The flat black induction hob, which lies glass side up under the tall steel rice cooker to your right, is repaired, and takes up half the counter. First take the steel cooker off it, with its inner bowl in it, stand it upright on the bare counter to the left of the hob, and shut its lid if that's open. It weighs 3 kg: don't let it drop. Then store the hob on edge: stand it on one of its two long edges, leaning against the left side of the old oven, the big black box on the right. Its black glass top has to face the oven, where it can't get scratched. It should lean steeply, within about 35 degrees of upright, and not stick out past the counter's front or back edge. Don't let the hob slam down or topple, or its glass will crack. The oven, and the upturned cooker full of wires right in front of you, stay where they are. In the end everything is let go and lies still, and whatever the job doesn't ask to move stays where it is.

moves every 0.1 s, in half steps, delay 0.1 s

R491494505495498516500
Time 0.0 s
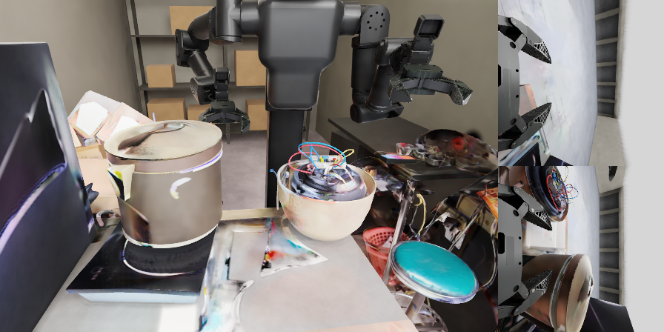C524 R488566448512529405401499487095e449503578 L598531390484526405401499517095e613561511

R483490512492498532500
R477492519492500537493
R477494520493498536493
R477494520493498536490
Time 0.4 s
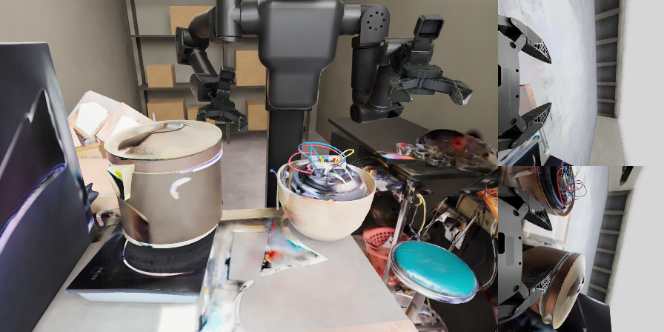C524 R484562450507523403405473486091e450501579 L598531390484526405401499517095e613561511

R477494520492498537493
R477496520492500537493
R477496519493500536495
R477494519493500536493
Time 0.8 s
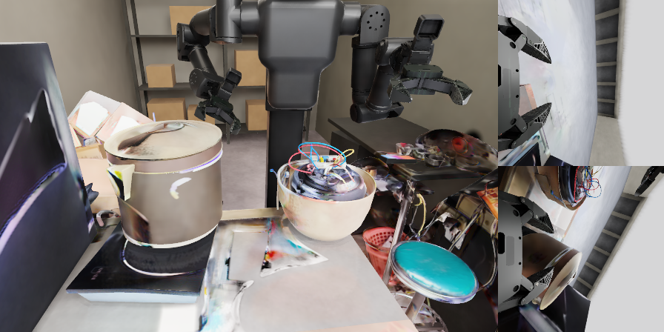C524 R480560453503517402416448488082e451497581 L598531390484526405401499517095e613561511

R477492519492498539495
R476494517492498539493
R475494515493500536495
R477494512493500536494
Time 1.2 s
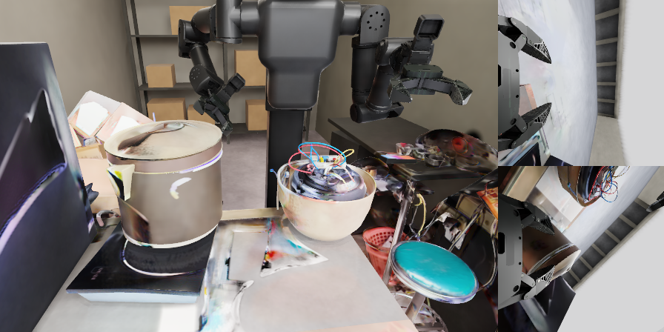C524 R476557456501511401434426492076e453495582 L598531390484526405401499517095e613561511

R476494510492498537500
R475492508492498539494
R475492508492500539500
R477490508492500537494
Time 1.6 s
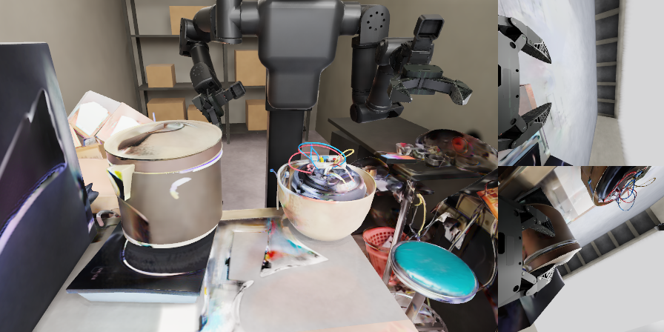C524 R472555457500503400457410497070e454494583 L598531390484526405401499517095e613561511

R477492508492498537500
R477492508492498537495
R477492508492498537500
R477490506490498537494
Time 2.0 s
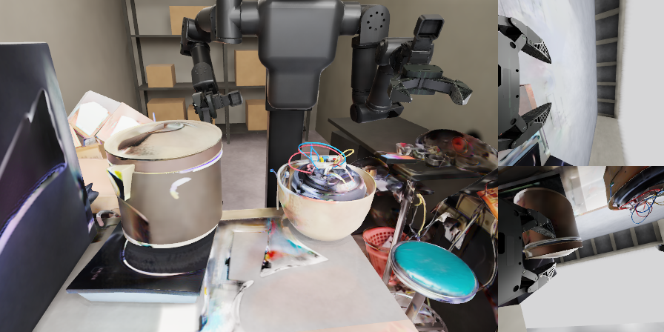C524 R468553458502498400480402502065e456494584 L598531390484526405401499517095e613561511

R476490504490500537495
R484494501495500521500
R493494498498500505500
R499496498
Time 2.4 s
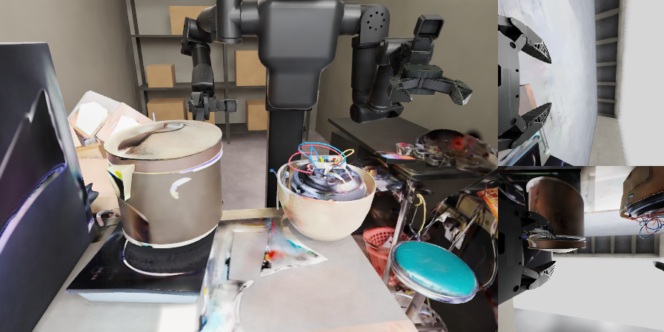C524 R465552459503494400499400506060e457494584 L598531390484526405401499517095e613561511

hold
hold
R502500480
R502502463
R500500458
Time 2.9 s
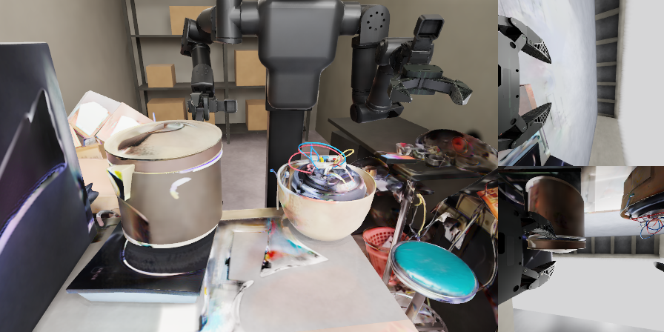C524 R465552456504494400499400506060e456497584 L598531390484526405401499517095e613561511

R501498461
R502498468
R502496474
R501496478
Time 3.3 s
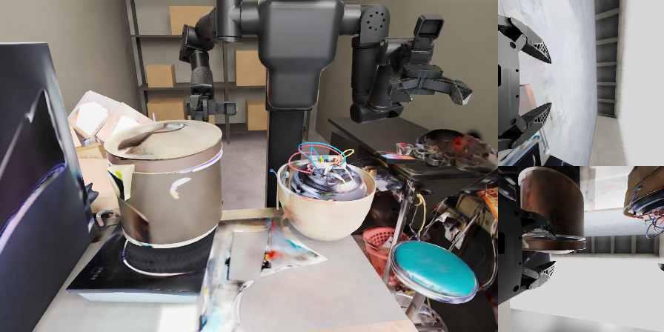C524 R465552450504494400499400506060e455502582 L598531390484526405401499517095e613561511

R499494479
R500490481499500498500
R499484484501500496500
R497482486501500496500
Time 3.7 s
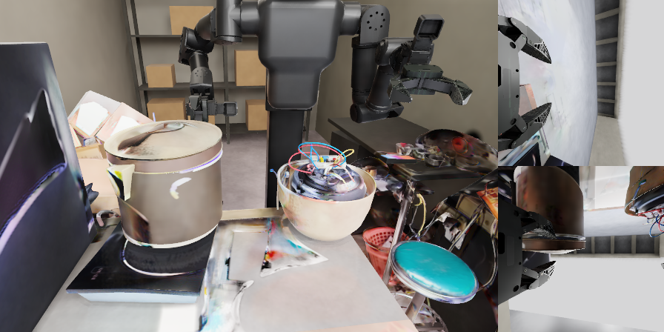C524 R465551447503494400498400506060e454504581 L598531390484526405401499517095e613561511

R500482487502500495500
R499478484502500495500
R498476482502500493500
R495472479504500492500
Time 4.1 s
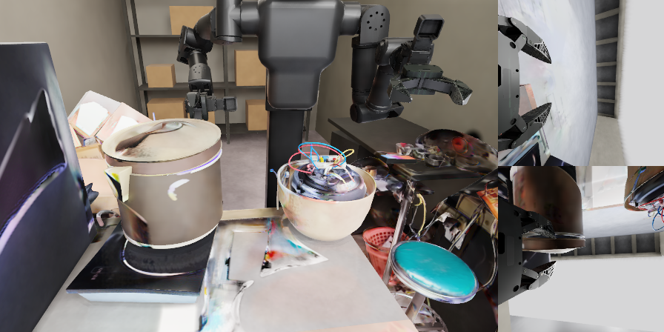C524 R465549444503497400493400503061e453503580 L598531390484526405401499517095e613561511

R495470479504500492500
R494466483503500490500
R495466485505500490500
R497478491502500495500
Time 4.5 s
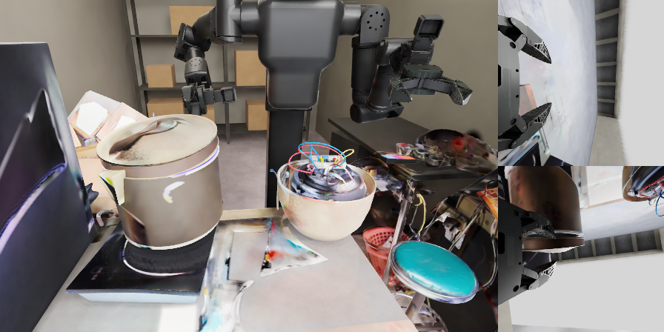C524 R464544440503501400485401499061e451501580 L598531390484526405401499517095e613561511

R499488496
hold
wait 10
R498496501 L470502506500508500487
R499494503 L441504512500514500487
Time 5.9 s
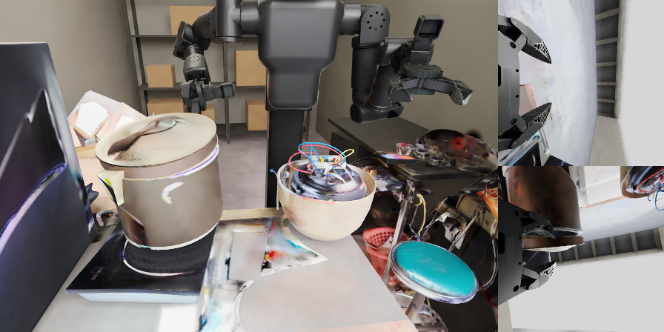C524 R464543440503501400484401499061e451500580 L596531391482525405402499518094e613560511

R499492503 L424504518500518500488
R498492501 L451504513500512500494e525496506
R496494501 L453504512499512498486e535494503
R497494503 L449508511501514497487
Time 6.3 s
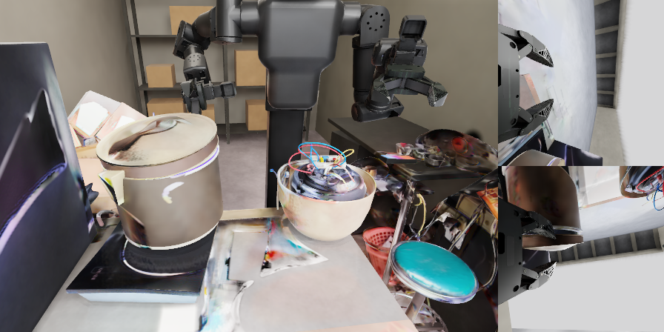C524 R464542440503501400484401499061e451500580 L585531393473525407404499528080e615560512

R497494503 L427508517502518499489
R496494501 L455504509500512500495
R496494501 L453502510499512498486e533492493
R497492503e513498508 L439506515499516498487e538490489
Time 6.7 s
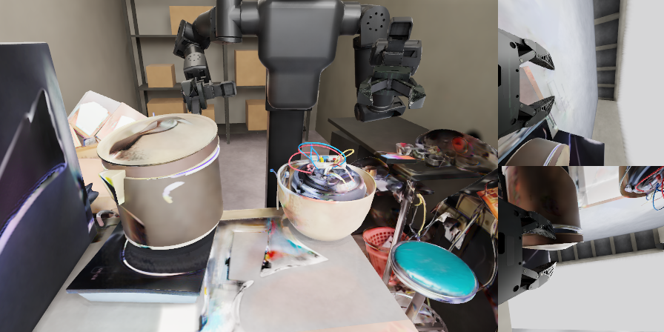C524 R464541440503501400484401499061e452499581 L573532396463525410407499537067e618560512

R497492503e516498509 L431506515499518498490
R494494502 L455504509502510499500
R494494502 L453502510500512500486e523492481
R496492501 L439500513498516501486e531490481
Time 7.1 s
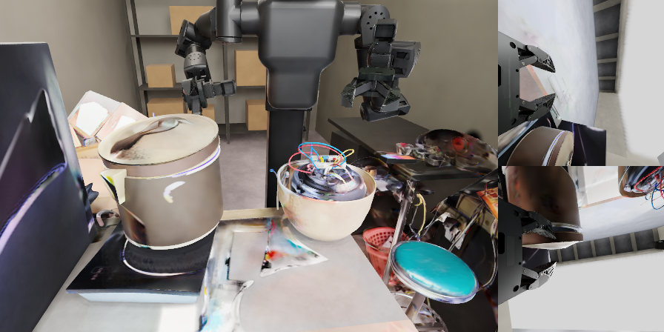C524 R465541440503501400484401499061e453499581 L561532399455525414411499547055e622558509

R496492501 L431510515499518498489
R496494501 L455504511499512498495
R494494502 L456506513500512500488
R494494502 L441510518500516500489
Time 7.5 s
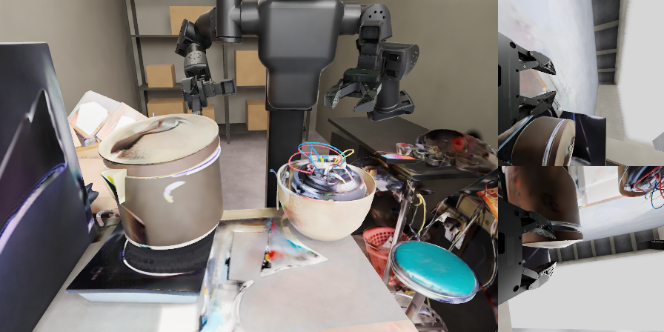C524 R465540441503501400484401499061e454499582 L551533401447525419416499555042e626557506

R495494504e515498507 L428514523500518500491e519492481
R496496501e516500509 L457508515500512500500e518492485
R494492500 L459512516499512498490
R494490500 L444516521498516501491
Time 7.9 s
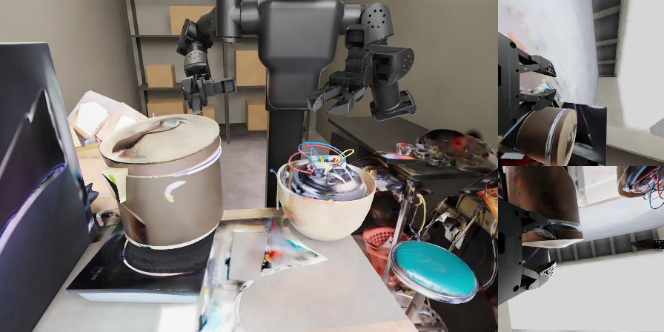C524 R465539441504501400484401498061e455498583 L540536405439525425422500563032e628556504

R494490500 L432522530498520501493
R496494501 L460518518500512500500
R496494501 L458516521500512500490
R494494502 L445516525498516501490
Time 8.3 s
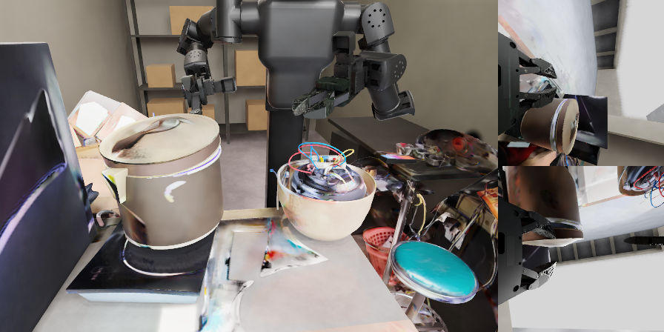C524 R465538441503501400484401499061e456498583 L530539409431524431429500571024e629555503

R494492502 L433524532498520501492
R497494503e513498506 L460516518500512500500
R497496503e513500506 L460518518500512500491
R494494502 L445518523499516503492
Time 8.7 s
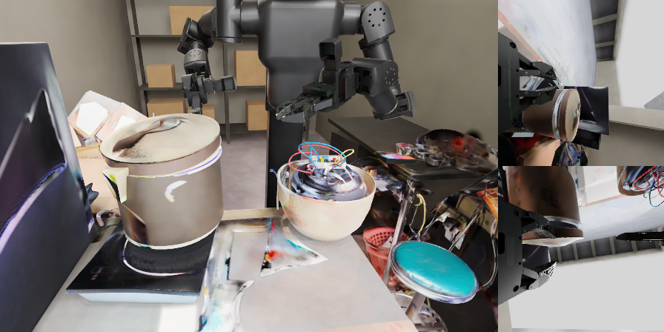C524 R465538442503501400484401499061e456498583 L519542414424522439437500578014e629555501

R494492500 L433526532500520500494
R494494500 L460514518500512500500
R494494502 L462510511498508501492
R496494501 L455514509498510501492
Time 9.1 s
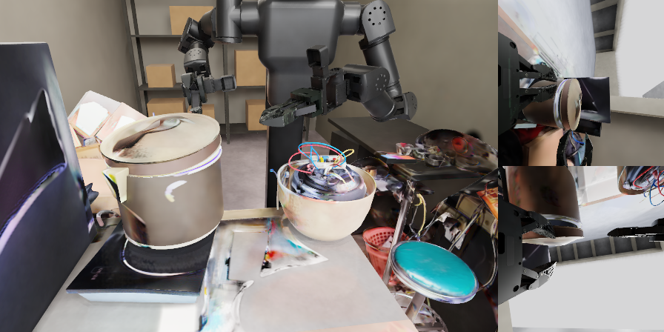C524 R465537441503500400484401499061e457497584 L510546418419522446444500583004e627555499

R496496501 L450518515501512502500
R494496502 L465510508501508502500
R494496502 L471510502
R496496501 L475506496498504501500
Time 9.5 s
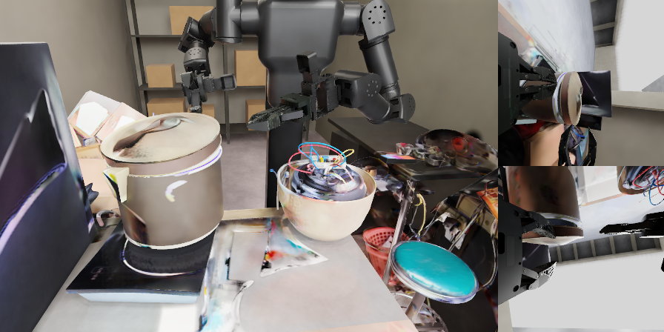C524 R465536442503500400484401499061e457497584 L502549419416521451449499586000e624556497

R496498501 L478506497
R494498502 L482506496
R494498502 L482504498
R494498502 L484504497
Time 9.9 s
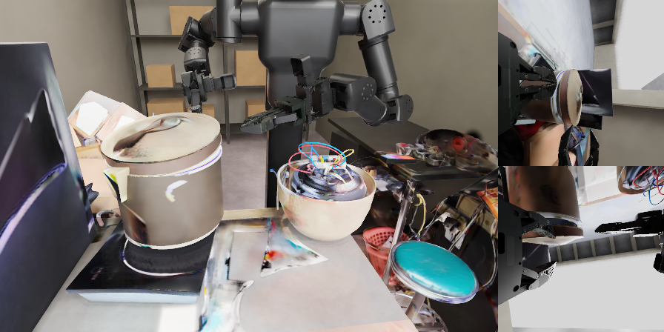C524 R465536442503501400484401499061e457497584 L498550419415521452451499587000e622556495

R496498501 L486504496
R496496501 L486504496500502500500
R494498502 L490502497
R494498500 L495498498
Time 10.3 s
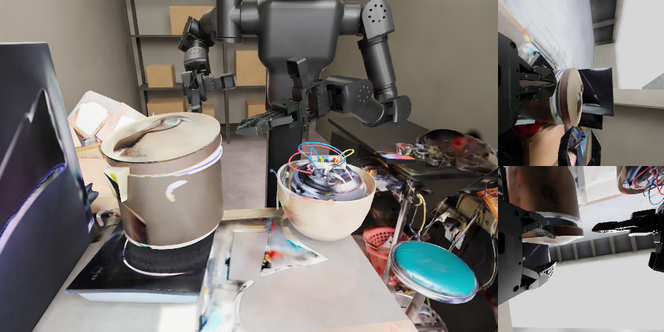C524 R465536442503500400484401499061e457496584 L496551418415521452451499587000e620556494

R494498500
R496498501
R496500501
R496500501
R496500499
R494500500
R494500500
R494498500
R494498500
R494500502
R496500501
R496500501
R496500501 L493510515
R494500500 L483522529498498501500
R494500500 L478532539501496502500
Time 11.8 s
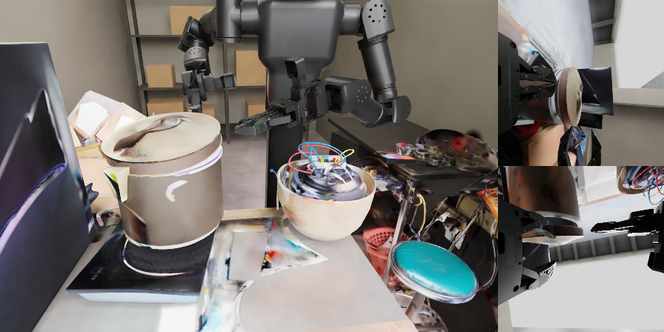C524 R465536442503500400484401499061e457496584 L494552420415520451451501587000e619557495

R494500500 L476534542
R494500500 L476528529503498501500
R494500500 L477522519501496502500
R494500500 L476514504
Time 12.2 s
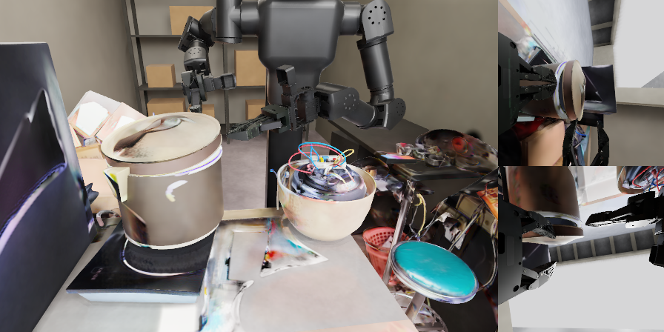C524 R465536442503500400484401499061e457496584 L489557425416519449449500586000e617558499

R494500502 L473510496e485498480
R494500502 L476502485e485496469
R494500500 L475498483
R494500500 L486498490
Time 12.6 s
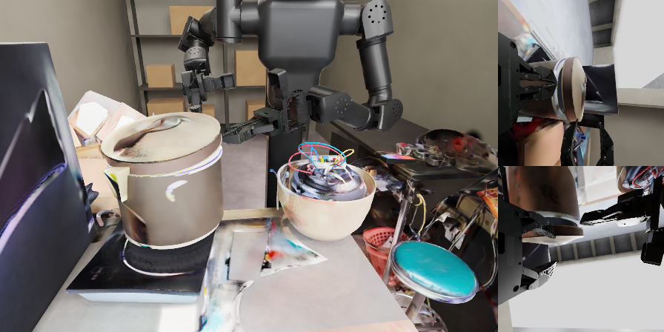C524 R465536442503500400484401499061e457496584 L484558424416519449448500586000e614558496

R494500500 L489500491
R494500502 L488502489
R494500502 L486500490e495494474
R496500499 L492500494e504492475
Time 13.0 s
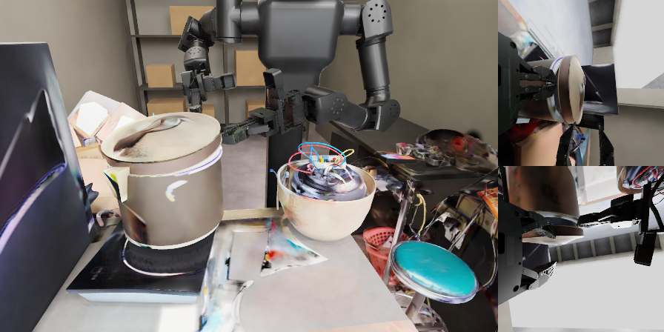C524 R465536442503500400484401499061e457496584 L481558422416519449448499586000e611558494

R494500500 L494502494
R494500500 L493504492
R494500500 L489502491
R494500500 L489498493
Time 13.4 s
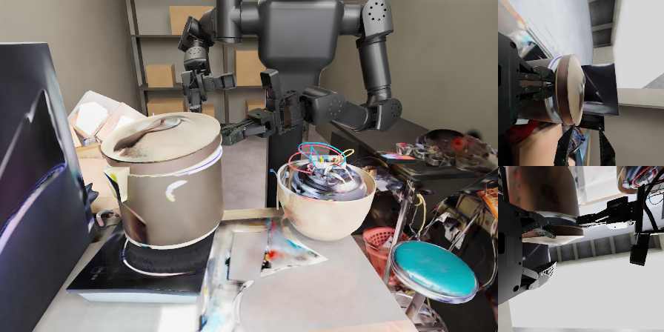C524 R465536442503500400484401499061e457496584 L480558421416519449448500586000e611557491

R494500500 L495500498e503494484
R494500500 Le507494485
R494500500 L503504497
R494500500 L503504497
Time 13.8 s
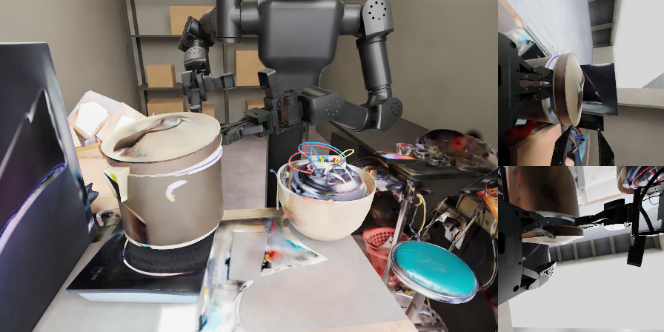C524 R465536442503500400484401499061e457496584 L478558421416518449449500586000e610556489

R494500500 L504504499
R494500500 L504502499
R494500500
R494500500
R494500500
R494500500
R494500500
R494500500
R494500500
R496500506 L500498500
R495500510 L500494500
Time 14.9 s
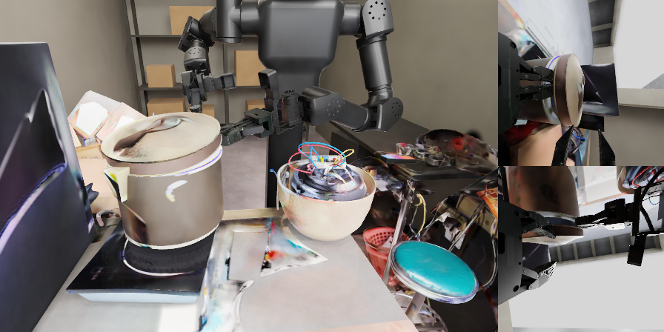C524 R465535442503500400484401499061e458496584 L479558421416519449448499586000e611556488

R496502514 L500492500
R494502515 L499492498e507492483
R494504515 L497490499e507492478
R494506515 L497488497
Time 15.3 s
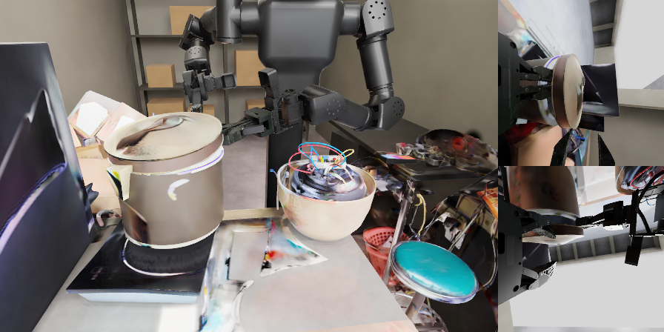C524 R465535444503500400484401500061e459494585 L479558421416520449448499585000e611556487

R497508516504502499500 L497486499
R500510519 L497486499
R498508526503502490493 L496482499
R498510532502502482493e499460503 L495480498
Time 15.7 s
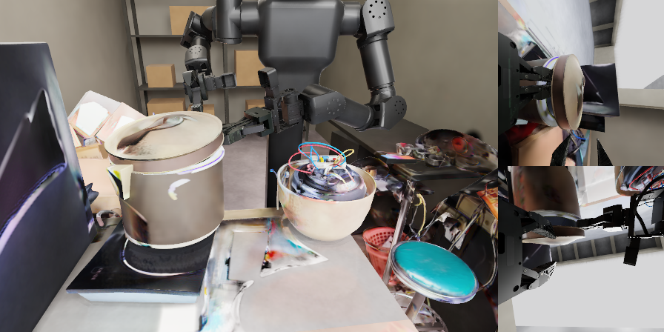C524 R465535447503500400481402500059e460490586 L479558421416521449448500586000e612555485

R495516534505504477486e496458499 L495472498e503490478
R497520533507504472489 L494466496e502488474
R496520525507506470485 L494464496
R493524517505506473489 L495468498
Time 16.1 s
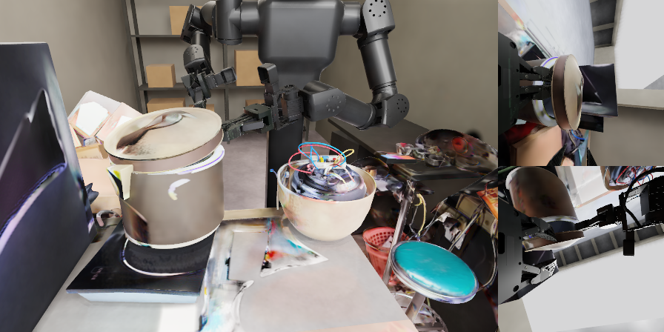C524 R464537453499502400462407499044e460485586 L479555420416521449448499586000e612554483

R495522510505506471484 L494464496
R494522508504506469489 L492460496
R496518508504504469484e483496493 L492460494e496488476
R496518506505504471489e483496493 L492460494e497486472
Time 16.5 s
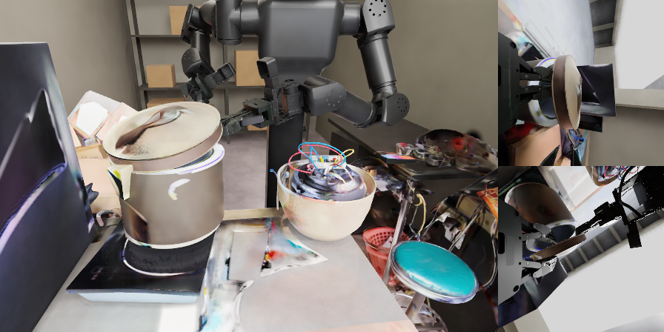C524 R462541454495504400442418500028e458484586 L478550419416521449448499585000e611553480

R498520507505504471484 L492462494
R497522510505506471489 L492466494
R496522508505504473487 L492464494
R498516507502504476492 L492466494
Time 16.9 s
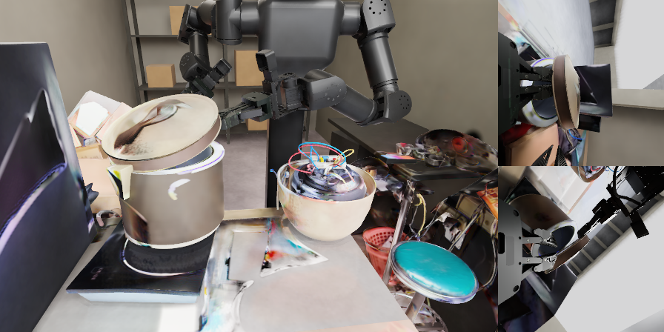C524 R461544455492508401426432501012e456485585 L477546418416521449448500586000e610551476

R499514504502502482495 L492468496e498486477
R499510503502502487493 L494470496e500484475
R501506502501502489494 L494472496
R501506502501502489500 L494474496
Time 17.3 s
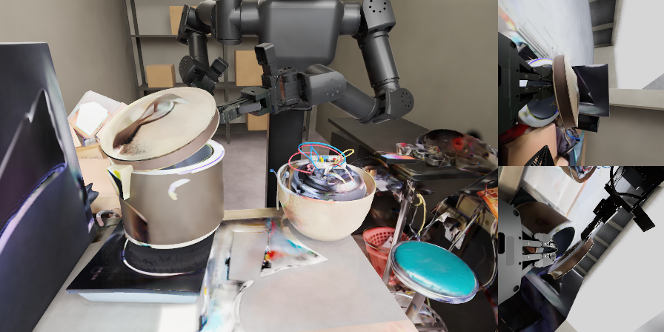C524 R461546456491510401420441502000e455485584 L477543418416520450448499586000e610549474

R500504500502500493500 L494478496
L497480497
L497486499e502492489
L497486499e502492489
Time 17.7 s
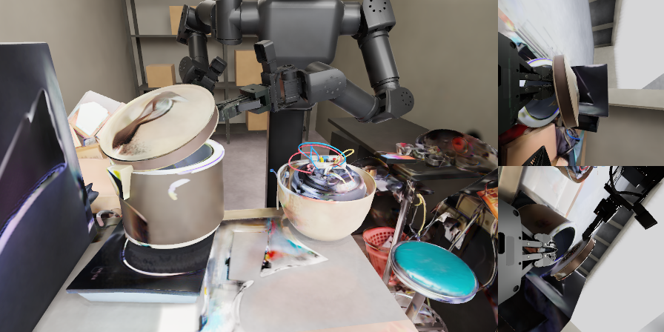C524 R460546456491510401418443502000e455485584 L476541418416520449448499586000e609548473

L497488499
L497490499
L497490499
L497492499
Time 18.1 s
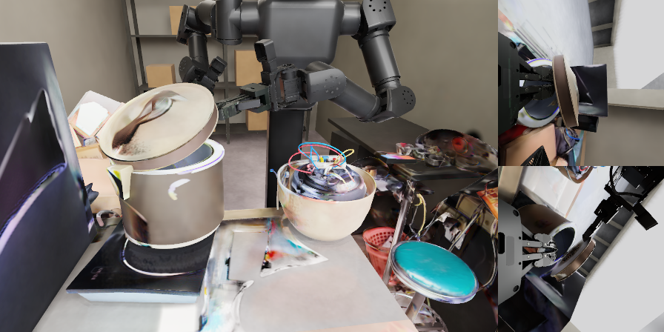C524 R460546456491510401418443501000e455485584 L476541417416520449448500586000e610548472

L498494501
hold
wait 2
R491496474497496492500
R481492445497492486500
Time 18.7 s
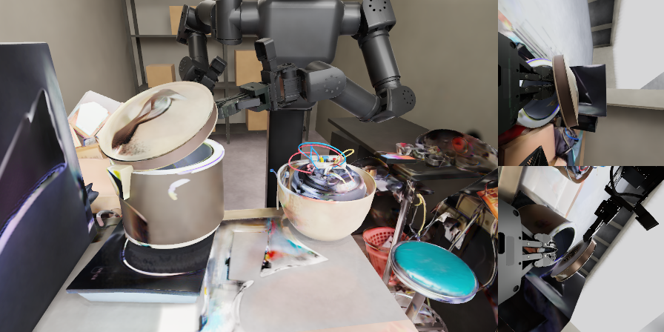C524 R460547455492512401416446500000e453486583 L476540417416519449448500586000e610547471

R485486450495492491500
R486484446493492492500 Le508490487
R478486436494490487500 Le509488484
R484482448493492492500 L503506497
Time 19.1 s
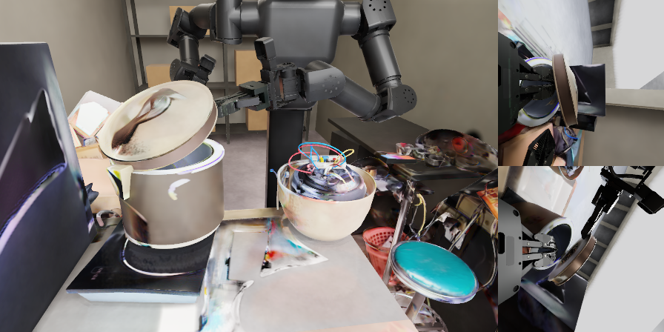C524 R456546444499510401411454496000e446490579 L476539418416518450449499586000e610547470

R488476458494494494500 L503506497
R484474455495496491500 L503506497
R481460458495498493500 L503506497
R483454468499502492500 L501504497e508488487
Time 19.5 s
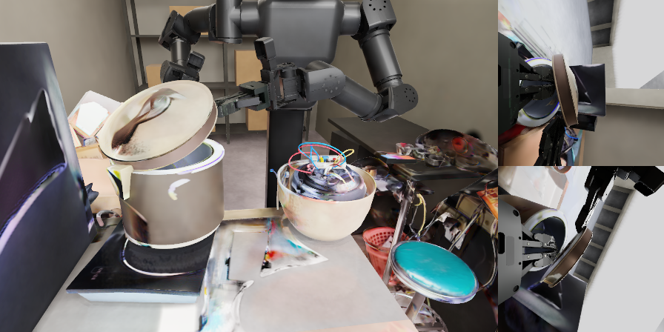C524 R453541436502508400409460494000e441493574 L476539417416519449448500586000e610546469

R483442468502506487500 Le509486484
R480436467504510482500 L501506502
R485450475502508487500 L501506502
R483452474502508487500
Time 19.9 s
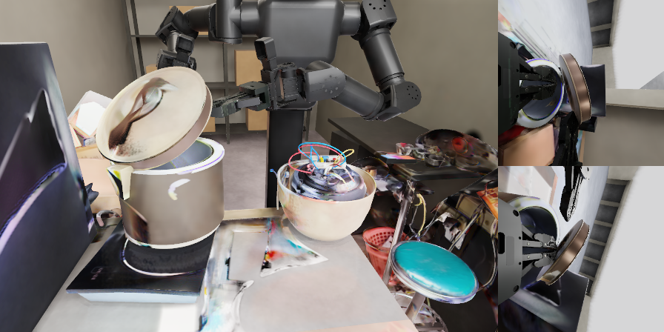C524 R450531430499511401404471498000e439491573 L476539417416519449448500585000e611545468

R475448464504512480500
R479446463503510484500
R475444458501510485500 L501500496501500497500e503486484
R470440449500512481500 L499502492e500486483
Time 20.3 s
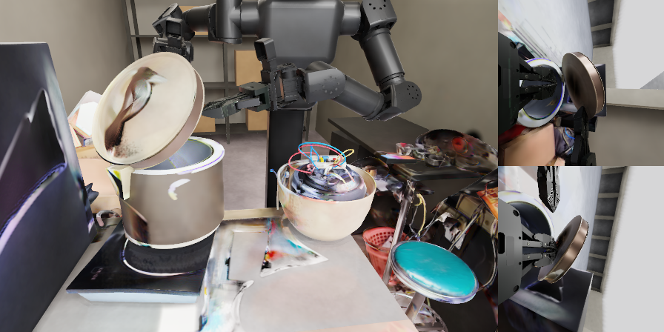C524 R445525424493519402401486505000e436490570 L476540417416520450448499586000e611544467

R474444454497510484500 L501498489499498498500
R470448451498508488500 L499506479506492492518
R464452445500512487500e454498442 L497510467510488486518
R473460459498508494500 L495496474506492492515
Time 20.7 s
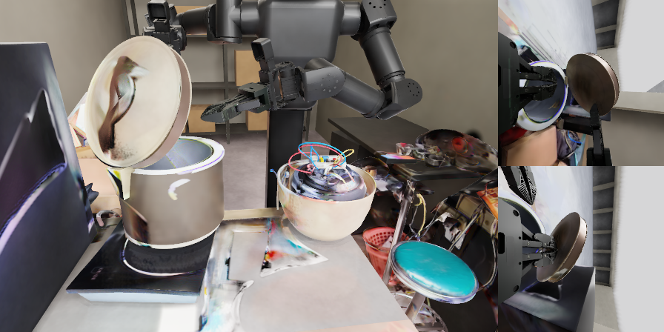C524 R439517415487522403401499513000e429490562 L476542413420527446444499583011e608542464

R476468462500506500500 L495502466507490489525e473476471
R467470454502508499500 L494514453513486483521e457466462
R465468449500508500500 L491510444511486482533
R467472454500508500500 L491510444511486483524
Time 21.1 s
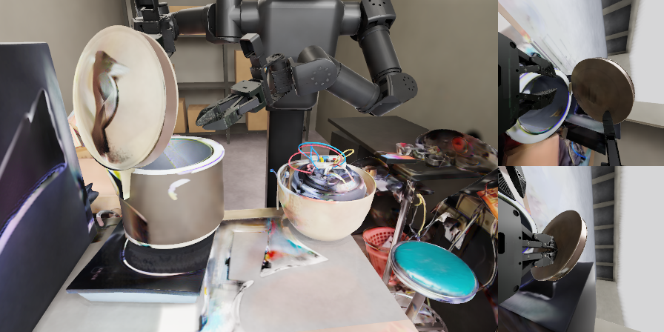C524 R434513407483525405402500518000e422489552 L476545405429540442437499578038e601537459

R471478459502506499500 L487520450511488488525
R474480462501506502500 L483524451507490491516e466464474
R476482468501506502500 L482532455507490491520e476452466
R479486471 L484530453505492490514
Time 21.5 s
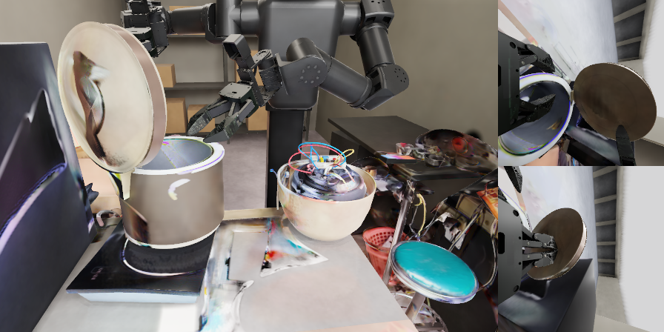C524 R429512400480528406402500521000e419488544 L473551395437550440431498572065e593531454

R484486478 L488518470502496493510
R487488486500502500500 L497504484499498496505
R497490497 L497498499
R502492506
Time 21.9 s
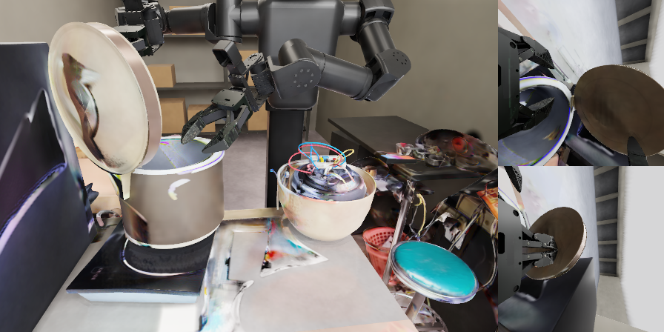C524 R428511397479529407402500522000e418488542 L472554391440552440429500571074e591524450

R513504525500502500500 Le504478488
R517514538502504499500 Le506476485
R511530543511508496515 L502500495
R502544542519512493515
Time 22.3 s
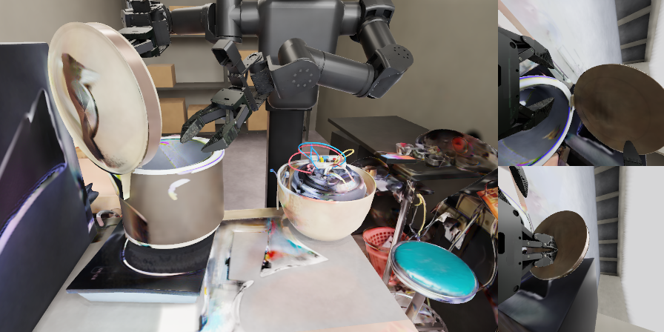C524 R431515404477532408403501525001e418488544 L471553391440552440429500571075e592521448

R493550536525516492531
R490554533530518490523 Le504480488
R488552527533516491533 Le506476487
R486552526531516491524 L504498494
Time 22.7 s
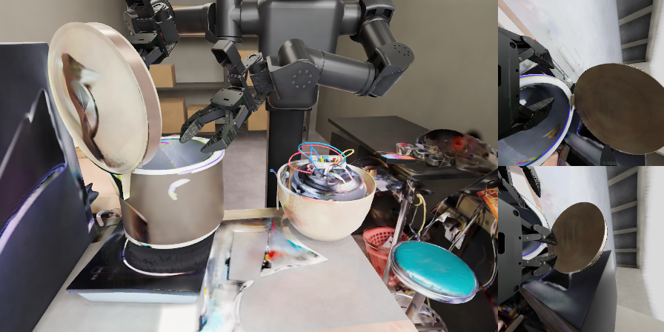C524 R430526411470553421407502537034e418487542 L471554392439552440430500571075e592520448

R486558528528516490532
R490564531530514490523
R492542520519508493515
R495542516513504495510
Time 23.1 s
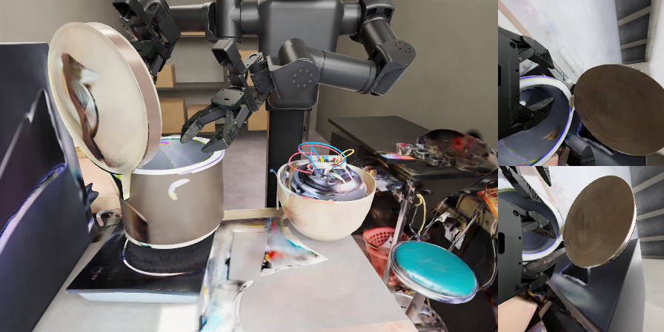C524 R428536416468568434411501545065e416485537 L471553391439552440429500571075e593519447

R496560527515506495506 Le503480490
R496566531516508492500 Le503480490
R496542520511506494500
R495534516509504497506
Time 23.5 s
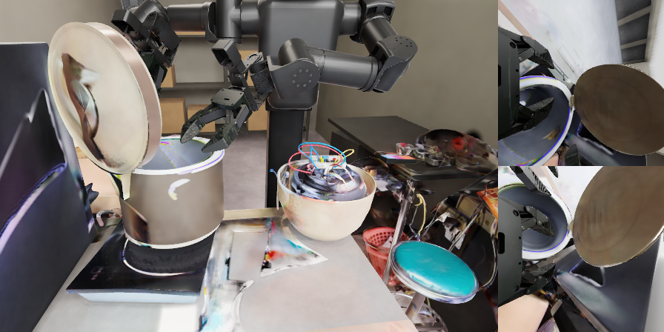C524 R428546421469575442413501549070e416485535 L471553391439552440429500571075e593517446

R498536518509504497505
R498536518509504497500
R496530514508502497500
R496524512506502498500 Le502482493
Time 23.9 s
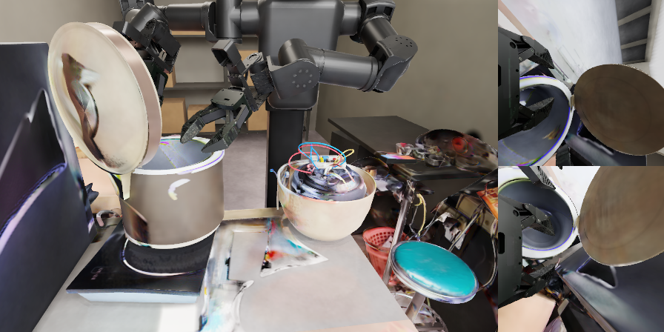C524 R428552423470579447413501550075e415485535 L471554392439552440429500571075e593516446

R497520510506502498500 Le501482491
R496518508
R496518508504502499500
R497518510
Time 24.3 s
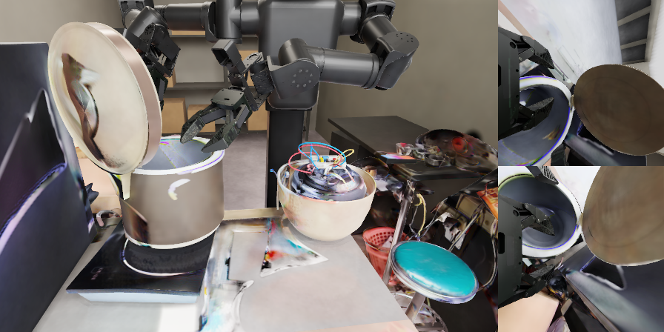C524 R428556425470581449414500551075e415485534 L471553391439552440429500571075e594515445

R499516509504502499500
R498512507
R497506503
R494502502 Le501488496
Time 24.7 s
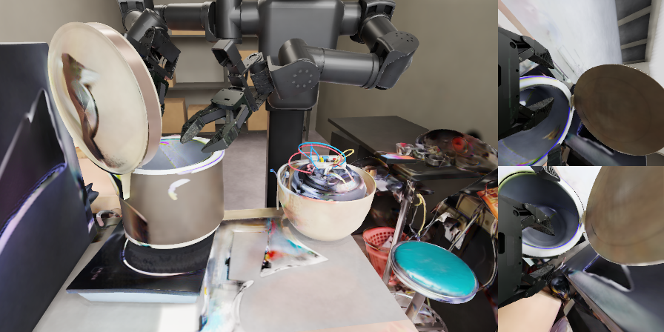C524 R428558426471582450414500551075e415485534 L471554391439552440429500571075e594514445

R496502501 Le501490496
R496502501
hold
hold
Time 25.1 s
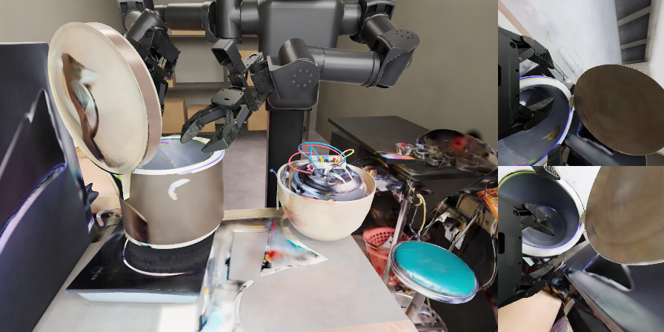C524 R428558426470582450414500551075e415485534 L471553391439552440429500571075e594514444

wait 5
R496520506500506500500 L499520503
R491540510500510500500 L499542504
R498552511502506499500 L501558508
R502548506 L499556509
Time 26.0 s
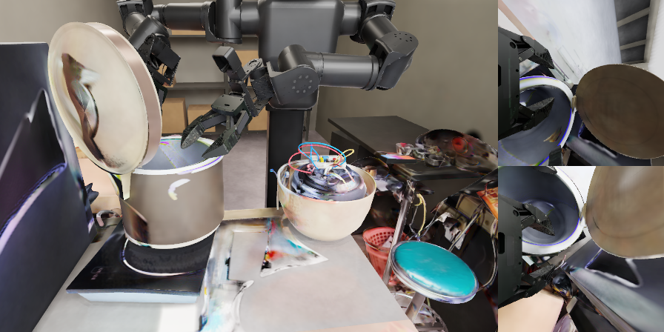C524 R426564427467581452417500556075e415485533 L471559391440552439429500571075e594516445

R501534504501502497500 L499538504
R501528502 L498530505
R502524499 L496524506
R503524501 L496526508
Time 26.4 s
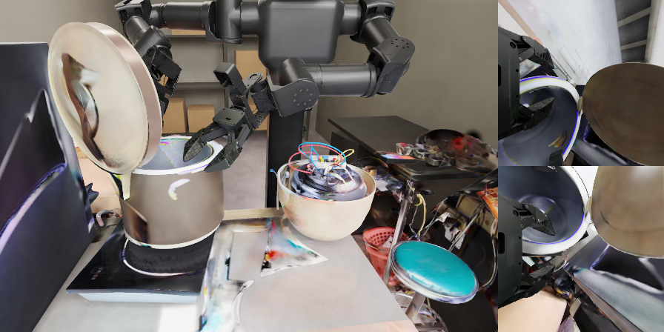C524 R426570427468582452417500556075e415486532 L472566391440552439429500570075e594519447

R502520499 L494522508
R502516499 L494520506
R502514499 L494518508
R502514499 L496518508
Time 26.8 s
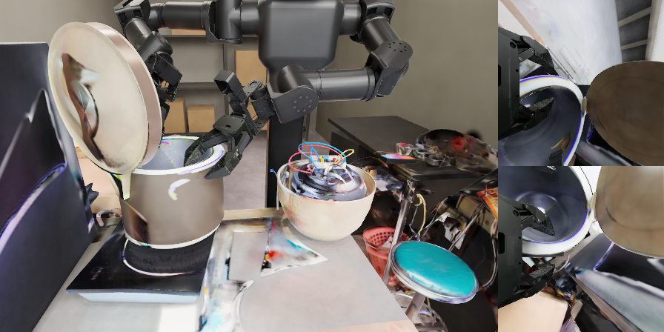C524 R426574428468582452417500556075e414486530 L472569391440552439429500570075e593520447

R502516499 L496516506
R502510499 L496512506
R502504499 L494506506
L494502506
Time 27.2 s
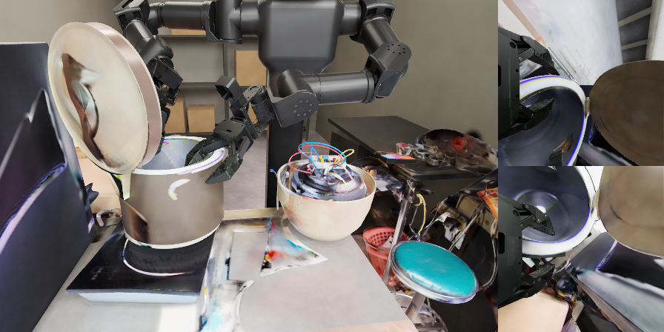C524 R426576428468582453417500556075e414486529 L472571391440552439429500570075e593521448

L494502506
L496502506
L496500508
L496500506
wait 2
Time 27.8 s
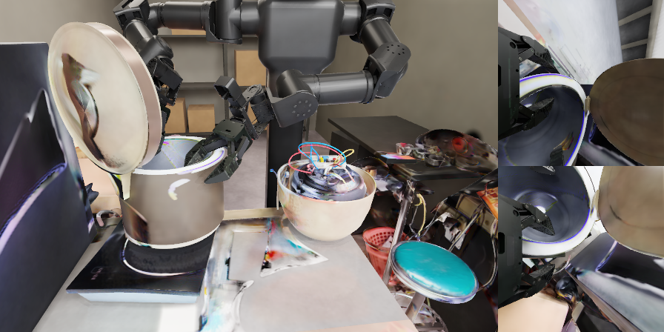C524 R426576427468582452417500556075e414486529 L471572392440552440429500571075e593521448

hold
R500500500500500500460 L500500500500500500460
R500500500500500500460 L500500500500500500460
R500500500500500500460 L500500500500500500460
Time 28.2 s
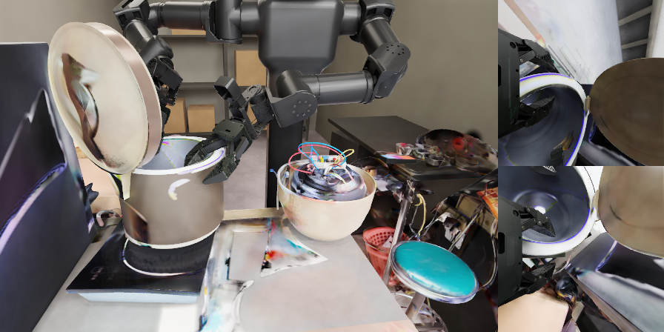C524 R426576427468582452417500556051e414486529 L471571392439552440430499571051e593521448

R500500500500500500460 L504504499499500498460
R496500501501500502460 L504508501501500497460
R496500501501500502460 L504508501501500497460
R496500501501500502460 L504508501501500497460
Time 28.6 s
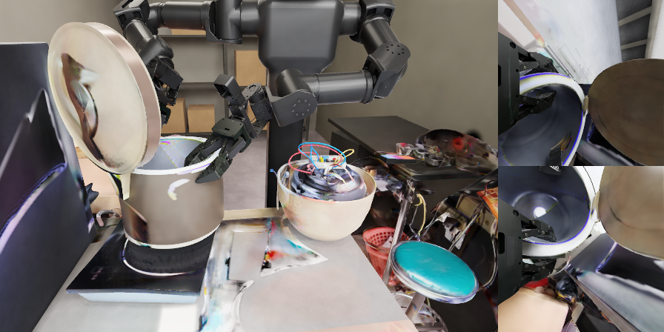C524 R427576427468582452417501556041e414486529 L471570392439551440429499571042e593521448

L504508501
L504508501
R496500501 L504508501
L504508501
R496500501 L504508501
L504508501
L504508501
L504508501
L504508501
L504508501
L504508501
L504508501
L504508501
R498492501 L504500501
R498486501 L503494501
R497482499 L503490501
R494480496 L501486502
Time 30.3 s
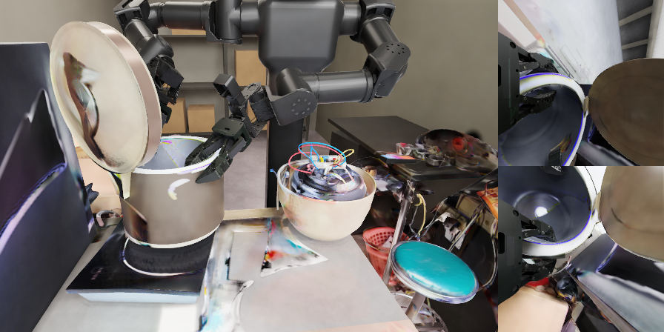C524 R427575429469583454417499555041e414486530 L471571392440553440429500571040e593521448

R494478489 L500482500
R493474486494502500490 L499478498
R492470484494502500490 L499474496
R491468480492502503490 L495472493
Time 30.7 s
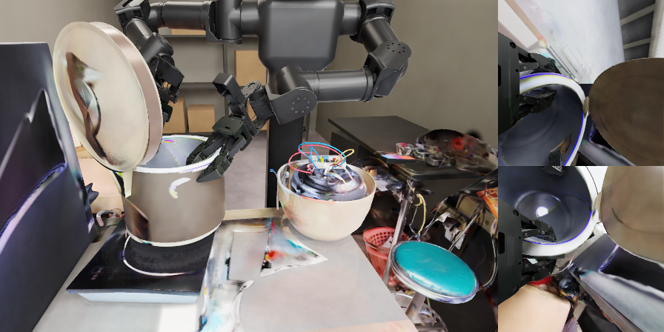C524 R428575431470584455416499555041e414486530 L472571394440554441429500571040e593520448

R490464476491502503490 L495468491
R489462474491502503490 L495464491
R489460474490504501490 L494462489495500504490
R490460470490504501490 L494460487496500506490
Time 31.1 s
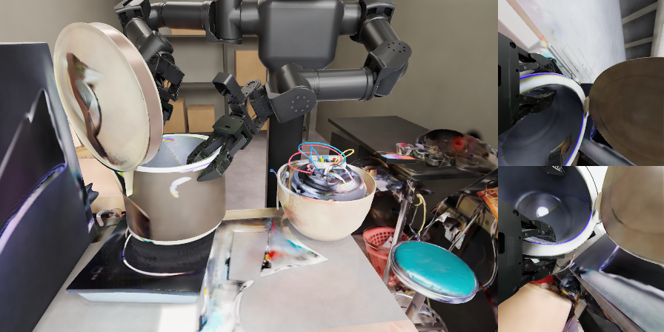C524 R428575431469585456417498555041e414485531 L472571394441555441430500571040e593520447

R490460470489502504490 L494458487496498506490
R490460470489500504490 L494458487496498506490
R490460470489502504490 L494458487496500506490
R488460472490502501490 L492458488496500506490
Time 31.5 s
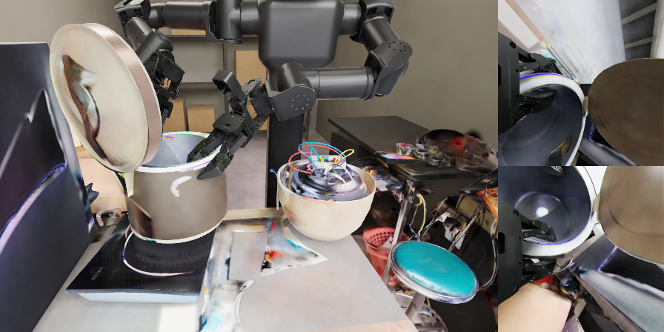C524 R428573431469584456417498555041e415485531 L472569394441555441429500571039e593520447

R490460472490502501490 L492456488496500506490
R488458470488502502490 L492456488495500504490
R490454470488502502490 L492452490495498504490
R490450472489502504490 L492450490496498506490
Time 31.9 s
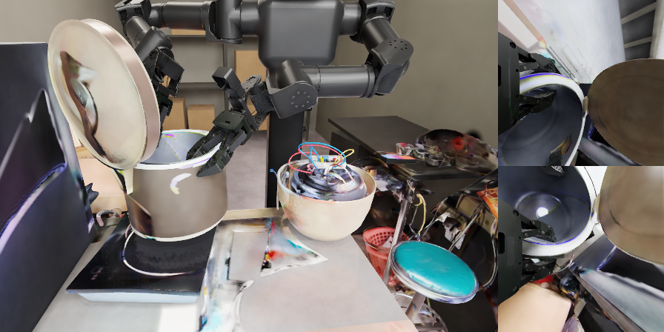C524 R429571431470585456417499555041e415485532 L472567394441555441429500571040e593519447

R490448472491502503490 L490448491496500506490
R492450471490502501490 L490446491496500506490
R491448469488502502490 L490442491496500506490
R492448471488502502490 L489444493496500506490
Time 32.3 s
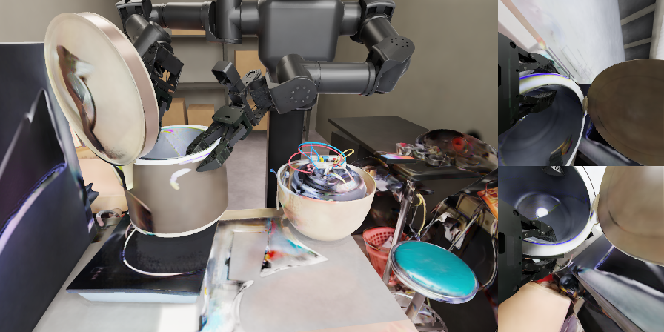C524 R429567431469585457417498556040e415485533 L472564394441555441429500571039e593517446

R492456471489502504490 L489450493496500506490
R492462471489502504490 L489458493496500506490e499480492
R493468473490500501490 L488464496498500505490
R491468474490500501490 L487464494496500506490
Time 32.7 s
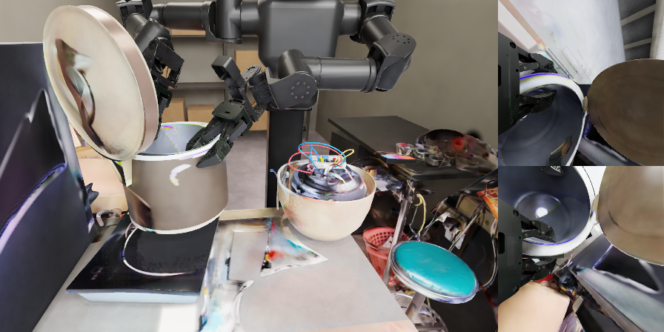C524 R429566431469584456417498555040e415485533 L472562394441555441429500570039e593516445

R491468474490502501490 L487464494496500506490
R493468473490502501490 L487466494496500506490
R494476477492502501490 L490472497
R495486487 L491484503
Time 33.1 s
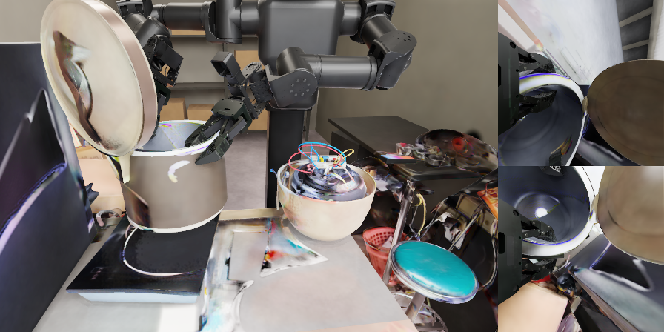C524 R428563428468583454417499556040e415485533 L472559392441553439428501570039e593515445

R497490491 L492488507
R497490491 L492488507
R497490491 L492488507
R497490491 L492488507
R497490491 L492488507
R497490491 L491488505
R497490491 L491488505
R497490491 L492488507
R497490491 L492488507
R497490491 L489488506
R510490475 L504488492
R522490461 L517488477
R536488445 L532488464
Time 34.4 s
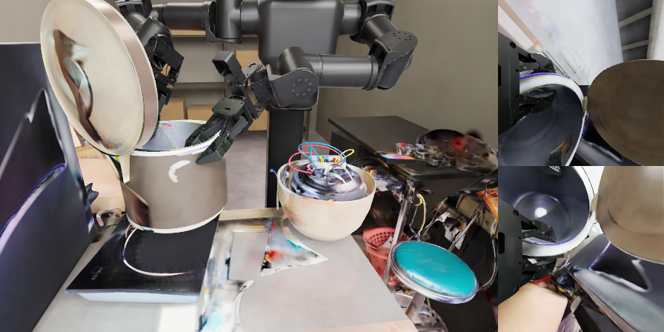C524 R430563426468583455417499556040e414485528 L474559390441553439428501570039e595514444

R539488442494498502490 L537486460
R547490439 L542488456
R551490438 L546488455
R532490453 L530488471
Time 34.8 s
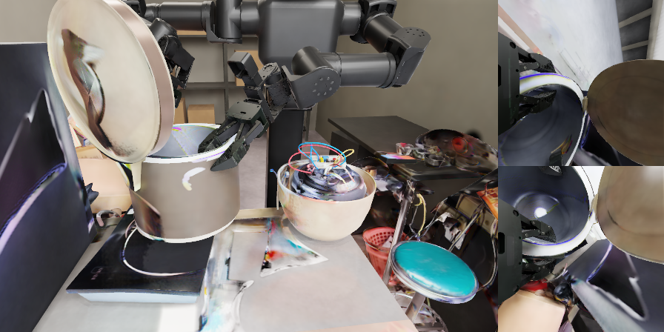C524 R440563417468583454417499556040e413486516 L484559380441553439428501570040e602512443

R534488452 L530486471
R544488449497498499490 L539488465501500502490
R542488450 L539488465
R544486451 L538486464
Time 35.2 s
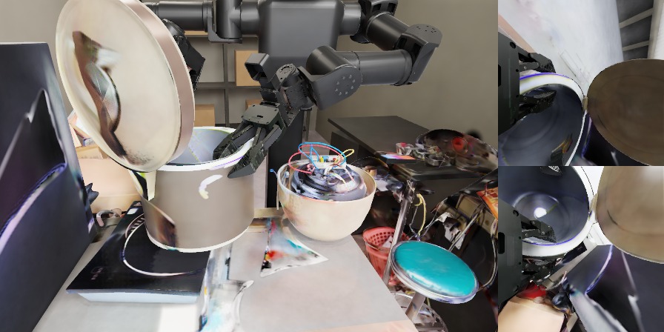C524 R447563409469583454416499555040e415486503 L492559374442554439428501569040e608511443

R551488446 L546486461
R546488450 L543484464
R548488454 L542486469
R554490454 L548488467499500503490e532502506
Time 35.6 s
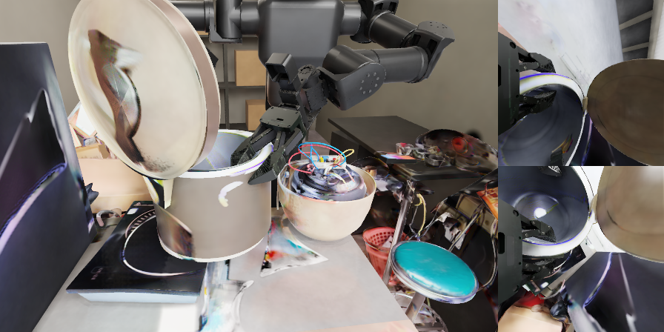C524 R456563402469583454416499555040e418486491 L501559367442554439428500569040e614509443

R548490456 L543488470e528502507
R549492458 L543490472
R557498461498498501490 L550496472
R551496463e532484445 L544492474
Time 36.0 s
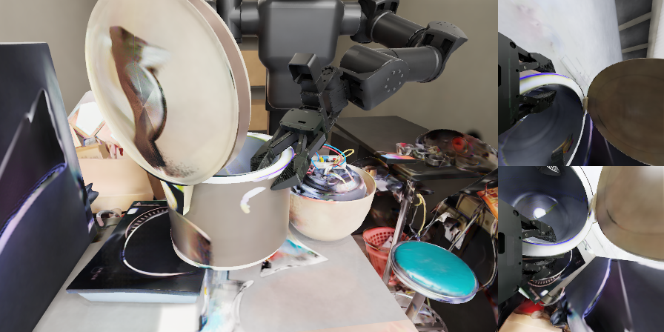C524 R467563395469583453416499554040e423486479 L512559361442553438427501569041e620509445

R551492463e534480446 L545488476
R556486460 L552486474499500503490
R549484458 L545482472
R550484462 L546482474
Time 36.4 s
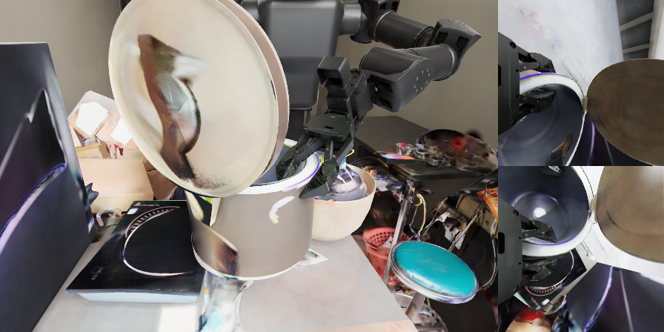C524 R477563390469583453416499554040e430485468 L523560356443554438427501568041e626508446

R559488463496498499490 L555486475499498504490e530502513
R553490465e544476455 L548486479e525504512
R553496471e548474456 L549492481
R560492471 L553494482
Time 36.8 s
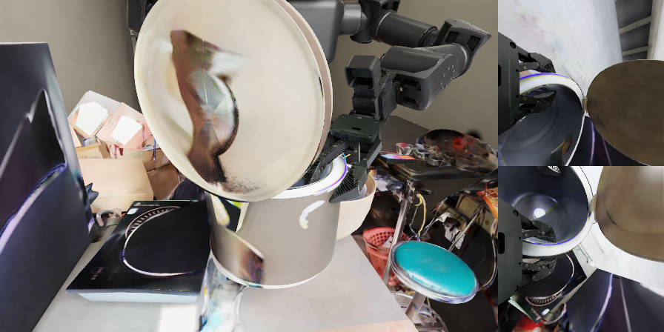C524 R488564386470583453415499553040e439483460 L533560352443554438427500568040e632507448

R551486465 L548486479
R553496469 L547494482
R562508470e560488460 L555506483
R551510476e554482467 L547508488
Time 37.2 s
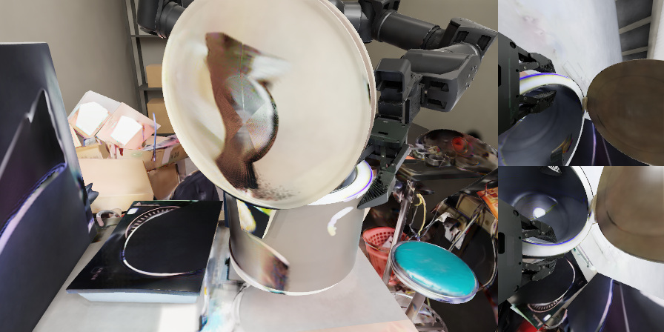C524 R500565382470583452416500553040e448482453 L546561348443553437426501568040e636507451

R546514480499496503490 L542516492
R550516472 L546514486497498503490
R546516474 L543514489e514516516
R545530484e552504478 L539528495e512522515
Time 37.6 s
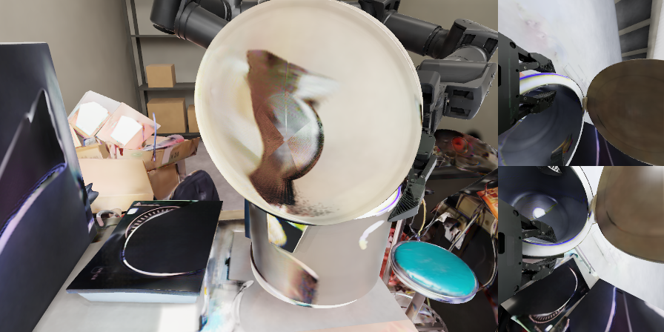C524 R509569379470582452414499552040e459482447 L555565346444553436425502567040e640509453

R552538484e562508477 L542534494
R535520484 L528518497
R522522484 L516516497
R519534487 L510526499
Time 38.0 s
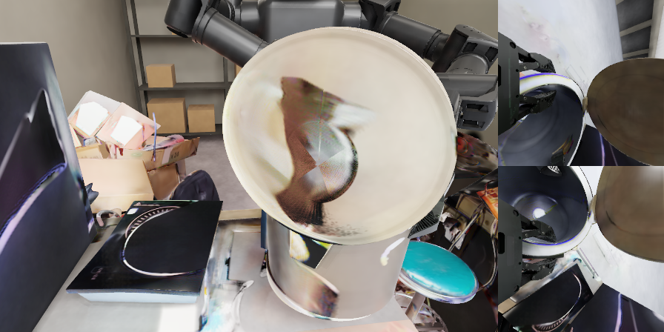C524 R516575378470582452415499552040e468485444 L563571344444553436425502566040e642512456

R514528491 L507524502
R504526492 L495522504
R498526488e512506498 L489518499
R498522488e510502499 L490514501
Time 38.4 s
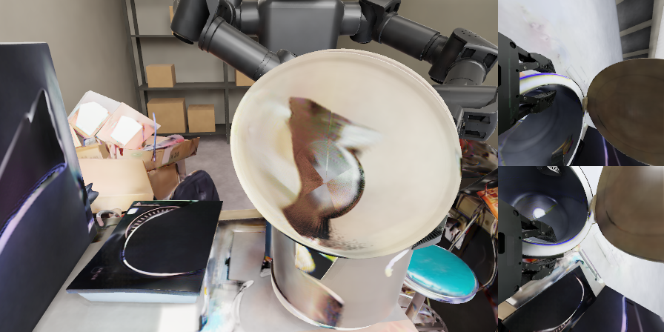C524 R519581377470582452415499552040e471488443 L565578344445553436425502566040e641514456

R497518492 L489514504
R496514489 L489508499
R496512489 L490506501
R497510491 L490506501
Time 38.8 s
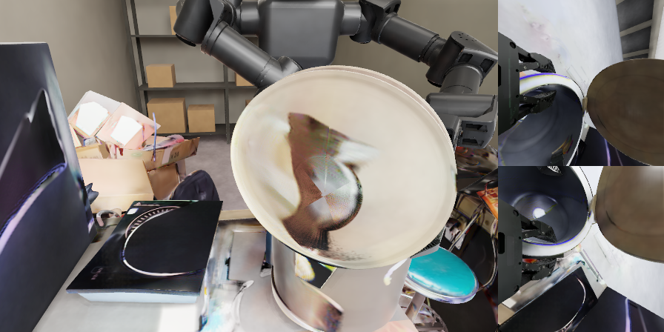C524 R519585378470583453414498552040e473489443 L565582345444553436425501566040e640516456

R496510489 L490506501
R496508489 L490502501
R497510491 L490504501
R496512489 L490506501
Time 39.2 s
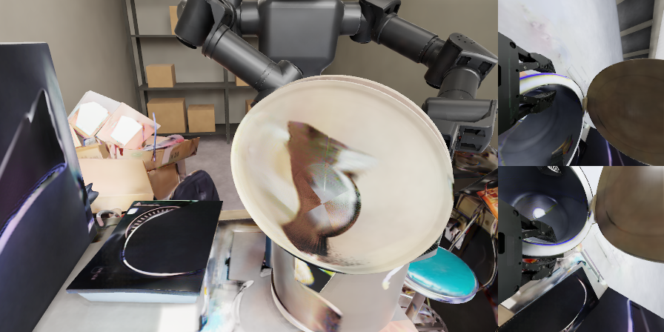C524 R518587378470583452415499552040e473490443 L565583344444553436425501566040e639517456

R497510491 L491506503
R498508494 L489506506
R497508497 L490506508
R497508497 L490504508
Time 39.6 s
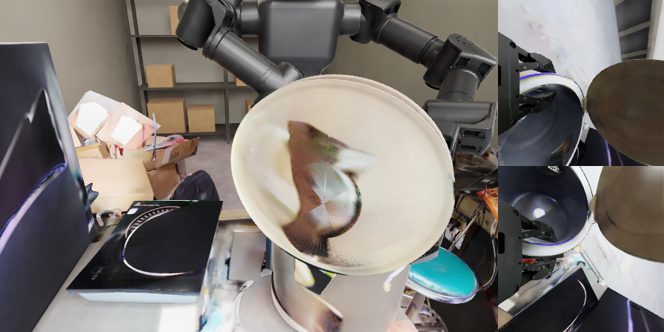C524 R519587377470582452415499552040e474491443 L565583343444552435425502566040e638517456

R497506497 L491506510
R497506497 L491506510
R497506497 L490504508
R497506497 L490504508
R497506497 L491506510
R497506497 L491506510
R497506497 L490504508
R497506497 L490504508
R497506497 L491506510
R497506497 L491506510
R497506497500498500532 L490504508503502503531
R497506497500498500532 L490504508503502503531
R497508499500498500529 L492506507503502501528
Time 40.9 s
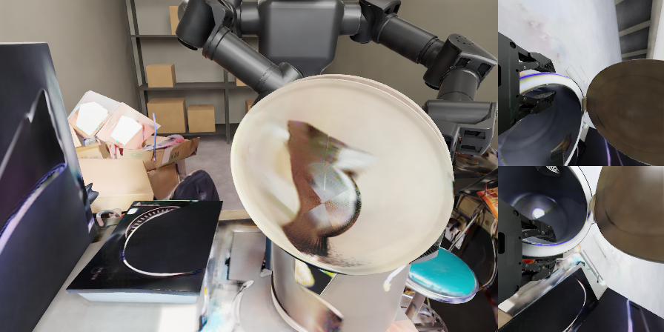C524 R518586375470581450415501552057e474491443 L563582344442551437426500567057e638517456

R499512511503500501514 L506512504501498497513
R499512511 L509512501
R501510510 L509510501
R499510511 L509508501
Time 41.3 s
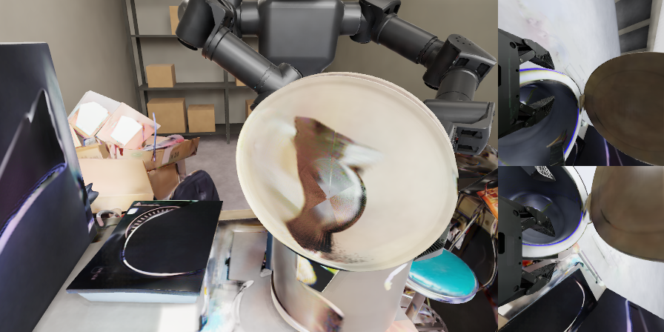C524 R518587375470581450415500552071e474491443 L563583344443552436426500567070e638517456

R501508508 L505506502
R499506504 L503504501
R499504503
hold
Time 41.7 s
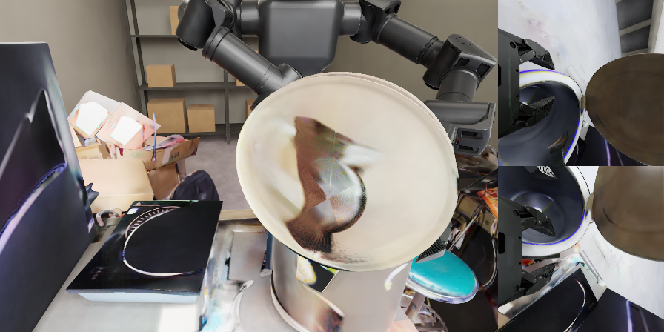C524 R518588376470581450415500552071e473491443 L563584345443552436426500567070e639517456

hold
R500470500 L500472500
R500440500 L500444500
R501414489497498499500 L504418494
R499406484495496498500 L508416497496498501500
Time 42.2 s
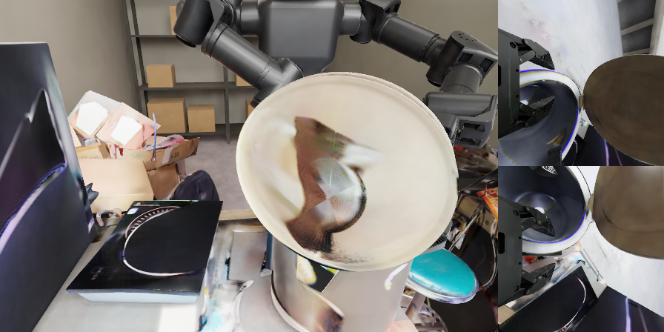C524 R518581378470582452414498552071e471487443 L563576346443553437426500567070e642514457

R492414484493492498500 L520422508496494501500
R486420484491488499500 L529426517496490501500
R481432483489484499500 L540436524494488502500
R480442484487482500500 L544444529495486504500e549494544
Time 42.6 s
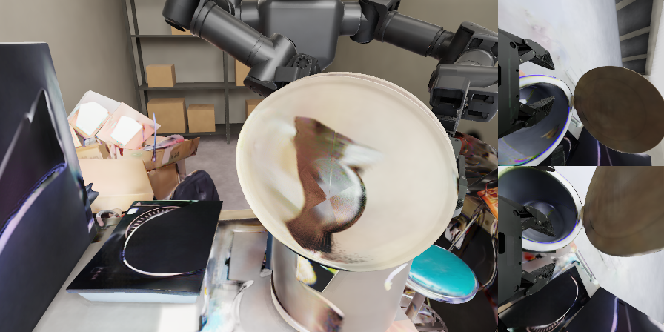C524 R517568377475581447410501544071e464479445 L569563349447551432421501561070e650509461

R479456488490486501500e468458517 L539460527497488503500e539498539
R478460486489484499505e465460521 L540466531497488503500
R476458485487478500505 L548466534496486501500
R470460487487478500500 L553462537494484502500
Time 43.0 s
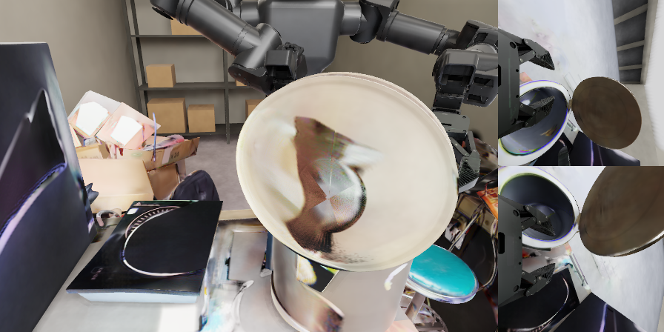C524 R513563376482577439405503531074e457473449 L579556355454549426415500553070e658507469

R480470490492488501500 L529476522496492501500
R482470489492488501500 L529478524498492501500
R481466488489480499500 L542468530497486503500
R470462487487478500500 L552462535494484502500
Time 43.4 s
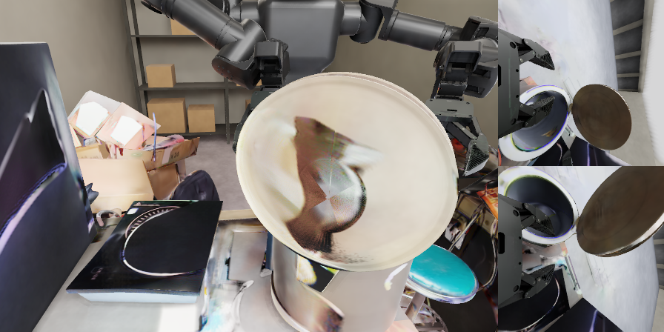C524 R509560375490574433402504519075e450470453 L587550361461547421410500545070e665504477

R480470490492488501500 L529478524496492501500
R480470490492488501500 L529478524496490501500
R482466489489480499500 L544470529497486503500
R471462489489480499500 L553462537496484501500
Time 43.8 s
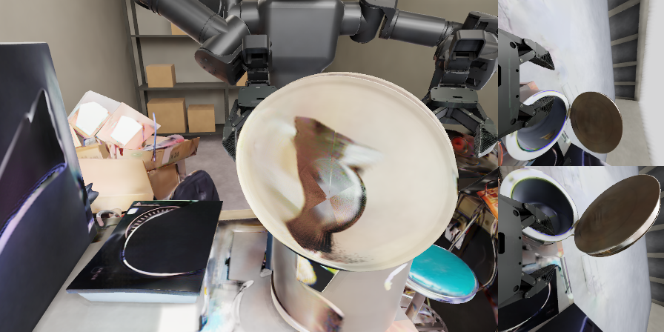C524 R506556374499570429400504506075e443468459 L595545367467544417407500536070e670500485

R480470490492488501500 L532476521496490501500
R482468489491488499506 L527476522496492501500
R482466491489480499506 L543472532496486501500
R470462487487478500505 L555462536496484501500
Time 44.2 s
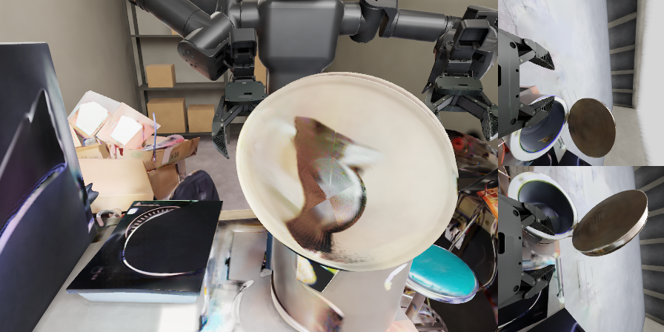C524 R502553374508567426400504493079e436466465 L604539372475542413404500527070e673495493

R480470490492488501500 L531478523498492501500
R475464488489484499500 L513488508498496501500
R472454486485470499500 L506494504
R459450480483470500500 L505494502
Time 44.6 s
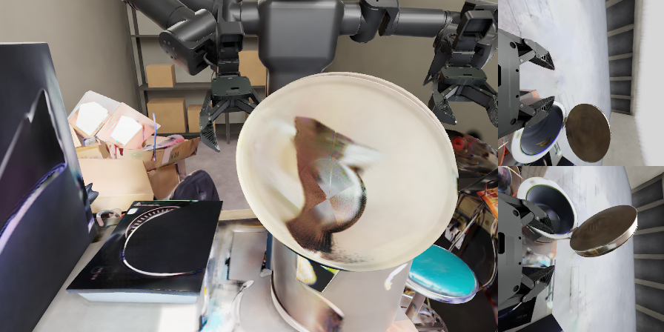C524 R499549373522562425403503475081e430466473 L608536375479541411403500523070e675492498

R464446474485470499500 L503496501
R474444469486468496500
R479442463486468496500
R488444458488468496500
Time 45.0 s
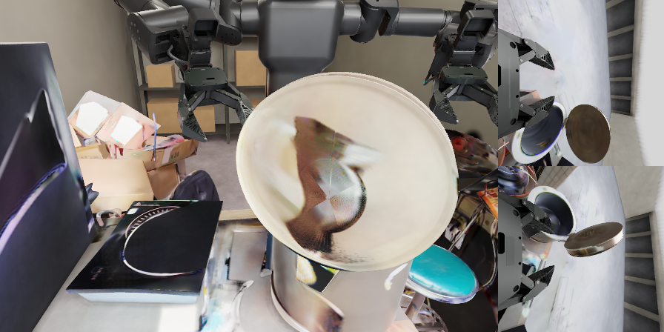C524 R495541369542555428413502451081e426466479 L609536376479541411403500523070e675491499

R494444453490468495500
R502444451488468496500
R505452454490466495500
R502480474497480497500
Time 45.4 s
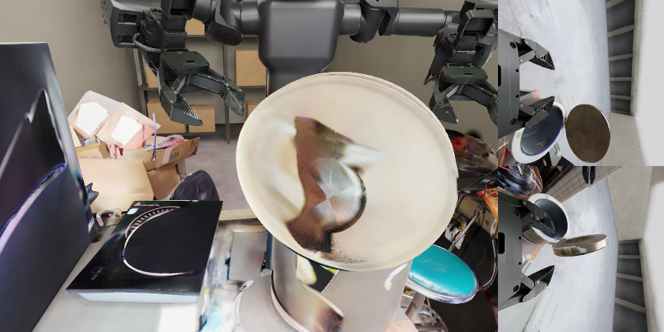C524 R496530361562548438429502430081e428465476 L608536376479541411403500523070e675491499

R500484475496484499500
R507478478497478497500
R503476472495480498500
R502488482497488499500
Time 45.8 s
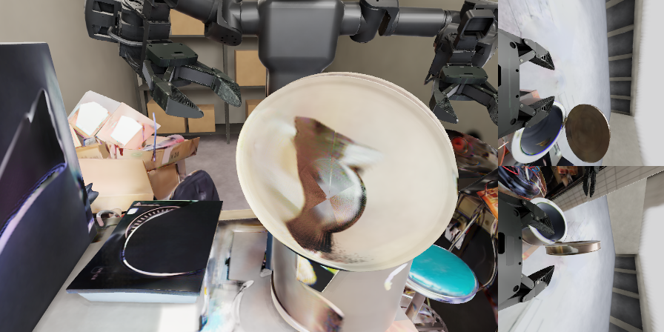C524 R496525356571545445438501421081e432465471 L608536376479541411403500523070e675491499

R502494487498490501500
R504488488497488499500
R504486486497490499500
R502490489499490498500
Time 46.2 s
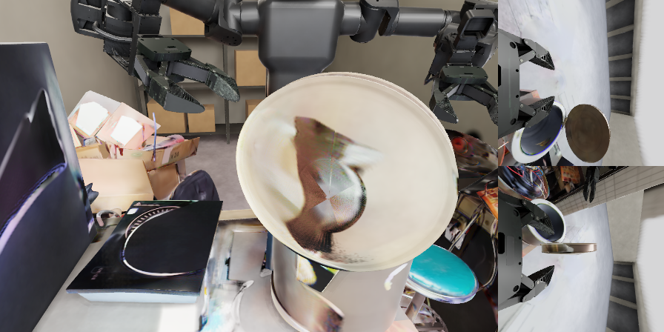C524 R497523353575544450444500417081e435466466 L608536376479541411403500523070e675491499

R502490489497490499500
R502492489497492499500
R505492490499490498500
R504494492499494498500
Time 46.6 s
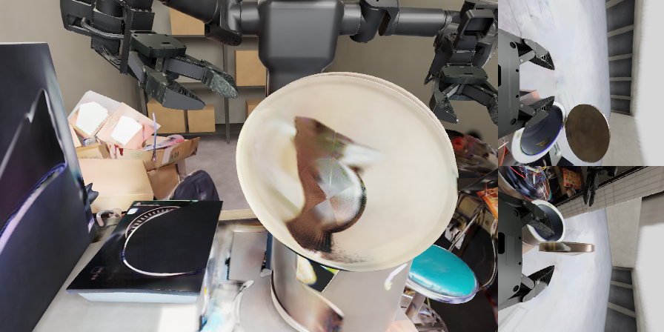C524 R497522352578543455450500414081e437467463 L608536376479541411403500523070e675491499

R501498496
hold
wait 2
R526510491
R553522482
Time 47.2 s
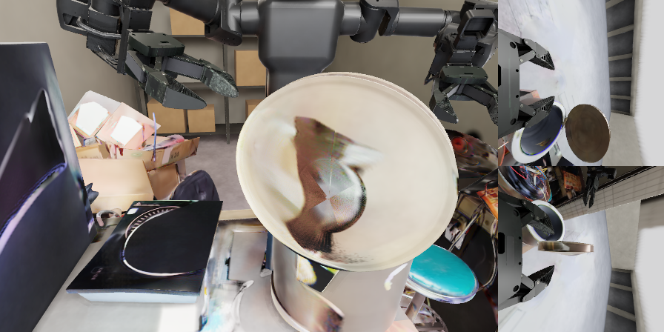C524 R498522350579542455450500413081e440468461 L608536376479541411403500523070e675491499

R549524487
R548524492499496503500
R554524490495498504500
R558522514486496507500
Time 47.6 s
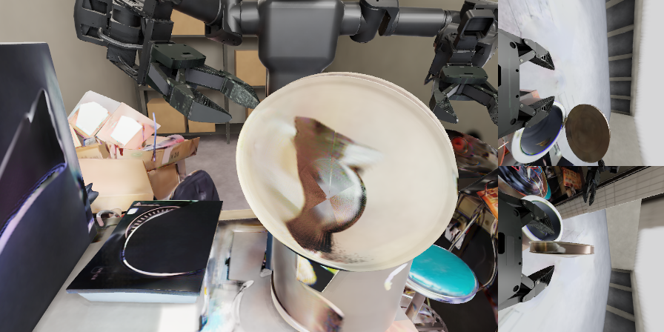C524 R509526347579542455451498413081e443469458 L608536376479541411403500523070e675491499

R548516536477496512500
R535506551472498516500
R533490558466498518500
R534494562465498516500
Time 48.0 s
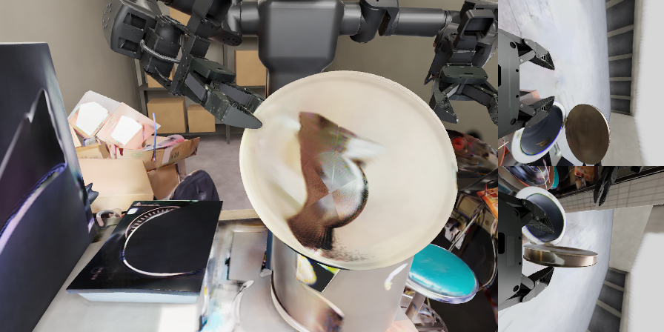C524 R517531355574542447453474415081e440468461 L608536376479541411403500523070e675491499

R534498560465498516500
R532504557466498518500
R532510557466498518500
R529516553466498518500e489500512
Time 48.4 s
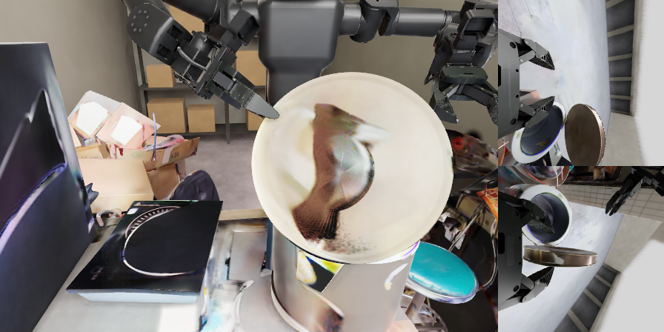C524 R523535367569536437459448425081e436465466 L608536376479541411403500523070e675491499

R528522552466498518500e495506504
R527530548466498518500
R526550552471498521500
R526558552474498524500
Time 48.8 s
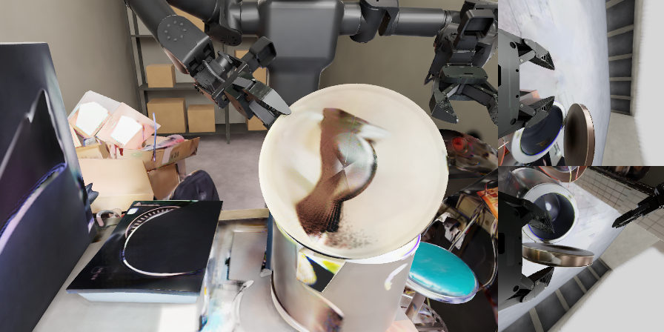C524 R528540376564528428468425442081e437465465 L608536376479541411403500523070e675491499

R528560550475496526500
R526560546478496527500
R524562540481496525500
R522554533482494521500
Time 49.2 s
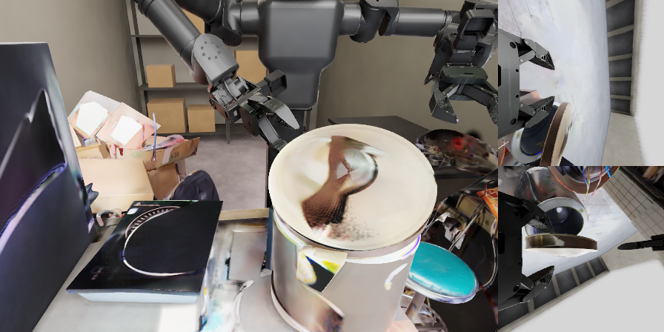C524 R532551383559526424484411457081e444467458 L608536376479541411403500523070e675491499

R518550528481494519500
R510544528484496516500
R504540530486496513500
R490524537493496509500
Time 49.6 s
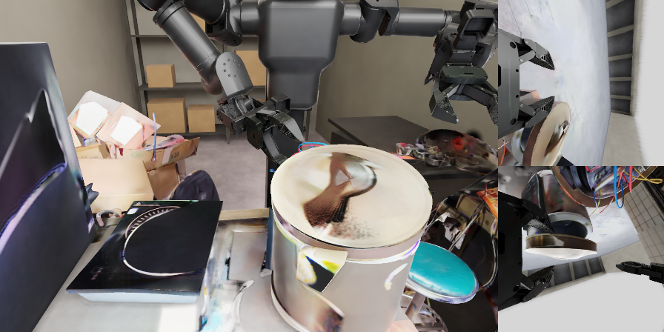C524 R533559388558523422495405469081e449470453 L608536376479541411403500523070e675491499

R478512546
R459498540499502503500
R446490527498506505500
R434496510499510509490
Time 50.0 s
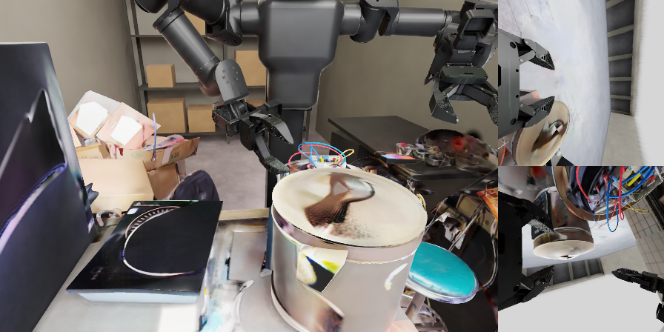C524 R526562398557526422498405468081e447471455 L608536376479541411403500523070e675491499

R428498495499514511490e464488529
R427500489498514511492e466492529
R428502489499514511485
R427504485500516513487
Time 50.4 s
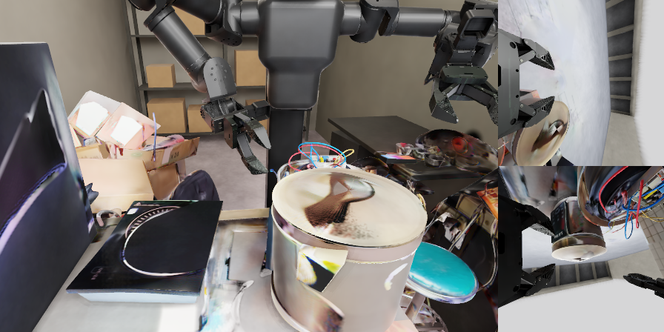C524 R512565398548531418503406466070e441470459 L608536376479541411403500523070e675491499

R427502485500516513490
R450498490499510509500
R447498489499510509486
R436502486499514511487
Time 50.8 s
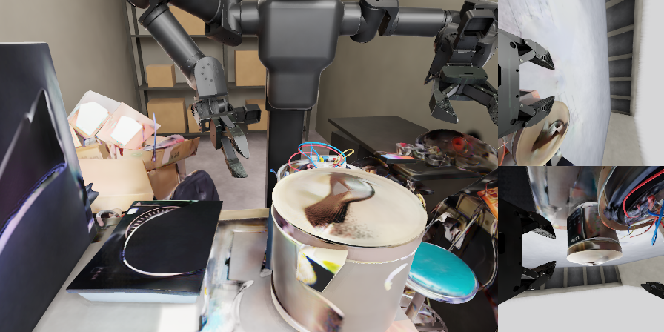C524 R500567397538535414507407465058e438468462 L608536376479541411403500523070e675491499

R425504484500516513490
R449498488499510509500
R448500484501510508488
R435504484503512509488
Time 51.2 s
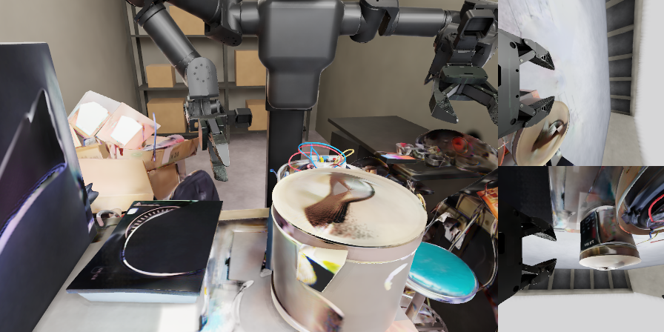C524 R488570396528540413510408461046e436468465 L608536376479541411403500523070e675491499

R424504482501516510491e479498524
R448498484498510507500e481502519
R450502483501510504493
R437512482505512502493
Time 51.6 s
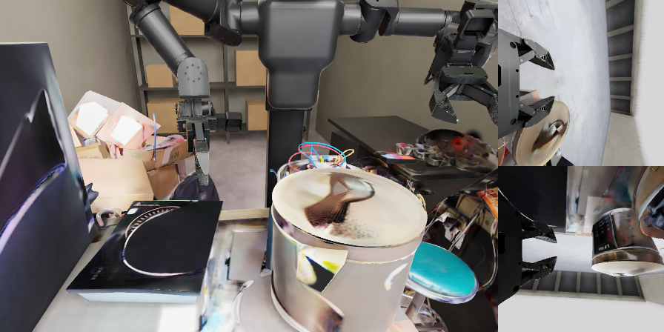C524 R477573394519544412511410458036e433468468 L608536376479541411403500523070e675491499

R426510477505512502495
R449502480503508503500
R449502480503508503493
R440508479506510500493
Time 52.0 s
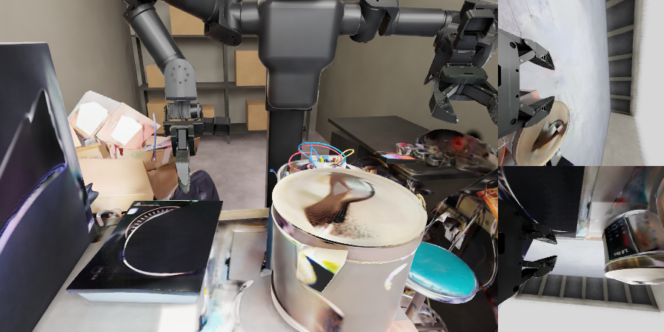C524 R465578392512549414510413452030e431467470 L608536376479541411403500523070e675491499

R426510477507514502494
R449500480503510501500
R451502481503508501493e486504515
R438510479505510502493
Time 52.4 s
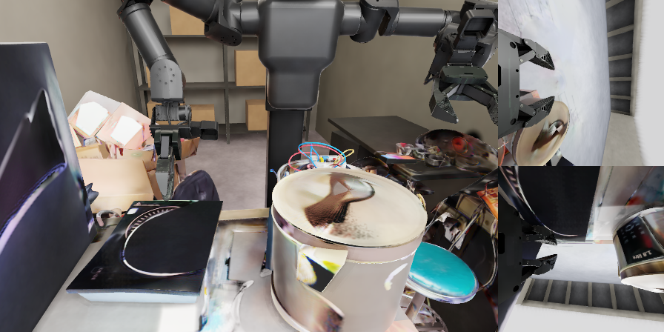C524 R454582390506554416507416446023e430468472 L608536376479541411403500523070e675491499

R426510477505512502495
R450506483504508501500
R449510486504510501493
R440516485506512500493
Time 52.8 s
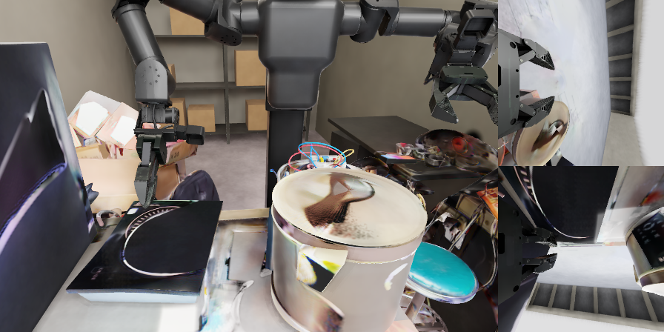C524 R442584387500558418503418442018e428469474 L608536376479541411403500523070e675491499

R427522485509512501495
R449516492507508502500
R450516490505508502495
R442524491509510501495
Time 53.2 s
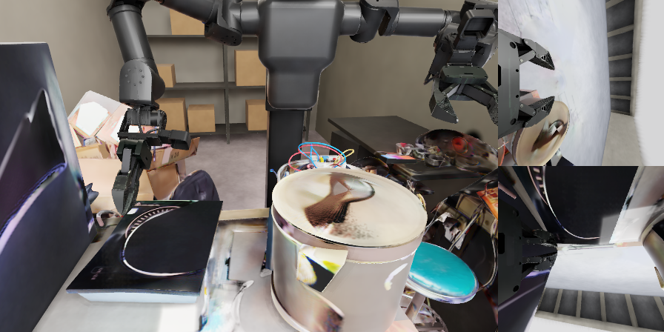C524 R431588384494562422500421438012e428471474 L608536376479541411403500523070e675491499

R430524488509512501500
R451516492504508501500
R458514493505508502493
R463516496507508502493
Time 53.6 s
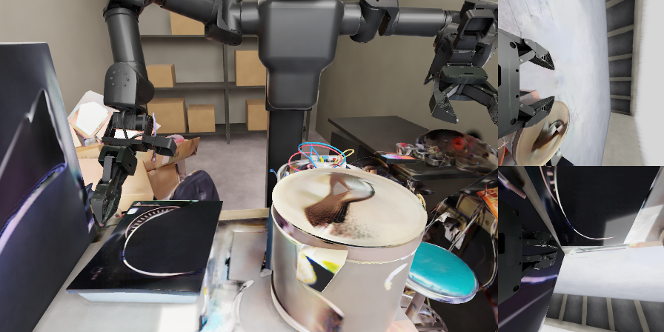C524 R420592383488566426496425434003e428473473 L608536376479541411403500523070e675491499

R466512493504506501500e496514501
R473510495e495514504
R476508498503504501500
R480508498
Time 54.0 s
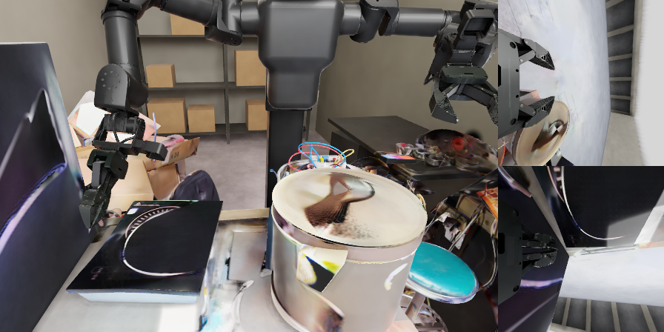C524 R414594381486568428494426432000e428475473 L608536376479541411403500523070e675491499

R486506496503502501500
R487506498504502499500
R486506496
R484504497503504501500
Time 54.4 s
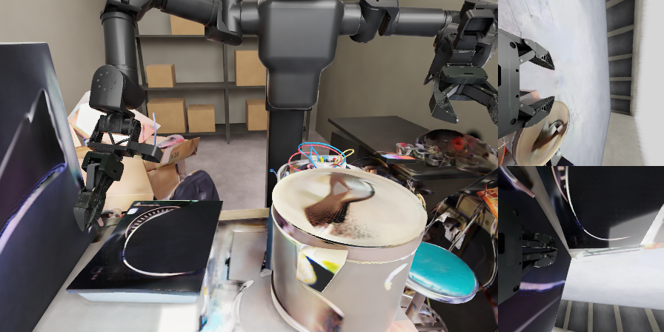C524 R411595380485569429493428431000e428476472 L608536376479541411403500523070e675491499

R489504499
hold
hold
hold
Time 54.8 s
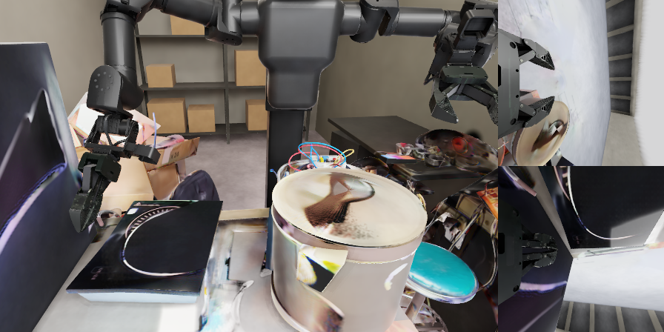C524 R410595380483569430493428431000e429478471 L608536376479541411403500523070e675491499

hold
R491526486504500501500
R484552472510500499500
R488548477510500499500
R487552481509500501500
R485560475511500501500
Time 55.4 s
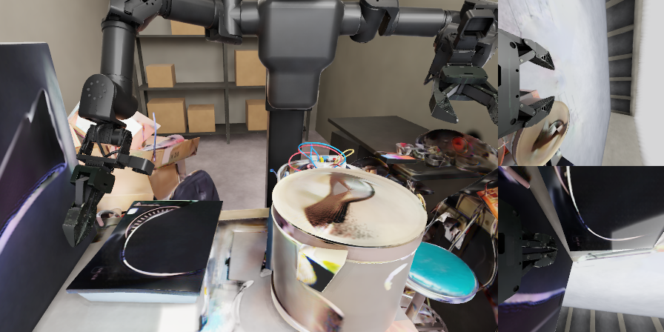C524 R407604375483574434492433427000e432485466 L608536376479541411403500523070e675491499

R490546484509500501500
R496546495
R499554496
R501562502
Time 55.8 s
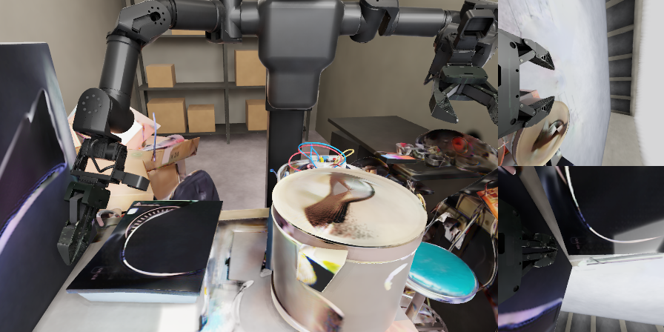C524 R405613371483575437492435425000e437495463 L608536376479541411403500523070e675491499

R500562506
R505548507
R506536506
R514518504
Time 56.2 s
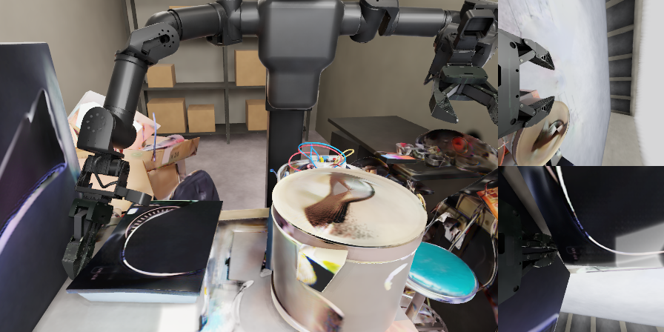C524 R405622372483576437492435424000e440504462 L608536376479541411403500523070e675491499

R520508502
R527502504
R539498501
R547498501
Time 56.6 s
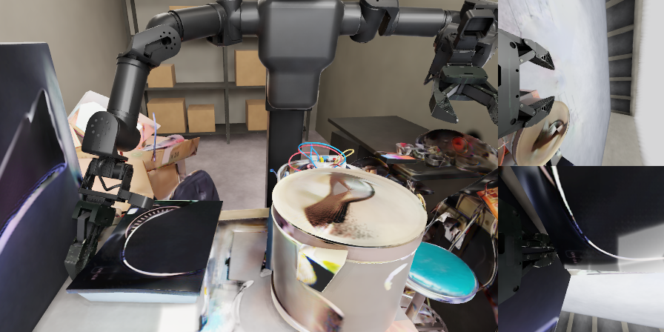C524 R405622373480575437493435424000e441504461 L608536376479541411403500523070e675491499

R553500501502496493500
R557502499502496493500
R559502499502496493500
R561502500502496493500
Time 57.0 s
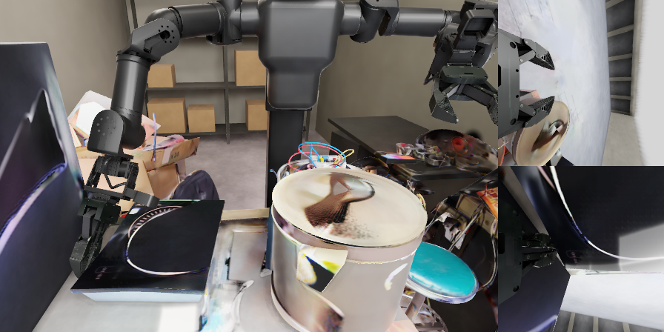C524 R408621374478575438492435424000e440501461 L608536376479541411403500523070e675491499

R566502501501494491500
R570504499501494491500
R570504501501494491500
R571506503501494491500
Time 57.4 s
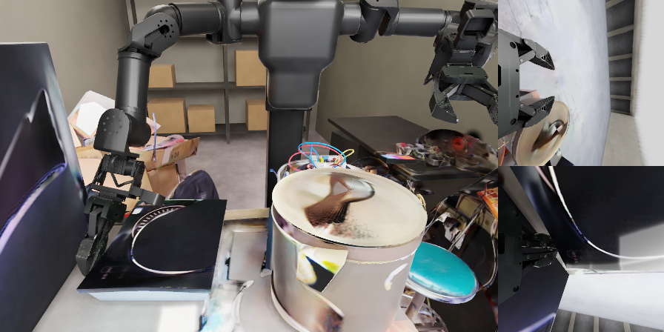C524 R411621375478575438493435425000e441499460 L608536376479541411403500523070e675491499

R575506502503494490500
R575508504503494490500
R577508503503492490500
R580510504502492489500
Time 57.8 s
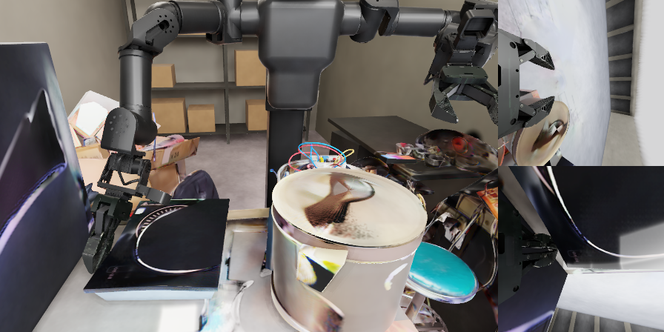C524 R414620376477575437493435425000e441497459 L608536376479541411403500523070e675491499

R580510506502494489500
R582510505502494489500
R500500500500500500500
R500500500
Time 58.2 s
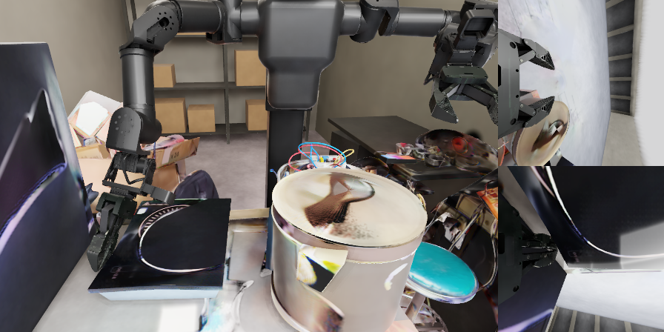C524 R416619376477574438492435425000e441496459 L608536376479541411403500523070e675491499

R493502498
R494502502
R496500499
R498502501
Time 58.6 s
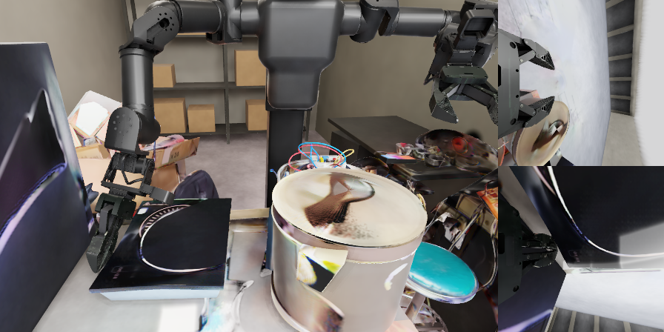C524 R416619376477574437493434425000e441496459 L608536376479541411403500523070e675491499

hold
hold
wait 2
R501502504501494497500
R503506508501486497500
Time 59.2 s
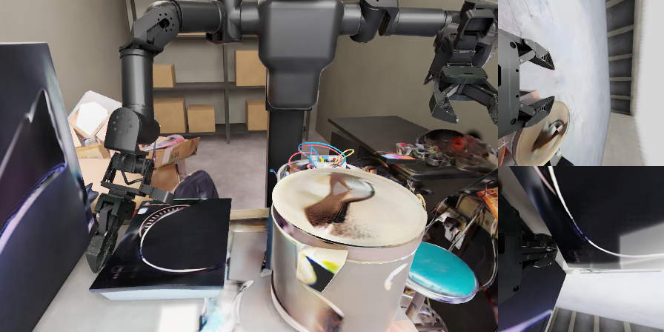C524 R416620376479575437494435425000e440496459 L608536376479541411403500523070e675491499

R496508512503484497500
R494510515503484497500
R494510515503484497500
R494510513503484497500
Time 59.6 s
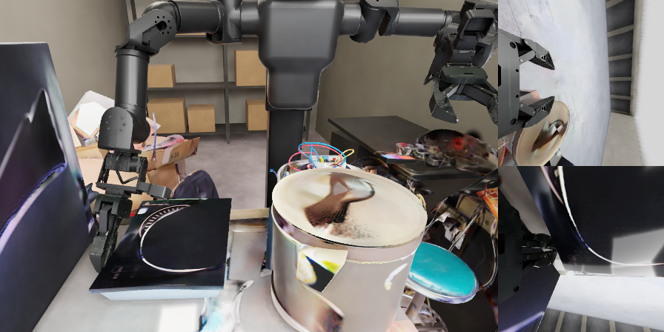C524 R417621377488576436501436423000e439497461 L608536376479541411403500523070e675491499

R493508511503484497500
R492510513503484497500
R494510513504484499500
R494510513504486499500
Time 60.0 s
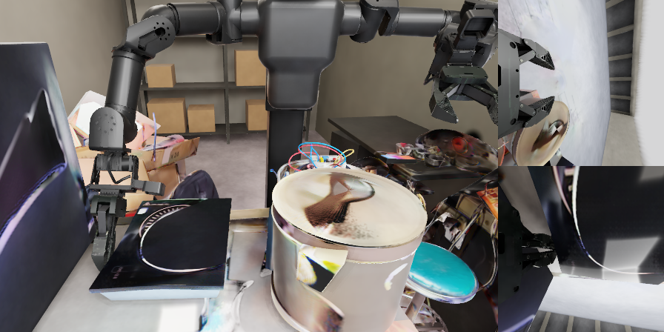C524 R418623380500578437510438422000e438500463 L608536376479541411403500523070e675491499

R503506508502492499500
R506504506
R514500504
R516492497
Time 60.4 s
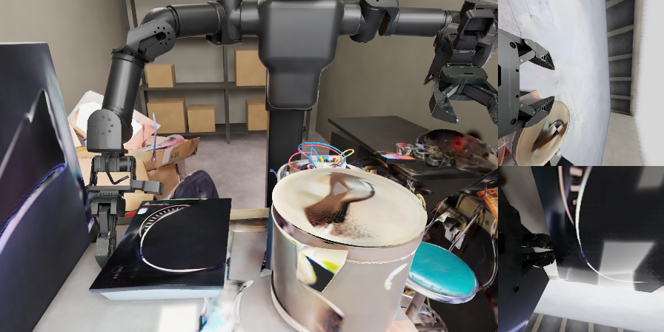C524 R419626383502579439512440421000e437501463 L608536376479541411403500523070e675491499

R515484488
R521486488
R526486491
R533488491
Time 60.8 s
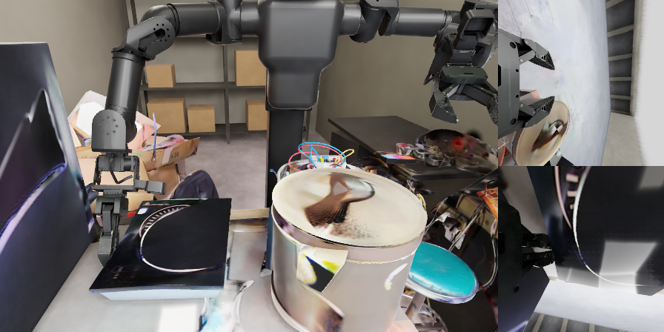C524 R419625383500579439513439422000e437499463 L608536376479541411403500523070e675491499

R537488491498496494500
R542490494498496494500
R545490495498496494500
R545492495500496494500
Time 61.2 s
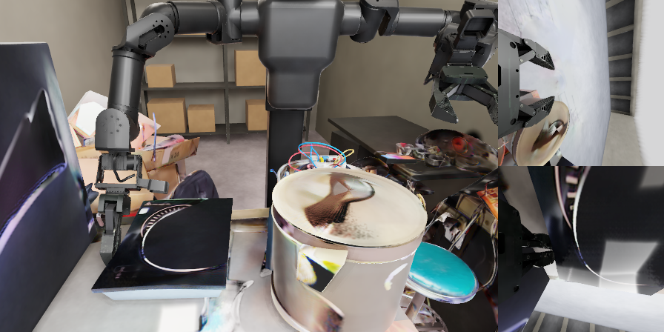C524 R420624384499579438513439422000e437497463 L608536376479541411403500523070e675491499

R547492494500496494500
R547494496500496494500
R550494498499496492500
R552494497499496492500
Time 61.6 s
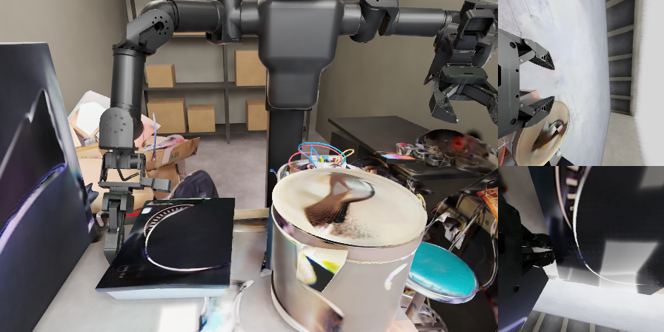C524 R422624385499579439513439422000e437495462 L608536376479541411403500523070e675491499

R554496498500496494500
R552496499500496494500
R555496500499496492500
R557496499499496492500
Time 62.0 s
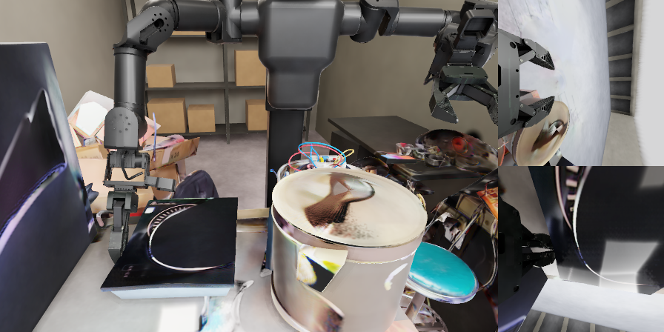C524 R425623385499579438513439422000e437494462 L608536376479541411403500523070e675491499

R554496498500496494500
R555496500500496494500
R559496499501494491500
R559496501501494491500
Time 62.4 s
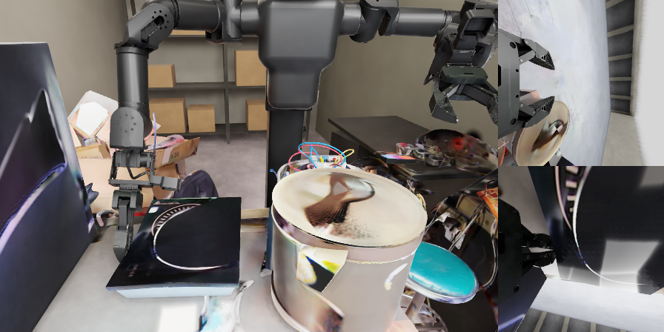C524 R427623386498579438513439422000e438493461 L608536376479541411403500523070e675491499

R552496499499496492500
R552496499499496492500
R555498500501494491500
R552498499501494491500
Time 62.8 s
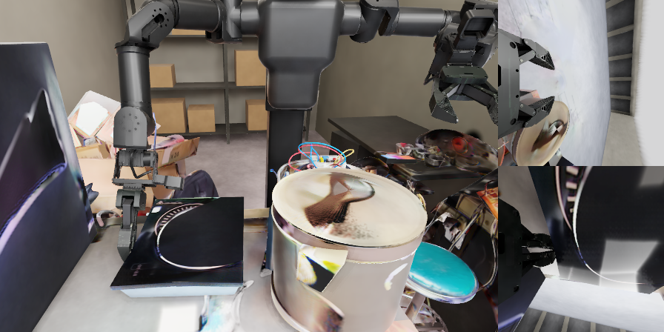C524 R429623387498578438513439422000e438492461 L608536376479541411403500523070e675491499

R548498498502496493500
R546498497500496494500
R546498497499494492500
R546498497501494491500
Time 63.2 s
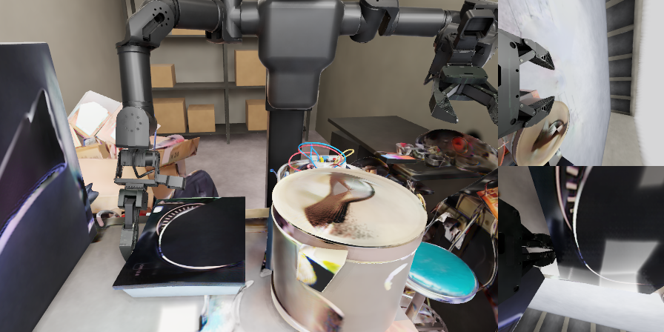C524 R430623387498578438513439422000e438492461 L608536376479541411403500523070e675491499

R543498496501494491500
R543498496501496491500
R543498496499496492500
R543498496499496492500
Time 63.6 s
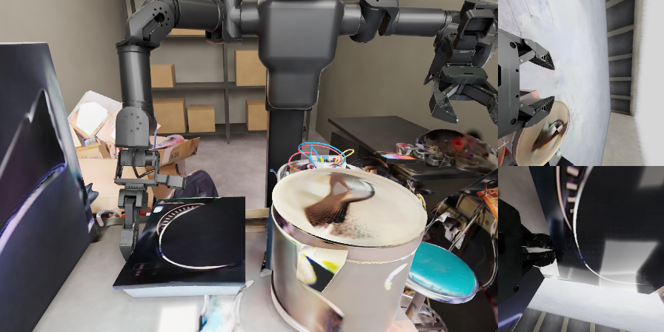C524 R430623387498579438513439422000e438492461 L608536376479541411403500523070e675491499

R543498496499496492500
R543498496501496491500
R543498496501494491500
R543498496499494492500
R543498496499496492500
R543498496499496492500
R541498496499496492500
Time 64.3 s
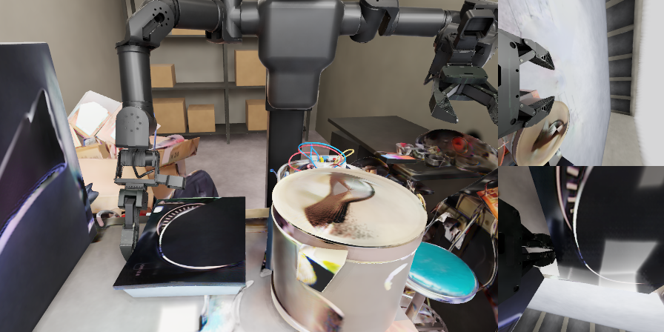C524 R430623387498579438513439422000e438492461 L608536376479541411403500523070e675491499

R500500500500500500500
hold
R504500499
R504500499
R511502494501492497500
R516504490500484494500
R519504489500482494500
R523504492500484494500
R526504495501490496500
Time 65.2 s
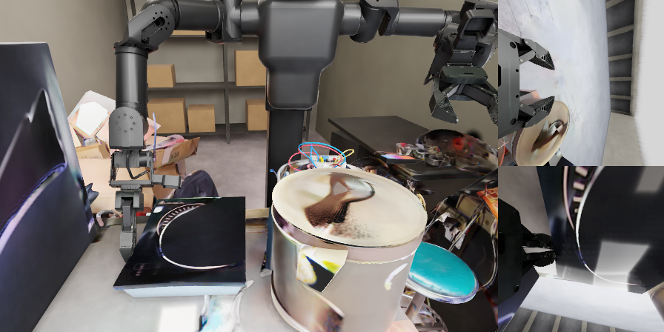C524 R431623385506579439520439423000e438494461 L608536376479541411403500523070e675491499

R530504500501494496500
R532502502501496496500
R537502504501496496500
R540502505501496496500
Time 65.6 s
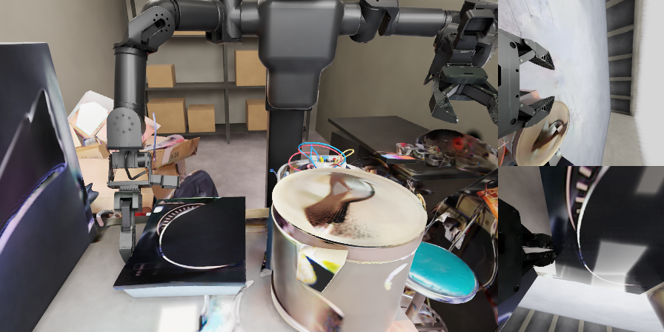C524 R431623385506578438521438424000e438494461 L608536376479541411403500523070e675491499

R543502508502494493500
R548502509502494493500
R550502510504494492500
R550502510504494492500
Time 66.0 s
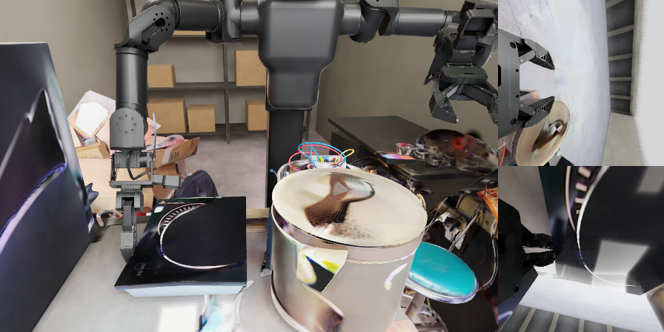C524 R432623386506578438521438424000e438494461 L608536376479541411403500523070e675491499

R549502508502496493500
R552502510502496493500
R554502509504494492500
R551502508504494492500
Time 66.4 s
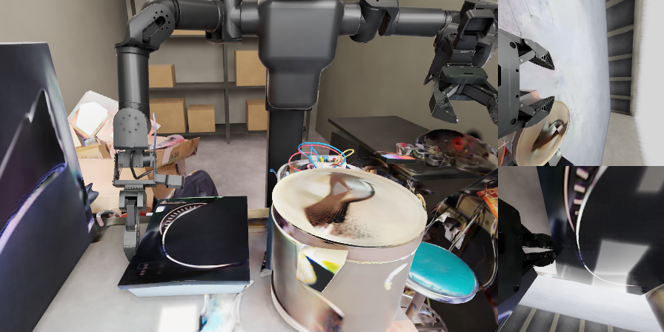C524 R433623386505578438520438424000e438493461 L608536376479541411403500523070e675491499

R544502506502494493500
R544502506502494493500
R544502506502494493500
R542502505504494492500
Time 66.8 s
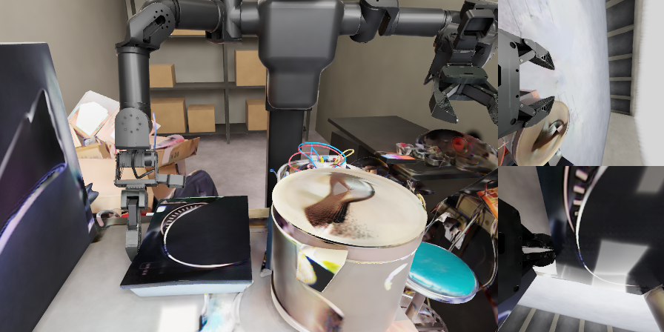C524 R434623387505578438521438424000e438493461 L608536376479541411403500523070e675491499

R542502505504494492500
R542502505502494493500
R542502505502494493500
R542502505502494493500
R542502505502494493500
R542502505502494493500
R542502505502494493500
R542502505502494493500
R500500500500500500500
hold
R504500501
R504500501
R494482502
R487462505
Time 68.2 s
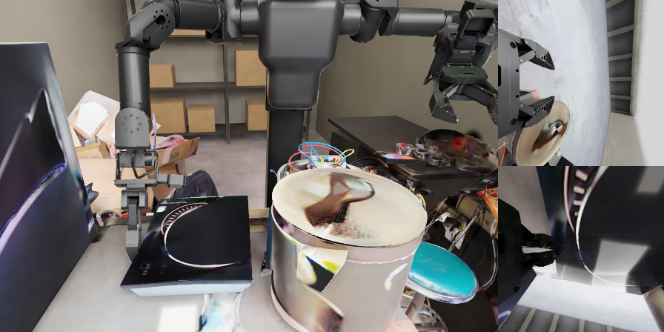C524 R434623388506579439521439424000e437491461 L608536376479541411403500523070e675491499

R486438503
R487422498
R493418515490504497500
R498418530486506496500
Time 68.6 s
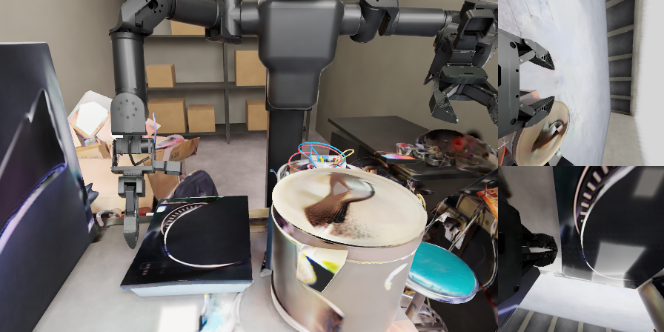C524 R432612392506578438520438424000e433482466 L608536376479541411403500523070e675491499

R503434546484508495500
R504442547481508494500
R502456544485506494500
R503464546485506494514
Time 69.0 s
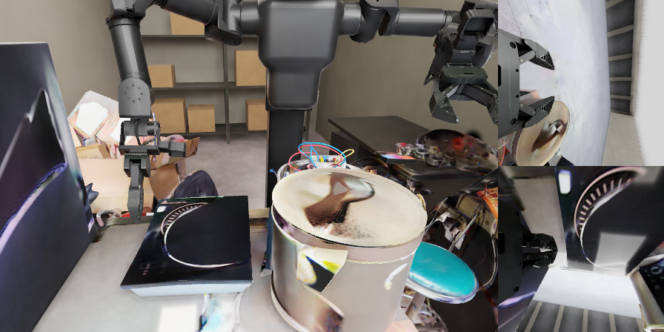C524 R432603404506572431515431429000e427474475 L608536376479541411403500523070e675491499

R505466551481506494507e468494553
R504476554484506495505e471500550
R504484554484506495509
R505486558484504495509
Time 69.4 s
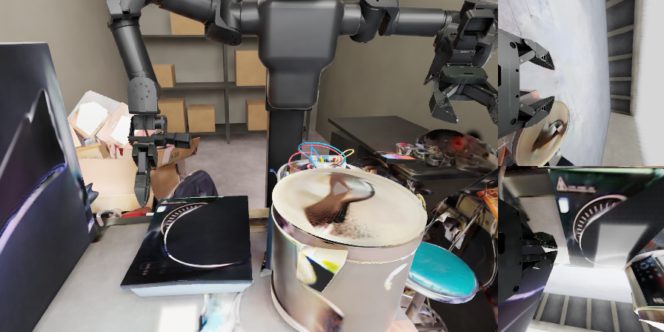C524 R434599416506563423511422438007e422474483 L608536376479541411403500523070e675491499

R504494560486506496508
R503494558486506496514
R508498565485504494512
R503508571488504496509
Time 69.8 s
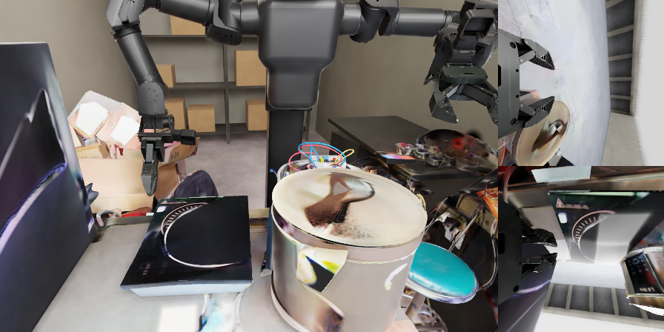C524 R435597426506555416507416446019e419477489 L608536376479541411403500523070e675491499

R502510573489504498514
R503508575489504498512
R503508571490506495508
R501508546495504498500e489524542
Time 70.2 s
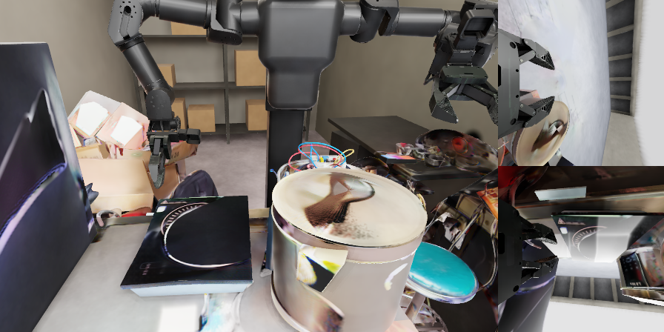C524 R436598441505545411504411455034e415484498 L608536376479541411403500523070e675491499

R500506536496502499512
R500500532493502498511
R497502533493504498509
R498504530496504499500
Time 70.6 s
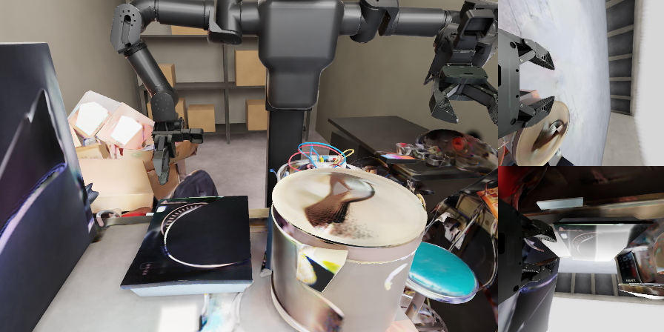C524 R437599447505541409502409459044e414488505 L608536376479541411403500523070e675491499

R498502524496502499500
R500500517
R497502516496502499500
R499500515
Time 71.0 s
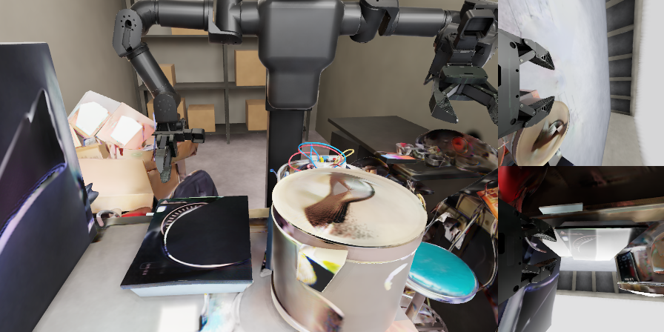C524 R437599451505539408502408461045e414490510 L608536376479541411403500523070e675491499

R496502518
R498500513498502501500
R499502509e500506517
R498500505
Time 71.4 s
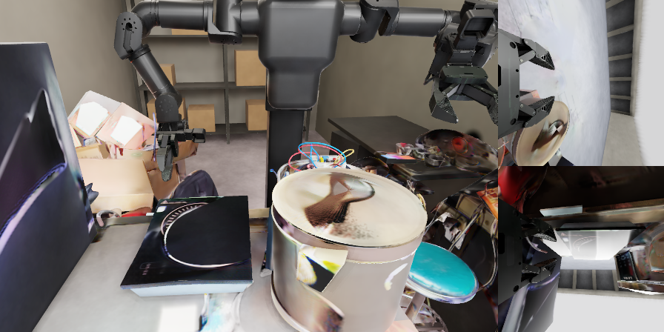C524 R437599454504538408501407462045e414491512 L608536376479541411403500523070e675491499

R497500499
R497496492
R497496492
R497496492
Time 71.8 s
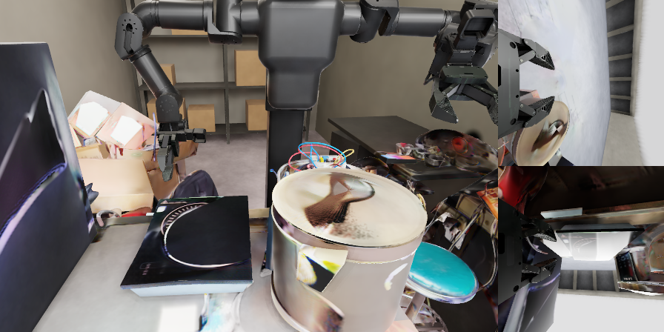C524 R437600455503539408501408461045e413491513 L608536376479541411403500523070e675491499

R498496494
R500496494
R501496496
hold
hold
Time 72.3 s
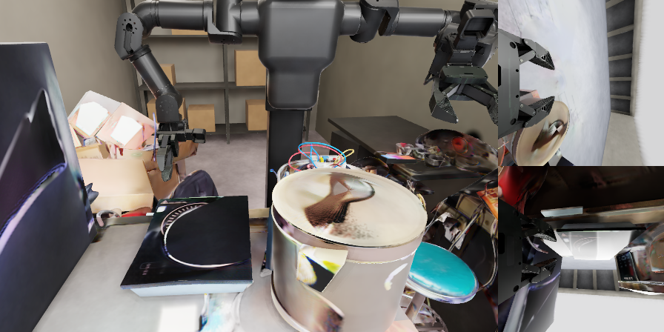C524 R436599454503538407501407462045e413492514 L608536376479541411403500523070e675491499

R501502502e500502506
R505504507497500499500e500508519
R509508514e502514535
R512512521497500499500e504520549
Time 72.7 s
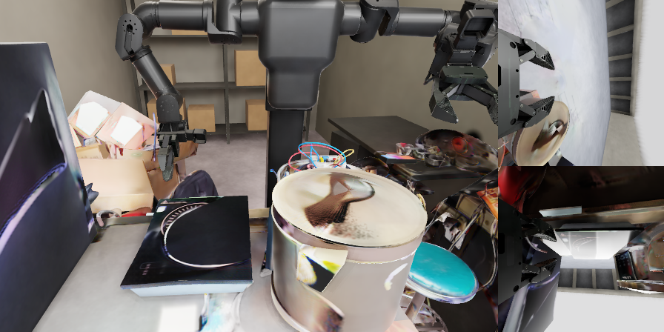C524 R438599455504537407501407463045e414493517 L608536376479541411403500523070e675491499

R519514525495498498500e509528563
R528524537e514536578
R539532546499502496500e524546589
R551526537493500498500e534554592
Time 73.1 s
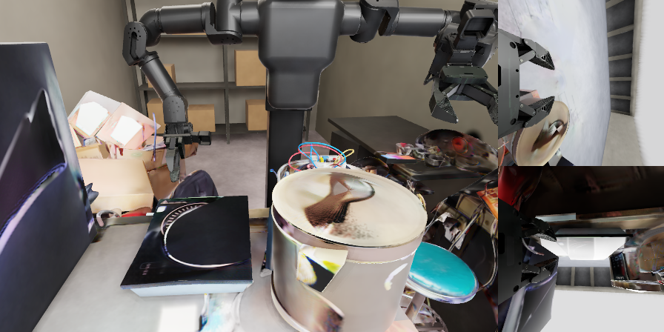C524 R445603460507533406501406467046e417500532 L608536376479541411403500523070e675491499

R565530535493500498500e545562594
R577532528493500498500e557566592
R590530522493500498500e568570587
R600528514493502498500e577570577
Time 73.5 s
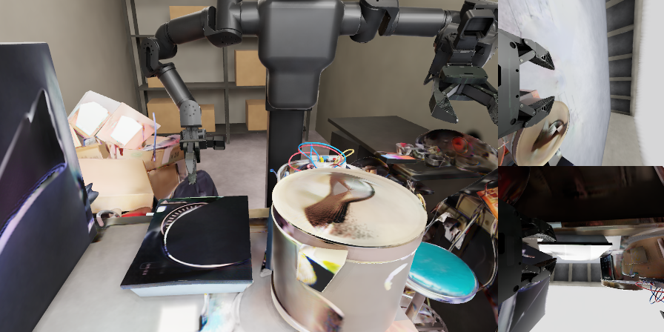C524 R461609466511528405502404472046e427512549 L608536376479541411403500523070e675491499

R610522506492502496500e585570568
R616516498492500496500e590566558
R617510489493500498500e592560546
R614504482493500498500e590556534
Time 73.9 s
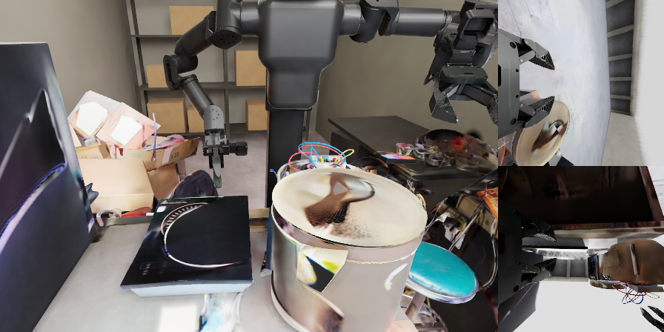C524 R485612467512523403502403477046e444525561 L608536376479541411403500523070e675491499

R605498479493500498500e585548526
R591494477493500498500e576540518
R575494478e563532512
R557494482497500499500e547522507
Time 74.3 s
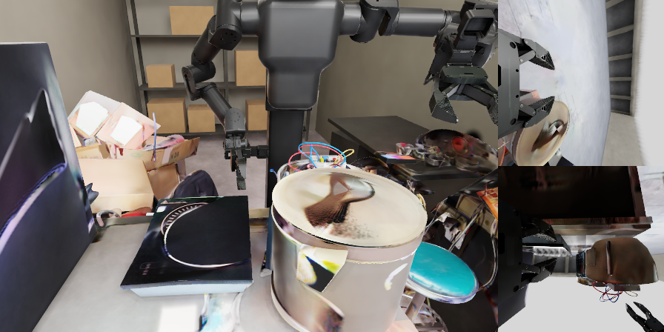C524 R504611462513519403502402482046e458533566 L608536376479541411403500523070e675491499

R535494490e528514503
R514500497e513506500
hold
hold
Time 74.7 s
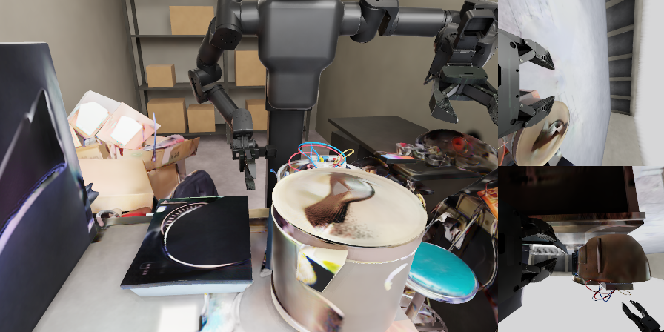C524 R508610461514518403502402483046e463535566 L608536376479541411403500523070e675491499

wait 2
R495520480
R491538461
R490536446
R494526445
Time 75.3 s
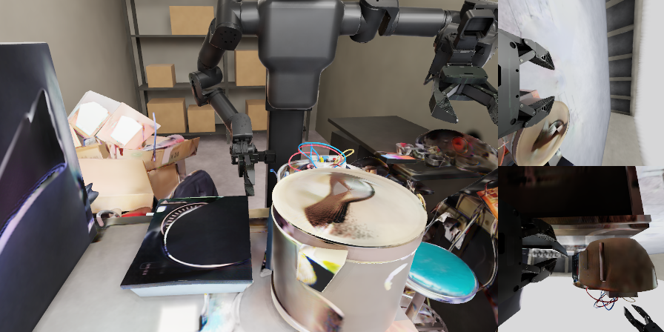C524 R507616455514518403502402482046e464539562 L608536376479541411403500523070e675491499

R500512445
R504504444
R507498447
R505498454
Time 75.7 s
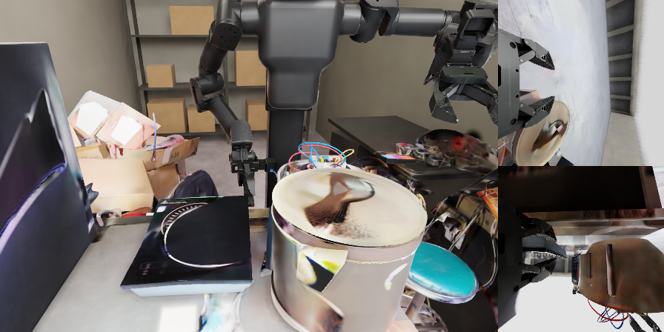C524 R507618445513518403502402482046e465544557 L608536376479541411403500523070e675491499

R504498463
R502498480
R503498484
R503500484
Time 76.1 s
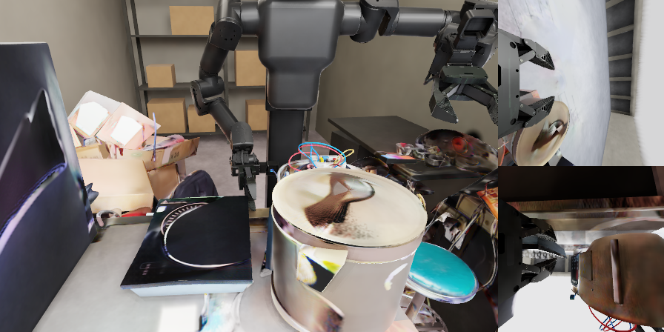C524 R508618440513518403502402482046e466546554 L608536376479541411403500523070e675491499

R504500482
R503500484
R503500484
R503500484
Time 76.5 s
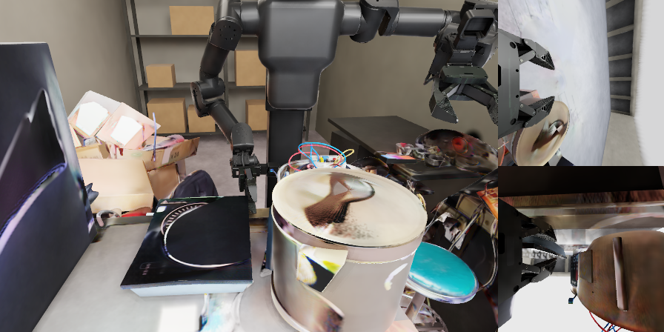C524 R508618437513518403502402482046e466547552 L608536376479541411403500523070e675491499

R504500486
R501500491
Re492502490
hold
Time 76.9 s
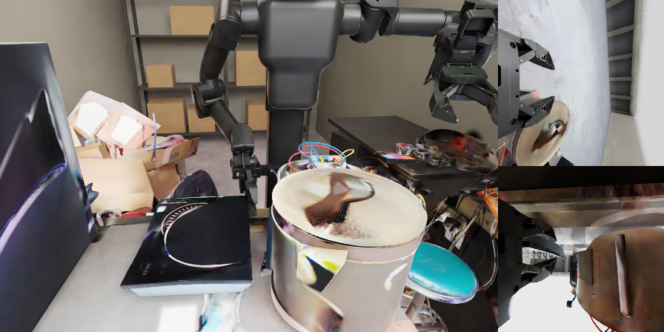C524 R508618435513518403502402482046e466548551 L608536376479541411403500523070e675491499

hold
hold
R491496503
R483496506
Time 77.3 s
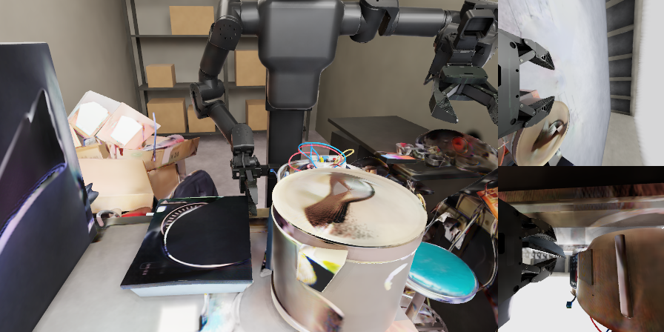C524 R508618435514518403502402482046e465548550 L608536376479541411403500523070e675491499

R475496508
R468496511
R467498514
R469498513499504503500
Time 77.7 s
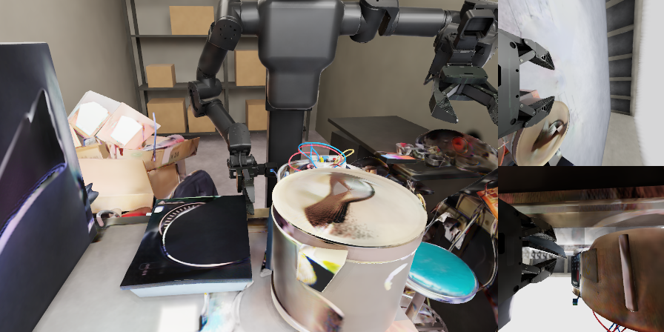C524 R505617436515518403501402482047e463546551 L608536376479541411403500523070e675491499

R469498515
R470498517
R470498519499504503500
R472498518
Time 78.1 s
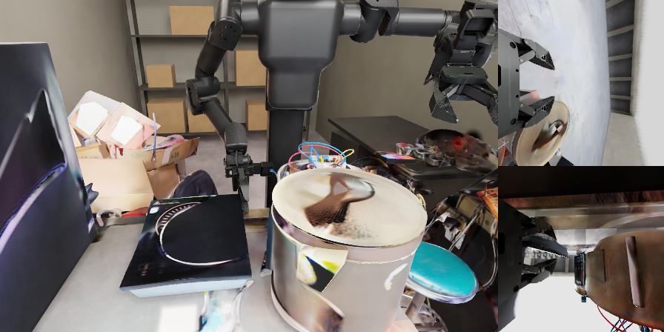C524 R501617438513517402502402483047e461545552 L608536376479541411403500523070e675491499

R472500518
R470502519501504502500
R471502521
R471502521
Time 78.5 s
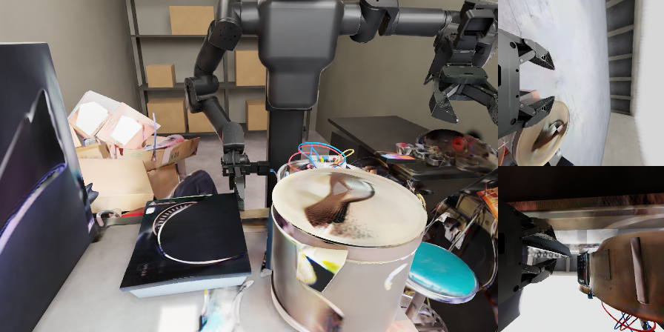C524 R498617440512517402501401483047e460543554 L608536376479541411403500523070e675491499

R471504521503504501500
R471504521
R469504521
R469504521501504502500
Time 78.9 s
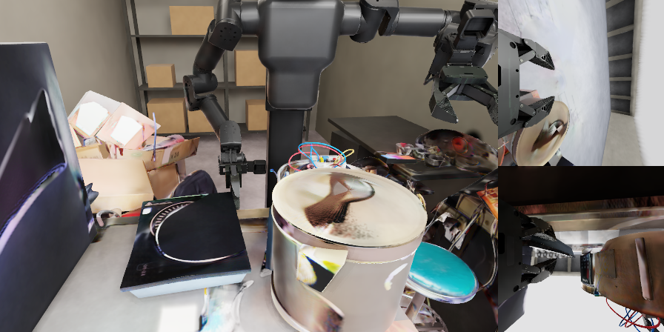C524 R494617443511517402501401483047e458542555 L608536376479541411403500523070e675491499

R471504521
R471504521
R471506521
R473506520503504501500
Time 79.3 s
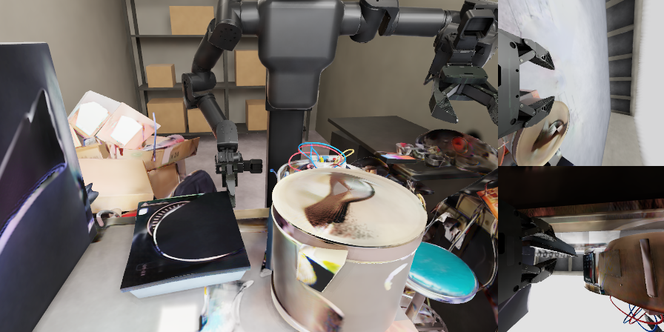C524 R490616445510516402501401484047e457540556 L608536376479541411403500523070e675491499

R477506519
R477506519
R477506520
R476506521503504501500
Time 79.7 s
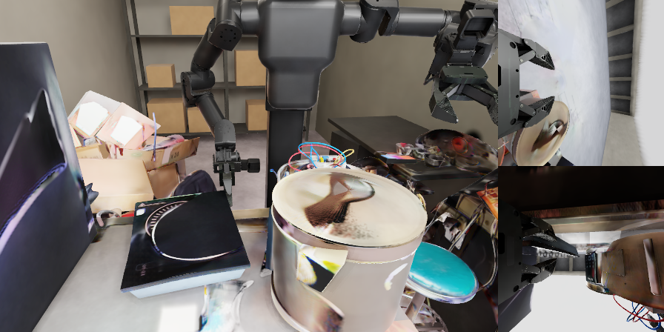C524 R488616446509516402500401484047e456539557 L608536376479541411403500523070e675491499

R481506517
R486506513
R489506510
R489506510
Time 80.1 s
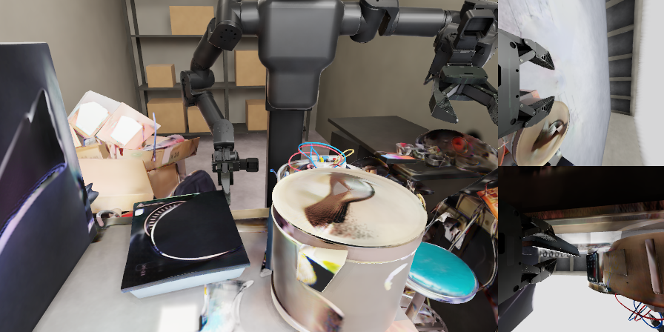C524 R486616447508517402500401483047e455538557 L608536376479541411403500523070e675491499

R493506509
R494506506
R495504504
R497504503
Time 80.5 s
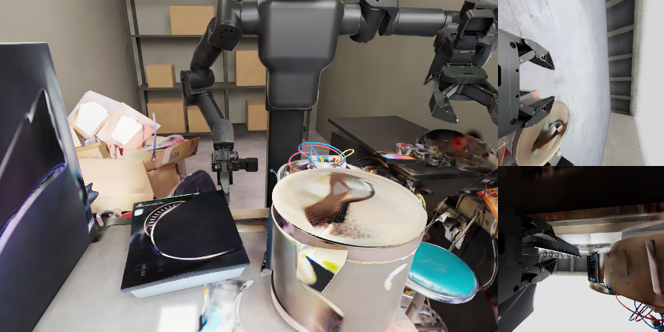C524 R486616448507517402500401483046e455538558 L608536376479541411403500523070e675491499

R497504503
R497504503
R497504503
R497504503
R497504503
R497504503
R497504503
R497504503
R488504508
R481504511
R475504515501502502500
R477504514
R477504514501504502500
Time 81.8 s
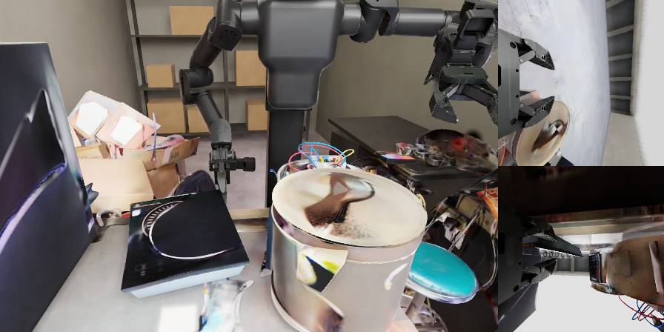C524 R482617450506517402500401483046e454537558 L608536376479541411403500523070e675491499

R475504513
R473502514
R473504514501504502500
R473502514
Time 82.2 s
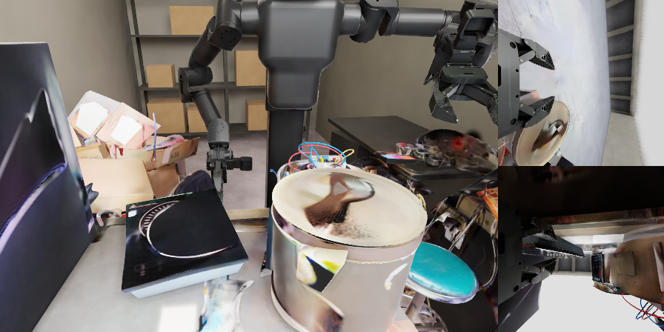C524 R478617452505517402501401483046e453535559 L608536376479541411403500523070e675491499

R474502511
R474502511502502499500
R474502511
R472502512501504502500
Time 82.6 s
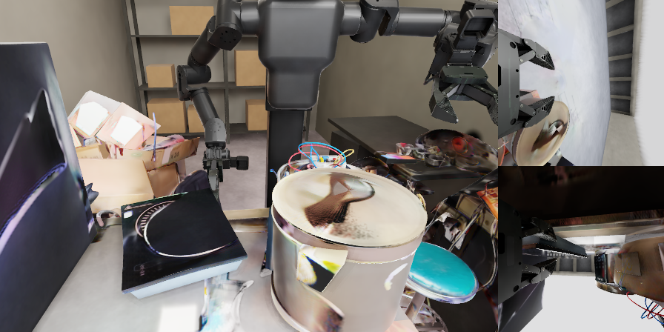C524 R474617454504517402500402483046e452534560 L608536376479541411403500523070e675491499

R474502511
R474502509
R474502509500504500500
R472500510
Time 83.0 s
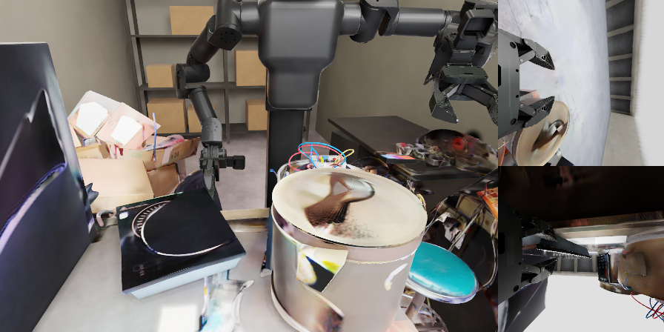C524 R470617456502517402500401483046e450532560 L608536376479541411403500523070e675491499

R474500509
R479500512
R481500513501502502500
R496500525
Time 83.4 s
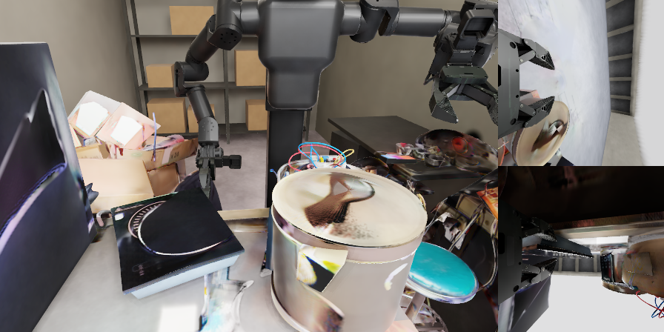C524 R466617458501517401500401483046e449531561 L608536376479541411403500523070e675491499

R505500534
R503500546
R502500548
R500502542
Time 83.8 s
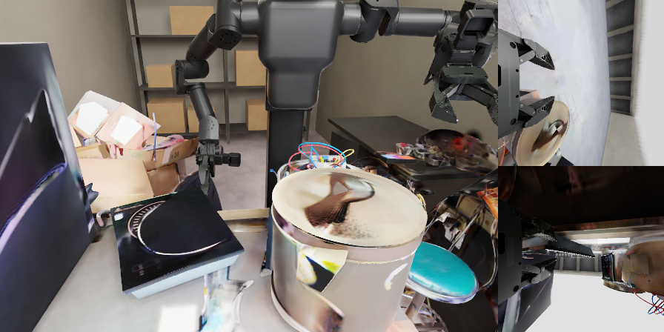C524 R465616465499517401501401483046e449528564 L608536376479541411403500523070e675491499

R497502533
R496502527
R498502524
R501502521
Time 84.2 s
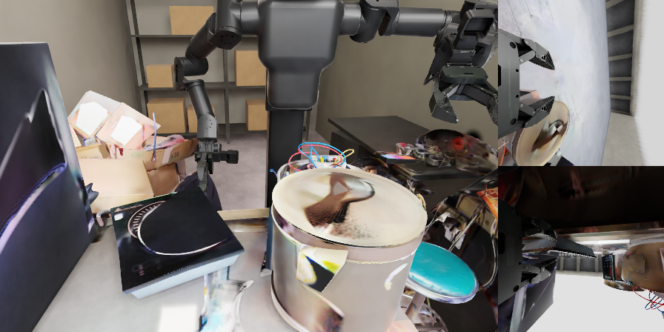C524 R462616470499517401501401483046e449526565 L608536376479541411403500523070e675491499

R502502518
R501502516
R501502516
R501502516
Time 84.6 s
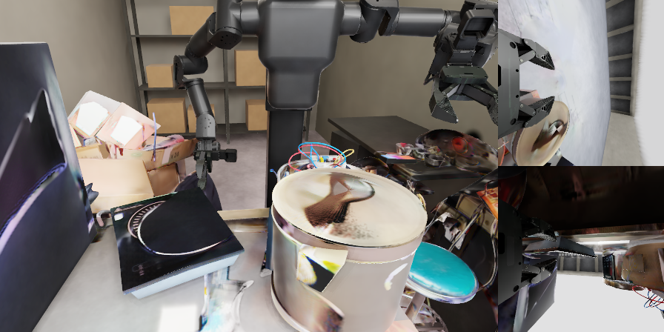C524 R461616473499517401501401483046e448525566 L608536376479541411403500523070e675491499

R504502511
R508504506
R510502503
R510502503
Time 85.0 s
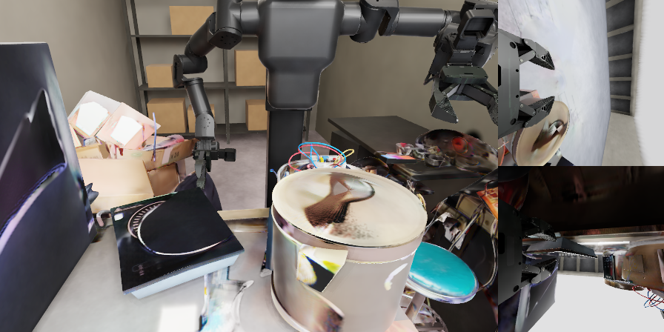C524 R461616474499517402501402483046e448524566 L608536376479541411403500523070e675491499

R511500502
R511502502
R507500502
R504500501
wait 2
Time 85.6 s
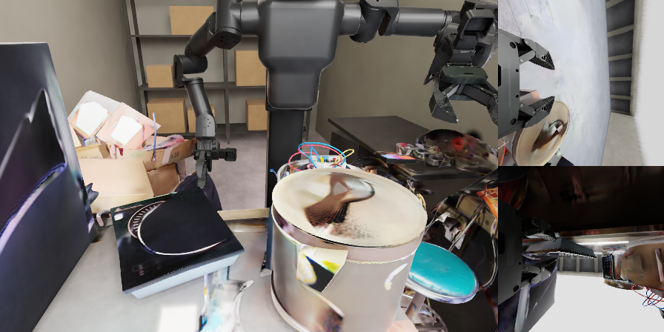C524 R461616474500517402500402483046e449526565 L608536376479541411403500523070e675491499

R497516486489500499517
R492530471478500499517
R489534449475500500530
R489528438475500502522
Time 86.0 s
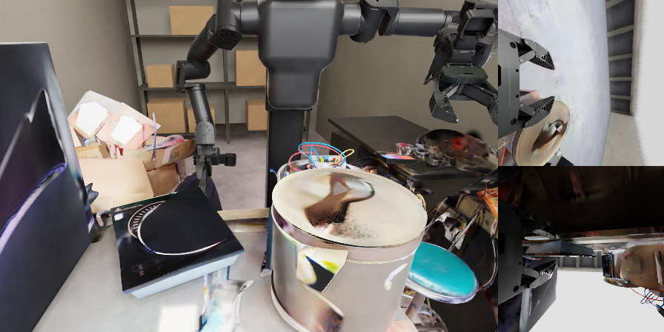C524 R460621472500507400499400493065e452532561 L608536376479541411403500523070e675491499

R492518435484500501515
R497506436492500501506
R499496454
R500496462
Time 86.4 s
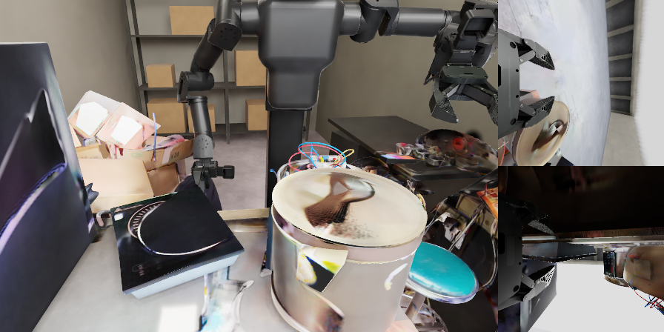C524 R460624464501501400500400499080e455540554 L608536376479541411403500523070e675491499

R498498465
R500494462
R499494466
R497494473
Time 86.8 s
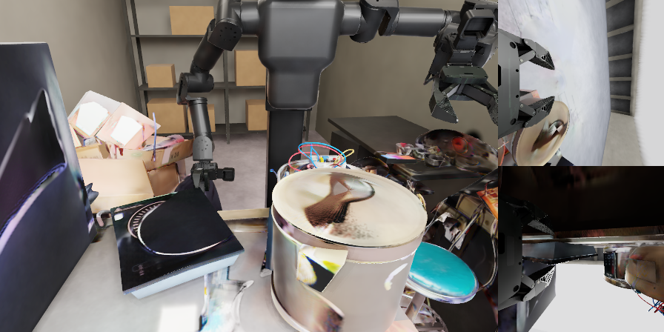C524 R460624460501501400500400499080e455541553 L608536376479541411403500523070e675491499

R498494475
R497496473
R497494472
R498494469
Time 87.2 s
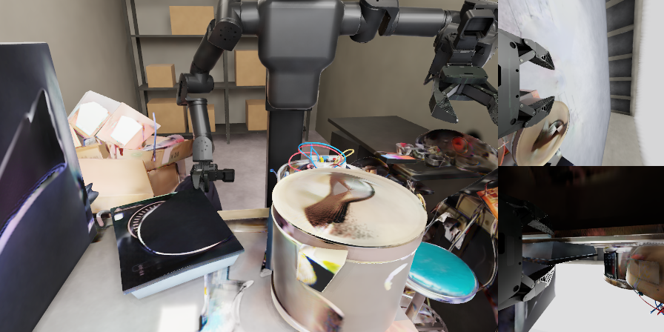C524 R460624457501501400500400499080e455542552 L608536376479541411403500523070e675491499

R498494475
R496494482
R495494487
R497494486
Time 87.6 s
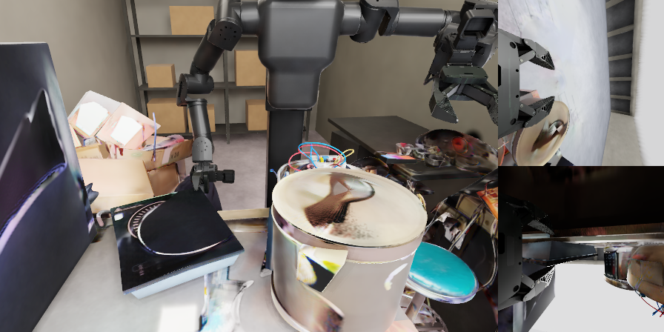C524 R460624456501501400500400499080e455542551 L608536376479541411403500523070e675491499

R497494486
R496496489
R497496491
R498498494
hold
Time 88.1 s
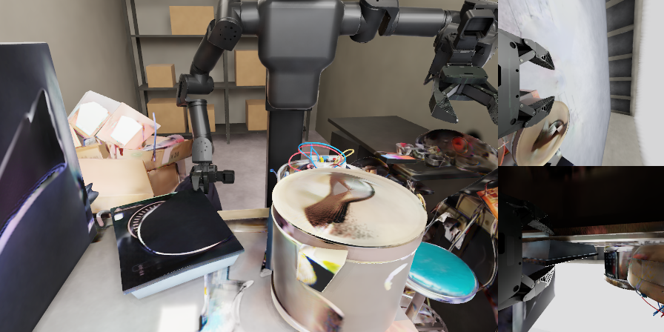C524 R460623455501500400500400500080e455543550 L608536376479541411403500523070e675491499

R499500498500500500460
R499500498500500500460
R499500498500500500460
R500504500502500499460
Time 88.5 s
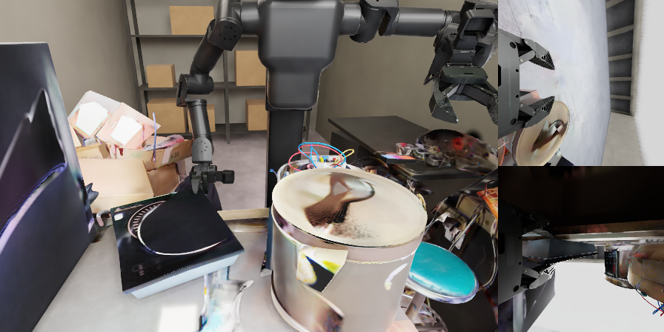C524 R460623454501499400500400501059e455543550 L608536376479541411403500523070e675491499

R500504500502500499460
R498506501502500499460
R498506501
R500504500
R500504500
R498504501
R498506501
R498506501
R498504501
R498504501
R500506500
R498506501
R498504501
R498504501
R498506501
R498494501503500497490
R497484499505500496490
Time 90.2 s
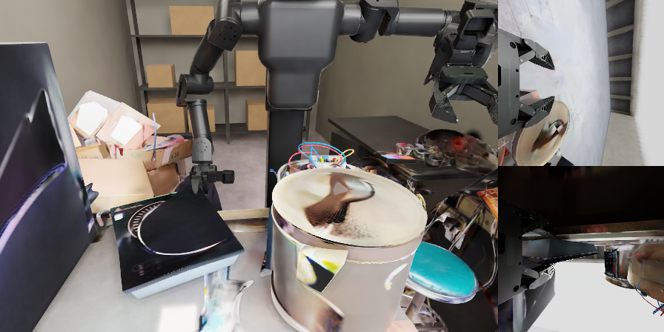C524 R460623454501500400499400500059e454541551 L608536376479541411403500523070e675491499

R499466498507502489490
R501450497507502485490
R506438494508506480490
R511432490509508476490
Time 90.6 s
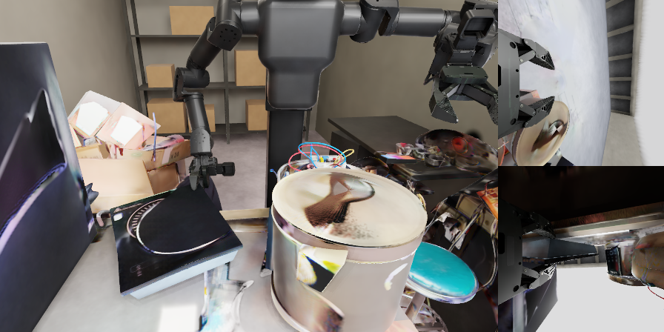C524 R460616453498508400489401492059e450535556 L608536376479541411403500523070e675491499

R520432485508512474490
R524434483506514475490
R529436479505516473490
R533438478504518473490
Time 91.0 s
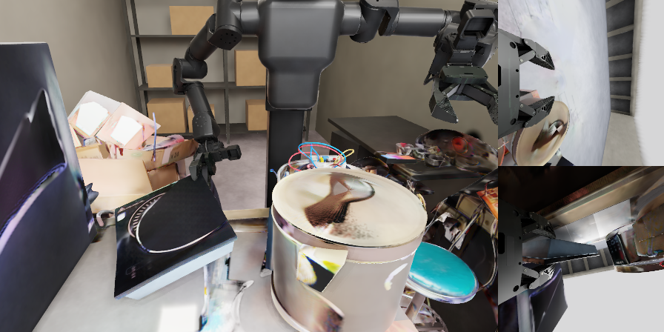C524 R464606449491517402470406487059e449529563 L608536376479541411403500523070e675491499

R532440476502520474490
R529440475502520474490
R523440475502518474490
R517442475501518472490
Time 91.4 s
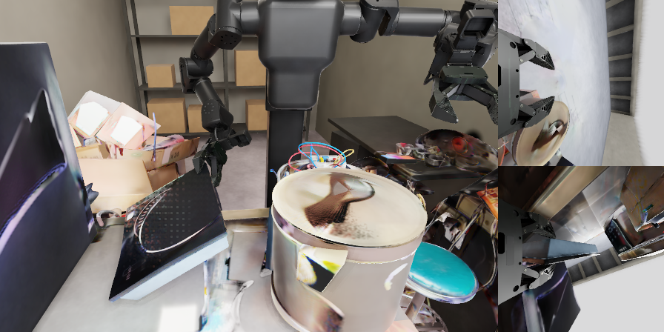C524 R469597444481524405452413488059e455528568 L608536376479541411403500523070e675491499

R507444477500516470490
R497444480498514471490
R482446485498510471490
R471446489498508469490
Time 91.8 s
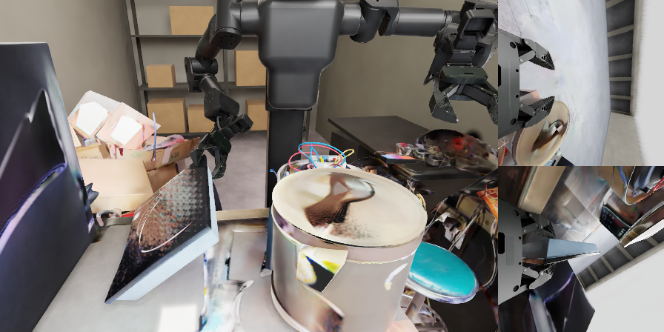C524 R468589440477532408433426491060e458526571 L608536376479541411403500523070e675491499

R459446491495504468490
R452448495495502468490
R445456500498502471490
R441464501498502471490
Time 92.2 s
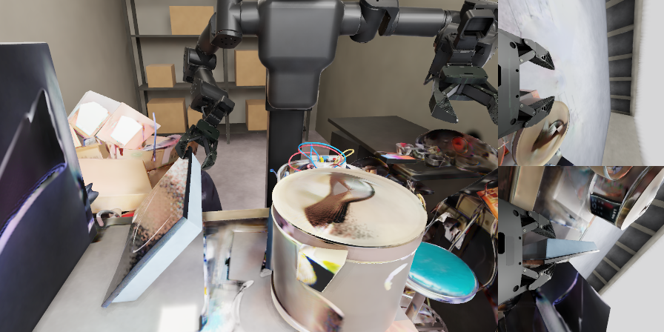C524 R459581438484536408418444492061e456520574 L608536376479541411403500523070e675491499

R437468503500502470490
R434474506500502470490
R432478506502502470490
R430480505502504470490
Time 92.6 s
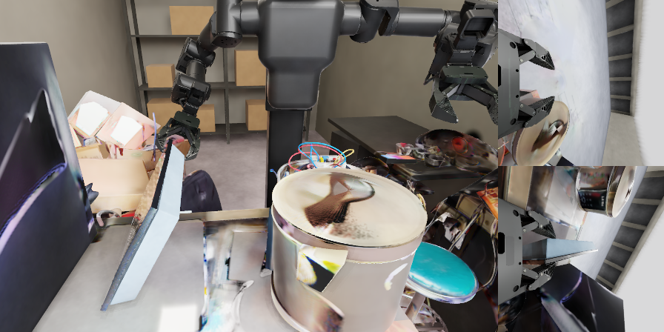C524 R448575437493539408407465492061e455516576 L608536376479541411403500523070e675491499

R428482506503504472490
R427484504503502472490
R425490503504504473490
R427496502504504475490
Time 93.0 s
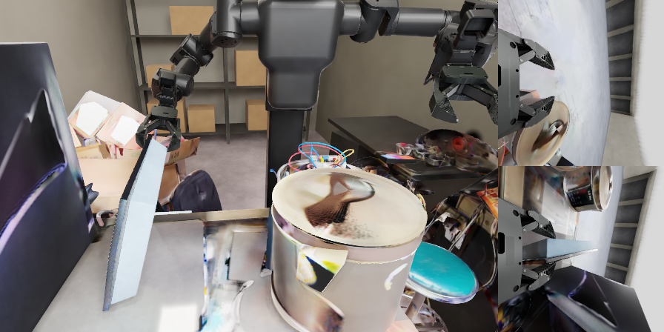C524 R436570436503540409401486491062e452515575 L608536376479541411403500523070e675491499

R429502503506504475490
R430506505507506477490
R432512506507506477490
R432516506507504477490
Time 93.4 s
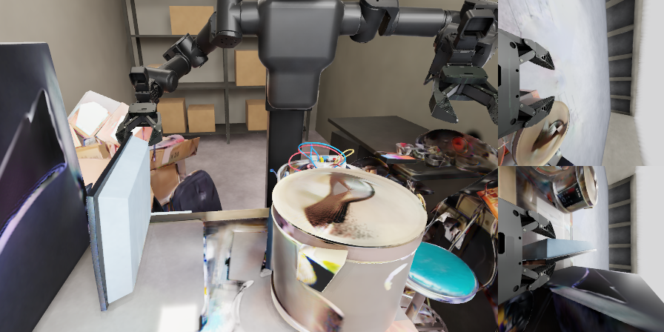C524 R425568435510540409401504491061e447516571 L608536376479541411403500523070e675491499

R433520508507504477490
R433522508507504478490
R436526510507504478490
R438528511510504480490
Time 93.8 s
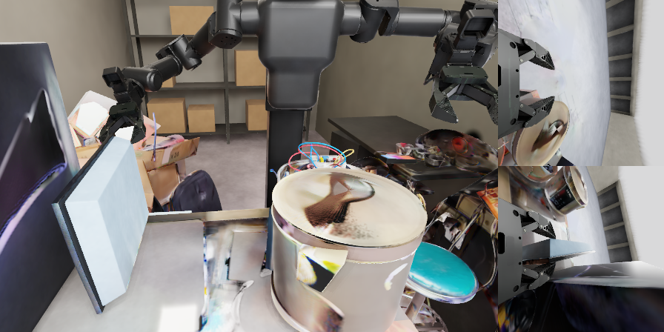C524 R415567433518538409403521490060e442517566 L608536376479541411403500523070e675491499

R456528513509504489490
R463530515509504490490
R463530515509504489490
R470530517507504491490
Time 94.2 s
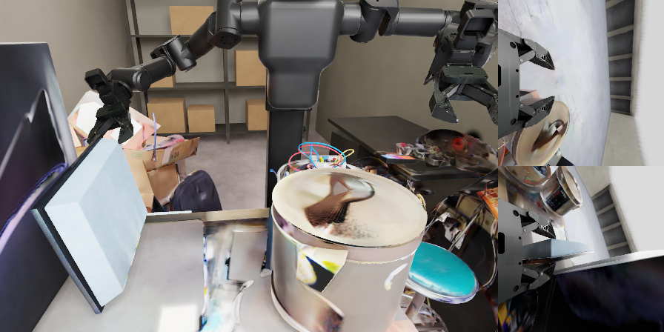C524 R408568433521537410405530491060e438517562 L608536376479541411403500523070e675491499

R474532517508504493490
R474532517507504491490
R479532518508502493490
R481532517509502495490
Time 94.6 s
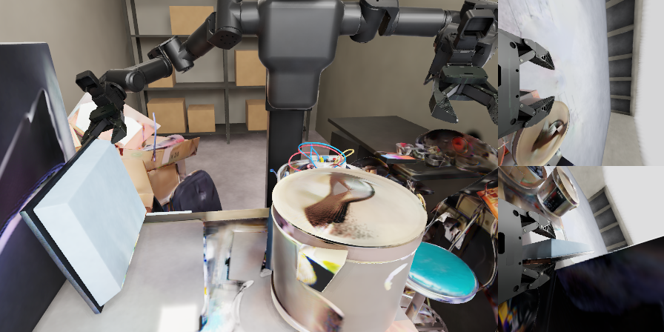C524 R405568432522536409407534491060e436518559 L608536376479541411403500523070e675491499

R481532517508502493490
R485532518509502495490
R485532518509502495490
R484534516508502493490
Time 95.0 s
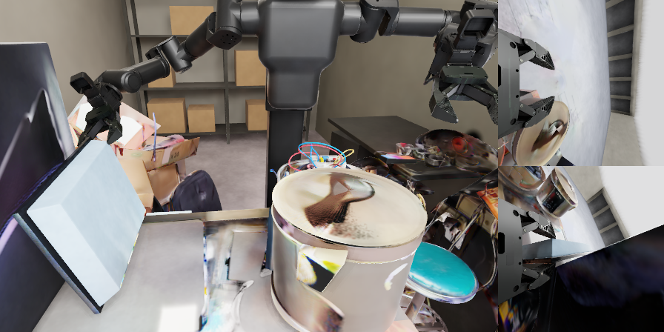C524 R403569432524536410408537491060e435518557 L608536376479541411403500523070e675491499

R487532517509504495490
R493530517509502497490
R496530518510502499490
R496530518508504499490
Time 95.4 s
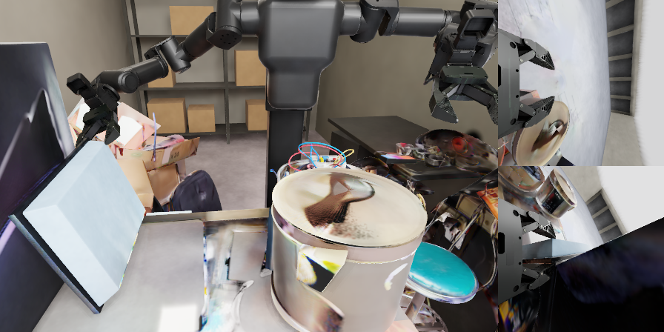C524 R402569432525536410408539491060e434518556 L608536376479541411403500523070e675491499

R496530518508504499490
R496530518508502499490
R496530518508502499490
R496530518508502499490
R496530518508502499490
R496530518508502499490
R496530518508502499490
R496530518508502499490
R496530518508502499490
R497516510504502499490
R499504503500500500490
R499506504500500500521
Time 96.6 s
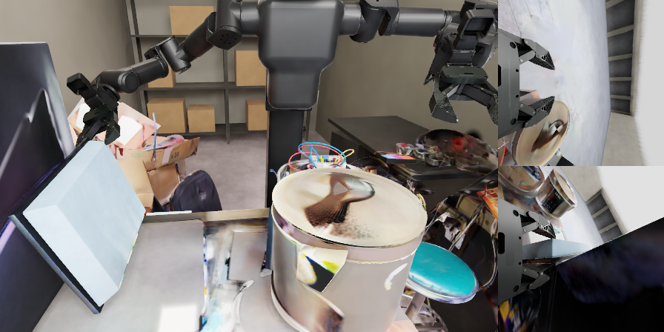C524 R402569432524536410408539491060e434518556 L608536376479541411403500523070e675491499

R499506504502500499521
R499506504502500499519
R499504503500500500509
hold
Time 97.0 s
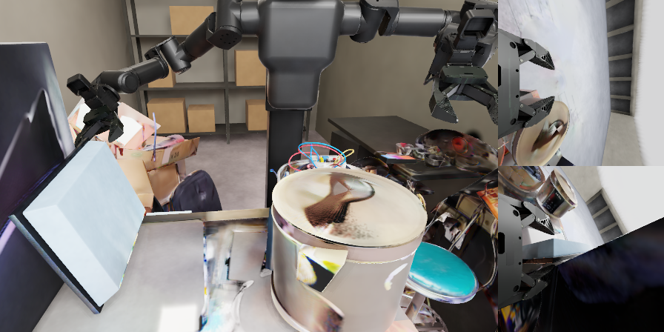C524 R402570433525536410409539491079e434518556 L608536376479541411403500523070e675491499

hold
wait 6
R497500522
R496500544
R494504557
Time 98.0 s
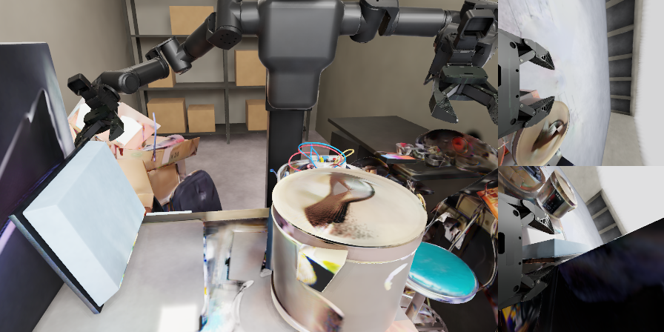C524 R402569436525534409409539490080e436518558 L608536376479541411403500523070e675491499

R494508563
R494508563
R494508561
R495508548
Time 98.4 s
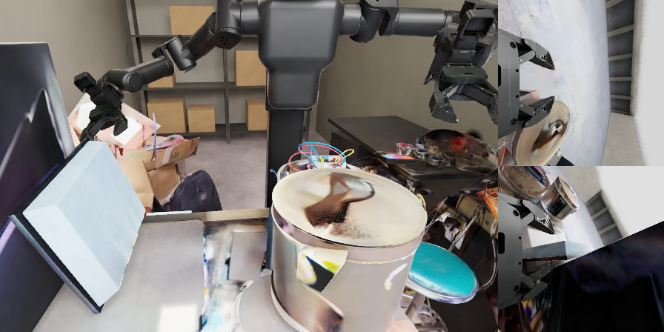C524 R401569446525534409409539490080e439517563 L608536376479541411403500523070e675491499

R497506539
R497506535
R498506532
R497506528
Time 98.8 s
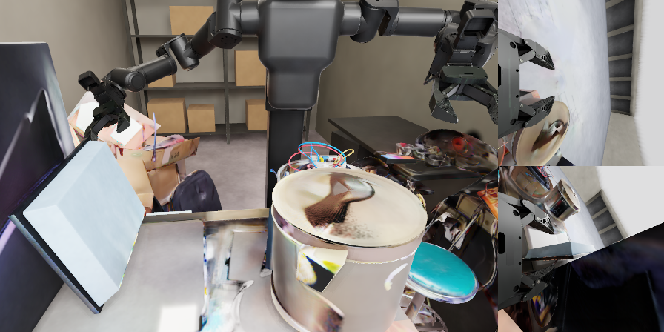C524 R400569452525535409409539490080e442516566 L608536376479541411403500523070e675491499

R498506526
R498506524
R498506524
R498504524
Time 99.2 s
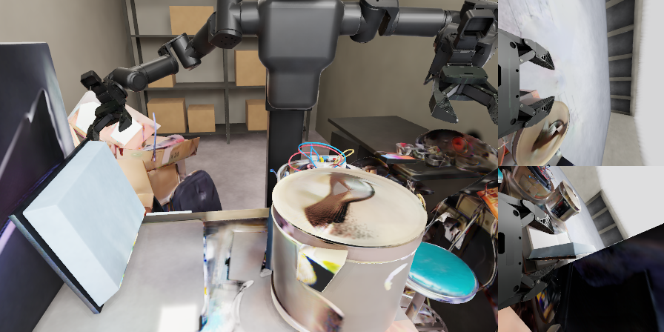C524 R400569455525535409409539490080e443516568 L608536376479541411403500523070e675491499

R496504520
R498506513
R499506509
R499506509
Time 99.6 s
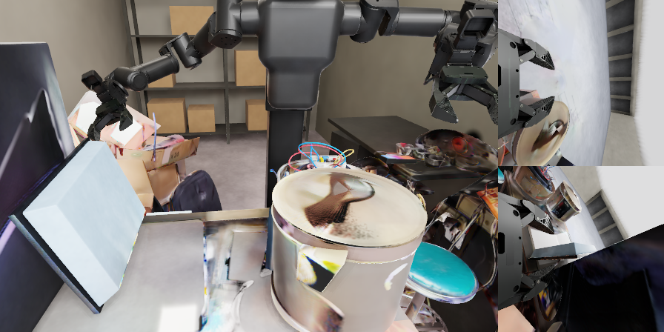C524 R400569456525535409409539490080e444515569 L608536376479541411403500523070e675491499

R499504509
R499504509
R500504506
hold
hold
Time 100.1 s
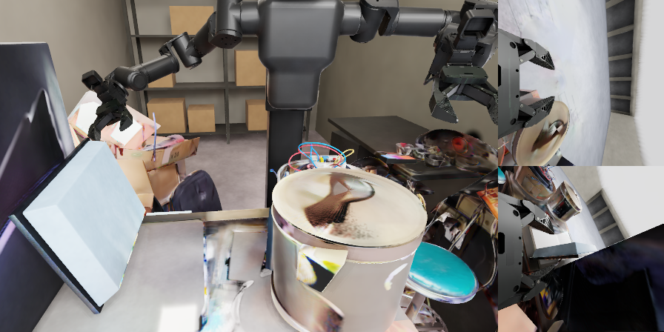C524 R400570457524536410408539491080e444515569 L608536376479541411403500523070e675491499

hold
hold
hold
hold
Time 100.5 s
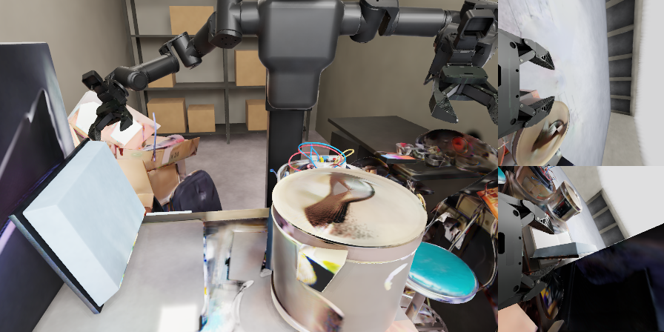C524 R400570458524536410408539491080e444515569 L608536376479541411403500523070e675491499

hold
hold
hold
hold
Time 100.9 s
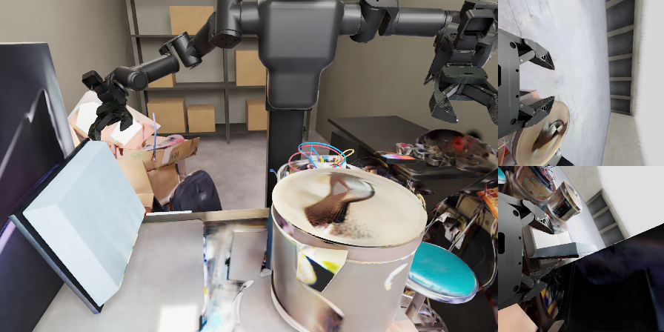C524 R400570458524536410408539491080e444515569 L608536376479541411403500523070e675491499

hold
hold
hold
hold
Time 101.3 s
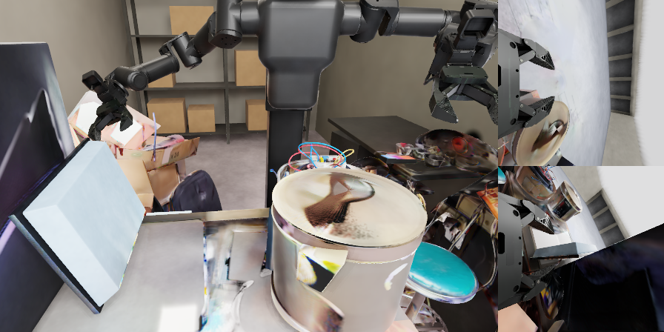C524 R400570458524536410408539491080e444515569 L608536376479541411403500523070e675491499

done
